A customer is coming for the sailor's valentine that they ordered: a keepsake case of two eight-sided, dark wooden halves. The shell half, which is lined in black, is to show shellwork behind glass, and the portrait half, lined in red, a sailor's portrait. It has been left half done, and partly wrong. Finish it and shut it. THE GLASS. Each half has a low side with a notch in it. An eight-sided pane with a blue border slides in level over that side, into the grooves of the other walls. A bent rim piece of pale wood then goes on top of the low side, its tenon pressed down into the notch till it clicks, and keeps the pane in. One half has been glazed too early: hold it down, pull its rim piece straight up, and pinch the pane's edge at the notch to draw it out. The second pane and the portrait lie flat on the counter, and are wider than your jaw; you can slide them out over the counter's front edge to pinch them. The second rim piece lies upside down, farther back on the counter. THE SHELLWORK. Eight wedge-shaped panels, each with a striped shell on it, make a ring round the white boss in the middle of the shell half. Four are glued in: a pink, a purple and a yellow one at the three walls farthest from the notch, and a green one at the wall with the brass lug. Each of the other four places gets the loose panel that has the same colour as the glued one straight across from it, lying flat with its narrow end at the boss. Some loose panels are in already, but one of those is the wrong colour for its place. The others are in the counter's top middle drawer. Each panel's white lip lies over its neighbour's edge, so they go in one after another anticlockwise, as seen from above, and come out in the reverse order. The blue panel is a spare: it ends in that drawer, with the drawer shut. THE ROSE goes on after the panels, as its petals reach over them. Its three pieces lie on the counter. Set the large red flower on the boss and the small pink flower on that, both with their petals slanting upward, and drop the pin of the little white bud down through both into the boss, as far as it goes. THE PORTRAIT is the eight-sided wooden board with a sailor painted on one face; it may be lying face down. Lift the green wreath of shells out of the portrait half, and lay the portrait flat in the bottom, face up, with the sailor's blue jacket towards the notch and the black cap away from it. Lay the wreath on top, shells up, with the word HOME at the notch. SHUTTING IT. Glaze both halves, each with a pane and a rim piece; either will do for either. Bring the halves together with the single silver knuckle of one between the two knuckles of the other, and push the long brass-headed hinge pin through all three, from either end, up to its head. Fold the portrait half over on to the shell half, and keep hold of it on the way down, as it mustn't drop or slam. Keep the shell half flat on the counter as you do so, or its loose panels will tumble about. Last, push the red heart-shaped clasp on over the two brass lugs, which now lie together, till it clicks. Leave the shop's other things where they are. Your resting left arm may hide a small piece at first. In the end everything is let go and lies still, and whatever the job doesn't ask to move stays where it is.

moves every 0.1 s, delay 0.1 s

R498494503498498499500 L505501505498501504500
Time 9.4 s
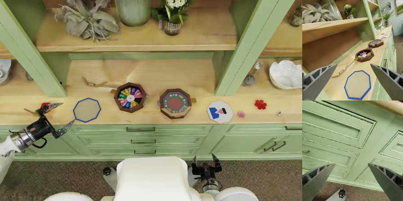C560 R572784326506545589595471508087e585689210 L409705353573512568558543430086e382649245

R495487506496496497500 L511502511497503509500
R493469513492492494488 L523504524495506519490
R490456516488488491488 L532506534493508526490
R489443521488485490483 L539500541494510528487
R487441520487484490489 L542499544493511528491
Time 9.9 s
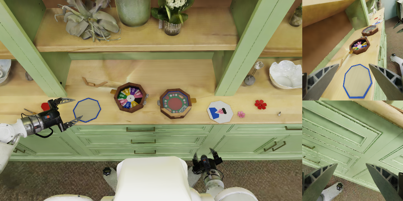C560 R569773330500559581589464526073e595682212 L417712363569545557536547419075e383650250

R488440523487483490484 L546500547493511528487
R488440525487482491489 L548502548494511529491
R491444533489481491484 L548507546493512529488
R492448538491480492489 L547511544491512529492
R494455543491479493494 L544513541491511528488
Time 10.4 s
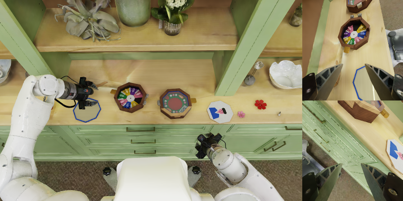C560 R563748339489579560569463563048e613670231 L435719384540585534495539408055e397665280

R495460547491478493500 L541513537492510526491
R499468552492477494500 L530511526494507518494e551473547
R497471557492474496500e492496570 L521508516496504512500e537476529
R497473563490471497500e480504578 L503504508498501507500
R497473567489469497500e468504589 L503501503
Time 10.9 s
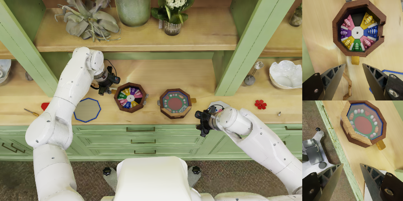C560 R559735358475589538536471589045e617662263 L449725398512597519474522406044e421656307

R497474564490470496500e460495589
R499475558491474496500e455484582
R500481540495485498500 Le496492500
R501488523497492499500 Le495490500
R502495508498496499500 L495499500
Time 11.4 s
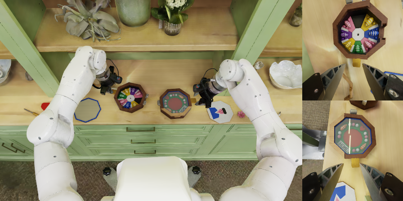C560 R557726381468594512494485599045e601660296 L450726398512598519473521406044e422654308

R500498503e499493505
Re502495501
R502500500
hold
hold
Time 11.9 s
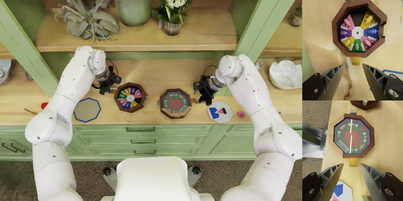C560 R557725383468594510492486599045e599658299 L449726398511598519473521406044e421653308

hold
hold
hold
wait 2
R498507503 L500507501
R496513505 L499515501
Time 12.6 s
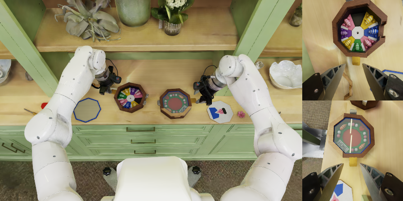C560 R557726383468594511492486599045e599658299 L449726398511597519473522406044e421653308

R493521505 L499523499
R493526504 L498526499500499500500
R496521501e497498504 L499520499
R499513499e501494502 L499513498e501499501
R504505500500500499470 L500506499499500501470e501496502
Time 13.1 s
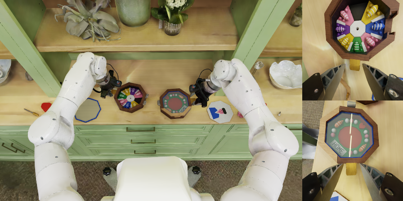C560 R554734385468594511492486599045e596659301 L449735398512597520474522406044e422656308

R501502500500500500470 L498502500500500501470
R500500501500500500483 L500500500500500500483
R500500501500500500489 L500500500500501500488
R500500501500500500489 L500500500500500500487
R500500500500500500489 L500500500500500500487
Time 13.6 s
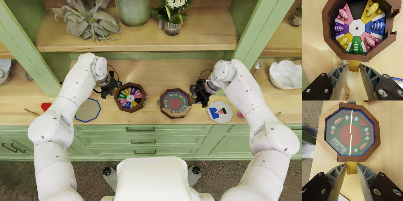C560 R554735385468594510492486599027e596658301 L449735398511597520474522406027e422655308

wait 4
R500499500 L500499499
hold
R497498499 L499498494500497500490
R495497497500501500490 L499497489500495500490
R489498495500502500490 L499498481500493500490
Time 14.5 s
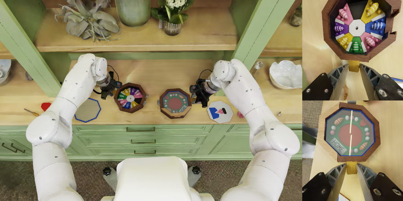C560 R554735385469594511493486599027e596658301 L448735397510597520477522405027e420656307

R485498493500503501490e506494497 L498498475500490499490
R482499492500502501490e506494497 L498499471500490499490e472497482
R485499493500502500490 L498499471500490500490e474495483
R484499493500502500490 L498500474500491501490
R485499493500502500490 L499501476500492500490
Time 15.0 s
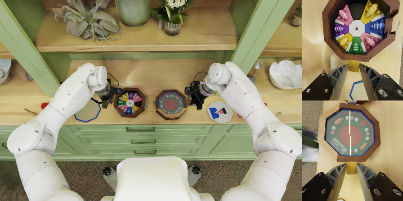C560 R548735381469594512498487599027e598657299 L448735384506597522495522403027e409656299

R490500496 L500502484500496500490
R494500498 L500502492500499500490
R497500499 L500501497
R498500499
R498500499
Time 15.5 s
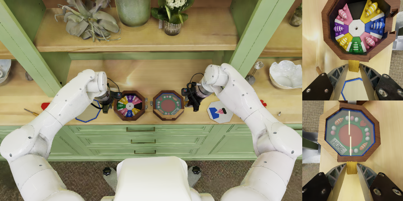C560 R545735380470595513500487599027e599658299 L447735379505597522500522403027e405656296

R498500499
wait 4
R499499500
R498499499
R497499498
R496500496
R495500497
R495500498
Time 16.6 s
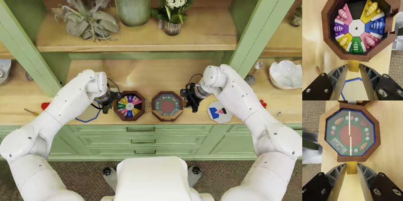C560 R543735379470594512500487599027e599658299 L447735379505597522500522402027e405656296

R495499501
R496499503e500495502
R497500504e499494503
R498499505
R497499506
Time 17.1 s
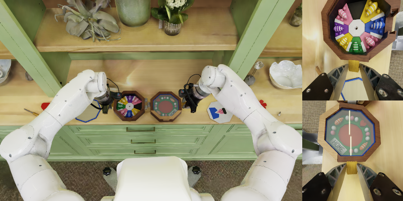C560 R542735378470595512500487599027e598657300 L447735379505597522501522402027e405656296

R496498506
R493498504
R491499502
R490499501
R488500501 L502500500
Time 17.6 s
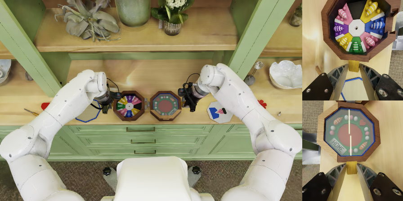C560 R541735380470595512501487599027e597657301 L447735379504597522501522402027e405656295

R489500500 L503500500
R490500500 L503499500
R491499499 L504499500
R491499499 L504499500
R491500499 L504499500
R491500499 L504499500
R491499499 L504499500
R491499499 L504499500
R493499499 L504499500
R494499499 L504499500
R499499499 L504499500
R503499499 L504499500
R507498499 L504499500
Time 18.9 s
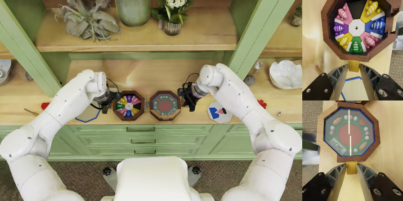C560 R541735380470595513500487599027e597657300 L446735379504597522501522402027e405656295

R510498499 L503499500
R509499500
R507499501
R504499501
R503499501
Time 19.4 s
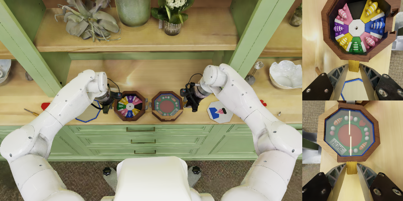C560 R544735379469594512499487599027e599656299 L448735379505597522500522402027e405656296

R502499502
R502499502
R502499501
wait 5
R499499499
R498499497501501501490
R496500496
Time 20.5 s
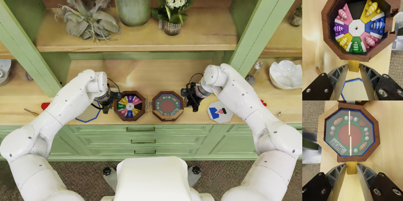C560 R544734379470594513500486599027e599656299 L448735379505597522500522402027e405656296

R495501496
R493501496499501500490
R494501498
R494501500
R495501502
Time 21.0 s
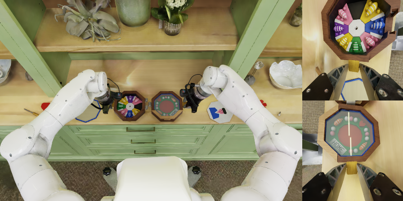C560 R543734379470594514502486599027e600656299 L448735379505597522500522402027e405656296

R496501503
R496501503
R496502503
R494502501
R492502499e500496502
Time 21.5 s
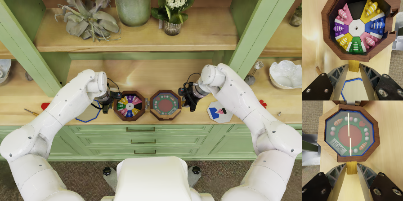C560 R541734380469594513502487599027e598656300 L447735379505597522501522402027e405656296

R492503498e500496502
R493503498
R495503498
R496502498
R498502498
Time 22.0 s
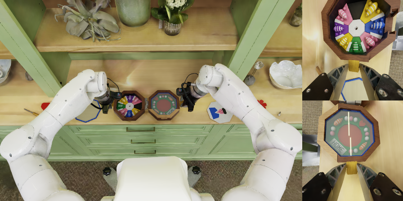C560 R539735380470594514502486599027e598656301 L447735379505597522501522402027e405656296

R498502498
R498502498
R498502498
R498502498
R498502498
R499501499
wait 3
R500501500500500500515 L500501499500500500514
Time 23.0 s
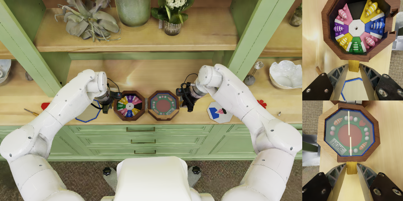C560 R539735380469594513502487599027e597656301 L447735379505597522500522402027e405656296

R500501500500500500515 L500501499500500500513
R500500500500500500510 L499501500500499500510
hold
hold
hold
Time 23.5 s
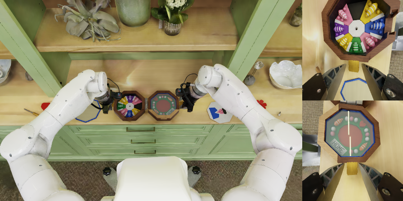C560 R538735380469594513501487599040e597655301 L448735379505597522501522402040e405656296

hold
R501492500 L500490500
R501483500 L500481500
R492474504501501503500 L493473501501494499500
R482469506501502505500 L484472500501488498500
R463476511499504509488 L470485497501479495500
R445484515499505513488 L460500494502472492500e477498475
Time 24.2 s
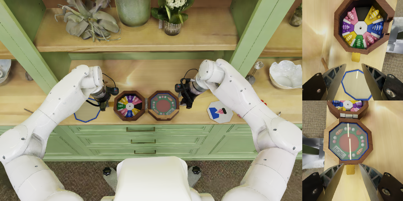C560 R533726381465593513505488599038e596654302 L443726378504597523515522404040e401653293

R439490516499506515485 L452510491502470490500e475504467
R441493515498506515490 L450511490501470488500
R441497516498507515486 L451510491500470486495
R440500516498507516490 L451509493500470485495
R445506513497506514490 L451507496498471484495
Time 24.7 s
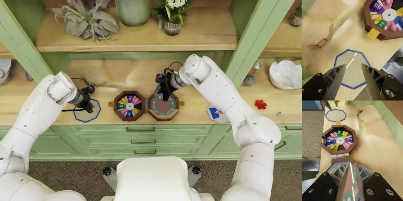C560 R500721389441579516519494598011e583661308 L419730375513594531571513431035e391656278

R451509512497505513495 L451506497496471484500
R466509509498504509494 L453501501495471485500
R480510506499503505500 L455499503494472486500
R491505503500502503500 L456496506493472488500
R497502500 L454495505491471491500
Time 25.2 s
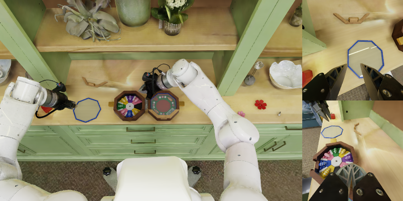C560 R484725392432571518525500597000e572667310 L399731375523592531594486470033e389654275

L453494504490470495495
L452492504490468497495e514455528
L450492502491465500500e514460523
L444491500492462503500e513466519
L444494496494459506500e504475504
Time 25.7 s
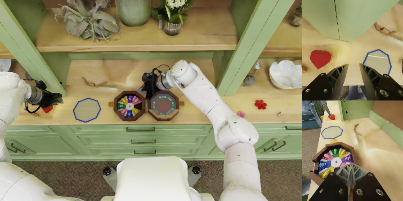C560 R484725392432571518526500597000e572667310 L383729376519594529595475519029e391637283

L444496492496457508500e497482494
L449502484499455509495e489489480
L453506477501455509495
L463510473503459508500e483502470
L474511477506470507500
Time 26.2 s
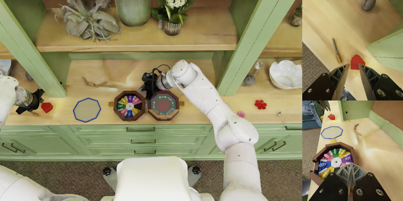C560 R484725392432571518526500597000e572667310 L358729372483594531563486577024e389631278

L486508487507481506500
L492507487504487505500
L498504493502494503500
L500503497
hold
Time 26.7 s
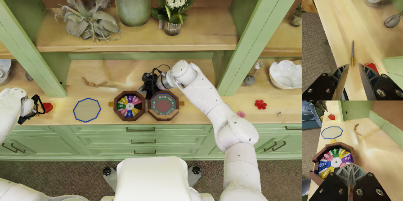C560 R484725392432571518526500597000e572667310 L352732366466589531540484590024e386633271

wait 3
L497509502
L495517504
L495523503
L495524503499501501500
L497518501
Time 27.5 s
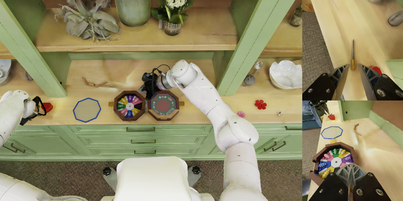C560 R484725392432571518526500597000e572667310 L350739368466588532540483590024e387635275

L500511500e501510502
L501505500500500499476e499508499
L502505498499500499476
L502504498499500499489
L502504497499500499489
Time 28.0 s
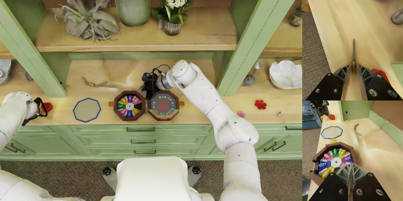C560 R484725392432571518526500597000e572667310 L348742369465588532541484590011e388638276

L503504497499500499489
L503504497
L503504497
L503504497
L503504497
L503504497
L503504497
L503504497
L503504497
L503498496
L503491495
L503476494
L503463495500501500490
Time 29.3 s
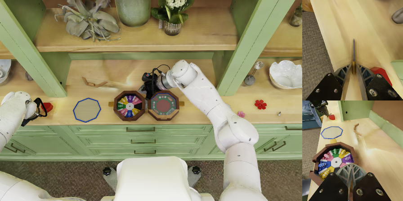C560 R484725392432571518526500597000e572667310 L349740367466589530541485590011e387637275

L517465496499504501490
L530472497498506502490
L548484496497510502490e496502488
L557491496496512502490e497504493
L564498493495513501490
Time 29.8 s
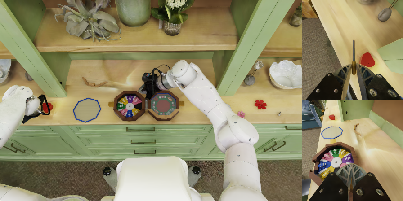C560 R484725392432571518526500597000e572667310 L363727363465589529550491586011e384634267

L564499493496514502490
L564499492497515502490
L565499491498515501490
L565500488500516500490
L566501487502517500490
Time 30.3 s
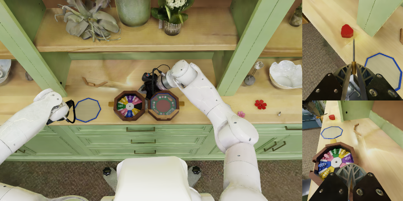C560 R484725392432571518526500597000e572667310 L395727359471590532570498571011e385634268

L566502484503516500490
L566504482503517500490e501509504
L567504481503517500490e503510509
L568502482503517500490
L568501484502517501490
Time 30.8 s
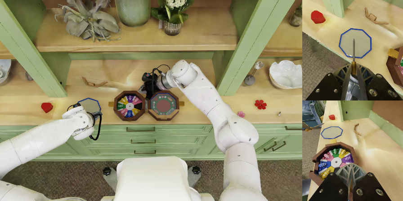C560 R484725392432571518526500597000e572667310 L428729352481588544588494548011e386636271

L567501484501517501490
L566500484499516501490
L565499484498516501490
L566497487498516501490e530505541
L565497487497515502490e536505542
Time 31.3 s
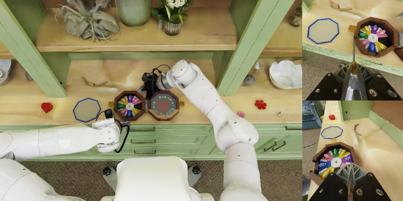C560 R484725392432571518526500597000e572667310 L461729345493588548598496522011e395636288

L565498489497514502490
L563498492498514501490
L549504502499510501490
L536509512499506501490
L522509513e523496514
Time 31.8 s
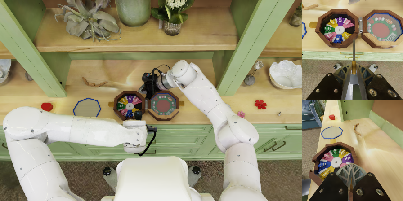C560 R484725392432571518526500597000e572667310 L489730343500589545600500501011e413638305

L513506511e516493509
L504503507
L501501503
hold
hold
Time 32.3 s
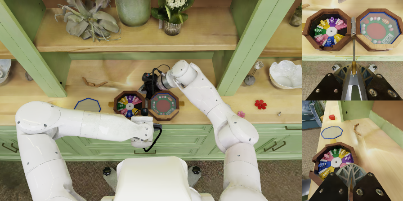C560 R484725392432571518526500597000e572667310 L494732347500590544600500500011e419637309

hold
R500507501
R500515501500499500500
R500518500
R500517498
R500513498 L500502503e503493501
R500511499 L500503507e504493502
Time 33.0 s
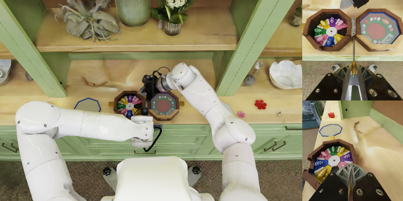C560 R484731393431570518525500597000e570669310 L494732347501590544600500499011e419637309

R500507499 L499504511500499500490
R500505499 L499505512
R500504499 L500504510
R500503499 L500502508
R500502499 L500501507
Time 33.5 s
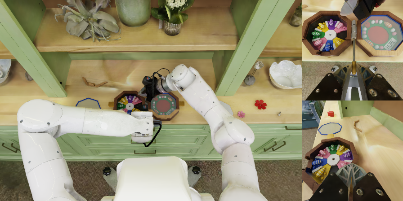C560 R484733393431570518525500597000e569669310 L494734352500590544600499500011e421636310

R500502499 L500501507
R500502499 L501500508
R500502499 L501500509
R500502499 L501500510
L501500510
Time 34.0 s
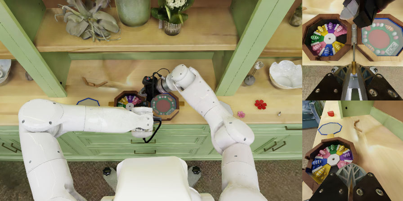C560 R484733393431570518525500597000e569669310 L494734357500590544600500500011e421636310

L501500510
L501500510
L501500510
L501500510
L501500510
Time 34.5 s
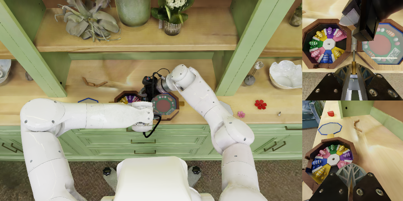C560 R484733393431570518525500597000e569669310 L494734362500590544600500500011e422636310

L501500511
L501500511
L501500511
L501500510
L500500509
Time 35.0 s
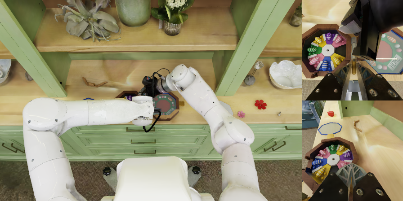C560 R484733393431570518525500597000e569669310 L494734368500590544600500500011e424636311

L500501506
L500501505
R500502499 L500500504
R500502499 L500500503
R501502499 L500500502
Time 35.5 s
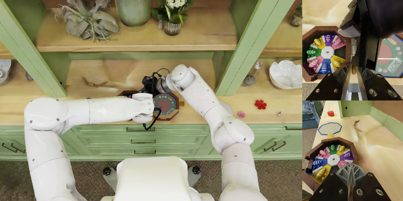C560 R484733393431570518525500597000e569669310 L494734369501590544600499500011e425636311

R501502499 L500501502
R501502499 L500501502
R501502499
R501502499
R501502499
R501502498 L499500502500499500514
R501502498 L499500502500499500509
R501502499 L500500501500500500506
R501502499
hold
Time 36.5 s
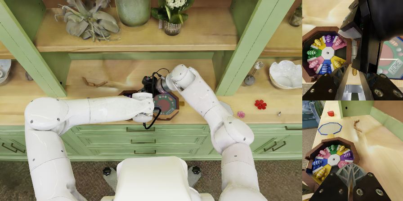C560 R483733393431570518525499597000e569669310 L494734370500590544600500501020e424636311

hold
R501501499 L499496492
R501500499 L498493485
R504488499 L496487479500503501500
R507476499 L494484475499506502500
R509469491506497502514 L492485482496514501500
R509468481511495504507 L490488491493521500500
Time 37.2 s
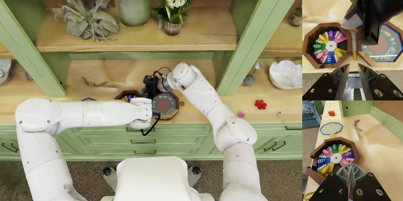C560 R486729391432571517524499597002e574669308 L493729360503591541600501491020e419633309

R513486462517492505507 L484486498493521498500
R513498449522490507500 L483485497493520495500
R514510438522490507510 L482482498496521492500e464502473
R515512436522492507508 L483480498498521490500
R516519439521493505511 L484480497503522489500
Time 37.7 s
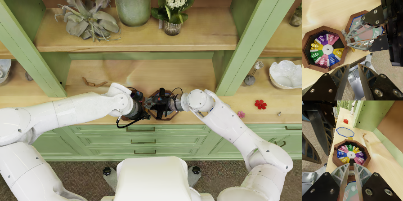C560 R493726371422555529512467594016e598675287 L488722356525593525586490450020e405630298

R516525441521494504508 L486481498507523488500
R515535451521496503509e518501454 L487483498510525490500
R515544459519498502506e507508463 L488484500513527491500e482496474
R514550475519500500500 L490487503516529495500e489492483
R515555487519501498500 L487493505518530500500
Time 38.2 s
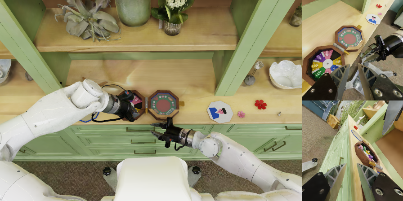C560 R501741348416535542507431572030e609677265 L484712355553582522550490414020e393633285

R510557500519502497500 L492499509518530504500
R509558512519502496500 L493504512517529508500
R508550518517501496500 L497509514514531512500
R508544521516501495500 L498514516512533516500
R506526519512502496500 L500519519508533519500
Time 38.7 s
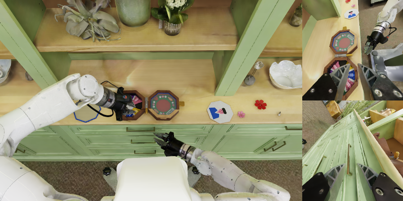C560 R505768350418523552502410543030e597691263 L481713360553583514493521402020e397629289

R503514514507501497500 L500523519504533521500e549497544
R503503510504501499500 L501525519499530521500e559503544
R502498507 L503526518496527520500
R501497504 L503522515496519517500
R501496504 L502519511495512515500
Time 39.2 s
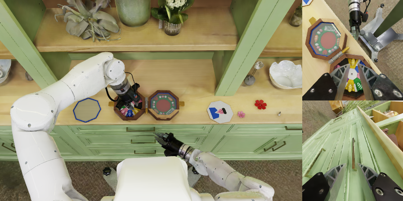C560 R506774353419521555499406535030e589696267 L480725369523597493437509423020e422629310

R501496504 L501511506497506508500
R501496504 L502504503
R501497504 L498501501
R501497504 L498501501
R501498503 L498501501
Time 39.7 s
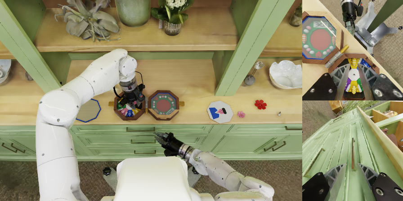C560 R506774354419521555500406535030e589696267 L481728371513598488431500428020e435632315

L498501500
hold
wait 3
R492501505 L500509500
R484503510 L500518501
R479504512 L499523499
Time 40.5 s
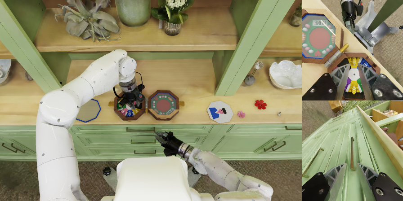C560 R504774356420520556500406535030e587697268 L481731371513598488431501428020e435632315

R480505512 L500523499
R485505507 L500517499
R490504504 L501511499
R496504501499499499471 L501504500500500501480
R498501500500500499470 L501502500500500501480
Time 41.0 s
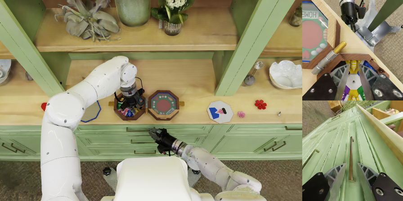C560 R497775360420520556500406535023e581699272 L480739371513598488431500428016e436637315

R499501499500500499484 L501500500500500500488
R499499500500500500492 L500500499500500500488
R499499500500500500492 L500500499500500500488
R499499500500500500492
hold
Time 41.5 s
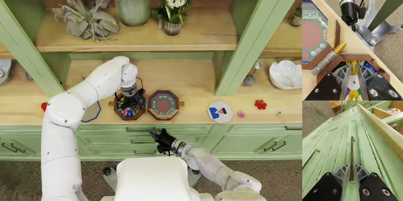C560 R497776360420521556499406535009e581699271 L481739371513599488431500428013e437637315

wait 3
R500499494 L500496500
R500499488 L500491500
R499499471 L499478502
R499499458 L498468504
R499499445 L487468502
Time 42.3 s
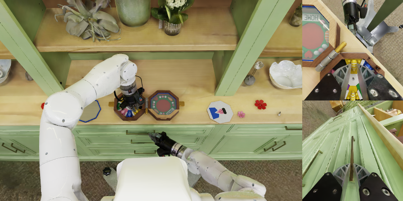C560 R497776353420522556499406535009e584698267 L480734371512598487431499428013e435634315

R499499440 L475473499
R499499438 L455484494
R499499438 L443493492
R499499438 L436501491e462490481
R499499438 L439502491e466492481
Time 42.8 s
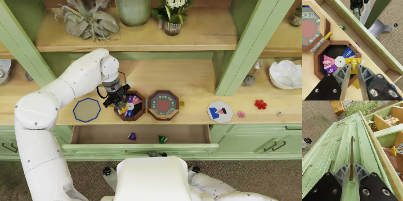C560 R497776325420522556499406535009e594695253 L461725368512598488430500428013e422628309

R499499441 L456514493
R499499445 L472526496
R499499461 L489533496
R499499474 L495533499
R499499489e499500491 L500522500
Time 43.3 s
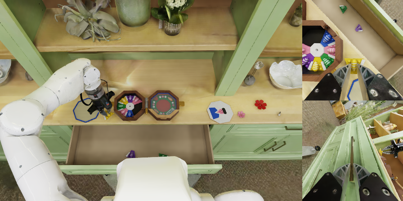C560 R497776301420522556499406535009e598693243 L445736365513599488431500428013e413630305

R499499496e499500494 L500511500
L500503502500500500514
L500501501500500500512
L500501500500500500509
hold
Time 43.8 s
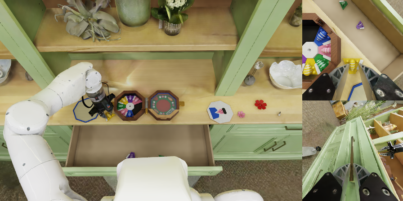C560 R497776299420522556499406535009e598693241 L445740365512598488431500428023e414632306

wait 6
L500495500
L500490500
L501476501
L501465503
L510467505503507500500
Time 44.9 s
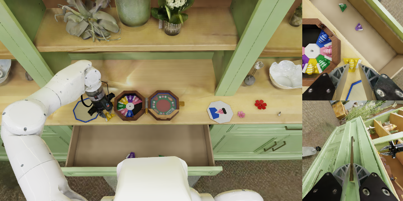C560 R497776299420522556499406535009e598693241 L445735364512598487431499428024e414630305

L517475505504514501500
L526480501500522499500
L530480501496527498500
L529484504499527495500
L528488504502527492500
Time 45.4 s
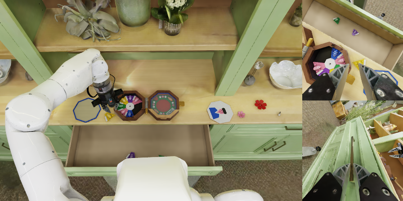C560 R497776299420522556499406535009e598693241 L455724364509598483410501456024e418626307

L522497504508523492500
L521505506513519492500
L520511502513515498500
L521513502512511505500
L524510500507508509500
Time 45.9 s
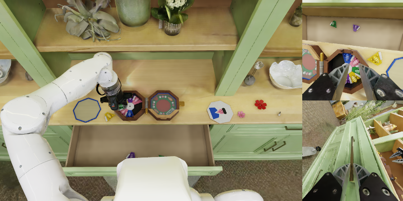C560 R497776299420522556499406535009e598693241 L465726367511599496401511491024e417627307

L522507500503505511500
L512503501501502507500
L503501500
L497499502
L498499501
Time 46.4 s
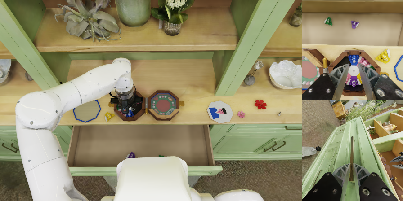C560 R497776299420522556499406535009e598693241 L472729367500600500400500498024e424627310

L499499501
L499499502
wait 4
L500509499
L500518499500501500500
L500524498
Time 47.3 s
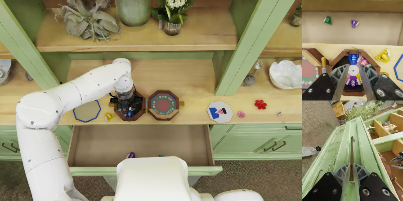C560 R497776299420522556499406535009e598693241 L472731367500600500400500498024e424628310

L501524498500501500500
L501517499
L500510498
L500504500500500500476
L500502500500500500476
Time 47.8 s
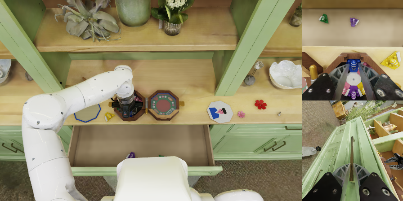C560 R497776299420522556499406535009e598693241 L472739367500600500400500499018e425632311

L500501500500500500488
L500501500500500500488
L500501500500500500488
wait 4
L500497500
L500492500
L500479502
L500468505
L492467492498505499490
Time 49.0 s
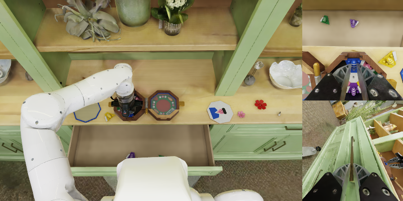C560 R497776299420522556499406535009e598693241 L472734367499600500400499499013e423630310

L483471477495509498490
L472488460495509497490
L466502450497509496490
L471519451501506494490e444518461
L478527461505502492490e449526458
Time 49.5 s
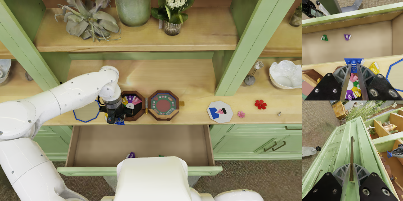C560 R497776299420522556499406535009e598693241 L461728350503600494401504514013e409626301

L488541470506496494490
L493549479507492496490
L496557481503492501490
L494562483498491505490
L495561486496493507490e518533517
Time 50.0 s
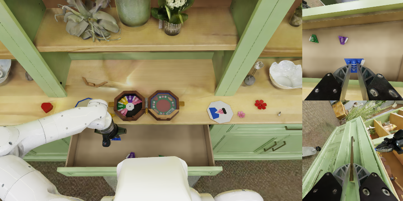C560 R497776299420522556499406535009e598693241 L455752339507600505400507504013e396640290

L493560486494495508490e520536516
L496552491496497504490
L499545497
L499532499
L500523497
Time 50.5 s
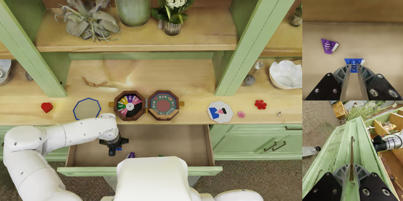C560 R497776299420522556499406535009e598693241 L453779335500600500400500498013e404654296

L501512501
L500507500
L500502501500500500514
L500502501500500500512
L499502500500500500508
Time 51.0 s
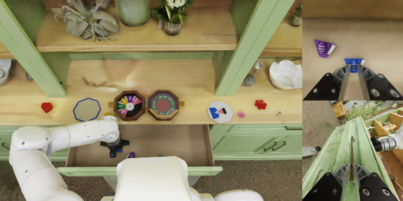C560 R497776299420522556499406535009e598693241 L453784335500600500400500498019e406657297

hold
hold
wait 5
L500494499
L500487499
L503476499500501500500
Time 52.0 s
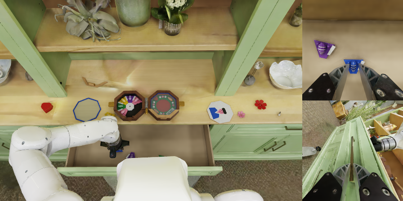C560 R497776299420522556499406535009e598693241 L453783334500600500400500498023e407656297

L507468499499502500500
L524475492495506500500
L537486486492511501500
L544494483491513500500
L541497486492512500500e529511517
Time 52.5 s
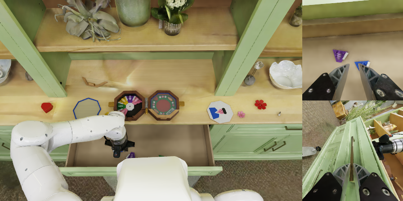C560 R497776299420522556499406535009e598693241 L463773328498599490400499509023e409653301

L529498490495508500500e521510510
L520499492496505500500
L508499498
L504499501
hold
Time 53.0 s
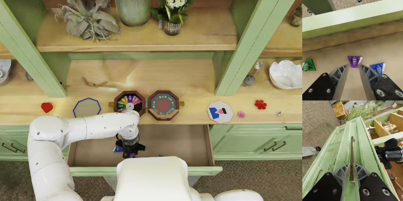C560 R497776299420522556499406535009e598693241 L473773324496598483402499520023e418656306

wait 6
L499509500
L498518500
L498523498
L497525497500501500500
L498519497
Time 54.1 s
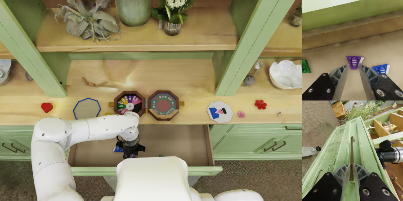C560 R497776299420522556499406535009e598693241 L473779325496599483402500520023e420659306

L498512497
L500505499500500500476
L499502499500500500476
L499501499500500500488
L499501499500500500488
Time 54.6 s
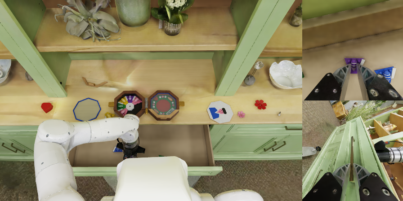C560 R497776299420522556499406535009e598693241 L473783324496599483402500521013e420661305

L499501499500500500488
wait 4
L499494500
L499487500
L500470503
L501457504
L501446513500499498490
L499443518499499497490
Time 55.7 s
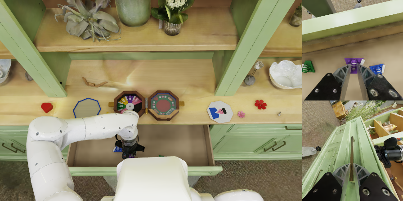C560 R497776299420522556499406535009e598693241 L472771323496598482402500521013e417654305

L498438525499499497490
L499436525499499496490e487472495
L499437531503498496490e487473494
L500440532505496496490
L501448536506495498490
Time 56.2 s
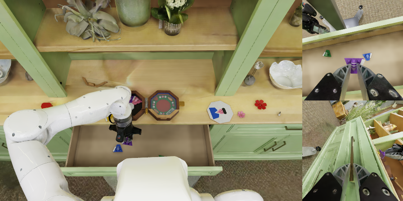C560 R497776299420522556499406535009e598693241 L471741334503598480402506518013e411640304

L501456541507494499490
L502470548506492500490
L503480554504491502490
L503493552500492503490e540492521
L504500549498493504490e550496523
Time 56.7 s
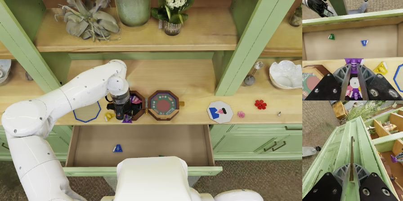C560 R497776299420522556499406535009e598693241 L471725356505599488400505505013e417632307

L501506536497495505490
L502509523496497504490
L501507510497498502490
L501503504
hold
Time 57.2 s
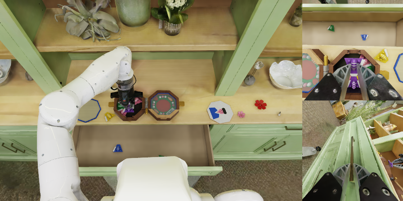C560 R497776299420522556499406535009e598693241 L472727369501599483400500498013e435634315

Le501495500
Le501495500
L499498501
hold
hold
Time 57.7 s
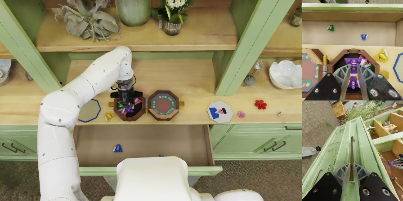C560 R497776299420522556499406535009e598693241 L472727369500599483400500498013e435633315

hold
hold
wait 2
L501509497
L502519495
L501522493
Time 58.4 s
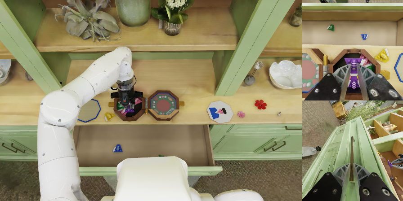C560 R497776299420522556499406535009e598693241 L472729369500599483400500498013e435634315

L501520494
L500515496
L500513496
L499509498
L499507499
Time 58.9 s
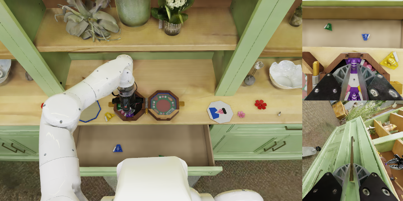C560 R497776299420522556499406535009e598693241 L472737367500599483400500498013e435638315

L499504499500499500514
L500503499500499500510
L500501499500500500507
L500501500
hold
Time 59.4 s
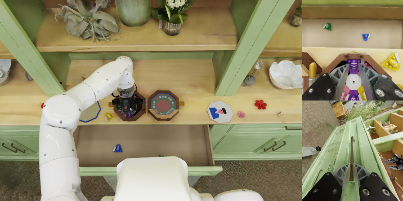C560 R497776299420522556499406535009e598693241 L472739367500599483400500498023e434638315

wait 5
L500492500
L500485500
L496473501501497500500
L492466501502494501500
L477475500505484502500
L465489497507475502500
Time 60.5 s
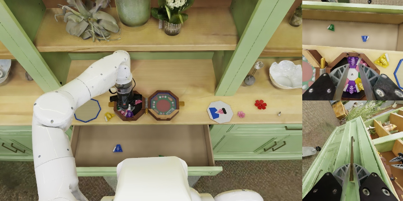C560 R497776299420522556499406535009e598693241 L470728367501599485401500489023e429632313

L454498494507470502500
L453499493508468501500e455486473
L457502494506470501500e465490476
L461504495504472502500
L476507498502480502500
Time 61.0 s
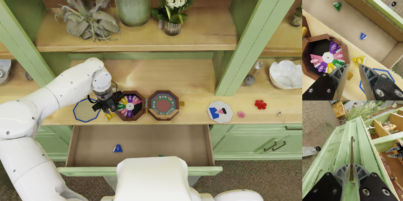C560 R497776299420522556499406535009e598693241 L448728365502600500424502435023e410627302

L487507499500489502500
L496505499499495501500
L498503499
L499501499
L499501498
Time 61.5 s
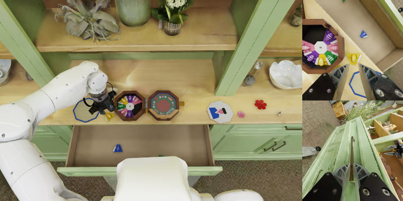C560 R497776299420522556499406535009e598693241 L445729365501600501431501428023e408627301

L499501498
L499501498
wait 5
L501509500
L502518501500501501500
L501523501
L501523501500501500500
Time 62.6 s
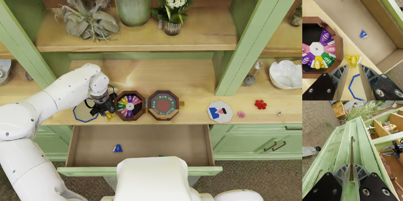C560 R497776299420522556499406535009e598693241 L445734365500600500430500428023e409629302

L500517501
L500510500
L500504501500501500477
L500501501500501500477
L500500502501500500488
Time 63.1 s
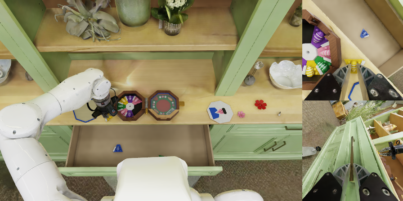C560 R497776299420522556499406535009e598693241 L446740365500600500430499429013e411632303

L499500501501500500488
L499500501500500500488
hold
hold
hold
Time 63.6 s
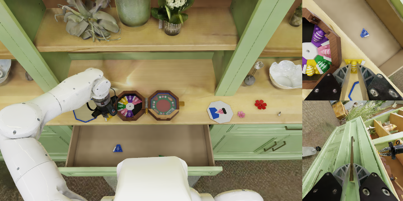C560 R497776299420522556499406535009e598693241 L445740365500600500430500429013e410631303

hold
L501494500
L500487500
L503472502
L506461503
L522464508
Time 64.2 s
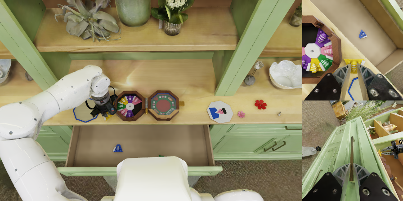C560 R497776299420522556499406535009e598693241 L446733364499600498430498429013e411629303

L536472511
L551483512
L557490514501500500490
L555500511
L550506509501500500490
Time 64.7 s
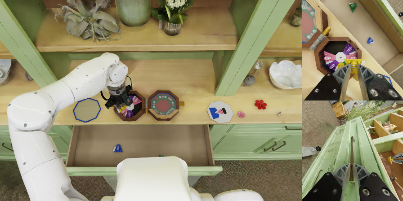C560 R497776299420522556499406535009e598693241 L466724369499600500430499428013e422626309

L535510506
L523510505
L510506503
L505501502
L502499502
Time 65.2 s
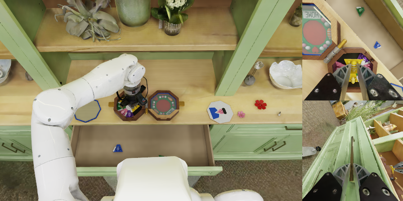C560 R497776299420522556499406535009e598693241 L478728372499600500430499428013e433629314

L502499501
L502499501
L502499501
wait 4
L503509498500500498490
L506518496500500497490
L503521494
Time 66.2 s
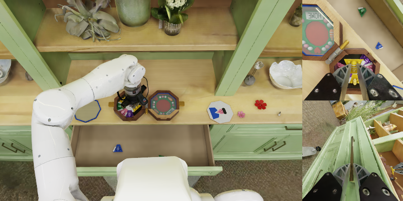C560 R497776299420522556499406535009e598693241 L481731372502600501431502428013e433630314

L501518495
L500515496
L501514496
L500511497
L499508497
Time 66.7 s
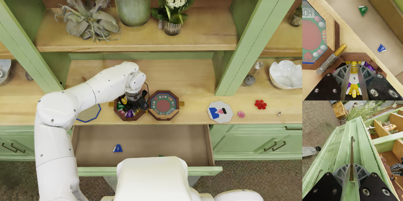C560 R497776299420522556499406535009e598693241 L481737370502600501431502428013e433633314

L499504498500500500514
L499502498500500500510
L499502498500500500506
L498501499
L498501499
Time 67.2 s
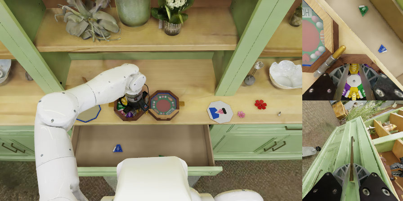C560 R497776299420522556499406535009e598693241 L482738370502600501431502428022e432634314

L498501500
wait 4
L500493500
L500485500
L503472497500497500500
L507465494500494499500
L515474478501485496500
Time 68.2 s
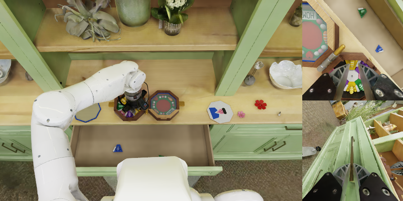C560 R497776299420522556499406535009e598693241 L481732368501600500433501425022e430631313

L521487463501475494500
L525496450499472492500
L526498448499470491500
L526502448496469491500
L527505450494470491500
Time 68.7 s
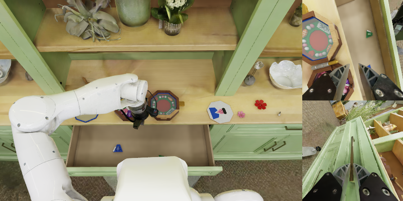C560 R497776299420522556499406535009e598693241 L492728349511599504479506402022e420630309

L527513459493469494500
L525520465492468496500e516484507
L521532473491462501500e526492512
L520545471489455504500e532507515
L519558473490450506500e540515517
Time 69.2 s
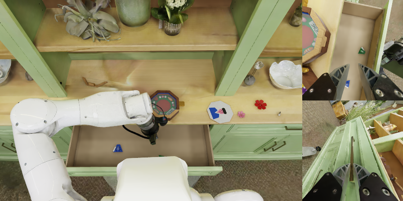C560 R497776299420522556499406535009e598693241 L505733334522598502524496403022e421634309

L515570474490446509500e546526518
L509578474492444511500e548537515
L505581474495445512500e546549510
L502570470498454510500e538552503
L507551470501469505500
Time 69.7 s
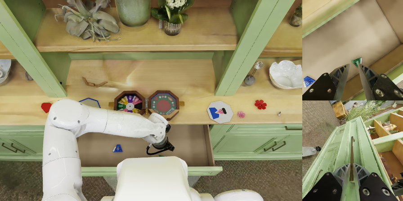C560 R497776299420522556499406535009e598693241 L514761328512599509586494449022e436646315

L509528484504481502500
L506517486504489502500
L504506493503495501500
L502502495
hold
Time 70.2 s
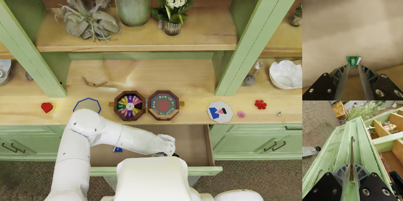C560 R497776299420522556499406535009e598693241 L516773321504598517597500475022e445659313

hold
L500509500
L499518500
L497523499
L498524499
L499517499
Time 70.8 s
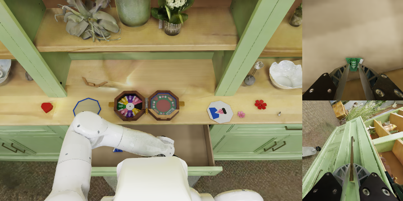C560 R497776299420522556499406535009e598693241 L515780321504598517597500474022e446662313

L500510498
L502504499500500499478
L501502499499500499478
L500501500499500500488
L500500500500500500488
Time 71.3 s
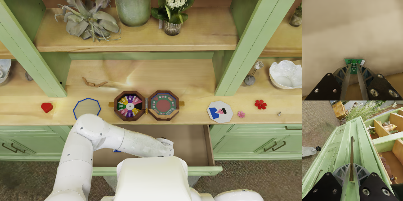C560 R497776299420522556499406535009e598693241 L515784321505598517597500474013e447664312

L500501500500500500488
hold
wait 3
L500493499
L500485499
L500466502500501500490
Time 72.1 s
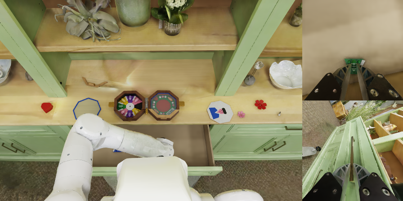C560 R497776299420522556499406535009e598693241 L515782320504599516597500474013e445663312

L500452505500503500490
R500500502 L496440515498511496490
R500500504 L490435523496517493490
R500500516 L484429534497519490490e444456492
R500500528 L484426535497522487490e443463483
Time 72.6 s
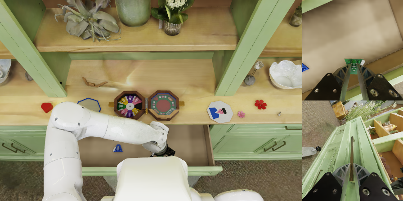C560 R497776299420522555499406535009e597693242 L512757324513599509589493455013e433647313

R501500547 L482431539501522485490
R501500558 L482435542505521484490
R501500564 L481447542509521486490
R501500565 L480455546512520486490e472487479
R501500564 L478470546513521491490e487479489
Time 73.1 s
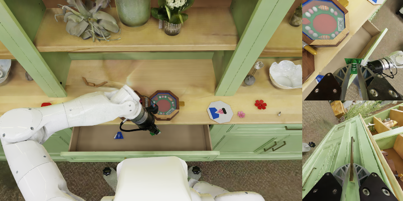C560 R497776321419521555500407536009e594695250 L504726342539592503558478422013e410636303

R501500563 L471478552516524496490e497475496
R501500560 L466491555514526504490
R501500558 L465501556512525510490
R501500548 L471509552508521515490
R501500540 L473514549504519518490
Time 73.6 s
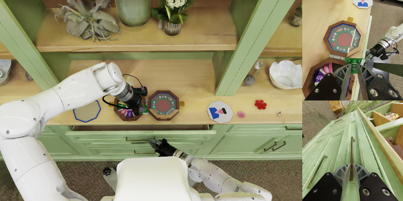C560 R497776348419521555499406535009e586698263 L490721366539592505520496402013e414628305

R501500528 L482515536501514517490
R501500522 L488516524500507516490
R501500517 L496510510499504508490
R501500515 L501503503
R501500512
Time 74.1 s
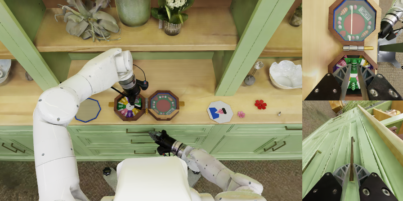C560 R497776358419521555499406535009e581699270 L482727379518598500502499400013e435628314

R501500509
R501500507
R501500505
R501500505
R501500505
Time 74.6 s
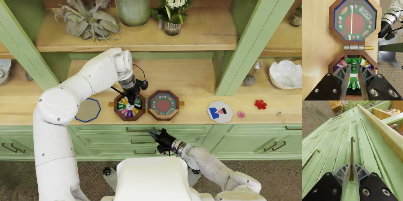C560 R497776360419521555499406535009e581699271 L482727379518598500502499400013e435628314

R501500505
R501500504
R501500504
R501500504
R501500504500501500518 L501509500500499500490
R501500504500501500518 L503518500
R509499497499501500513 L503521499
R521499489 L503518500
R536493478496503498500 L503514500
R544486470494504498500 L503512500
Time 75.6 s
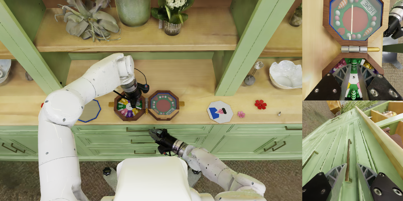C560 R499771358419519556502406534027e585697268 L483735379518598500503499400013e437632315

R535484465489507499513 L502509500
R521483466486510499513 L500508501
R507482460486511500517 L500504501500500500514
R502485457486512500511 L500502500500500500510
R498490455485513501515 L500500500501499500506
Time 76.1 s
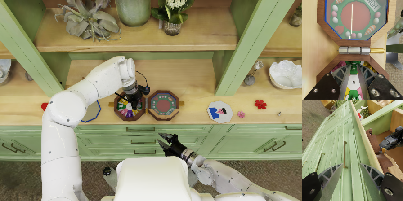C560 R510758343429528564510414549046e605685252 L484739379518598500503499400019e438635315

R498491456485514501511
R500493460484514501515
R501494464484514502511
R507496474484515503510
R512499481484515503505
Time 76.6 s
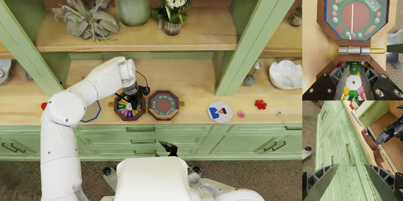C560 R509750327446542573530429563070e611679241 L484739379518598501503500400022e437634315

R521499494484515503500
R526499502483515503500
R535497515484515503500e505491495
R540496521483515503500e506491498
R550494531483514502500
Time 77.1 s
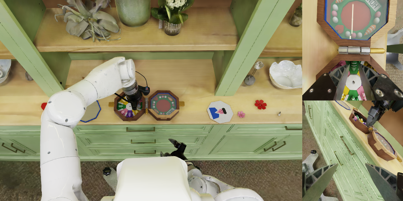C560 R520746329463559572555451568073e612675238 L484739379518598500503500400022e437634315

R554491537483513503500
R563487545484514502500
R568484549484514501500
R574483551485514501500
R576481553486514501500
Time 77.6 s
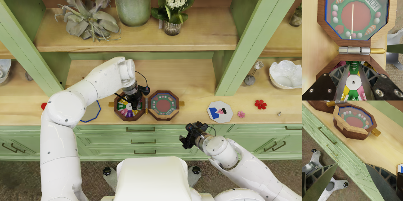C560 R547740348474578557573477564073e616670246 L484739379518598501504500400022e437634315

R579482549487514501500e509477539
R579482547488514501500e508473540
R582487540489514500500
R580487537491515501500
R579490529493515502500
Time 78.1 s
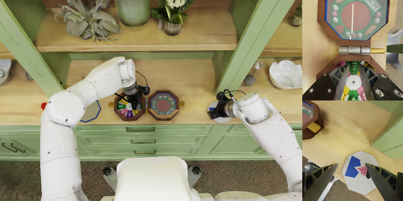C560 R583732372484588545586490549073e618662263 L484739379518598501504500400022e437634315

R579493524495516502500
R575497518497517502500
R571499513498516503500
R567502507500516504500
R564504503501516504500
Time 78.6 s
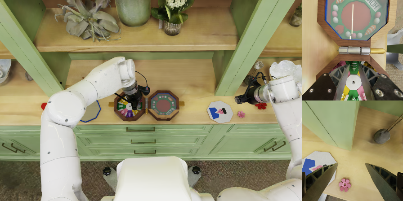C560 R620729384494590544596494526073e617657274 L484739379518598501504500400022e437634315

R555506499501514505500
R548506497502513505500
R536506494502510504500
R526505493502507504500e503495497
R514504493501504503500e503495497
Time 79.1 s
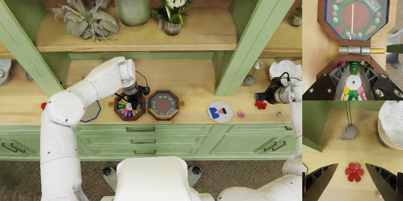C560 R642730387498587550600499507073e615657277 L484739379518598501504500400022e437634315

R510504491
R503503494
R502503494
R502503494
R502503494
R502502496
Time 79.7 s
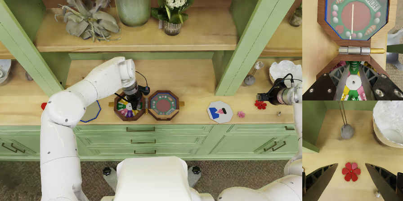C560 R645730386498586550600499505073e616656277 L484739379518598501504500400022e437634315

R501502497
R500501498
hold
hold
hold
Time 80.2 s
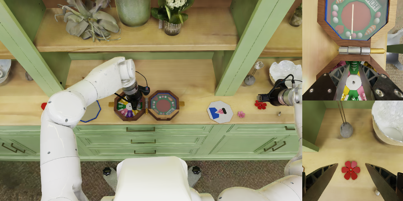C560 R645731385498587550600500504073e616656276 L484739379518598501504500400022e437634315

R499509498 L500493500
R498517496 L500485500
R498523495 L496472500500500499500
R497523496 L491464500500499497500
R499517498 L471469500502493491500
R500510499 L454478499503489487500
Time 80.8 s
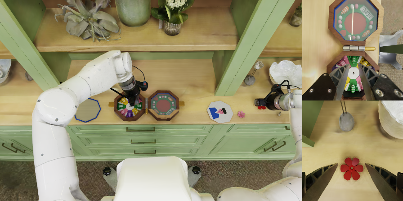C560 R644739383498587550600500504073e615658276 L481728379522598502505501400022e430628312

R500504500500501500477 L439485497503487484500
R500502500500501500477 L439485497504487482500
R500500501501500500488 L436487497504486482500
R499500501501500500490 L436487497504485482500e450519454
R500500501500500500490 L441489497503486483500e462520459
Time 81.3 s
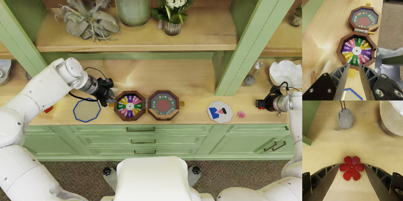C560 R644741383498587550600500503061e615659276 L453719378547586516528503404022e401629294

R500500500500500500490 L446491496502488484500
L462494497502492490500
L474498498501494494500
L491499498500498497500
L495501499
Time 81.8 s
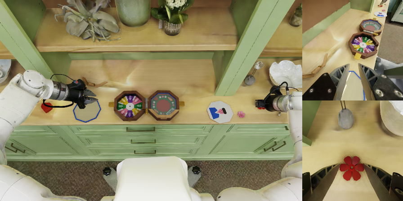C560 R644741383498587550600500503061e615659275 L433715376560575528543500410022e390635281

hold
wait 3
R500494499
R500488498
R500474495
R499464493
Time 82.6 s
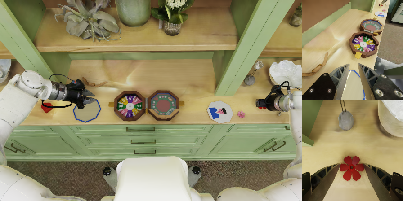C560 R644738382498587550600500503061e616658274 L432715376560575528543500410022e390635281

R488465495500499500490
R475471497499497500490
R455483500498495501490
R444490503497496501490
R434496504497495502490
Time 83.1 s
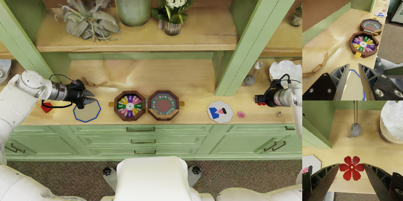C560 R632725379496588548600501505061e620652268 L432715376560575528543500410022e390635281

R434497503497494501490
R436496502498494500490
R436495503499495499490
R434494503500495499490
R432494503500495499490
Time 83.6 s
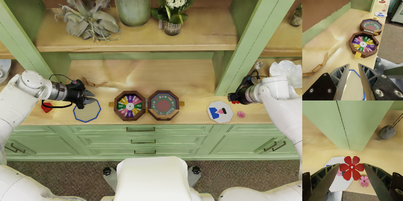C560 R600723380492589544599503512061e619649271 L432715376560575528543500410022e390635281

R432493502501495499490
R431492502503495499490
R431492502504496499490e490503520
R431493502504496499490e488503524
R433494501505496498490
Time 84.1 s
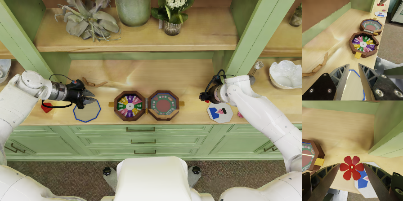C560 R567720381492588547599500517061e615652280 L432715376560575528543500410022e390635281

R432494500505496498490
R432497499504496498490
R432498499504496498490
R433500499503495498490
R433501499502495499490
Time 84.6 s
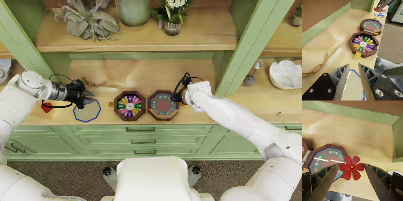C560 R534718381493584553597494522061e602658295 L432715376560575528543500410022e390635281

R436504500501496500490
R437506500501495500490
R439508501500495500490
R440509501499495501490e457500523
R441509502498495501490e457498520
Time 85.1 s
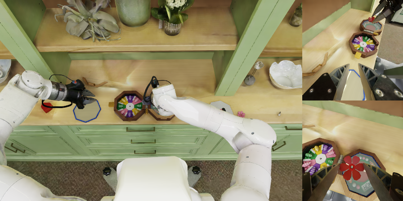C560 R499722380488584553595495530061e580664308 L432715376560575528543500410022e390635281

R441509503497494501490
R445510502497494502490
R451510503497495502490
R467508502497497501490
R479505502498498501490
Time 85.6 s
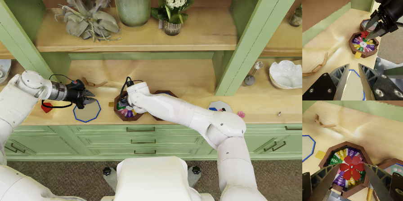C560 R473727380480586547592500539061e562664314 L432715376560575528543500410022e390635281

R492503502
R497501501
hold
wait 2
R499505500
R500511499
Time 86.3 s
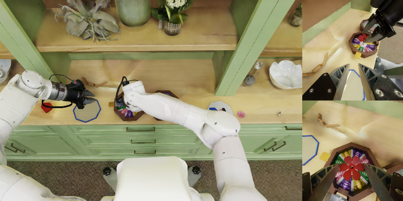C560 R471728380480587546592501539061e558664314 L432715376560575528543500410022e390635281

R501520498
R501526497499499499490
R501521497
R500514498
R500507499
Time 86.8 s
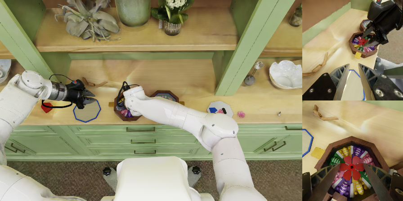C560 R472736380480587545591500540061e558667313 L432715376560575528543500410022e390635281

R500505499
R500503500500500501514
R500502500500500501507
hold
hold
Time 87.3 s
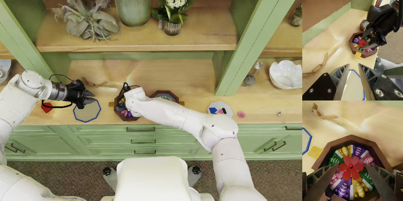C560 R472738380479587545592501540069e558667313 L432715376560575528543500410022e390635281

hold
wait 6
R500492499
R500484499
R504468496
R509457492
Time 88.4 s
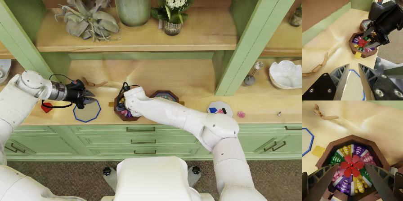C560 R472735378480587545592501540068e560666313 L432715376560575528543500410022e390635281

R528467493501496500500
R544482496501492500500
R560496498500492499500
R562499497500491499500
R564501495499491499495e556481476
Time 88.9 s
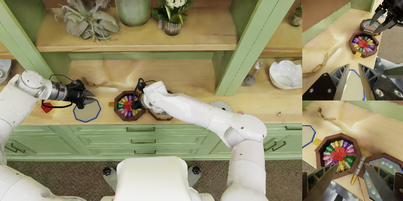C560 R495725375475587542586500552068e582660308 L432715376560575528543500410022e390635281

R564501495499492499495e552476474
R566501497500492498500
R566502496499491498500
R566503495499491498500
R566503496499492498500
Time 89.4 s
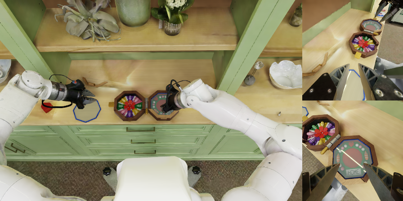C560 R524726373470588536576499565064e604652295 L432715376560575528543500410022e390635281

R566503496498492499495e525472473
R566502497499493499495e520474475
R569501498499493498500
R567501498499492498500
R568501498500493498500
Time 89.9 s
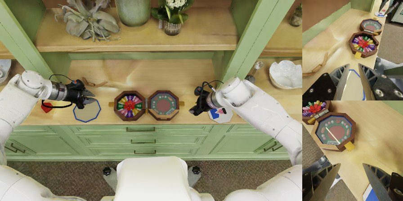C560 R556728371466589529563500577059e616642282 L432715376560575528543500410022e390635281

R568502498500493499500
R567502498499493499495
R568502498499493498495
R567502498499493498500
R567502498499493499500
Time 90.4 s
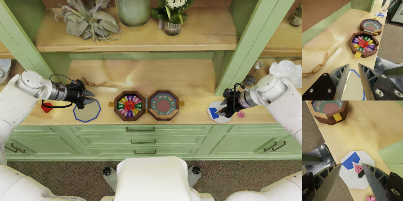C560 R589730369463590521549500587055e618640278 L432715376560575528543500410022e390635281

R561502499500493499500
R558503499500494498500e489511520
R541503499499496498500e489510518
R524500503
R510499503
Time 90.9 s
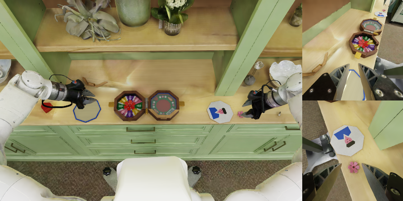C560 R615731367463592515538500592054e614642285 L432715376560575528543500410022e390635281

R504499502
R499499502
R498498503
R498498503
R498498503
R500499502
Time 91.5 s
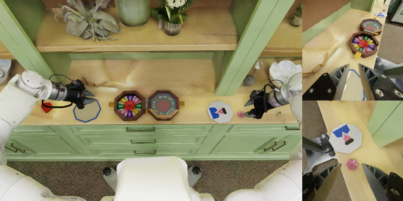C560 R617731368463592516538500592054e613643286 L432715376560575528543500410022e390635281

hold
hold
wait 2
R498509500
R497518500
R498524500
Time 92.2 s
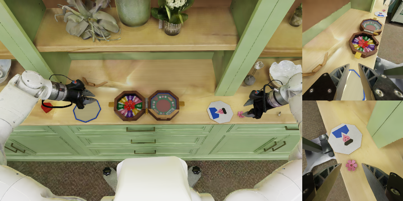C560 R616733368463591516539499592054e613644287 L432715376560575528543500410022e390635281

R500525499
R501518498
R502512498
R502506499500500500472
R501503499500500500472
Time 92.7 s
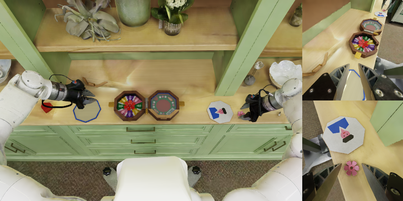C560 R615741368462591516538500592048e611647289 L432715376560575528543500410022e390635281

R501501499500501500485
R501501500500501500489
R501501500500500500489
R501501500499500500489
hold
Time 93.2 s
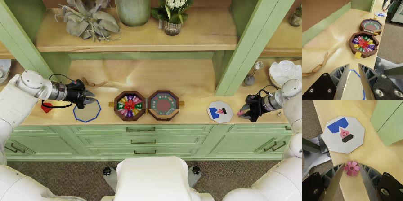C560 R615741368462591516539500592038e610648289 L432715376560575528543500410022e390635281

hold
hold
hold
R501495498
R501489496
R500474495
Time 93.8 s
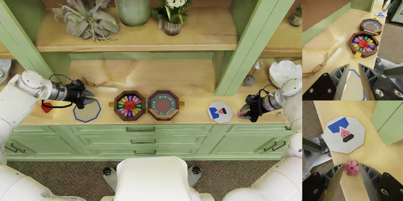C560 R615740368462591515539501592038e611647289 L432715376560575528543500410022e390635281

R498463494
R486464497502501500490
R474469500
R455480504501501500490
R443488509502503500490
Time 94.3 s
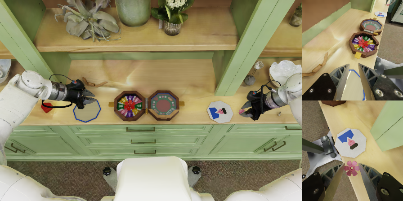C560 R609727365463592516542501591038e617640279 L432715376560575528543500410022e390635281

R434493509502502501490
R433494509501502502490
R433494509502502503490
R434494509502501503490
R436494507502500504490
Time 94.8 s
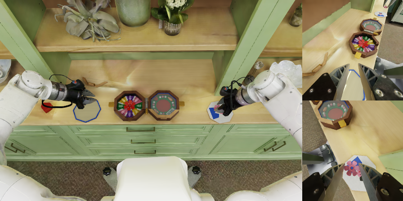C560 R578725369463590521548500588038e618640278 L432715376560575528543500410022e390635281

R436493509503499505490
R438493508503499505490e492513514
R438493508502498506490e490515516
R438493508502498507490
R440494508502499505490
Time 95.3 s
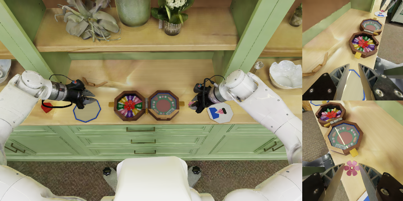C560 R546722372455586524547500588038e613645286 L432715376560575528543500410022e390635281

R440495507502499504490
R439496507502498504490
R440498507500499502490
R439499507
R438500508499502499490
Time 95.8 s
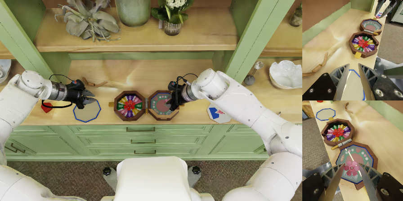C560 R513722376451583525547501588038e600651299 L432715376560575528543500410022e390635281

R438502508498504498490
R436503507498504497490
R436505507497504496490e444493533
R441506507497504495490e442478531
R450506510499505492490
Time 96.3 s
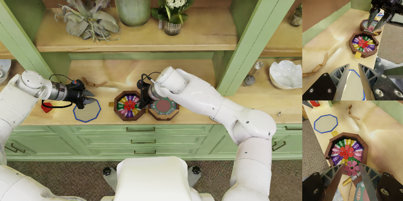C560 R484725377457587523553504585038e579654312 L432715376560575528543500410022e390635281

R466504508499504493490
R477503504498502495490e464482510
R494501507500502496490e482487505
R500498506
R502498503
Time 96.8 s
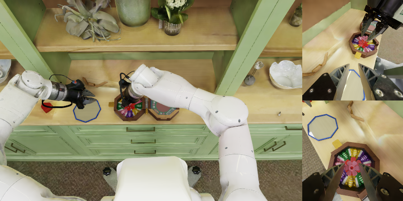C560 R471727379466591523557500582038e560647319 L432715376560575528543500410022e390635281

R501499502
R501498502
R501498502
hold
hold
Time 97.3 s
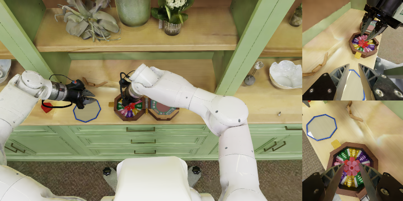C560 R471727380467591524558500582038e560647319 L432715376560575528543500410022e390635281

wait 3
R500506500
R500512500
R499521499
R499525498e494498501
R499521498e495492502
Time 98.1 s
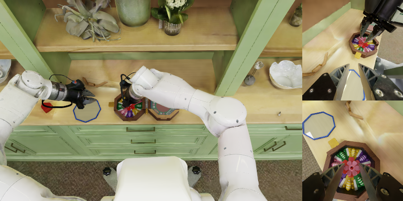C560 R471732380466591524558500582038e559648319 L432715376560575528543500410022e390635281

R503513501
R501506501
R499504500
R499503500500500500514e497492501
R499502499500500500507e498492501
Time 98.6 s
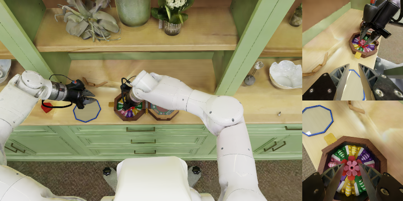C560 R471737380466591524558500582040e558646319 L432715376560575528543500410022e390635281

hold
hold
hold
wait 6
R501492500
R501483499
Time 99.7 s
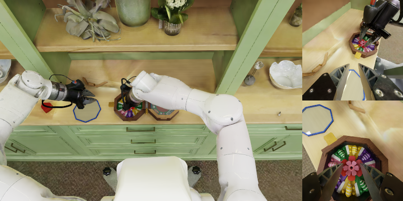C560 R471737379467591524558500582045e558644319 L432715376560575528543500410022e390635281

R509468498501501501500
R516458495501502501500e524469498
R538467494506506499500e543471492
R557481494513509496500
R571493485516511496500
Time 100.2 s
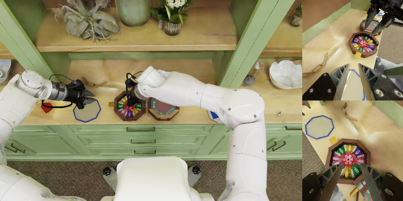C560 R482722378469589532564494577045e571635317 L432715376560575528543500410022e390635281

R572493480518512496500
R573494476520512496500
R572494476521512496500
R570498474520514497495
R567500474520515497495e536526461
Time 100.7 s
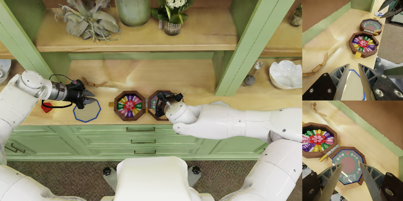C560 R520716373487570570578464551044e600637301 L432715376560575528543500410022e390635281

R561504474518515498500e527529466
R556507474516516500500
R550509478514518501500
R546511480512519501500
R539512484509520502500
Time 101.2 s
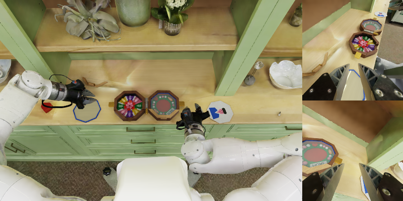C560 R550714364513541590588453509040e610650287 L432715376560575528543500410022e390635281

R535514487507520504500e499595425
R544514489507527506495e483609405
R557518486506533506495e463608401
R568524484503539508500e448599405
R578532482500542509500e437585414
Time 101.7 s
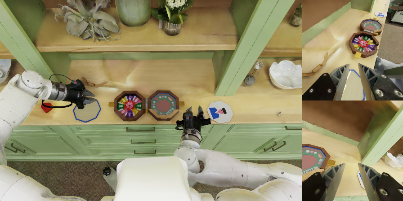C560 R554715363528531591591461485036e605678271 L432715376560575528543500410022e390635281

R579536481496540509500e438562435
R565536484493532510500e446539462
R549522495495522510500
R543514502497517509500
R550509505497514508495e484507498
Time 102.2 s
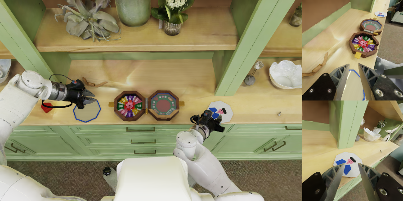C560 R581727360563544564578473443036e584702251 L432715376560575528543500410022e390635281

R554508507497511509495e485507496
R565509504497509510500
R571507504498507510500
R580502504499505509500e520491497
R584501504499503508500e525487498
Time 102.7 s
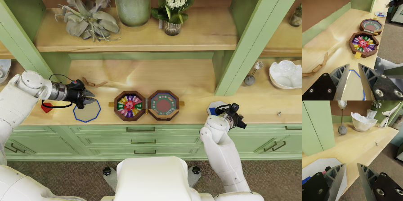C560 R610732364561559553573484434031e585701251 L432715376560575528543500410022e390635281

R589501501500503508500
R591499501501502508500
R586499500500500508500
R582498499500500507500e542462503
R563497500500499506495e535464504
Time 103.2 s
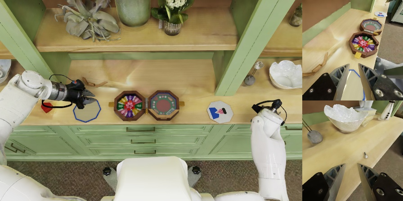C560 R650733368550568553575497434031e600691251 L432715376560575528543500410022e390635281

R548496499500498503495
R523500499
R510500498
hold
hold
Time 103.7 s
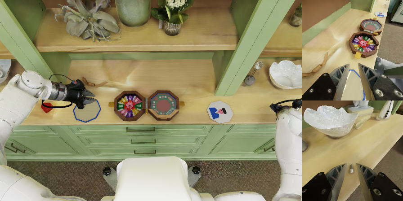C560 R665733368546570554576500435027e609681252 L432715376560575528543500410022e390635281

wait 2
R500509499499497500500
R499518498499494500500
R500525495499495500500
R500527495499496500500
R500520496
R500512497
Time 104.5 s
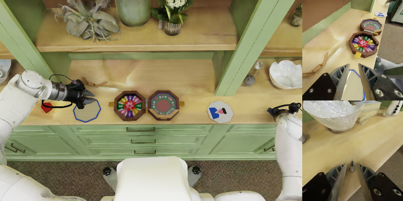C560 R665741368541570558581500442027e610680250 L432715376560575528543500410022e390635281

R500505499499500500474
R499503499499500500474e503496500
R499503498499500500488
R500503498499500500491
R500503498500500500491
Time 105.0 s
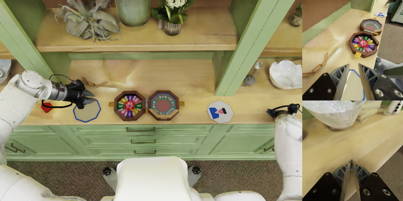C560 R665742368541570558581500442010e611679250 L432715376560575528543500410022e390635281

R500503498500500501491
R499503498
R499503498
R499503498
R499503498
R499503498
R499503498
R499503498
R499503498
R499496497
R499490495
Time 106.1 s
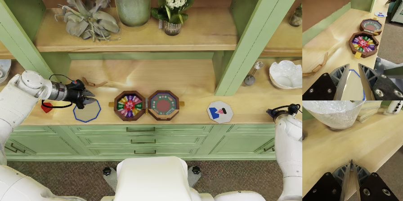C560 R665742368541570558581501442010e611678250 L432715376560575528543500410022e390635281

R500474493
R502459493
R494456496500495496491
R484462497497491494491
R466477503495485490491e514473487
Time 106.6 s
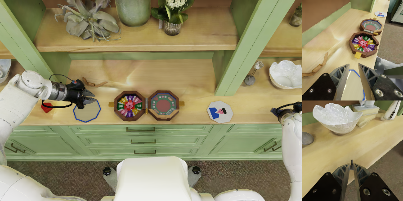C560 R661729363539572557585496447010e614673245 L432715376560575528543500410022e390635281

R455487509494479487491e516468491
R443501510491475485491
R438506513490474485491
R434507516491473485491
R435505517493473484491e512468524
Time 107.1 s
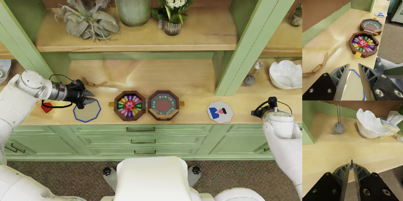C560 R637727367534571562594470483010e620662244 L432715376560575528543500410022e390635281

R435503517494473484491e508475525
R437500516494473484491
R434497516495472485491
R433494517496472486491
R433492515496471486491
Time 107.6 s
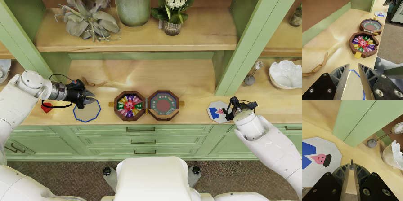C560 R606729374524570567577444531010e621657255 L432715376560575528543500410022e390635281

R433489514496470486491
R434486512497470485491
R435484511498470485491
R435483509499469485491
R434482508499468485491
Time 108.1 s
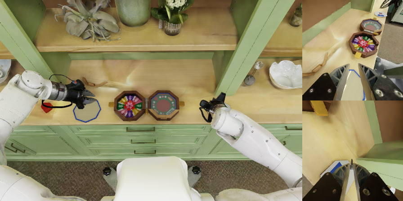C560 R574725378507571570531432566010e618658267 L432715376560575528543500410022e390635281

R435483506500468484491
R435483505501468483491
R436486502502469482491
R436486502503469482491
R436491501503470481491
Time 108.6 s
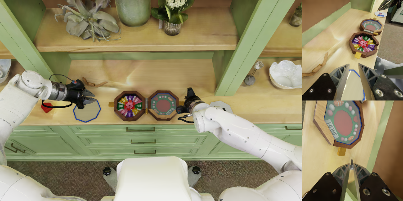C560 R542719379489571569470431566010e612657282 L432715376560575528543500410022e390635281

R437493502504471480491
R437497501505471479491
R439499501506472478491
R440504501506473477491e460503536
R440506501507474476491e455503534
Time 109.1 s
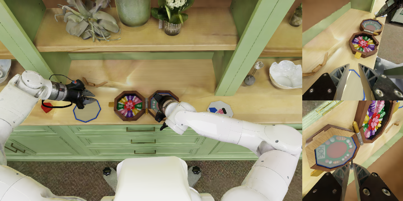C560 R510718379480571567419449530010e597656300 L432715376560575528543500410022e390635281

R440509501507475476491
R440510502508474476491
R446510503507477477491
R451511503506479478491
R466508503505486484491
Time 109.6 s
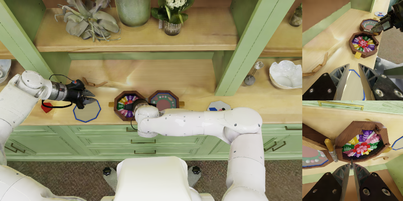C560 R480724378480571567402487484010e573656314 L432715376560575528543500410022e390635281

R479506503503492489491
R492503503501497494491
R498499502
R503498502
R502498501
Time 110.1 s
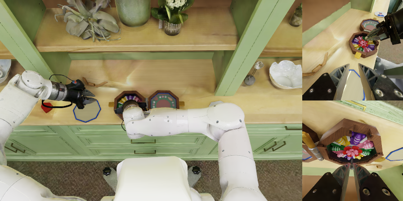C560 R472726379482571568403500474010e561655317 L432715376560575528543500410022e390635281

R501498501
R501498501
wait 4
R499505501
R498509501
R497515501
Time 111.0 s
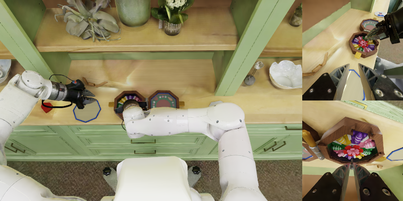C560 R472726380482571568403501474010e561655317 L432715376560575528543500410022e390635281

R497518501
R499516500
R500512499
R499508500
R499507500
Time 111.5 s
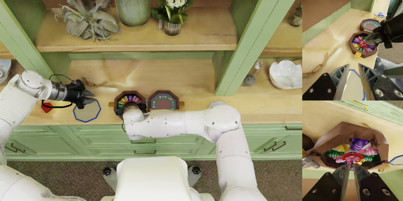C560 R471732380482571568403501474010e559657316 L432715376560575528543500410022e390635281

R500507500
R500507500
R500508500
R499509499
R499508499
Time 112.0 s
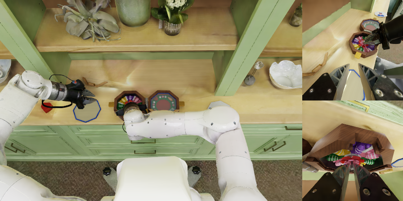C560 R472735381482571568403501474010e559658316 L432715376560575528543500410022e390635281

R499505499
R499503499500499501514
R499503499500499501511
R501502499500500500508
R500502499
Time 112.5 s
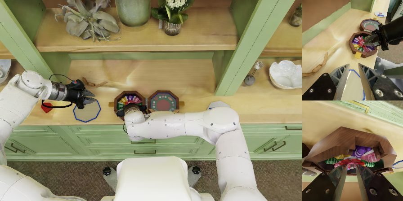C560 R471737380481571568404500473021e559659316 L432715376560575528543500410022e390635281

hold
hold
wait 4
R500492498
R500484496
R502472493498502503500
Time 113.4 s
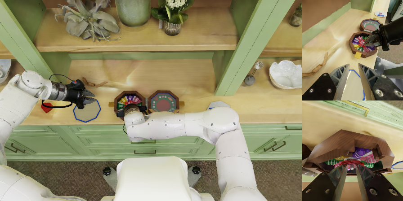C560 R472736379482571568404500474021e560659316 L432715376560575528543500410022e390635281

R505465492496505505500
R513473493491512512500
R519484493486517518500
R526491493483520520500 L509499500500501500500
R525492493483521521500 L517498500500502499500
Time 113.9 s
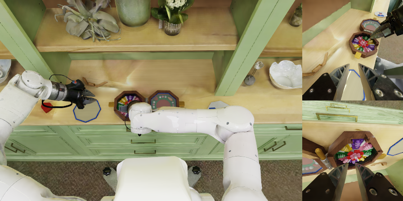C560 R478726374480579558402479494021e569657315 L433715376560575528543500410022e390635281

R525492493482522520500 L537497502501504499500
R525492493482523519500 L551497503501505499500
R526492494482524517500 L563498501501507498492
R526494493480523515500 L564500501500506499492
R526495494480524514500 L564504500500507499493
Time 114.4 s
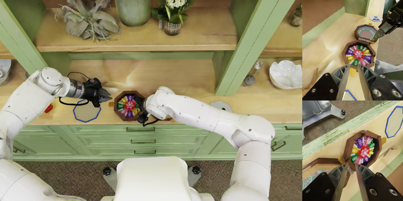C560 R491724369472588538421456544021e583661308 L454714378563573525536500407016e394635286

R528496496480525514500 L566504501501507498500e519510523
R527498494480525512500 L565509501500507499500e522514524
R528499495479525510500e514496492 L566510500500507498500
R527499493478524509505e512493495 L565513501500506498495
R530499497479525507505 L564515501500506499495
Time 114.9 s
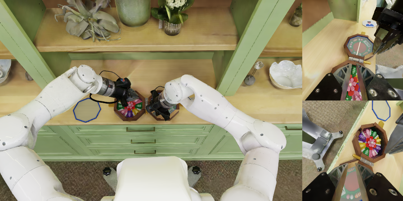C560 R504724364465592515460471587022e590662304 L487718379567572518525500403010e405639299

R526500497480524507500 L560516501500506499492
R523501496481522507500 L555515501500506499500
R517501497487515505500e508493497 L538513501500504499500
R511500499492509503500e507490499 L525509500
R508500501497504500500 L510505501
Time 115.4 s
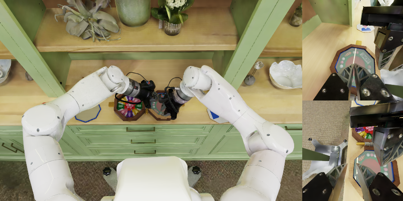C560 R514725362458591499495499600025e594661301 L512725380570571512517500401000e420644309

R504499502 L505501500
hold
R500498501
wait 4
R499509500500502500500 L500505500500501500500
R499518500500504500500 L499510499500502500500
R499523497499503500500 L499517497500503500500
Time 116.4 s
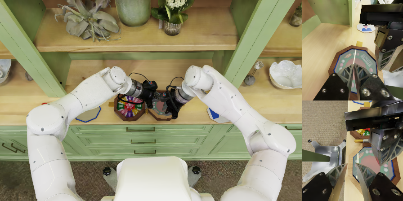C560 R516727363458591500499499600025e595660301 L514727381570570512516500401000e422646310

R498522497499502500500 L499521497500503501500
R498516498 L499518497
R499510498e501499500 L499511498
R500505499500500500475e502496500 L499507499
R502504499500500499475 L499507498
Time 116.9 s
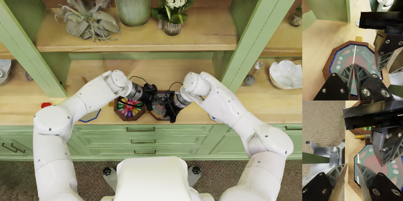C560 R515734362457590501502500600014e594663300 L513734380570571510514500401000e425649311

R502504500500500499488 L499505498
R502503500500500500488 L499505498
R502503500500500500488 L499505498
R502504500 L498505498
R502503500 L498505498
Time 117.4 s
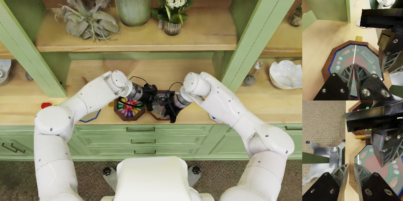C560 R515734362457590501502500600014e595663300 L514734380570570510513501401000e425649311

R502503500 L498505497
R502503500 L498505497
R502503500 L498505497
R502503500 L498505497
R502503500 L498505497
R502502500 L498505497
R502500500 L498505497
R502496500 L498505498
R502491500 L498505498
R502487499 L498505498
R500483499 L497505498
R501482493 L496505498
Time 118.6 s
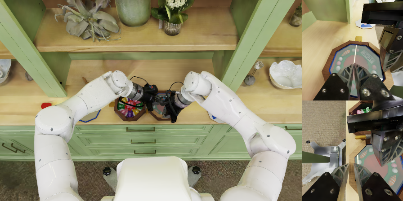C560 R516731361458591501502500600014e597661299 L514734380571570510513501401000e426650311

R503484486 L496505498
R520486484e521486486 L496505498
R534489486e526484480 L496504498
R547492501 L496502498
R547493508 L495500498
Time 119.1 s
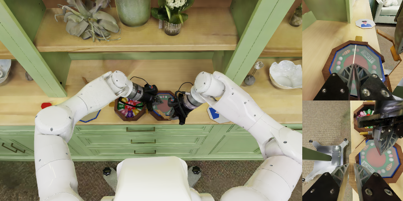C560 R526725356458591501502500600014e604656294 L514734380571570510513501401000e425649310

R546494523 L491487498501500501500
R543494533 L488474498503500501500
R530495528 L487474491515502499514
R519497518 L487483480525503498506
R507498508e499490504 L486493465529501497500
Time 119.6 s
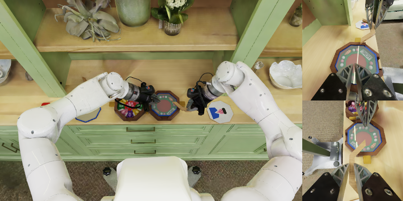C560 R545723367458591501502500600014e606652294 L509727378570569520512515402005e415645305

R502499503e501490502 L488494461531500496500
L496497456531495499505
L502500456532489501505
L515500455532486504505e501541489
L519504458532483508500e524562504
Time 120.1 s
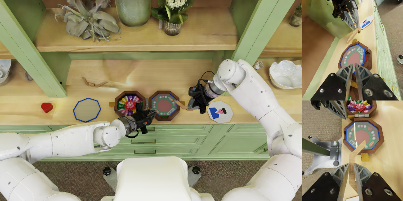C560 R547723368458591501502500600014e605650295 L505726362561546564520570432005e398651289

Re502492500 L526503463530488510500
Re502491500 L525505471529491512500
R502500500 L516507485526496513505
L510508494522501512505
L500504506515504509500
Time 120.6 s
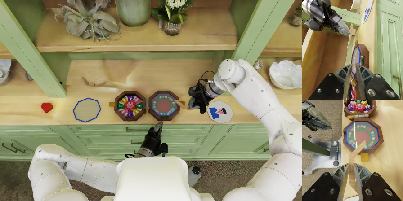C560 R547723369458591501502500600014e606648295 L512727350541513591508598482010e413678290

L497505509507506507500
L496499510504504504500
L497498506
hold
hold
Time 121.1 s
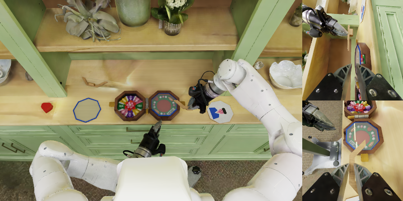C560 R546723368458591501502500600014e606648295 L511728353545507589499600493011e415677292

hold
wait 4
R498500503 L502504502498500500500
R495501506 L503508505496499500500
R489502513 L507513509494499499500
R485503519 L510515513493500499500
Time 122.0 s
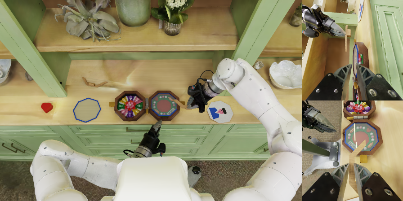C560 R545723370457590501502500600014e604648297 L512731354544511589499599489011e416677293

R482503522500499500490 L509510513495500500500
R481503523 L508503513
R488506516e482495516 L508501511
R494509508500499499490e490495509 L507500511
R502510503 L506499510
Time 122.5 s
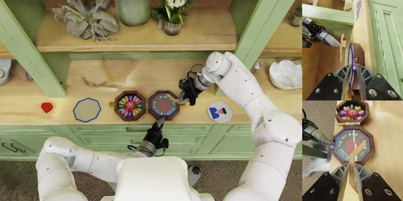C560 R536725379457590501501500600013e594648305 L516735360544516588499598483011e419677296

R500508501 L505498510
R501507501 L504498507
R500508499 L503498504
R500506499 L503499502500500499489
R500504499 L502499501500500500489
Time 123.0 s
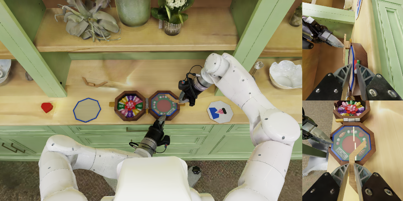C560 R537728380458591501500499600014e593648306 L517735364545515588500599483008e421676297

R500504499
R500504499
R500504499
R500504499
R500504498
R500504498
R500504498
R501504498
R501504498
R500504498 L500501499501500500496
R501504498 L500502498503500500496
R501504498 L500502497505500500496
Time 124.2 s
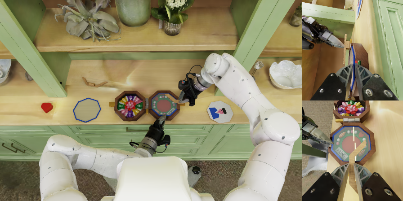C560 R536728380457591501500499600013e593648306 L517735364544514588500599484005e422677297

R500504498 L500502492507500499496
R500504498 L500502486508500499496
R501504498 L500502479506500500496
R501504498 L500502475505500500496
R501504498 L500502471503501500497
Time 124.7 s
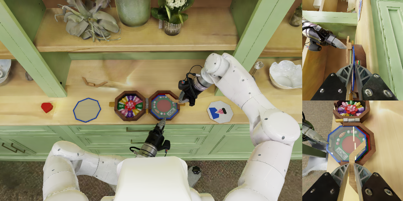C560 R536728380457591501500499600013e593648306 L517735358544503590500600496004e423683293

R501504498 L500502469502501500497
R500504498 L499495472
R500504498 L499489476501500500497
R501504498 L486483490506501500497
R501504498 L472480501510501500497
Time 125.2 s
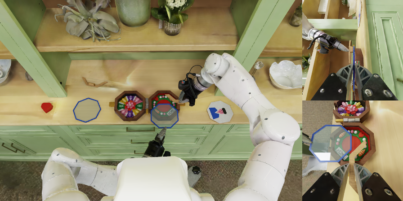C560 R536728380457591501500499600013e593648306 L517732346545500589500600500004e420686288

R501504498 L455486509508497501497
R501504498 L449490508506495500497
R500504498 L450492504500493499497e467491475
R500504498 L453493499495491499497e466490472
R501504498 L451497496493495498497
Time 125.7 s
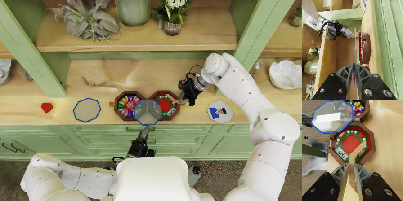C560 R536728380457591501500499600013e593648306 L495727348538494592499600507003e407680282

R501504498 L448504494494501499497
R501504498 L453510495497506501497
R501504498 L461512495500509502497
R501504498 L477507498502505502497e488488489
R500504498 L490502501e495498493
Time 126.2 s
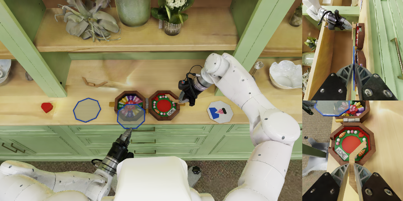C560 R536728380457591501500499600013e593648306 L474731345544501590501600499003e394669274

R500504498 L501497500
R501504498 L500497500
R501504498 L500497500
R501504498 L500497500
R501504498 L500497500
R500504498 L500498500
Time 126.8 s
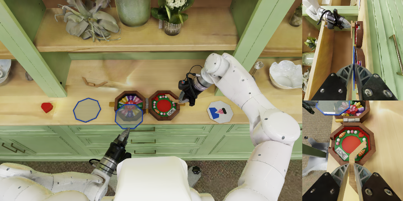C560 R536728380457591501500499600013e593648306 L473731345544500590500600500003e393668272

R500504498
R501504498
R501504498
R501504498
R501501498 L501504500500499500497
R500498498 L502508500500498500497
R500490498 L503510502
R501483500 L502510504499499501497
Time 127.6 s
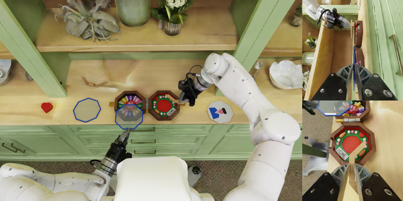C560 R536727380458591500500500600014e593648306 L474733345543500590500600500003e394670272

R501484501 L501506507
R500488501 L501503509
R500494500 L500502510
R500497500e502492500 L499502510
Re502492500 L499502508
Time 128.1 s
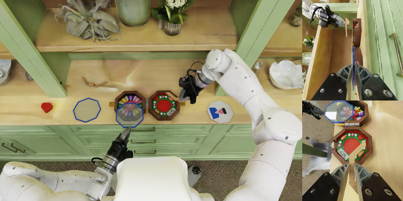C560 R536722380458591500500500600014e594646306 L474734348542500591500600500003e396671274

R502501500 L500501505
L500501503
L500502502
L500502501
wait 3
L500501503
L500501506
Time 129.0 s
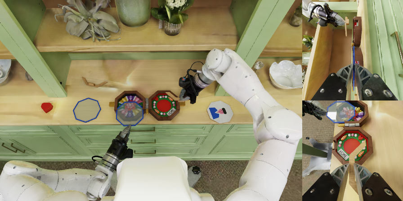C560 R537722380458591501500500600014e594644306 L474734350542500591500600500003e396671275

L499501512
L499501516
L499502519
L499502519
L499502517
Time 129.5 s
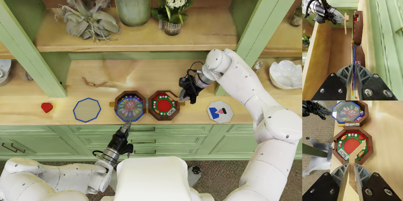C560 R537722380458591500500500600014e594644306 L474734357542500591500600500004e397671277

L499502515
L499502511
L499502509
L499502505
L499502504
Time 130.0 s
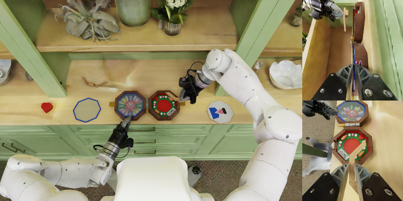C560 R537722380458591500500500600014e594644306 L474735363542500591500600500004e398671279

L499502502500499500514
L499502501500499500506
hold
hold
hold
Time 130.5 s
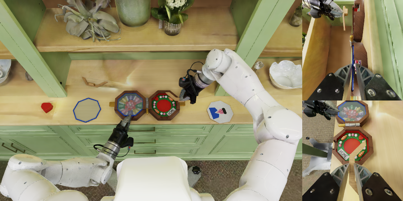C560 R537722380458591500500500600014e594644306 L474735364542500591500600500008e399671279

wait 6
R492498498 L498499497
R485496496 L497499494
R466495491 L492499484
R451495488 L489499475
R439496484 L482499478498503506500
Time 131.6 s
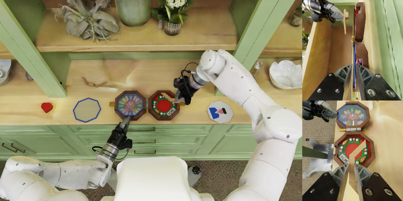C560 R528721377459591501502500600014e593644307 L472734360542499591500600501008e396669277

R438497483 L478497484497506511500
R438501482 L467491494499517517500
R438503482 L464489498501529521500
R438507482 L451487504507533525507
R438509482 L450486502510536524507
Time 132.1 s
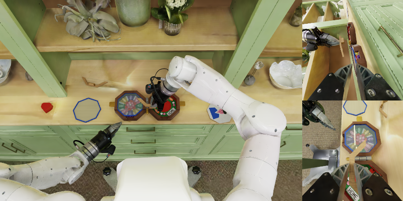C560 R497721369458591501501499600014e582647312 L461731352569514571475597504010e387652270

R443511483 L452488511511534526507e499485502
R447511484 L455491521512531527500e506491518
R464509489 L464492536511524528505
R477508493 L471498546508519530500
R491505499 L478500556506512532505
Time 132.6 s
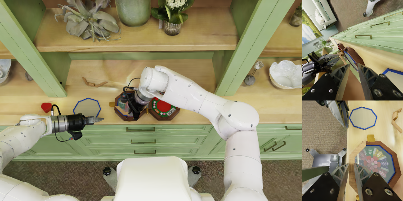C560 R473726362458591501500499600014e568652316 L440729359583547530445573540020e388643275

R496501499 L481503562505506533500
L484506558502501532505
L485507555500498532500
L486505543500496530505
Re502493501 L486503535500495527500
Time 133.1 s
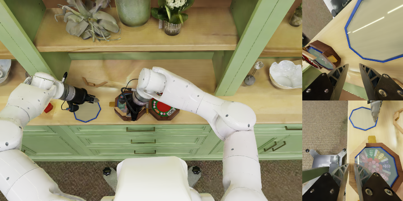C560 R472727361458591500500500600014e567652317 L429732387545585527416530545027e399635293

Re502492501 L487501520499494522505
R503501502 L488498511499494518500
L491497501500494511500
L495497496501494506500
L497498495500497502500
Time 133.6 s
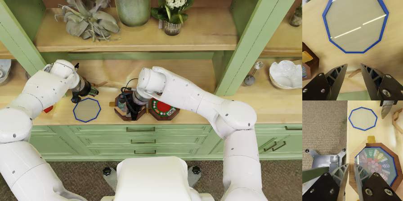C560 R472727361458591501500499600014e567651317 L422733394512595529406501534033e406631299

L500498498
hold
hold
hold
hold
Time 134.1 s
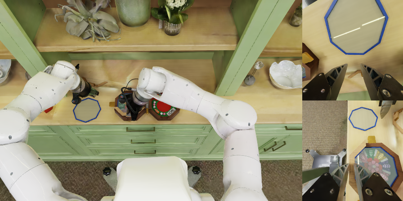C560 R472727361458591500500500600014e567651317 L422733393510595529405501532033e405631298

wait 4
R501505500500499500490 L499508500
R502510501501497500490 L499516501
R502513500 L500524500
R501513497 L501526499
R500512497 L500520497
R501515497 L499514496
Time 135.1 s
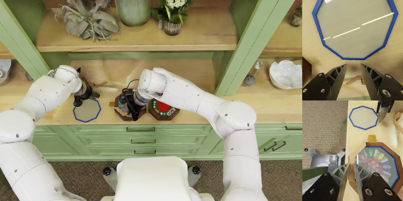C560 R472729362457590501498498600014e567651317 L421741393510595529405500532033e405634299

R502516497 L496507493500498501500
R503518496e496500501 L493504489500495501500e493494493
R504518495499500497490e497500501 L491502485500492500500e489492490
R500500500500500500490 L500500500500500500500
R500500500 L500500500500500500500
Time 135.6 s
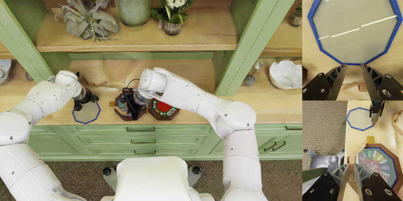C560 R471728364455590502498497600014e567652317 L419742390508595530404500527033e404633298

R499503498
L499501497
R499501498
R499501498
R499501498
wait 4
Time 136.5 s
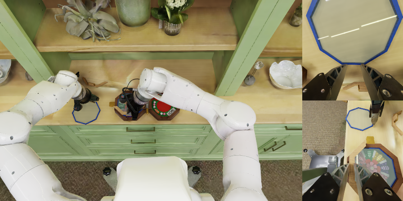C560 R471729363456590501498498600014e566652317 L419742390507595531403499526033e403633297

R500500499 L499501498500499500500
R501500499 L498501496500498500500
R501500497499500498490 L496501492500496500500
R502499497498500497490 L493502490499494499500
R501498497498500498490 L493500490499494499500
R502498498499500498490 L493499491499494500500
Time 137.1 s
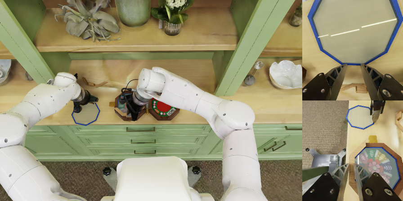C560 R471729362458591499497500600014e565651317 L417742388506595531402500519033e402633296

R501499498 L498496497
R500499499499499499490e497491502 L501493503
Re497491502 L501494504
R501498503 L500497502e502494502
R500498502 Le502495501
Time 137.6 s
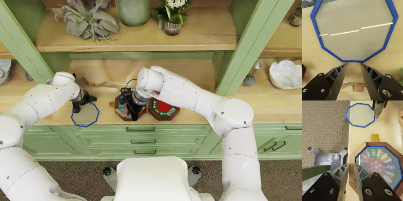C560 R472729361460592497497502600014e564649318 L416741387505595530401500515033e400632294

hold
hold
hold
hold
hold
hold
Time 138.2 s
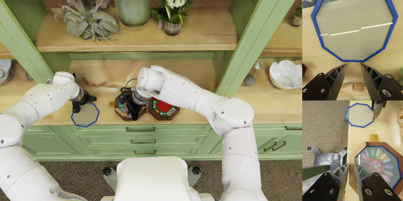C560 R472728361460592497497501600014e564648318 L416741387505595530401500515033e401631295

hold
R500501500
hold
R500501501501501500490
hold
R500502499500500501490
R500502500
R500504501
R499505501
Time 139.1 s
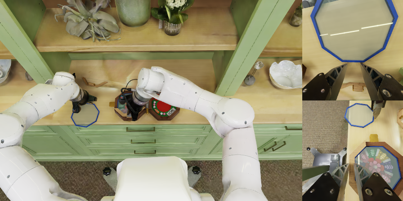C560 R472729361459591498497501600014e565649318 L416741387505595530401500515033e401631295

R500506501
R500507501e500497501
R500506501e500496501
R501506501
R501506501
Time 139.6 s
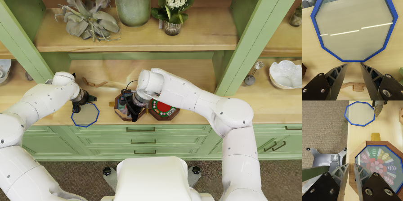C560 R472732361459591498497501600014e564649318 L416741387505595530401500515033e401631295

R501506501
R501506501
R501506501
R501507501
R501506501
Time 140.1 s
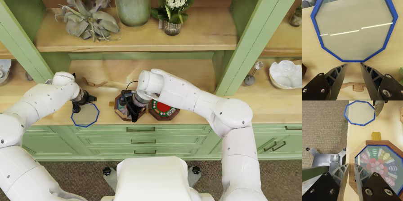C560 R471733361459591498497501600014e564649318 L416741387505595530401500515033e401631295

R501506501
R502506500
R500500500500500500490
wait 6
R500500500501501500490
hold
R500501500501502500490
hold
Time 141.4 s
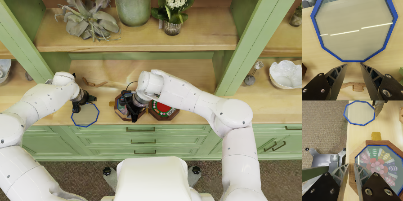C560 R471733362458591499498500600014e564650318 L416741387505595530401500515033e401631295

R501502500500501501490
R501503500500501502490
R501504500
R501504500e503497500
R501505500501500501490e502497500
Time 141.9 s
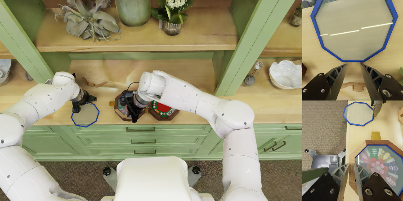C560 R471734362456590499499500600014e566651317 L416741387505595530401500515033e401631295

R502505500
R502504500
R502504500
R502504500
R502504500
R502504500
R502504500
R502504500
R502504500
R502504500
R502504500
R502504500500500499514
R502504500500500499514
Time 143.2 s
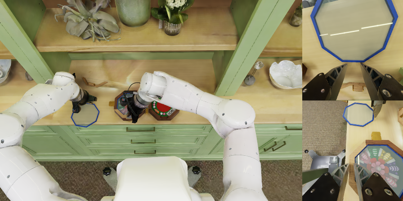C560 R471734362455589499499500600014e566650317 L416741387505595530401500515033e401631295

R502505500500501499511
R503505500
R504504500
R504504500
R504504500
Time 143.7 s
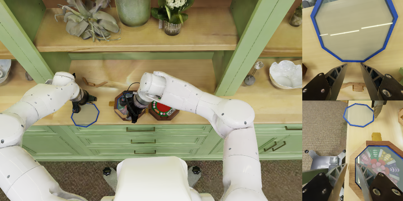C560 R470734361455589499498500600026e566649317 L416741387505595530401500515033e401631295

R504497500
R504489500
R509477502502498499500
R512467504504495499500
R532477510509488496500
R549490513513481494500
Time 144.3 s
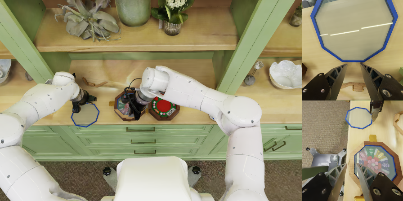C560 R475726362457590500492496600026e570644317 L416741387505595530401500515033e401631295

R561499514514480492500
R562500514514479492500
R562500513514478492500
R562500513513478492500
R561500512512478492500
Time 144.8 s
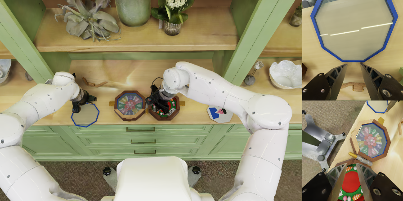C560 R505725370467594508452476584026e585635312 L416741387505595530401500515033e401631295

R560500513512478492500e528498482
R560501513511478491505e526501482
R558502513510478492505
R558503513510478491500
R560504514510478491500
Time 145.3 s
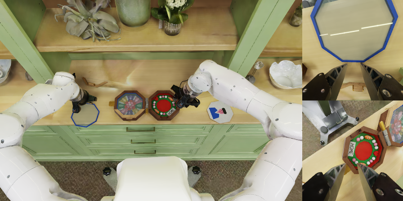C560 R537726378478596516417473549031e598633304 L416741387505595530401500515033e401631295

R558505513509478491500
R559506513509479490500
R558507513508478489500
R558508512507478489500e512510487
R553509511506480491500e511510488
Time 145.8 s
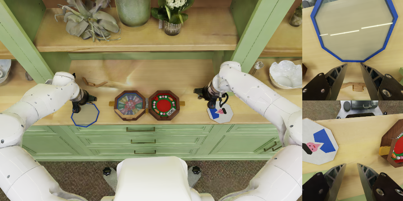C560 R568729386489596525401488504031e605633297 L416741387505595530401500515033e401631295

R546508510506482493500
R531505507504488495500
R519505502502493497500
R505503501501496500500
Re500495500
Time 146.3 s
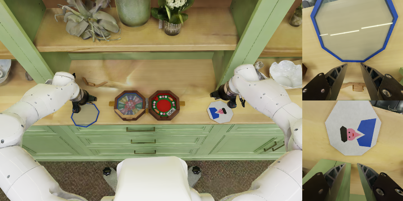C560 R587733390494595530402501480031e608636293 L416741387505595530401500515033e401631295

R497500500e499495501
R496498501
R495498501
R495499501
R496499501
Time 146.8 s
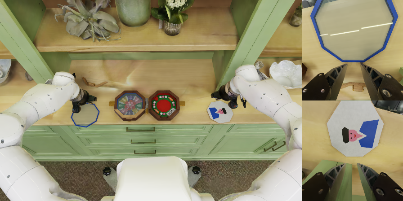C560 R587733390494595530402500479031e608635293 L416741387505595530401500515033e401631295

R498499500
hold
hold
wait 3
R499507500
R498515501
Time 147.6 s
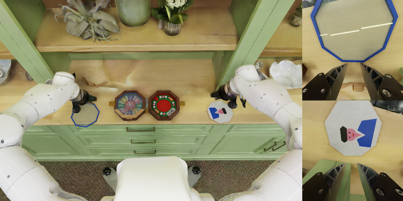C560 R586733390493595531402499479031e608635293 L416741387505595530401500515033e401631295

R497524499
R498529498
R500523497
R501516495e496498505
R503508493500502499500e500494500
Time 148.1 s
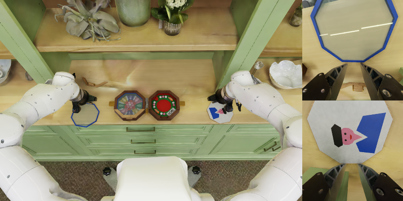C560 R585742391492595531402499479031e607638295 L416741387505595530401500515033e401631295

R506504488499504499500
R507502486498505499500
R508499488499506499500
R504496494499504500500
R501494501
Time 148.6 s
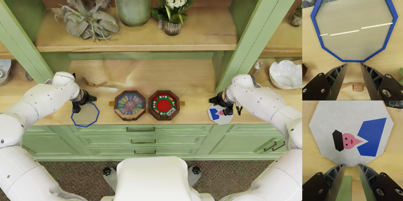C560 R588742386496595531401499488031e608636293 L416741387505595530401500515033e401631295

R499495504
R499497502
hold
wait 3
R500485496
R501470491
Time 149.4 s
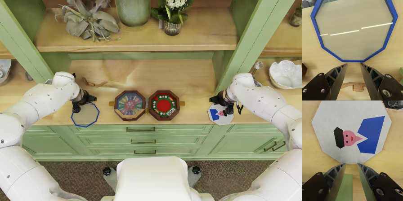C560 R588740386496595530401499488031e609636292 L416741387505595530401500515033e401631295

R496471484505500514506
R491481477508499527506
R495493469506498534506
R491497470505497538500
R495500469502500540505
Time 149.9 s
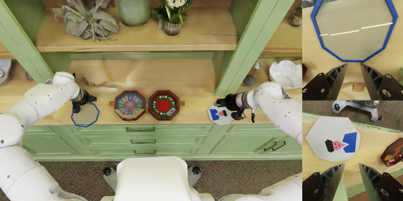C560 R582729377457582537410461482038e619636276 L416741387505595530401500515033e401631295

R500502467499502541500
R504504469498506538505
R507506470496510535500
R510508469495515531505
R512510470494519528500
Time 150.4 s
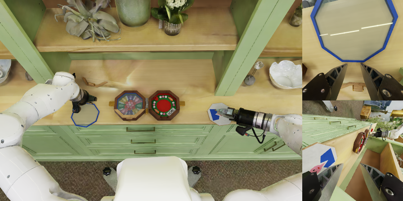C560 R580723364417533546458410488046e619645274 L416741387505595530401500515033e401631295

R513512470495522525505
R513516470495524521500
R513522473497525517506e503511479
R512526477498525514505
R510529481500522510507
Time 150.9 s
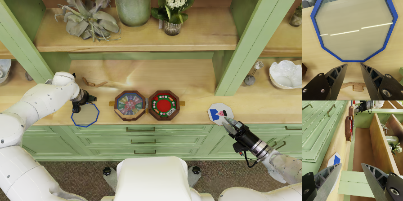C560 R589728354438504578494400501054e620652266 L416741387505595530401500515033e401631295

R508531482501519506505
R506525485500514501500
R503519487499509498500
R503508493500505499500
R498504496e500504494
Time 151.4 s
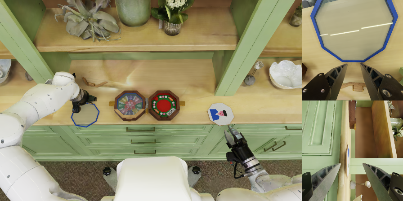C560 R594738348462500592500400500060e618660265 L416741387505595530401500515033e401631295

Re501502494
hold
hold
hold
hold
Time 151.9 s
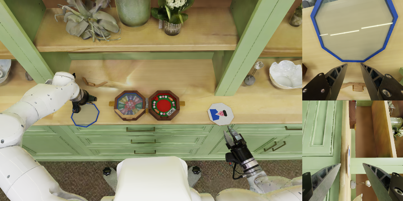C560 R594739348462500593500400500060e618661264 L416741387505595530401500515033e401631295

hold
R500501501
R500502502
R499503504500500500484
R497505506500500500484
R497506507500500500476
R497506508500500500484
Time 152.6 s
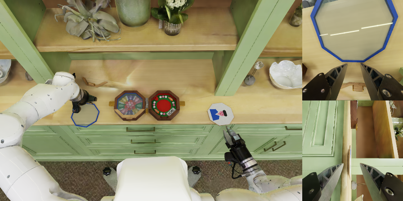C560 R593741349462500592500400500041e618663265 L416741387505595530401500515033e401631295

R497504509500500500484e497508497
R497503511501500500491e498507496
R499501510501501501489
R497501509500500501493
R497500507
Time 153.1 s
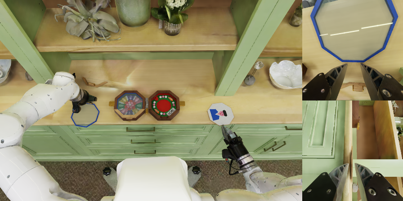C560 R591743353462500592500400500017e616666265 L416741387505595530401500515033e401631295

R498498506
R499498504501500500485
R500499502500500500485
hold
hold
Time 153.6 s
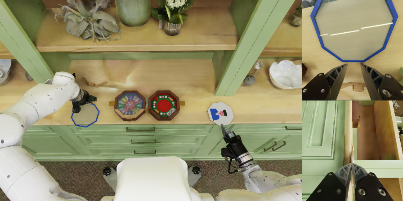C560 R591743355462500592500400500003e616665265 L416741387505595530401500515033e401631294

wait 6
R500495500 L500486496
R500490500 L499473493
R500475501 L512473491499497492500
R500462501 L525481489496493484500
R492459502501499500498 L536489490494490480500
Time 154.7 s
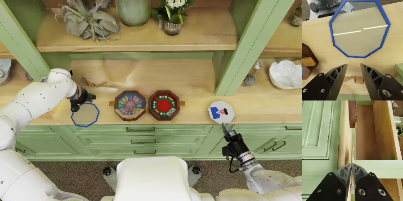C560 R590736355461501592500400501003e619660263 L420733383511595528401508512033e398628291

R481463502501497500498 L541491495494489479500
R462475503502492501498 L542487498494491479506
R450484504502489500498 L541481500495493480506
R442490504501488500498 L539471502497497478505
R441489504501488500498 L536466499498499476500
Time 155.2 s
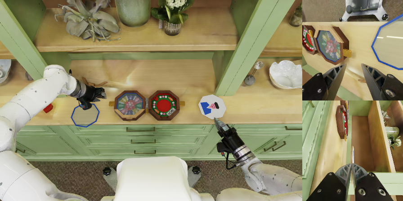C560 R574724355450500587499400500003e622651260 L441724382543587523411545495039e397630290

R439490505501488499498 L527466494500498473500
R438489505500488499498e498508504 L523469486501499470500e486510484
R436490506499488499498e497509504 L514481472502497466500e480519474
R436491505498488500498 L510492462502495463500
R434493504497488500498 L503508452501493462505
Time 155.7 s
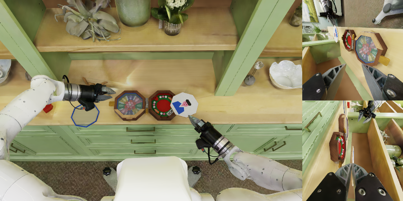C560 R542720357432503573496400501003e621654264 L456708375582549528450586497040e392636283

R433493506497489500498 L501515449503492463505
R433494506498489501498 L496523453502493472500
R434495506499488502498 L494527459500495480500
R437498506500488502498 L496516479500497490500
R440500506501488502498 L500510492
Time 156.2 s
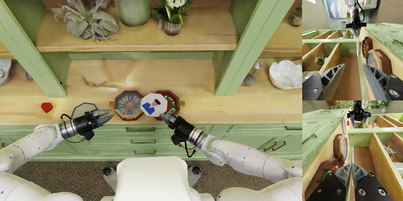C560 R508719358418506557496400505003e614663274 L456713354592500539499600501045e388650275

R447502505502489503498e475528522
R454503505503490503498e474527518
R471505504502494502498
R483504503502497502498
R494503502
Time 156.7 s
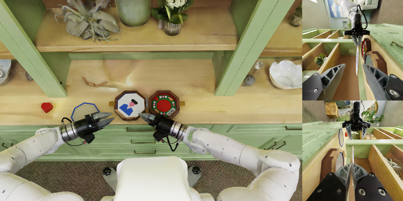C560 R486720359410501543499400501003e603673284 L456715353592500540500600500045e389652275

R498502500 Le499503496
Le499503496
L499501499
L499502498
hold
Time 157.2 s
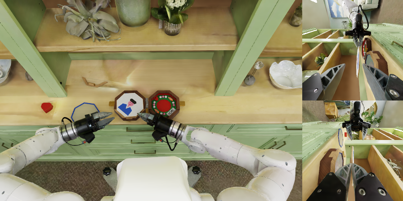C560 R485720360409500542500400500003e602674285 L456714354592499540501600500045e388652274

hold
hold
hold
hold
L502501501
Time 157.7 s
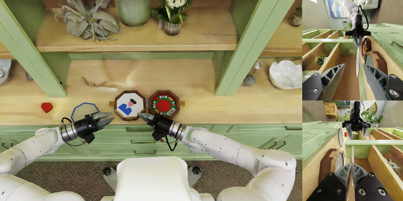C560 R485720360409500542500400500003e602674285 L456715353592499540501600500045e388653274

L503502502
L507505503500500500491
L510507504500500500491
L512508504500500500486
L512508505500500500490
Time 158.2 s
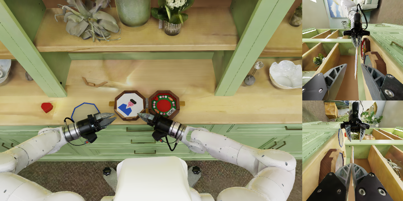C560 R485720360409500542500400500003e602675285 L459717355592500540500600500034e389654276

L513506505500500500489
L513504506501500500494
L512501505501500500492
L510500504500500500494
L507499503
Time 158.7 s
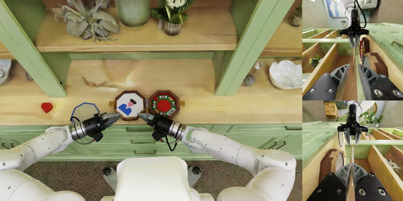C560 R485720360409500542500400500003e602675285 L464720357592501540499600500018e391656278

L506498502
L504498502501500499483
L502498501500501499483
hold
hold
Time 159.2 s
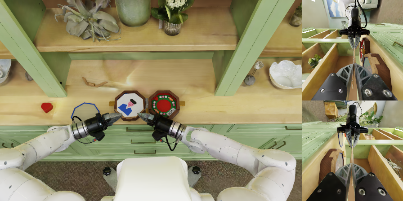C560 R485720360409500542500400500003e602675285 L465720358592500540500600499003e392656279

hold
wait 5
L501499500501500500514
L500499500501500500507
hold
hold
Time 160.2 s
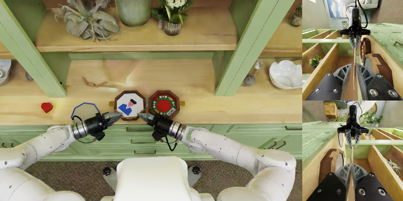C560 R485720360409500542500400500003e602675285 L466719358592499539500600500011e392656280

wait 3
L500501501
hold
L501501502
L502501502
L502500502
hold
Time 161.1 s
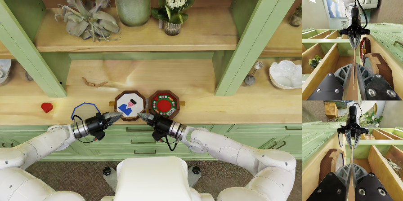C560 R485720360409500542500400500003e602675285 L466719358592500539500600501009e392657280

L500500501499500500490
L500500501499500500490
L500498501
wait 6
R500500500500500500516
R500500500500500500516
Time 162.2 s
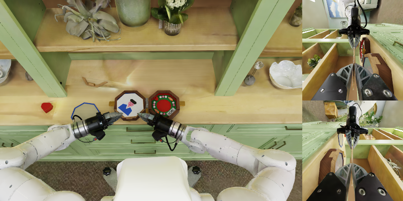C560 R485720360409499542501400500005e602675285 L466720359592500539500600500003e392656280

R500500500500500500511
L500502499
L500502499
L500502499
L500502499
R504500498
R508500496
R516501494498501499500
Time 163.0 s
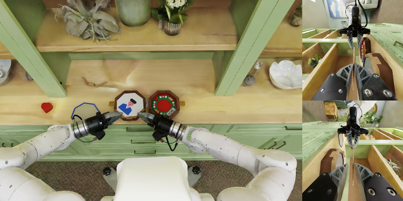C560 R486720359409500542500400500018e603674284 L466719359592500539500600500003e392656280

R522501493495502498500
R522502501486506493507
R518502509479510490507
R514492514477512489509
R514491516475513488506
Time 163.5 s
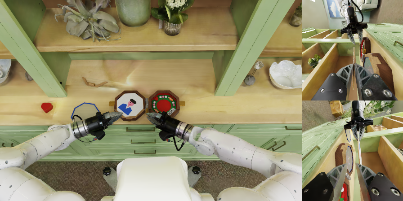C560 R496724360416523550489404526025e610666280 L466719359592500539500600500003e392656280

R513489517476513488509
R512489519476512488506
R512491520476512488508
R512491522476513488506e482497530
R513495522476514488509e475498537
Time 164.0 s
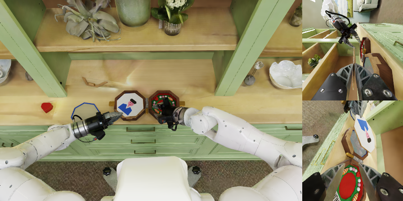C560 R505726367441567545479434572038e609657286 L466719359592500539500600500003e392656280

R512496523475514489506
R513500523475514488509
R515502524475514487506
R514506520476513488509
R514506520479513489506
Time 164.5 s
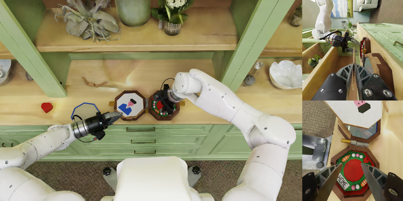C560 R512729375468593516490480597052e591653306 L466719359592500539500600500003e392656280

R510505515485509492500
R507504511491506495500
R504502506496503498500
R501500503
hold
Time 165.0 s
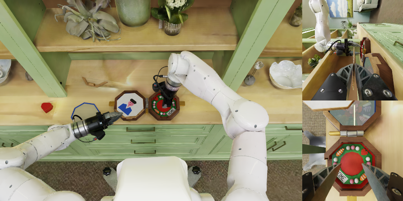C560 R516731380479598500500500600056e574649315 L466719359592500539500600500003e392656280

hold
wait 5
R500501500500498500500
R500503500500496500500
R501507500500491499500
R501510500500486499500
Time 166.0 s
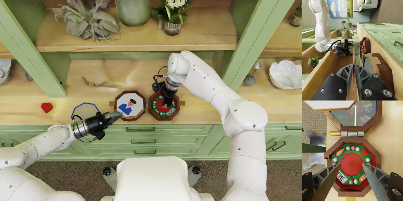C560 R516732380479598498493500600056e572649316 L466719359592500539500600500003e392656280

R501512500500486500500
R502513501500487500500e491497503
R503515499500492499500e493497502
R504514502501497499500
R502510501
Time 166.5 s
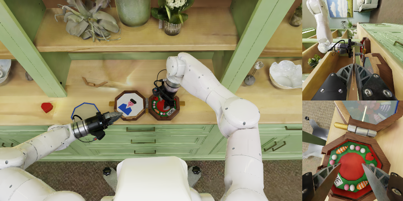C560 R516738380480598495475500597056e568648317 L466719359592500539500600500003e392656280

R501508499
R500505499500500500524
R500503500500500500524
R500503498499500499513
R500503499500500499510
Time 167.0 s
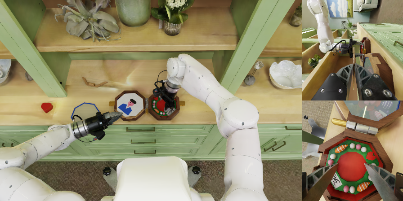C560 R516739380480598495475499597070e568649317 L466719359592500539500600500003e392656280

R500503499500499500510
R500503499500499500510
R501503499500500500510
R501503499500500500510
R500503499500500500510
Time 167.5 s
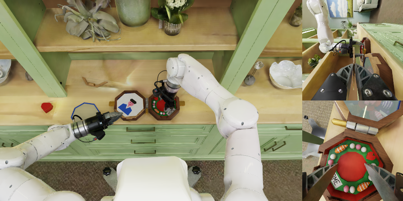C560 R516739380480598495475499597070e568649317 L466719359592500539500600500003e392656280

R501503499500500500510
R501503499500500500510
R500503499500500500510
R500503499500500500510
R501503499500500500510
R501502499500499500510
R501500500499499500510
R501497500499500500510
R501495501500500500510
R501492501500500500510
R500489501500500500510
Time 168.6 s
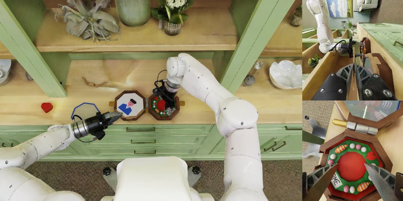C560 R516738380480598495475500597070e568649317 L466719359592500539500600500003e392656280

R500489501501500500510e502488501
R500489501501500500510e502487501
R503489502501500499510
R501489502500500500510
R500487501500499500510
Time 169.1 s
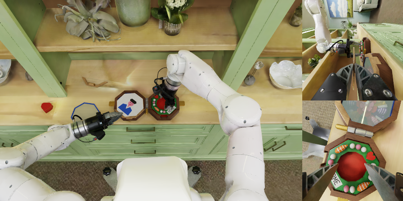C560 R516734380480598495475500597070e569644317 L466719359592500539500600500003e392656280

R500485501500499500510
R500473501500500500510
R500462501501500501510
R498463503501500501510e504475499
R498470503501500501510e501477500
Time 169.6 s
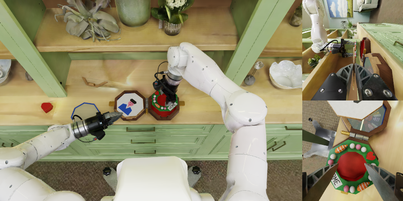C560 R516722380480598494475501597070e570639318 L466719359592500539500600500003e392656280

R503485503501499499510
R502494502501500500510
R501499500500500500510
R500499500500500500510
R500499500500500500510
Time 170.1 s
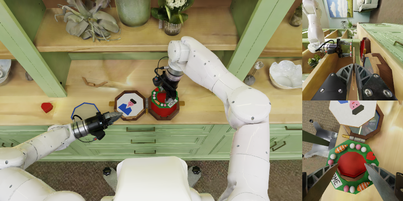C560 R516717381480598495475500597070e570634317 L466719359592500539500600500003e392656279

R500499500500500500510
R500499500500500500510 L505501501500495500497
R500499500500500500510 L510502501500491500497
R500499500500500500510 L522504499500483499497
R500500500500500500510 L531506501500476499497
R500500500500500500510 L540507495498473498497
R500500500500500500510 L543506496498471498497
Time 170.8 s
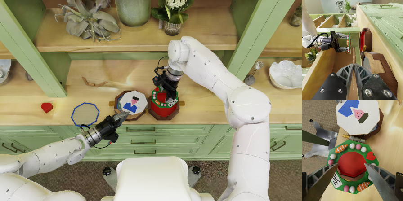C560 R516717381480598495475500597070e570634317 L475722362575500566498600502003e391659276

R500500500500500500510 L550507495497477497497
R500500500500500500510 L556508495497482497497
R500500500500500500510 L558507499497489498497e536544514
R500500500500500500510 L563506498497495497497e539539513
R500500500500500500510 L554505503498497498497
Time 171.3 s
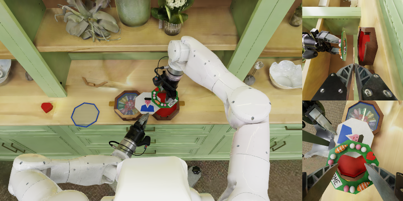C560 R516717381480598495475500597070e570634317 L499727362547502588498600498003e403675281

R500500500500500500510 L552506502497500499497
R500500500500500500510 L535503502
R500500500500500500510 L523500501
R500500500500500500510 L509502501
R500500500500500500510 L503501500e500503497
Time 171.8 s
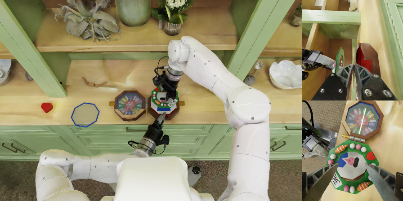C560 R516717381480598495475500597070e570634317 L517728364546504589500600495003e416684287

R500500500500500500510
R500500500500500500510
R500500500500500500510
R500500500500500500510
R500500500500500500510 L499503503498500500497
R500500500500500500510 L499506505497500500497
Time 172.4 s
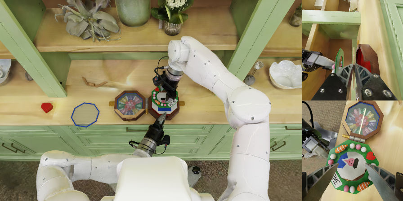C560 R516717381480598495475500597070e570634317 L517729364546505589500600495003e417685286

R500500500500500500510 L499507506496499500497
R500500500500500500510 L499509505495499500497
R500500500500500500510 L501508502496500500497
R500500500500500500510 L501508501496500500497
R500500500500500500510 L501506501
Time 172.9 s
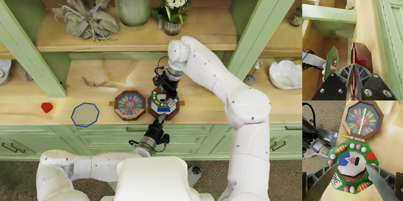C560 R516717381480598495475500597070e570634317 L517734365545512589500599487003e417685287

R500500500500500500510 L501503501
R500500500500500500510 L501501501501500500514
R500500500500500500510 L500501500501500500506e500504495
R500500500500500500510 Le500504496
R500500500500500500510
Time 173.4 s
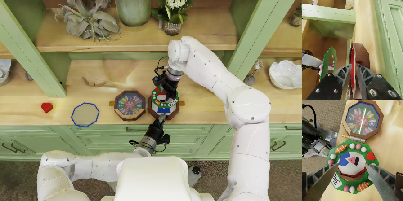C560 R516717381480598495475500597070e570634317 L517735365545512588500599487010e417685286

R500500500500500500510
R500500500500500500510
R500500500500500500510
R500500500500500500510
R500500500500500500510
R500500500500500500510
R500500500500500500510
R500500500500500500510 L500500499
R500500500500500500510 L499500498
R500500500500500500510 L498500495
R500500500500500500510 L497500493
R500500500500500500510 L493498485
R500500500500500500510 L489497478
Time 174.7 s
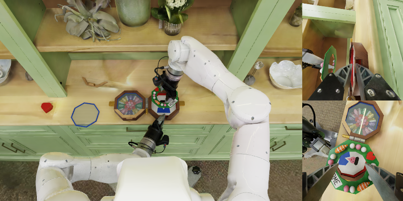C560 R516717381480598495475500597070e570634317 L516735364545512589500599487008e416685285

R500500500500500500510 L490498478
R500500500500500500510 L491499481
R500500500500500500510 L496499489e494502490
R500500500500500500510 L499501495e497503493
R500500500500500500510
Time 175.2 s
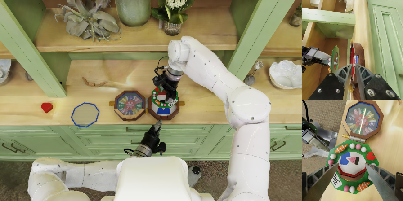C560 R516717381480598495475500597070e570634317 L512734356545512588499599487008e411685280

R500500500500500500510
R500500500500500500510
R500500500500500500510 L491489495
R500500500500500500510 L481479490
R500500500500500500510 L465475487503499493500
R500500500500500500510 L454476485505499486500
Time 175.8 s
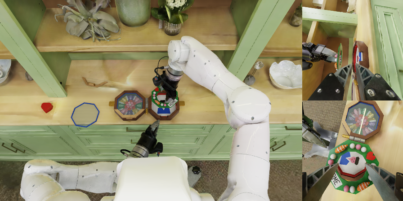C560 R516717381480598495475500597070e570634317 L507727353546510588503599488008e406682277

R500500500500500500510e499492500 L446485485507499481509
R500501500500501500510e499491500 L447487487510500477509
R503505502501507499510 L447494487512501477511
R499508500500513500510 L448495487514503478507e502512481
R498513498500520501510 L450499488515506482509e506515485
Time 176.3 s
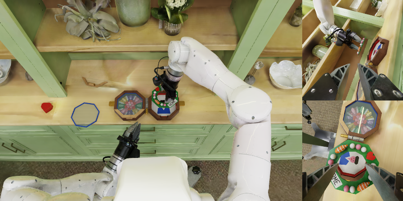C560 R517718381481598497482500598070e571633317 L483717344545474585543590505021e397680264

R498517497500525501510 L449503490516507486506
R499520495499528500510 L446508493515507494509
R498521495499530500510 L444511495513507500507
R498520495499527501510 L430514499508503508509
R498519494499524501510 L415518502504500514506e525525446
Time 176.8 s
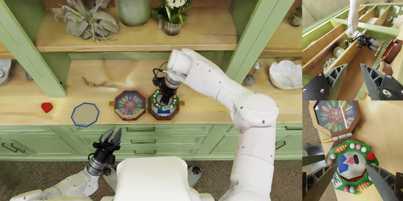C560 R517726381482598508531498595070e577638316 L460717339551446567560578518035e402688253

R497514494499517501510 L397523505497496523509e501502465
R506510497499511497510 L382525507491491529507e480480479
R507506498499505497510 L393530511488488533512
R505503499500501498510 L425529513487491530509
R504502499500501499510e496485501 L455534512488493524510
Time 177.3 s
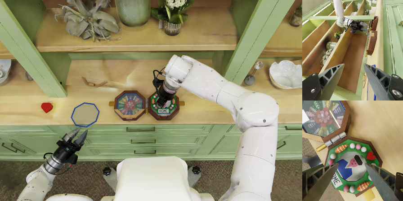C560 R516730380483598511551500586070e577636315 L418728343562477575522597511051e399685241

R503502499499501500510e495482501 L474536511490494520506
R506501500500500498510 L491522506495497510500
R505501500500501499510 L497504501
R502501499500501500510
R501501499499501500510
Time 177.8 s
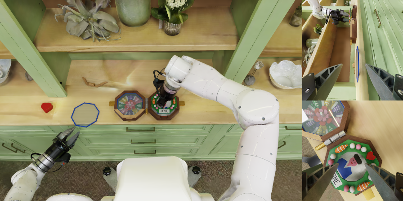C560 R516731380483598511551499586070e576633316 L408738346559500581501600500059e395680240

R501500500500500500510
R500500501500500500510
R500500500500500500510
R500500500500500500510
R499500500500500500510
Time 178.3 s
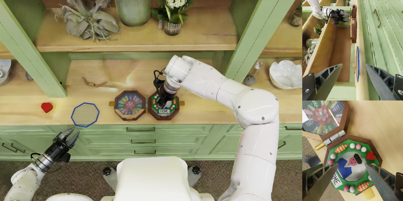C560 R516731380483598510551500586070e576632316 L408738346559500581500600500059e395680240

R500500500500500500510
R500500500500500500510
R500503500500499500510 L501501500
R499507500500499500510 L501502501
R500510500500499500510 L503505503500500500484
R500511499500500500510e493494502 L504506505500500500484
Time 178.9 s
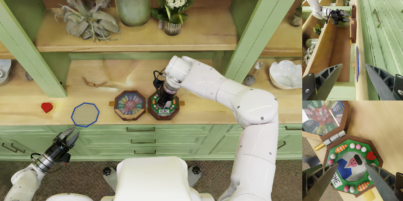C560 R516732380483598511550500586070e575632316 L408739346559500581500600500055e395681241

R501511499500500500510e492492502 L506507506500500500476
R503510501500499498510 L506507507500500500484
R503510501500500499510 L507506508500500500484
R501510500500500500510 L507504508499500500491
R501509499500500500510 L507502508499500500489
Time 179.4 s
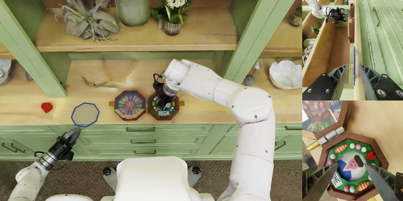C560 R516737380483598511550499587070e573631317 L410742349559500581500600500023e397684243

R501506499500500500510e493494502 L507500509500500499493
R500504499500500500510e492490502 L505499507
R503503499500500499510 L504500504
R502502499500500499510 L503501501500500500486
R502502499500500499510 L502500501500500500486
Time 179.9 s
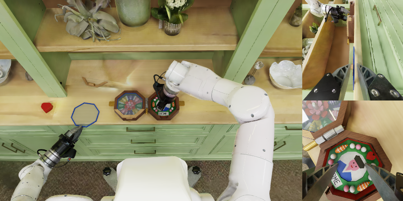C560 R516738380482598511550500586070e571629317 L412742352559500581500600500009e398685244

R502503499499500499510
R502503499499500499510
R502502499500500499510
R502502499500500499510
R502502499500500500510
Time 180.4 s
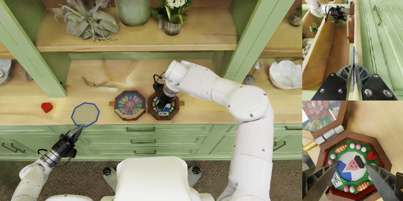C560 R516738380483598511550500586070e571629317 L412742352559500581500600500003e398685244

R502502499500500500510
R502503499500500499509
R502502499500500499509
R502502499500500499510
R502503499500500499510
R502503499499500500509
R502502499499500500489
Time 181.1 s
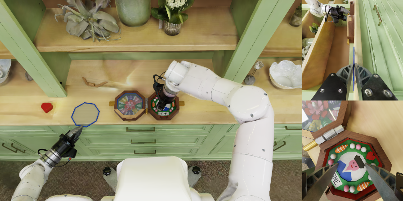C560 R516738380482598511550500587070e571629317 L412742352559500581500600500004e398685244

R502503499500500499490
R501502499500500499493
hold
hold
R500500500
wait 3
R500493500 L500495500
R500485500 L500489500
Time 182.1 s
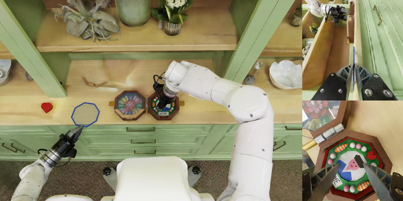C560 R516738380483598510550499586061e572629317 L413742352559500581500600500004e397684243

R504470500501500502500 L501473500
R508459500502499504500 L502457501
R526461497505498511500e545473476 L519459499503499500497
R541468494509497516500e565481462 L535469496504497501497
R560477490509498518500 L550479493504498500497
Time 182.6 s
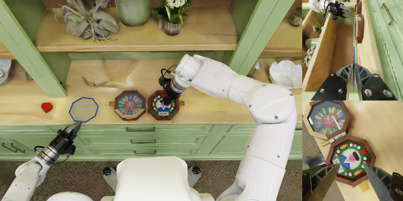C560 R523724380473595515548499588061e583621310 L417729352556500583499600501004e392674235

R558478487509496520500 L554480494505498500497
R557481488509497519500 L556480499506501501497e501499494
R553482490508498518500e542521450 L557481501507505502497e502505501
R538487493506499513500e526518466 L558485505507509504497
R525491498504500508500 L559487507507511505497
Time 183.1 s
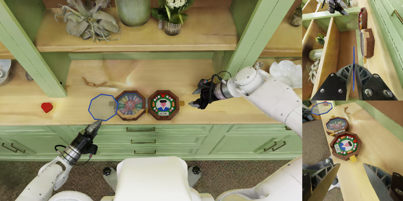C560 R551714375443578526542500591061e612624286 L444721352559496581494599509004e392673231

R509494499502499503500 L562491508506511504497
R505498500 L564494508504512503497
L569500503502508501497
L570502501501504500497
L576508491497497497497
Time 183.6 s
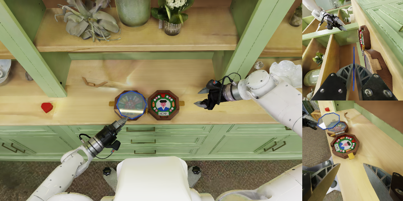C560 R555713374439574528542500591061e615627282 L476722354572498570488598515003e399684236

L575509488496491495497
L575511479494487491497
L570512477493483490497
L554510478493484491497
L538507482494486492497
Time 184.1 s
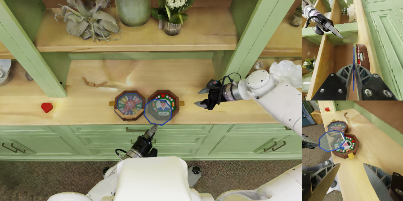C560 R555713374439575528542500591061e615627282 L510730348554500584494600504003e420700229

L517503492497491495497e523507492
L509499496499498497497e506502500
L500496502
L499495502
L500495502
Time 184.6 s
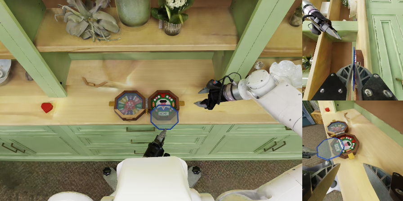C560 R555713374439574528542500591061e615627282 L517732344546501589500600499003e430703225

L500495502
L500496502
L500498501
hold
hold
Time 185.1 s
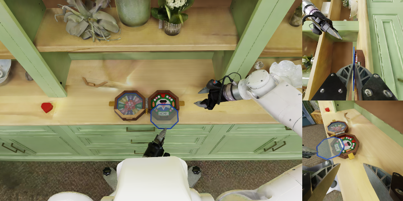C560 R555713374439574528542500591061e615627282 L517731344546500589500600500003e430703225

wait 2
L500504502
L500508503
L500510504
L500509505
L500505508
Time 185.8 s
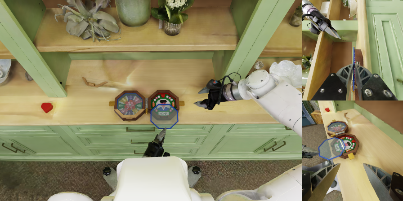C560 R555713374439574528542500591061e615627282 L517734346546500589500600500004e432704227

L500502510
L500501509
L500502508
L500502506
L500501504
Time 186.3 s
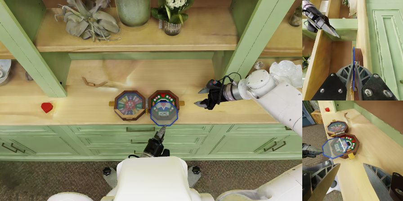C560 R555713374439574528542500591061e615627282 L517734350546500589500600500003e433705229

hold
hold
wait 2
L500501502
L500501505
L500501512500499500497
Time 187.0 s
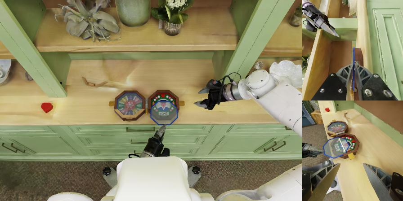C560 R555713374439574528542500591061e615627282 L517735351546500589500600500003e433705230

L501501517
L501501519
L500501519
L500501516
L500501514
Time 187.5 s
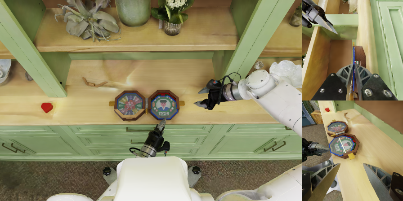C560 R555713374439574528542500591061e615627282 L517735359545500589500600500003e436707235

L500501511
L500501509
L500501505
L500501503
L500501502499500501514
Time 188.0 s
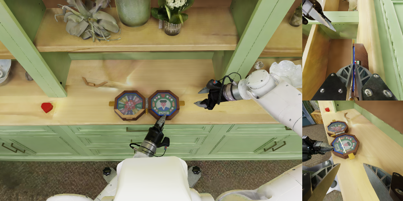C560 R555713374439574528542500591061e615627282 L517735364545500589500600500003e437708239

L499501501499500501506
hold
L499502499
L499502499
L499502499
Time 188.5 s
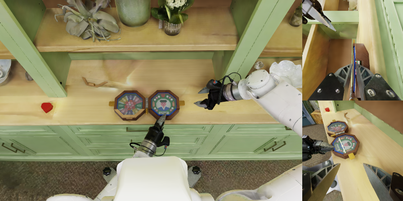C560 R555713374439574528542500591061e615627282 L517734364545500589500600500008e436708239

L500502499
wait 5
L499501497
L497501494
L492498485
L488495477
L477495481501501504500
L468494488501502509500
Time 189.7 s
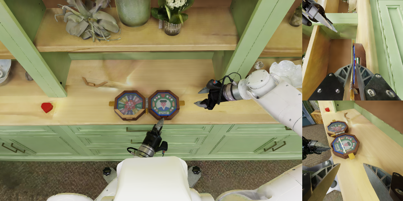C560 R555713374439574528542500591061e615627282 L514734358545501589499600499008e431705234

L459483501500502515505
L457473509500503519505
L456458511502503521507
L457453508502502521505
L459454508500504520507
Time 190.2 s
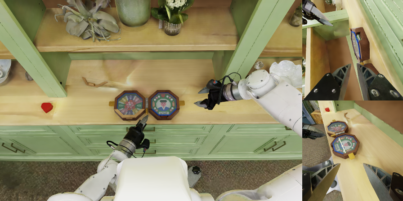C560 R555713374439574528542500591061e615627282 L493723358545517587468595498015e410694233

L458459511499505520505e453453519
L453467519499506521506
L452476523498509522500
L447489532497510523507
L443499539497510523505
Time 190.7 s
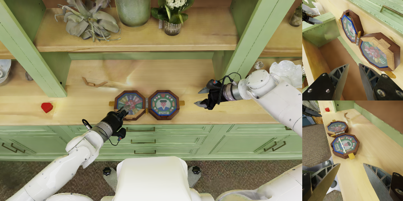C560 R555713374439574528542500591061e615627282 L471710365546540579436577499026e390673243

L440509546499510523507
L441515549500511523505
L443523549500510523506
L445524550501509522500
L450525547503507522507
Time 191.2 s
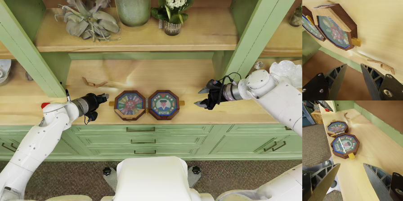C560 R555713374439574528542500591061e615627282 L440720386539562568410542513036e389669258

L452524545505506522505
L460522537505504520506
L464518532505502518500
L478513522504501512500
L487510514504499508500
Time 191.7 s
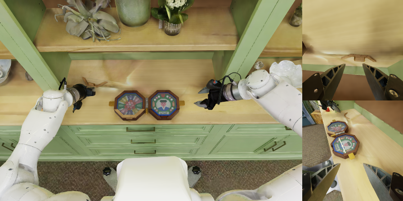C560 R555713374439574528542500591061e615627282 L417731405520568571403505522045e395671272

L496505506502500504500
L500503501
hold
hold
L502500500
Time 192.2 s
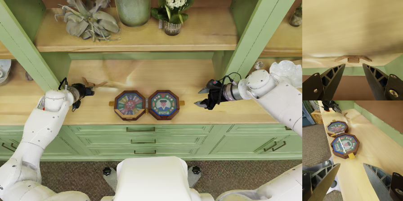C560 R555713374439574528542500591061e615627282 L415733407516567573402500522045e396671274

L502500500
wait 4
L501504506
L503508512
L505510516500501499500
L505512518
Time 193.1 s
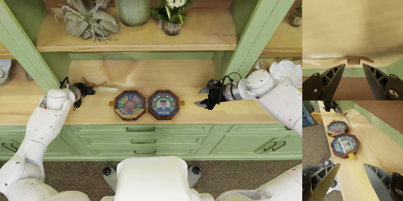C560 R555713374439574528542500591061e615627282 L416735410516567572403500522045e398672277

L502509513
L503505507
L501501504501500500481
L500500502501500500481
L500500500500500500487
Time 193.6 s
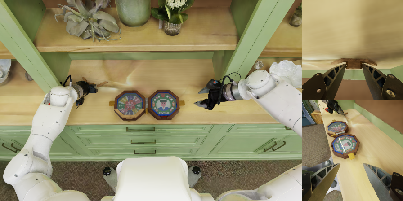C560 R555713374439574528542500591061e615627282 L417739415517567572403500523040e402673282

L500500500500500500487
L500500500500500500487
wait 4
L500493496
L500486492
L500474486500499497490
L502466480500498494490
L511466478498494484490
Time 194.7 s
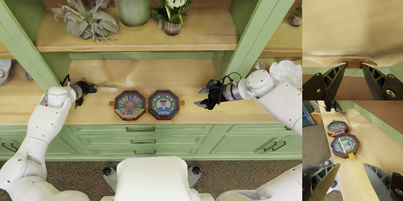C560 R555713374439574528542500591061e615627282 L418732410519567572403504522040e398672278

L520470477496491475490
L525473478496491471490
L525474478496490470490
L525475477495490469490e491500476
L525474477495490468490e491498475
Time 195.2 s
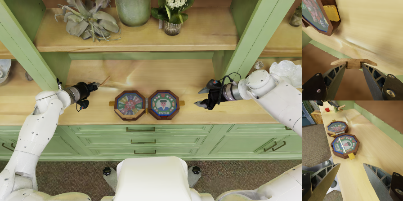C560 R555713374439574528542500591061e615627282 L431717399539557572414551506040e394673266

L524478477494491469490
L526480477494493469490
L528486477496495468490
L529492478497495467490
L532500477497496466490
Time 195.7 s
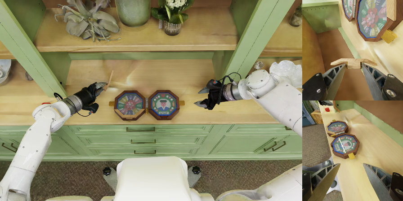C560 R555713374439574528542500591061e615627282 L446706388557533575458590491040e393676253

L534501477499497466490
L533503478499497466490
L534504478499497466490
L534506478499497466490
L537509477499497466490
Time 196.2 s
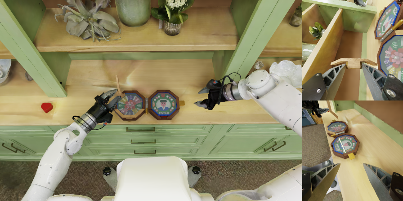C560 R555713374439574528542500591061e615627282 L463705378562495578519598491040e403689243

L534509479500497468490
L532510480500497470490
L523509487500498480490
L516508491499499488490
L505502497500499494490
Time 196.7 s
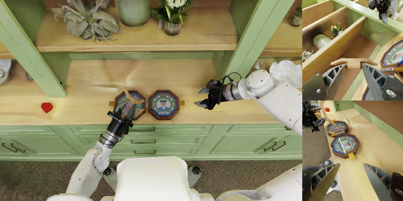C560 R555713374439574528542500591061e615627282 L478709369549467580562578494040e421702238

L503501499
hold
hold
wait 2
R493494500500499502500
R486488500500497503500
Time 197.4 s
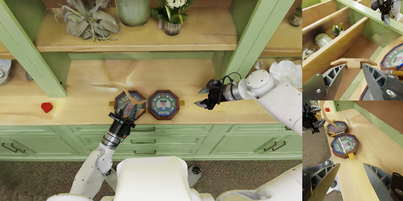C560 R554712374439574528541500591061e615627283 L479709369548465581565576495040e423703237

R469480499500494506494
R456474499500491509494
R447476499500489510492
R445480498500489510495
R443486497500488510493e484510525
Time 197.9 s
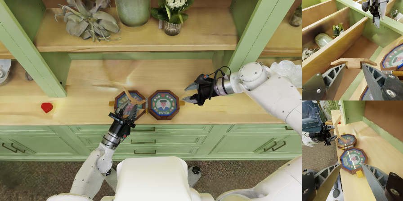C560 R535702373426565518528506596052e610626289 L479709369548465581565576495040e423703238

R444491497499488511495e481515527
R443497497499489512493
R443501497499489511495
R443502496499488510492
R443500497499488510495
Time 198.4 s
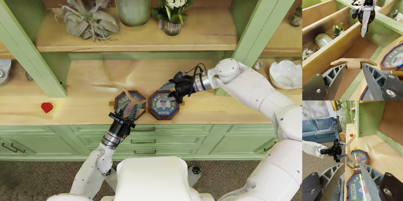C560 R506698371413549500506510599041e599632302 L479709369548465581565576495040e423703238

R453508497499493507500e474524520
R463517498500497503500e482522512
R480512498
R492503499
hold
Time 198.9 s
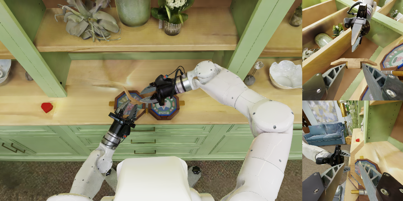C560 R488702369410542491496511599038e588640310 L479709369548465581565576495040e423703238

hold
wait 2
R495503500500500500494
R490506500500500500494
R486510499500500500491
R485511499500500500494
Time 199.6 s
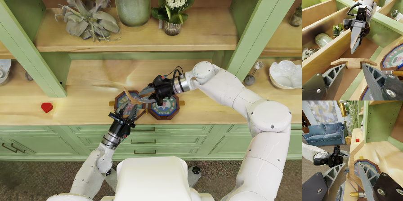C560 R486703369410542492496511599031e587641311 L479709369548465581565576495040e423703238

R488510498
R491508499
R495505500
R496503499
R499502500500500499474
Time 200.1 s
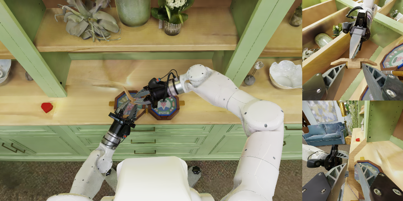C560 R481707369409542492496511599027e584643312 L479709369548465581565576495040e423703238

R499501499500500499474
R500501500500500500487
R500501501500500500488
R500501501500500500488
hold
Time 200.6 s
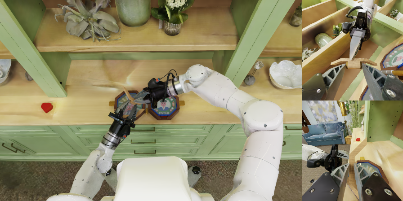C560 R481707369410542491495511599014e584643312 L479709369547465581565576495040e423703238

hold
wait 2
L500500499500500500514
L500500499500500500511
L500500500500500500507
L499502500
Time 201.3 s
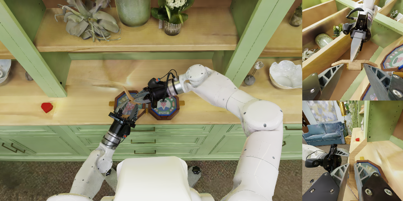C560 R481707369410542492496511599014e584643312 L479708368548464580565576495050e423703237

L499502500
hold
L497503496
L494505491
L489507486497501501500
L485508483495501502500
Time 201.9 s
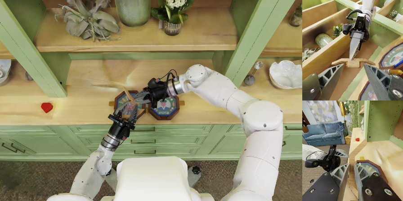C560 R481707369410542492496511599014e584643312 L478710366548465581565576494050e421702236

L487505493485504505500
L491503505476507507500
R501498499500500499490 L493492510473510509500
R503497498499500498490 L495493512471510509500
R511497497501500493490 L496489514472510509500
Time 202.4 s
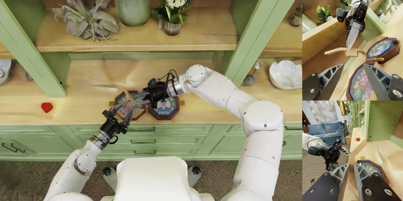C560 R481707368410543491496512599014e584642312 L473715366558504581555571457050e406691234

R518499495503500490490 L496488515472511509500
R529505492505501483490 L494487517472511509495
R539512489506502476490 L493488519472510510495
R545518490506500470490 L494489519471509509500
R547523491505499467490 L495488520471509508500
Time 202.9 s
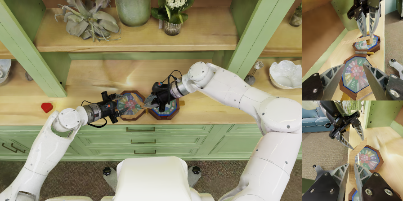C560 R495712364428569496500506600014e591631309 L470715371567554551534540415046e396679258

R546527493504499465490e490478502 L497488520474509507500
R546529494503498464490e480483508 L498489519476508507500
R525523496502498478490 L499492515483505505500
R509517498501499491490 L501493511489503503500e514471533
R505510501 L500498505495501502500e504481515
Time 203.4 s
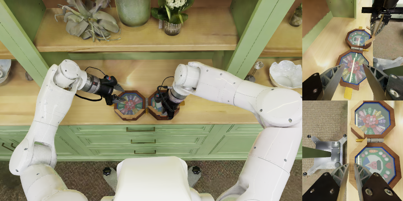C560 R515726361471596500499500600014e586622310 L468712378564575514519502402046e406668291

R502504501 L498498503
R502500502
R502500502
R501500502
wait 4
R500500501
hold
R501500501
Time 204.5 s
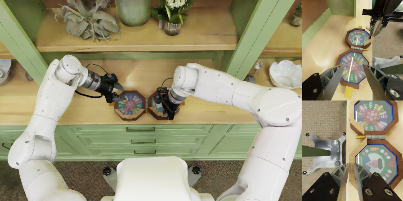C560 R516728362473596500500500600014e585622310 L468711379563577512518500402046e407664294

R501500501501499500490
hold
R500500500
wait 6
R500500501
R500501501
hold
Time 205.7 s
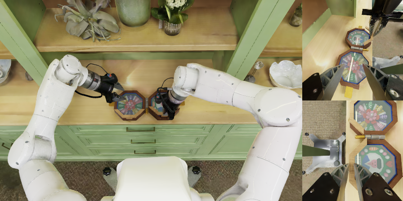C560 R516728363473596501499499600014e585622310 L468711379563577512518500402046e407664294

R500503499
R500505499
R500507500
R500507500
R500507500500500499490
R500508500
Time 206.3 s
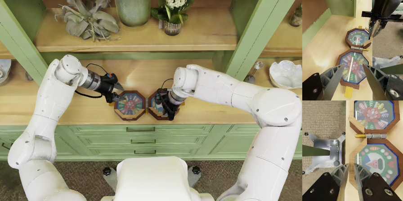C560 R516730362473596501499499600014e585623311 L468711379563577512518500402046e407664294

R500508500
R501508500
R500507500501500499490
R500506500
R501506501
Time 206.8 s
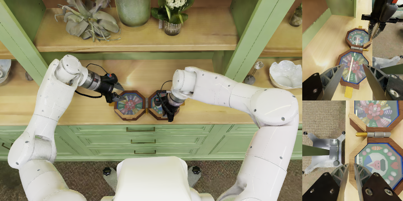C560 R516733362474596501499499600014e584625311 L468711379563577512518500402046e407664294

R501507501
R500505500
R500504500
R500504500
R500503500
R500500500
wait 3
R500500500500500500514 L507501500
R500500500500500500514 L515502500500501500500
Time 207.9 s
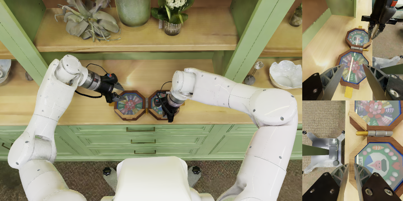C560 R516734362474597501499498600015e584625311 L468711379563577512519500402046e407664295

R500492500500500500511 L533506499500503500500
R500483500 L547508499500504501500e515497514
R508471501500500502500 L558509498500505501500e520496517
R515464502500501503500 L558510498500505501500
R537471507501502506500 L560511498500505500500
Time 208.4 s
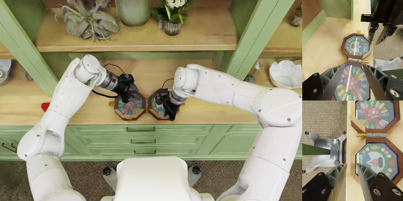C560 R519724362472596501499499600026e589622307 L491715379563577509513501401046e416664301

R554482507501502508500 L560512499500505501500
R567490506499504508500 L561512498500505501500
R566489507499504509500e536514470 L561512498500505501500
R567489508500505509500e531517471 L560513498500504501500
R565490508500505510500 L561513499501504501500
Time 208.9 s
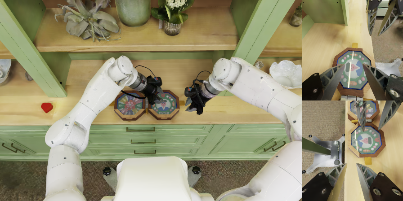C560 R549717366458591502503499600026e604623296 L521721380562578505506501400046e435665309

R561491507500504509500 L556513498500505500500e546492510
R558492507500504508500 L550512498500504500500e546490508
R541494506500503505500 L532509500
R527496505500503503500 L522506498500502501500
R510497502 L509503500
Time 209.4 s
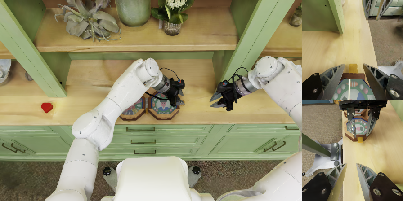C560 R572714368448585504508500600026e610628290 L541726380562578502501501400046e452663313

R504499501 L504501499
hold
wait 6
L500509500
L500518501
L499523500
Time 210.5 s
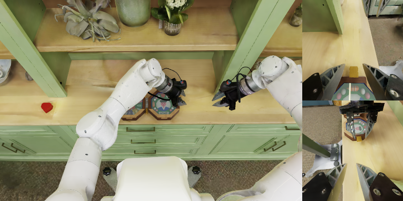C560 R574714369447585504508500600026e610628290 L543728380562579501500502400046e456662313

L500521500
L500515500
L500509500
L500504500500499500468
L500502500500499500468
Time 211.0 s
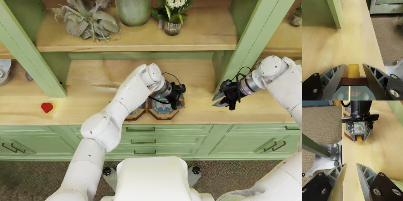C560 R574714369447585504508500600026e610628290 L543735380561579501500502400039e459664312

L500501500500500500482
L499501500500500500488
L499501501500499500488
L499501501500499500488
hold
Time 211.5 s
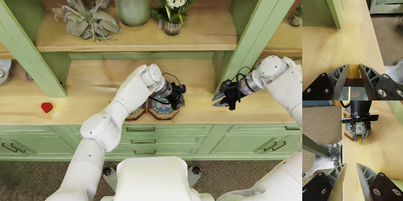C560 R574714369447585504508500600026e610628290 L543736380561579502500502400026e458664312

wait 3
L499493500
L499484500
L497468501
L495454502501501501490
L491448503
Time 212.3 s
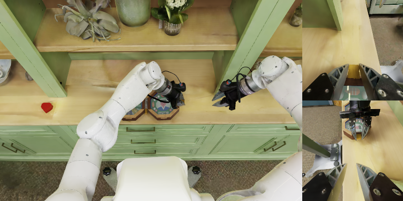C560 R574714369447585504508500600026e610628290 L541729379560580501501501400026e455663313

L487448503501500501490
L481450503
L477452503501500501490
L471456503
L468458503501500501490
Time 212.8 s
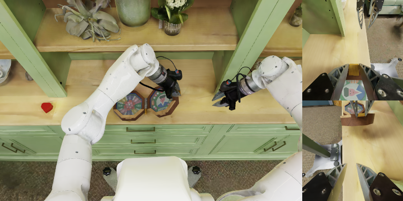C560 R574714369447585504508500600026e610628290 L532707379558581501501501400026e445654315

L463463504e471474500
L460467504501500501490e470473498
L456473503502500503490
L454478503502500503490
L452484503
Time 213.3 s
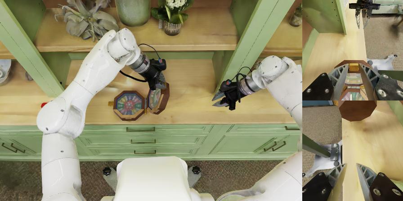C560 R574714369447585504508500600026e610628290 L514691379557582501500501400026e431644314

L450488503500499502490
L449495503e472483489
L449500502500499503490e473483488
L446507503501499504490
L449511501
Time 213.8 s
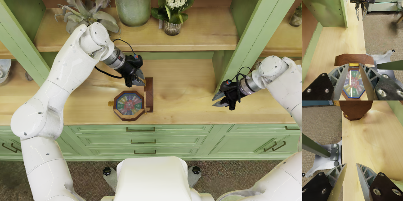C560 R574714369447585504508500600026e610628290 L490687379555584501500502400026e419638308

L451518501500499503490
L453522500499499503490e483496489
L456528499e486497490
L456533499499499504490
L463537499499500503490
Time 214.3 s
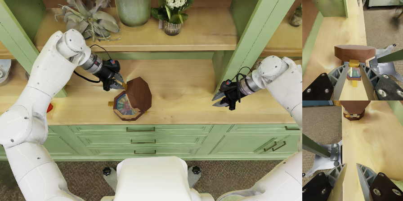C560 R574714369447585504508500600026e610628290 L466695380552585502501503400026e410638303

L468538499
L474539498499500502490
L479537498e499505499
L486532499e501503500
L489529498499500502490
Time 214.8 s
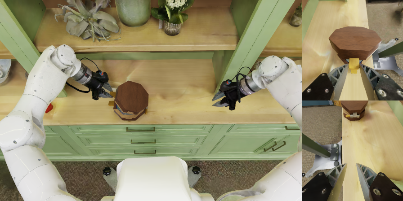C560 R574714369447585504508500600026e610628290 L452714380550587502500502400026e407642301

L493524499
L495521500
L497518500
L498517500
L499515500500500501490
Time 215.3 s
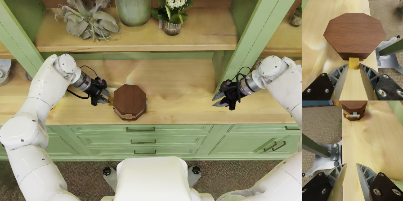C560 R574714369447585504508500600026e610628290 L448726379549587502501501400026e408646301

L499513500
L500510501
L501509501e504498503
L501507500e503496503
L500505500
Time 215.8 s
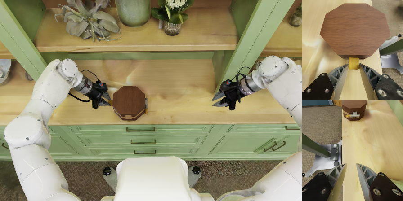C560 R574713369447585504508500600026e610628290 L447732379548588502501501400026e410648302

L501503501
L501503501
L500503500500501501516
L500503499500500501516
L501502499500500501512
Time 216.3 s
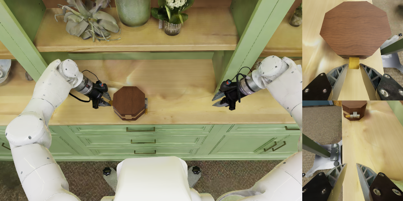C560 R574713369447585504508500600026e610628290 L447734379547588502501502400040e410647303

hold
hold
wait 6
L495492500
L490484500
L476479501500494500500
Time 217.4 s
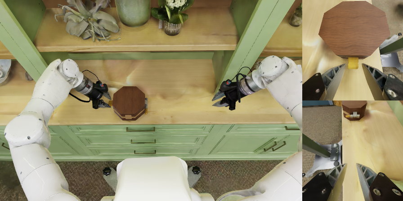C560 R574713369447585504508500600026e610628290 L446732379547588501500501400042e409646302

L465479501499488500500
L451485501499477501506
L445492501499469501506
L441496499498467501507
L442495499498467501500
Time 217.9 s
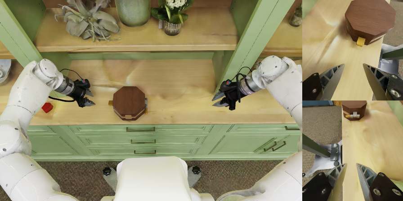C560 R574713369447585504508500600026e610628290 L424726379541590515537499407048e398642292

L443494500499467501506
L443495500498467502505
L443499499498467502507
L444502500499467501500
L442506498498467501506
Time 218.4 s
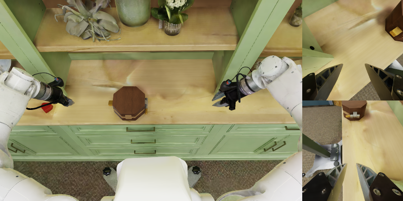C560 R574713369447585504508500600026e610628290 L392725378521592533587498451059e390642280

L442507498498467502500
L447508499498469502506
L452510499498472501505
L467509500499480500500
L480507500499488500500
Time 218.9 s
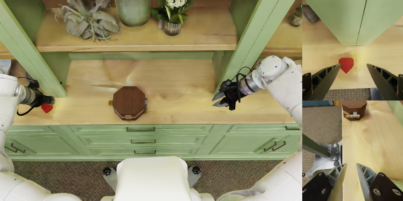C560 R574713369447585504508500600026e610628290 L367728377501594535600500498067e389645278

L492504501500495500500
L498501501
hold
hold
hold
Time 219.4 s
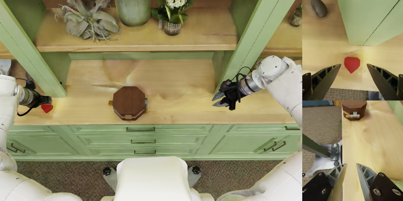C560 R574713369447585504508500600026e610628290 L364730377498594534600500505067e390646280

L498508503500503500500
L497517505500506500500
L496524503499506500500
L497525503499505500500
L497520500
L499513499
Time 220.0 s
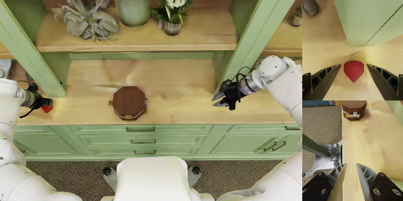C560 R574713369447585504508500600026e610628290 L362738380502594535600500497067e394649285

L500505499500500500468
L501503499500500500468
L500501500500500500482
L500500499500500500487
L500500499500500500487
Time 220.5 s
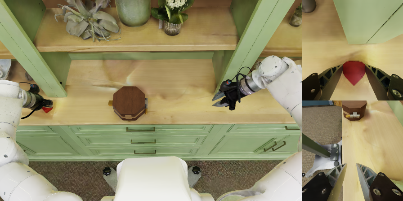C560 R574713369447585504508500600026e610628290 L362740379502594535600500496050e395650286

L500501500500500500487
L499500500
hold
hold
hold
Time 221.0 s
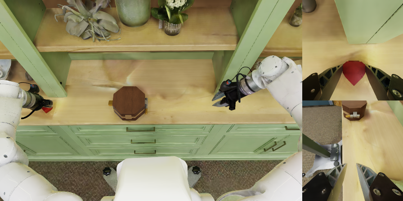C560 R574713369447585504508500600026e610628290 L362740379502594535600500496050e394649286

R491499501 L500491499
R483499502 L500481497
R462497505501498501500 L510474497500506500490
R447497508 L520473497500513500490
R437497508500497501500 L539484499500524500490
R436497508500497501500 L549495501501532500490
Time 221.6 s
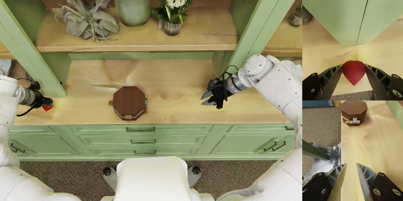C560 R558713371446584504508500600026e607627294 L369731378507594534598499482050e392645282

R435499508500497501500 L556501500500535500490
R435501507500497501500 L555501500500534500490
R435503507500497501500e478510522 L556501501500534500490
R435503507e475513522 L555501500499534501490
R434504508500498502500 L556500501500534501490
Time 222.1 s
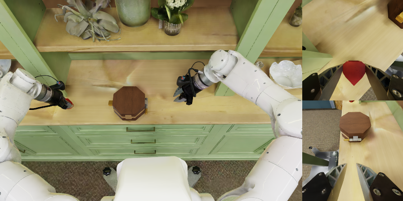C560 R525713375446584502503500600026e595628305 L397732378526594524568500427050e395643287

R434504508500497502500 L556500502500534500490
R437506508 L555501501500534500490
R437506509500498501500 L556501502500534500490
R438506508 L551502502500527500490
R440507509501499501500e455518515 L547504502500519501490
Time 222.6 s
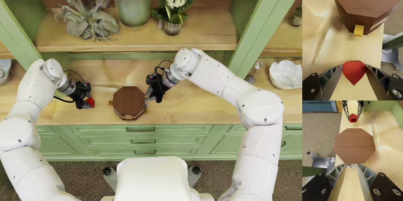C560 R492715378444583499499500600026e577633315 L426732379535593505513500401050e406643299

R462513506e470519508 L533506500499509501490
R481519502 L523506499
R497517503 L509504499
R499512501 L503501500
R501508501
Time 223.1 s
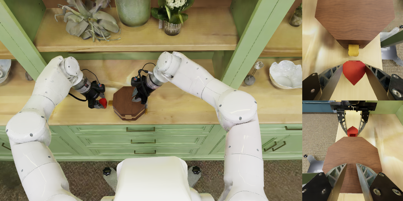C560 R478722380443582499499500600026e565639319 L439734379535594500501499400050e412644304

R501508500
R501506500
R501505500
R502505500
R502505500 Le500495501
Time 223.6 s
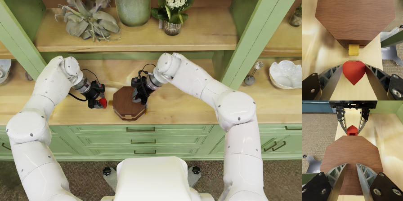C560 R478723380442582500498499600027e564640319 L439734379535594500501499400050e412644304

R502505500 Le500495500
R502505500
R502505499
R502505499
R502505499
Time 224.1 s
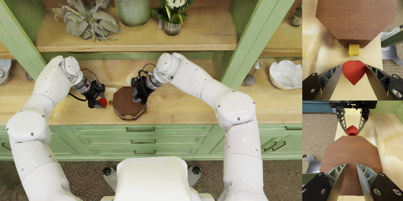C560 R478723380442582500499499600027e564640319 L439734379534594500501499400050e412643304

R502505499
R502505499
R502505499
R502505499 L503499501501501500490
R502505499 L506499501501502499490
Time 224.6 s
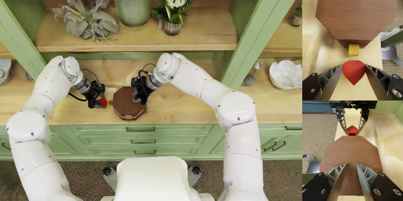C560 R478723380442582500499499600027e564640319 L439734379535594500501500400050e412643304

R502505499 L508499500
R502505499 L509500500
R502505499 L511500500
R502505499 L511500500
R502505499 L511499500
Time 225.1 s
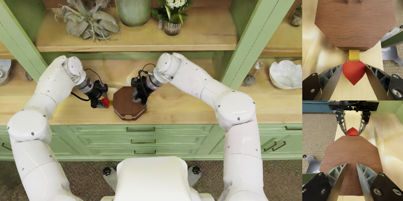C560 R478723380442582500499499600027e564640319 L442734380535594500499500400050e412643305

R502505499 L511499500
R502505499 L512499500
R502505499 L512499500
R502505499 L511499500
R502505499 L512499500e503494502
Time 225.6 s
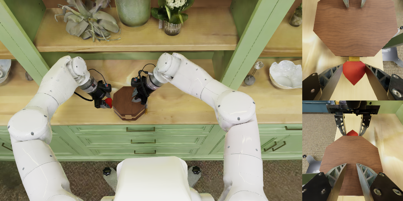C560 R478723380442582500499499600027e564640319 L447734380535594500500500400050e413643305

R503505499 L509499500e503494502
R503505499 L505499500
R502505499 L505499500
R502505499 L504499500
R503505499 L504499500
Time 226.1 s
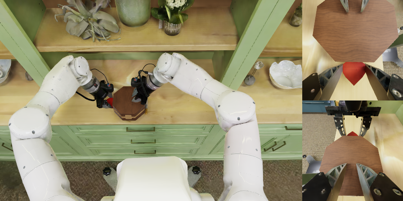C560 R478723380442582500499499600027e564640319 L449734380535594500500500400050e414641306

R502505499 L505499500
R502505499 L504499500
R502505499 L504499500
R502505499 L504499500
R502505499 L504499500
R503505499 L503499500
R502505499 L503499500
R502505499 L502499500
R502505499 L501499500
R502505499 L501499500500501499515
R503505499 L501499500500500500515
R502505499 L500500499500500500510
R502505499 L498501499
R502505499 L496501500
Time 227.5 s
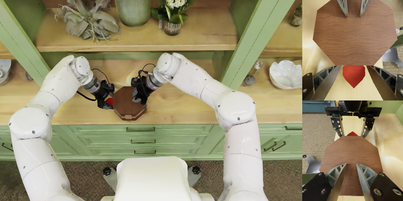C560 R478723380442582500499499600027e564640319 L450734380536593500499500400063e414641306

R502505499 L497501500
R508493499 L491489499
R514481498 L484477499
R532475494 L470466493
R545477487 L461463484
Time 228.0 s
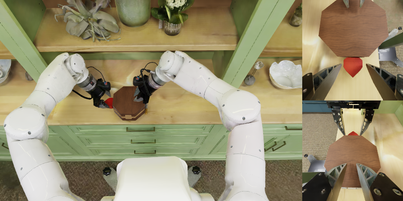C560 R482719379443582499499500600027e569638317 L445728379536593499499500400063e411639303

R554484482 L458467477
R556489478 L460473473
R553492479e545498474 L472483479
R548492481e539501474 L481489487e489488486
R531493487 L493496493e497489495
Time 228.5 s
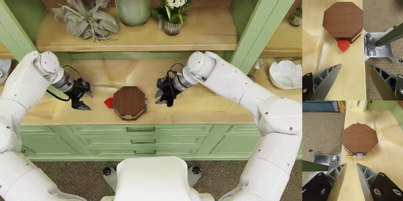C560 R509712371443582500499500600027e592632308 L428715368536593500499500400063e398632292

R520496491 L496499498
R508497496
R503499499
hold
hold
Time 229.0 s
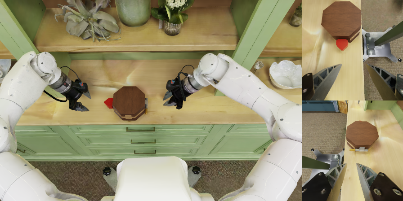C560 R516711368443582500499500600027e599632303 L427714367535593500499500400063e397629291

hold
hold
hold
hold
hold
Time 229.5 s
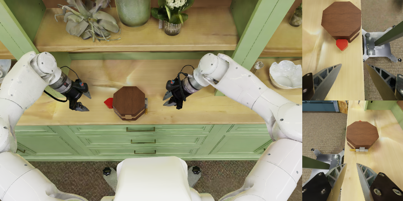C560 R516711368443582500499500600027e599632303 L427714367535593500499500400063e398629291

hold
hold
hold
hold
hold
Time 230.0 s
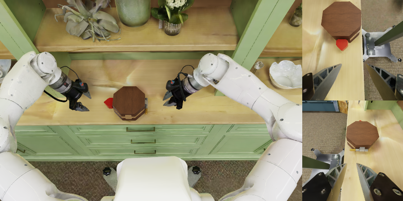C560 R516711368443582500499500600027e599632303 L427714367536593500499500400063e398629291

done
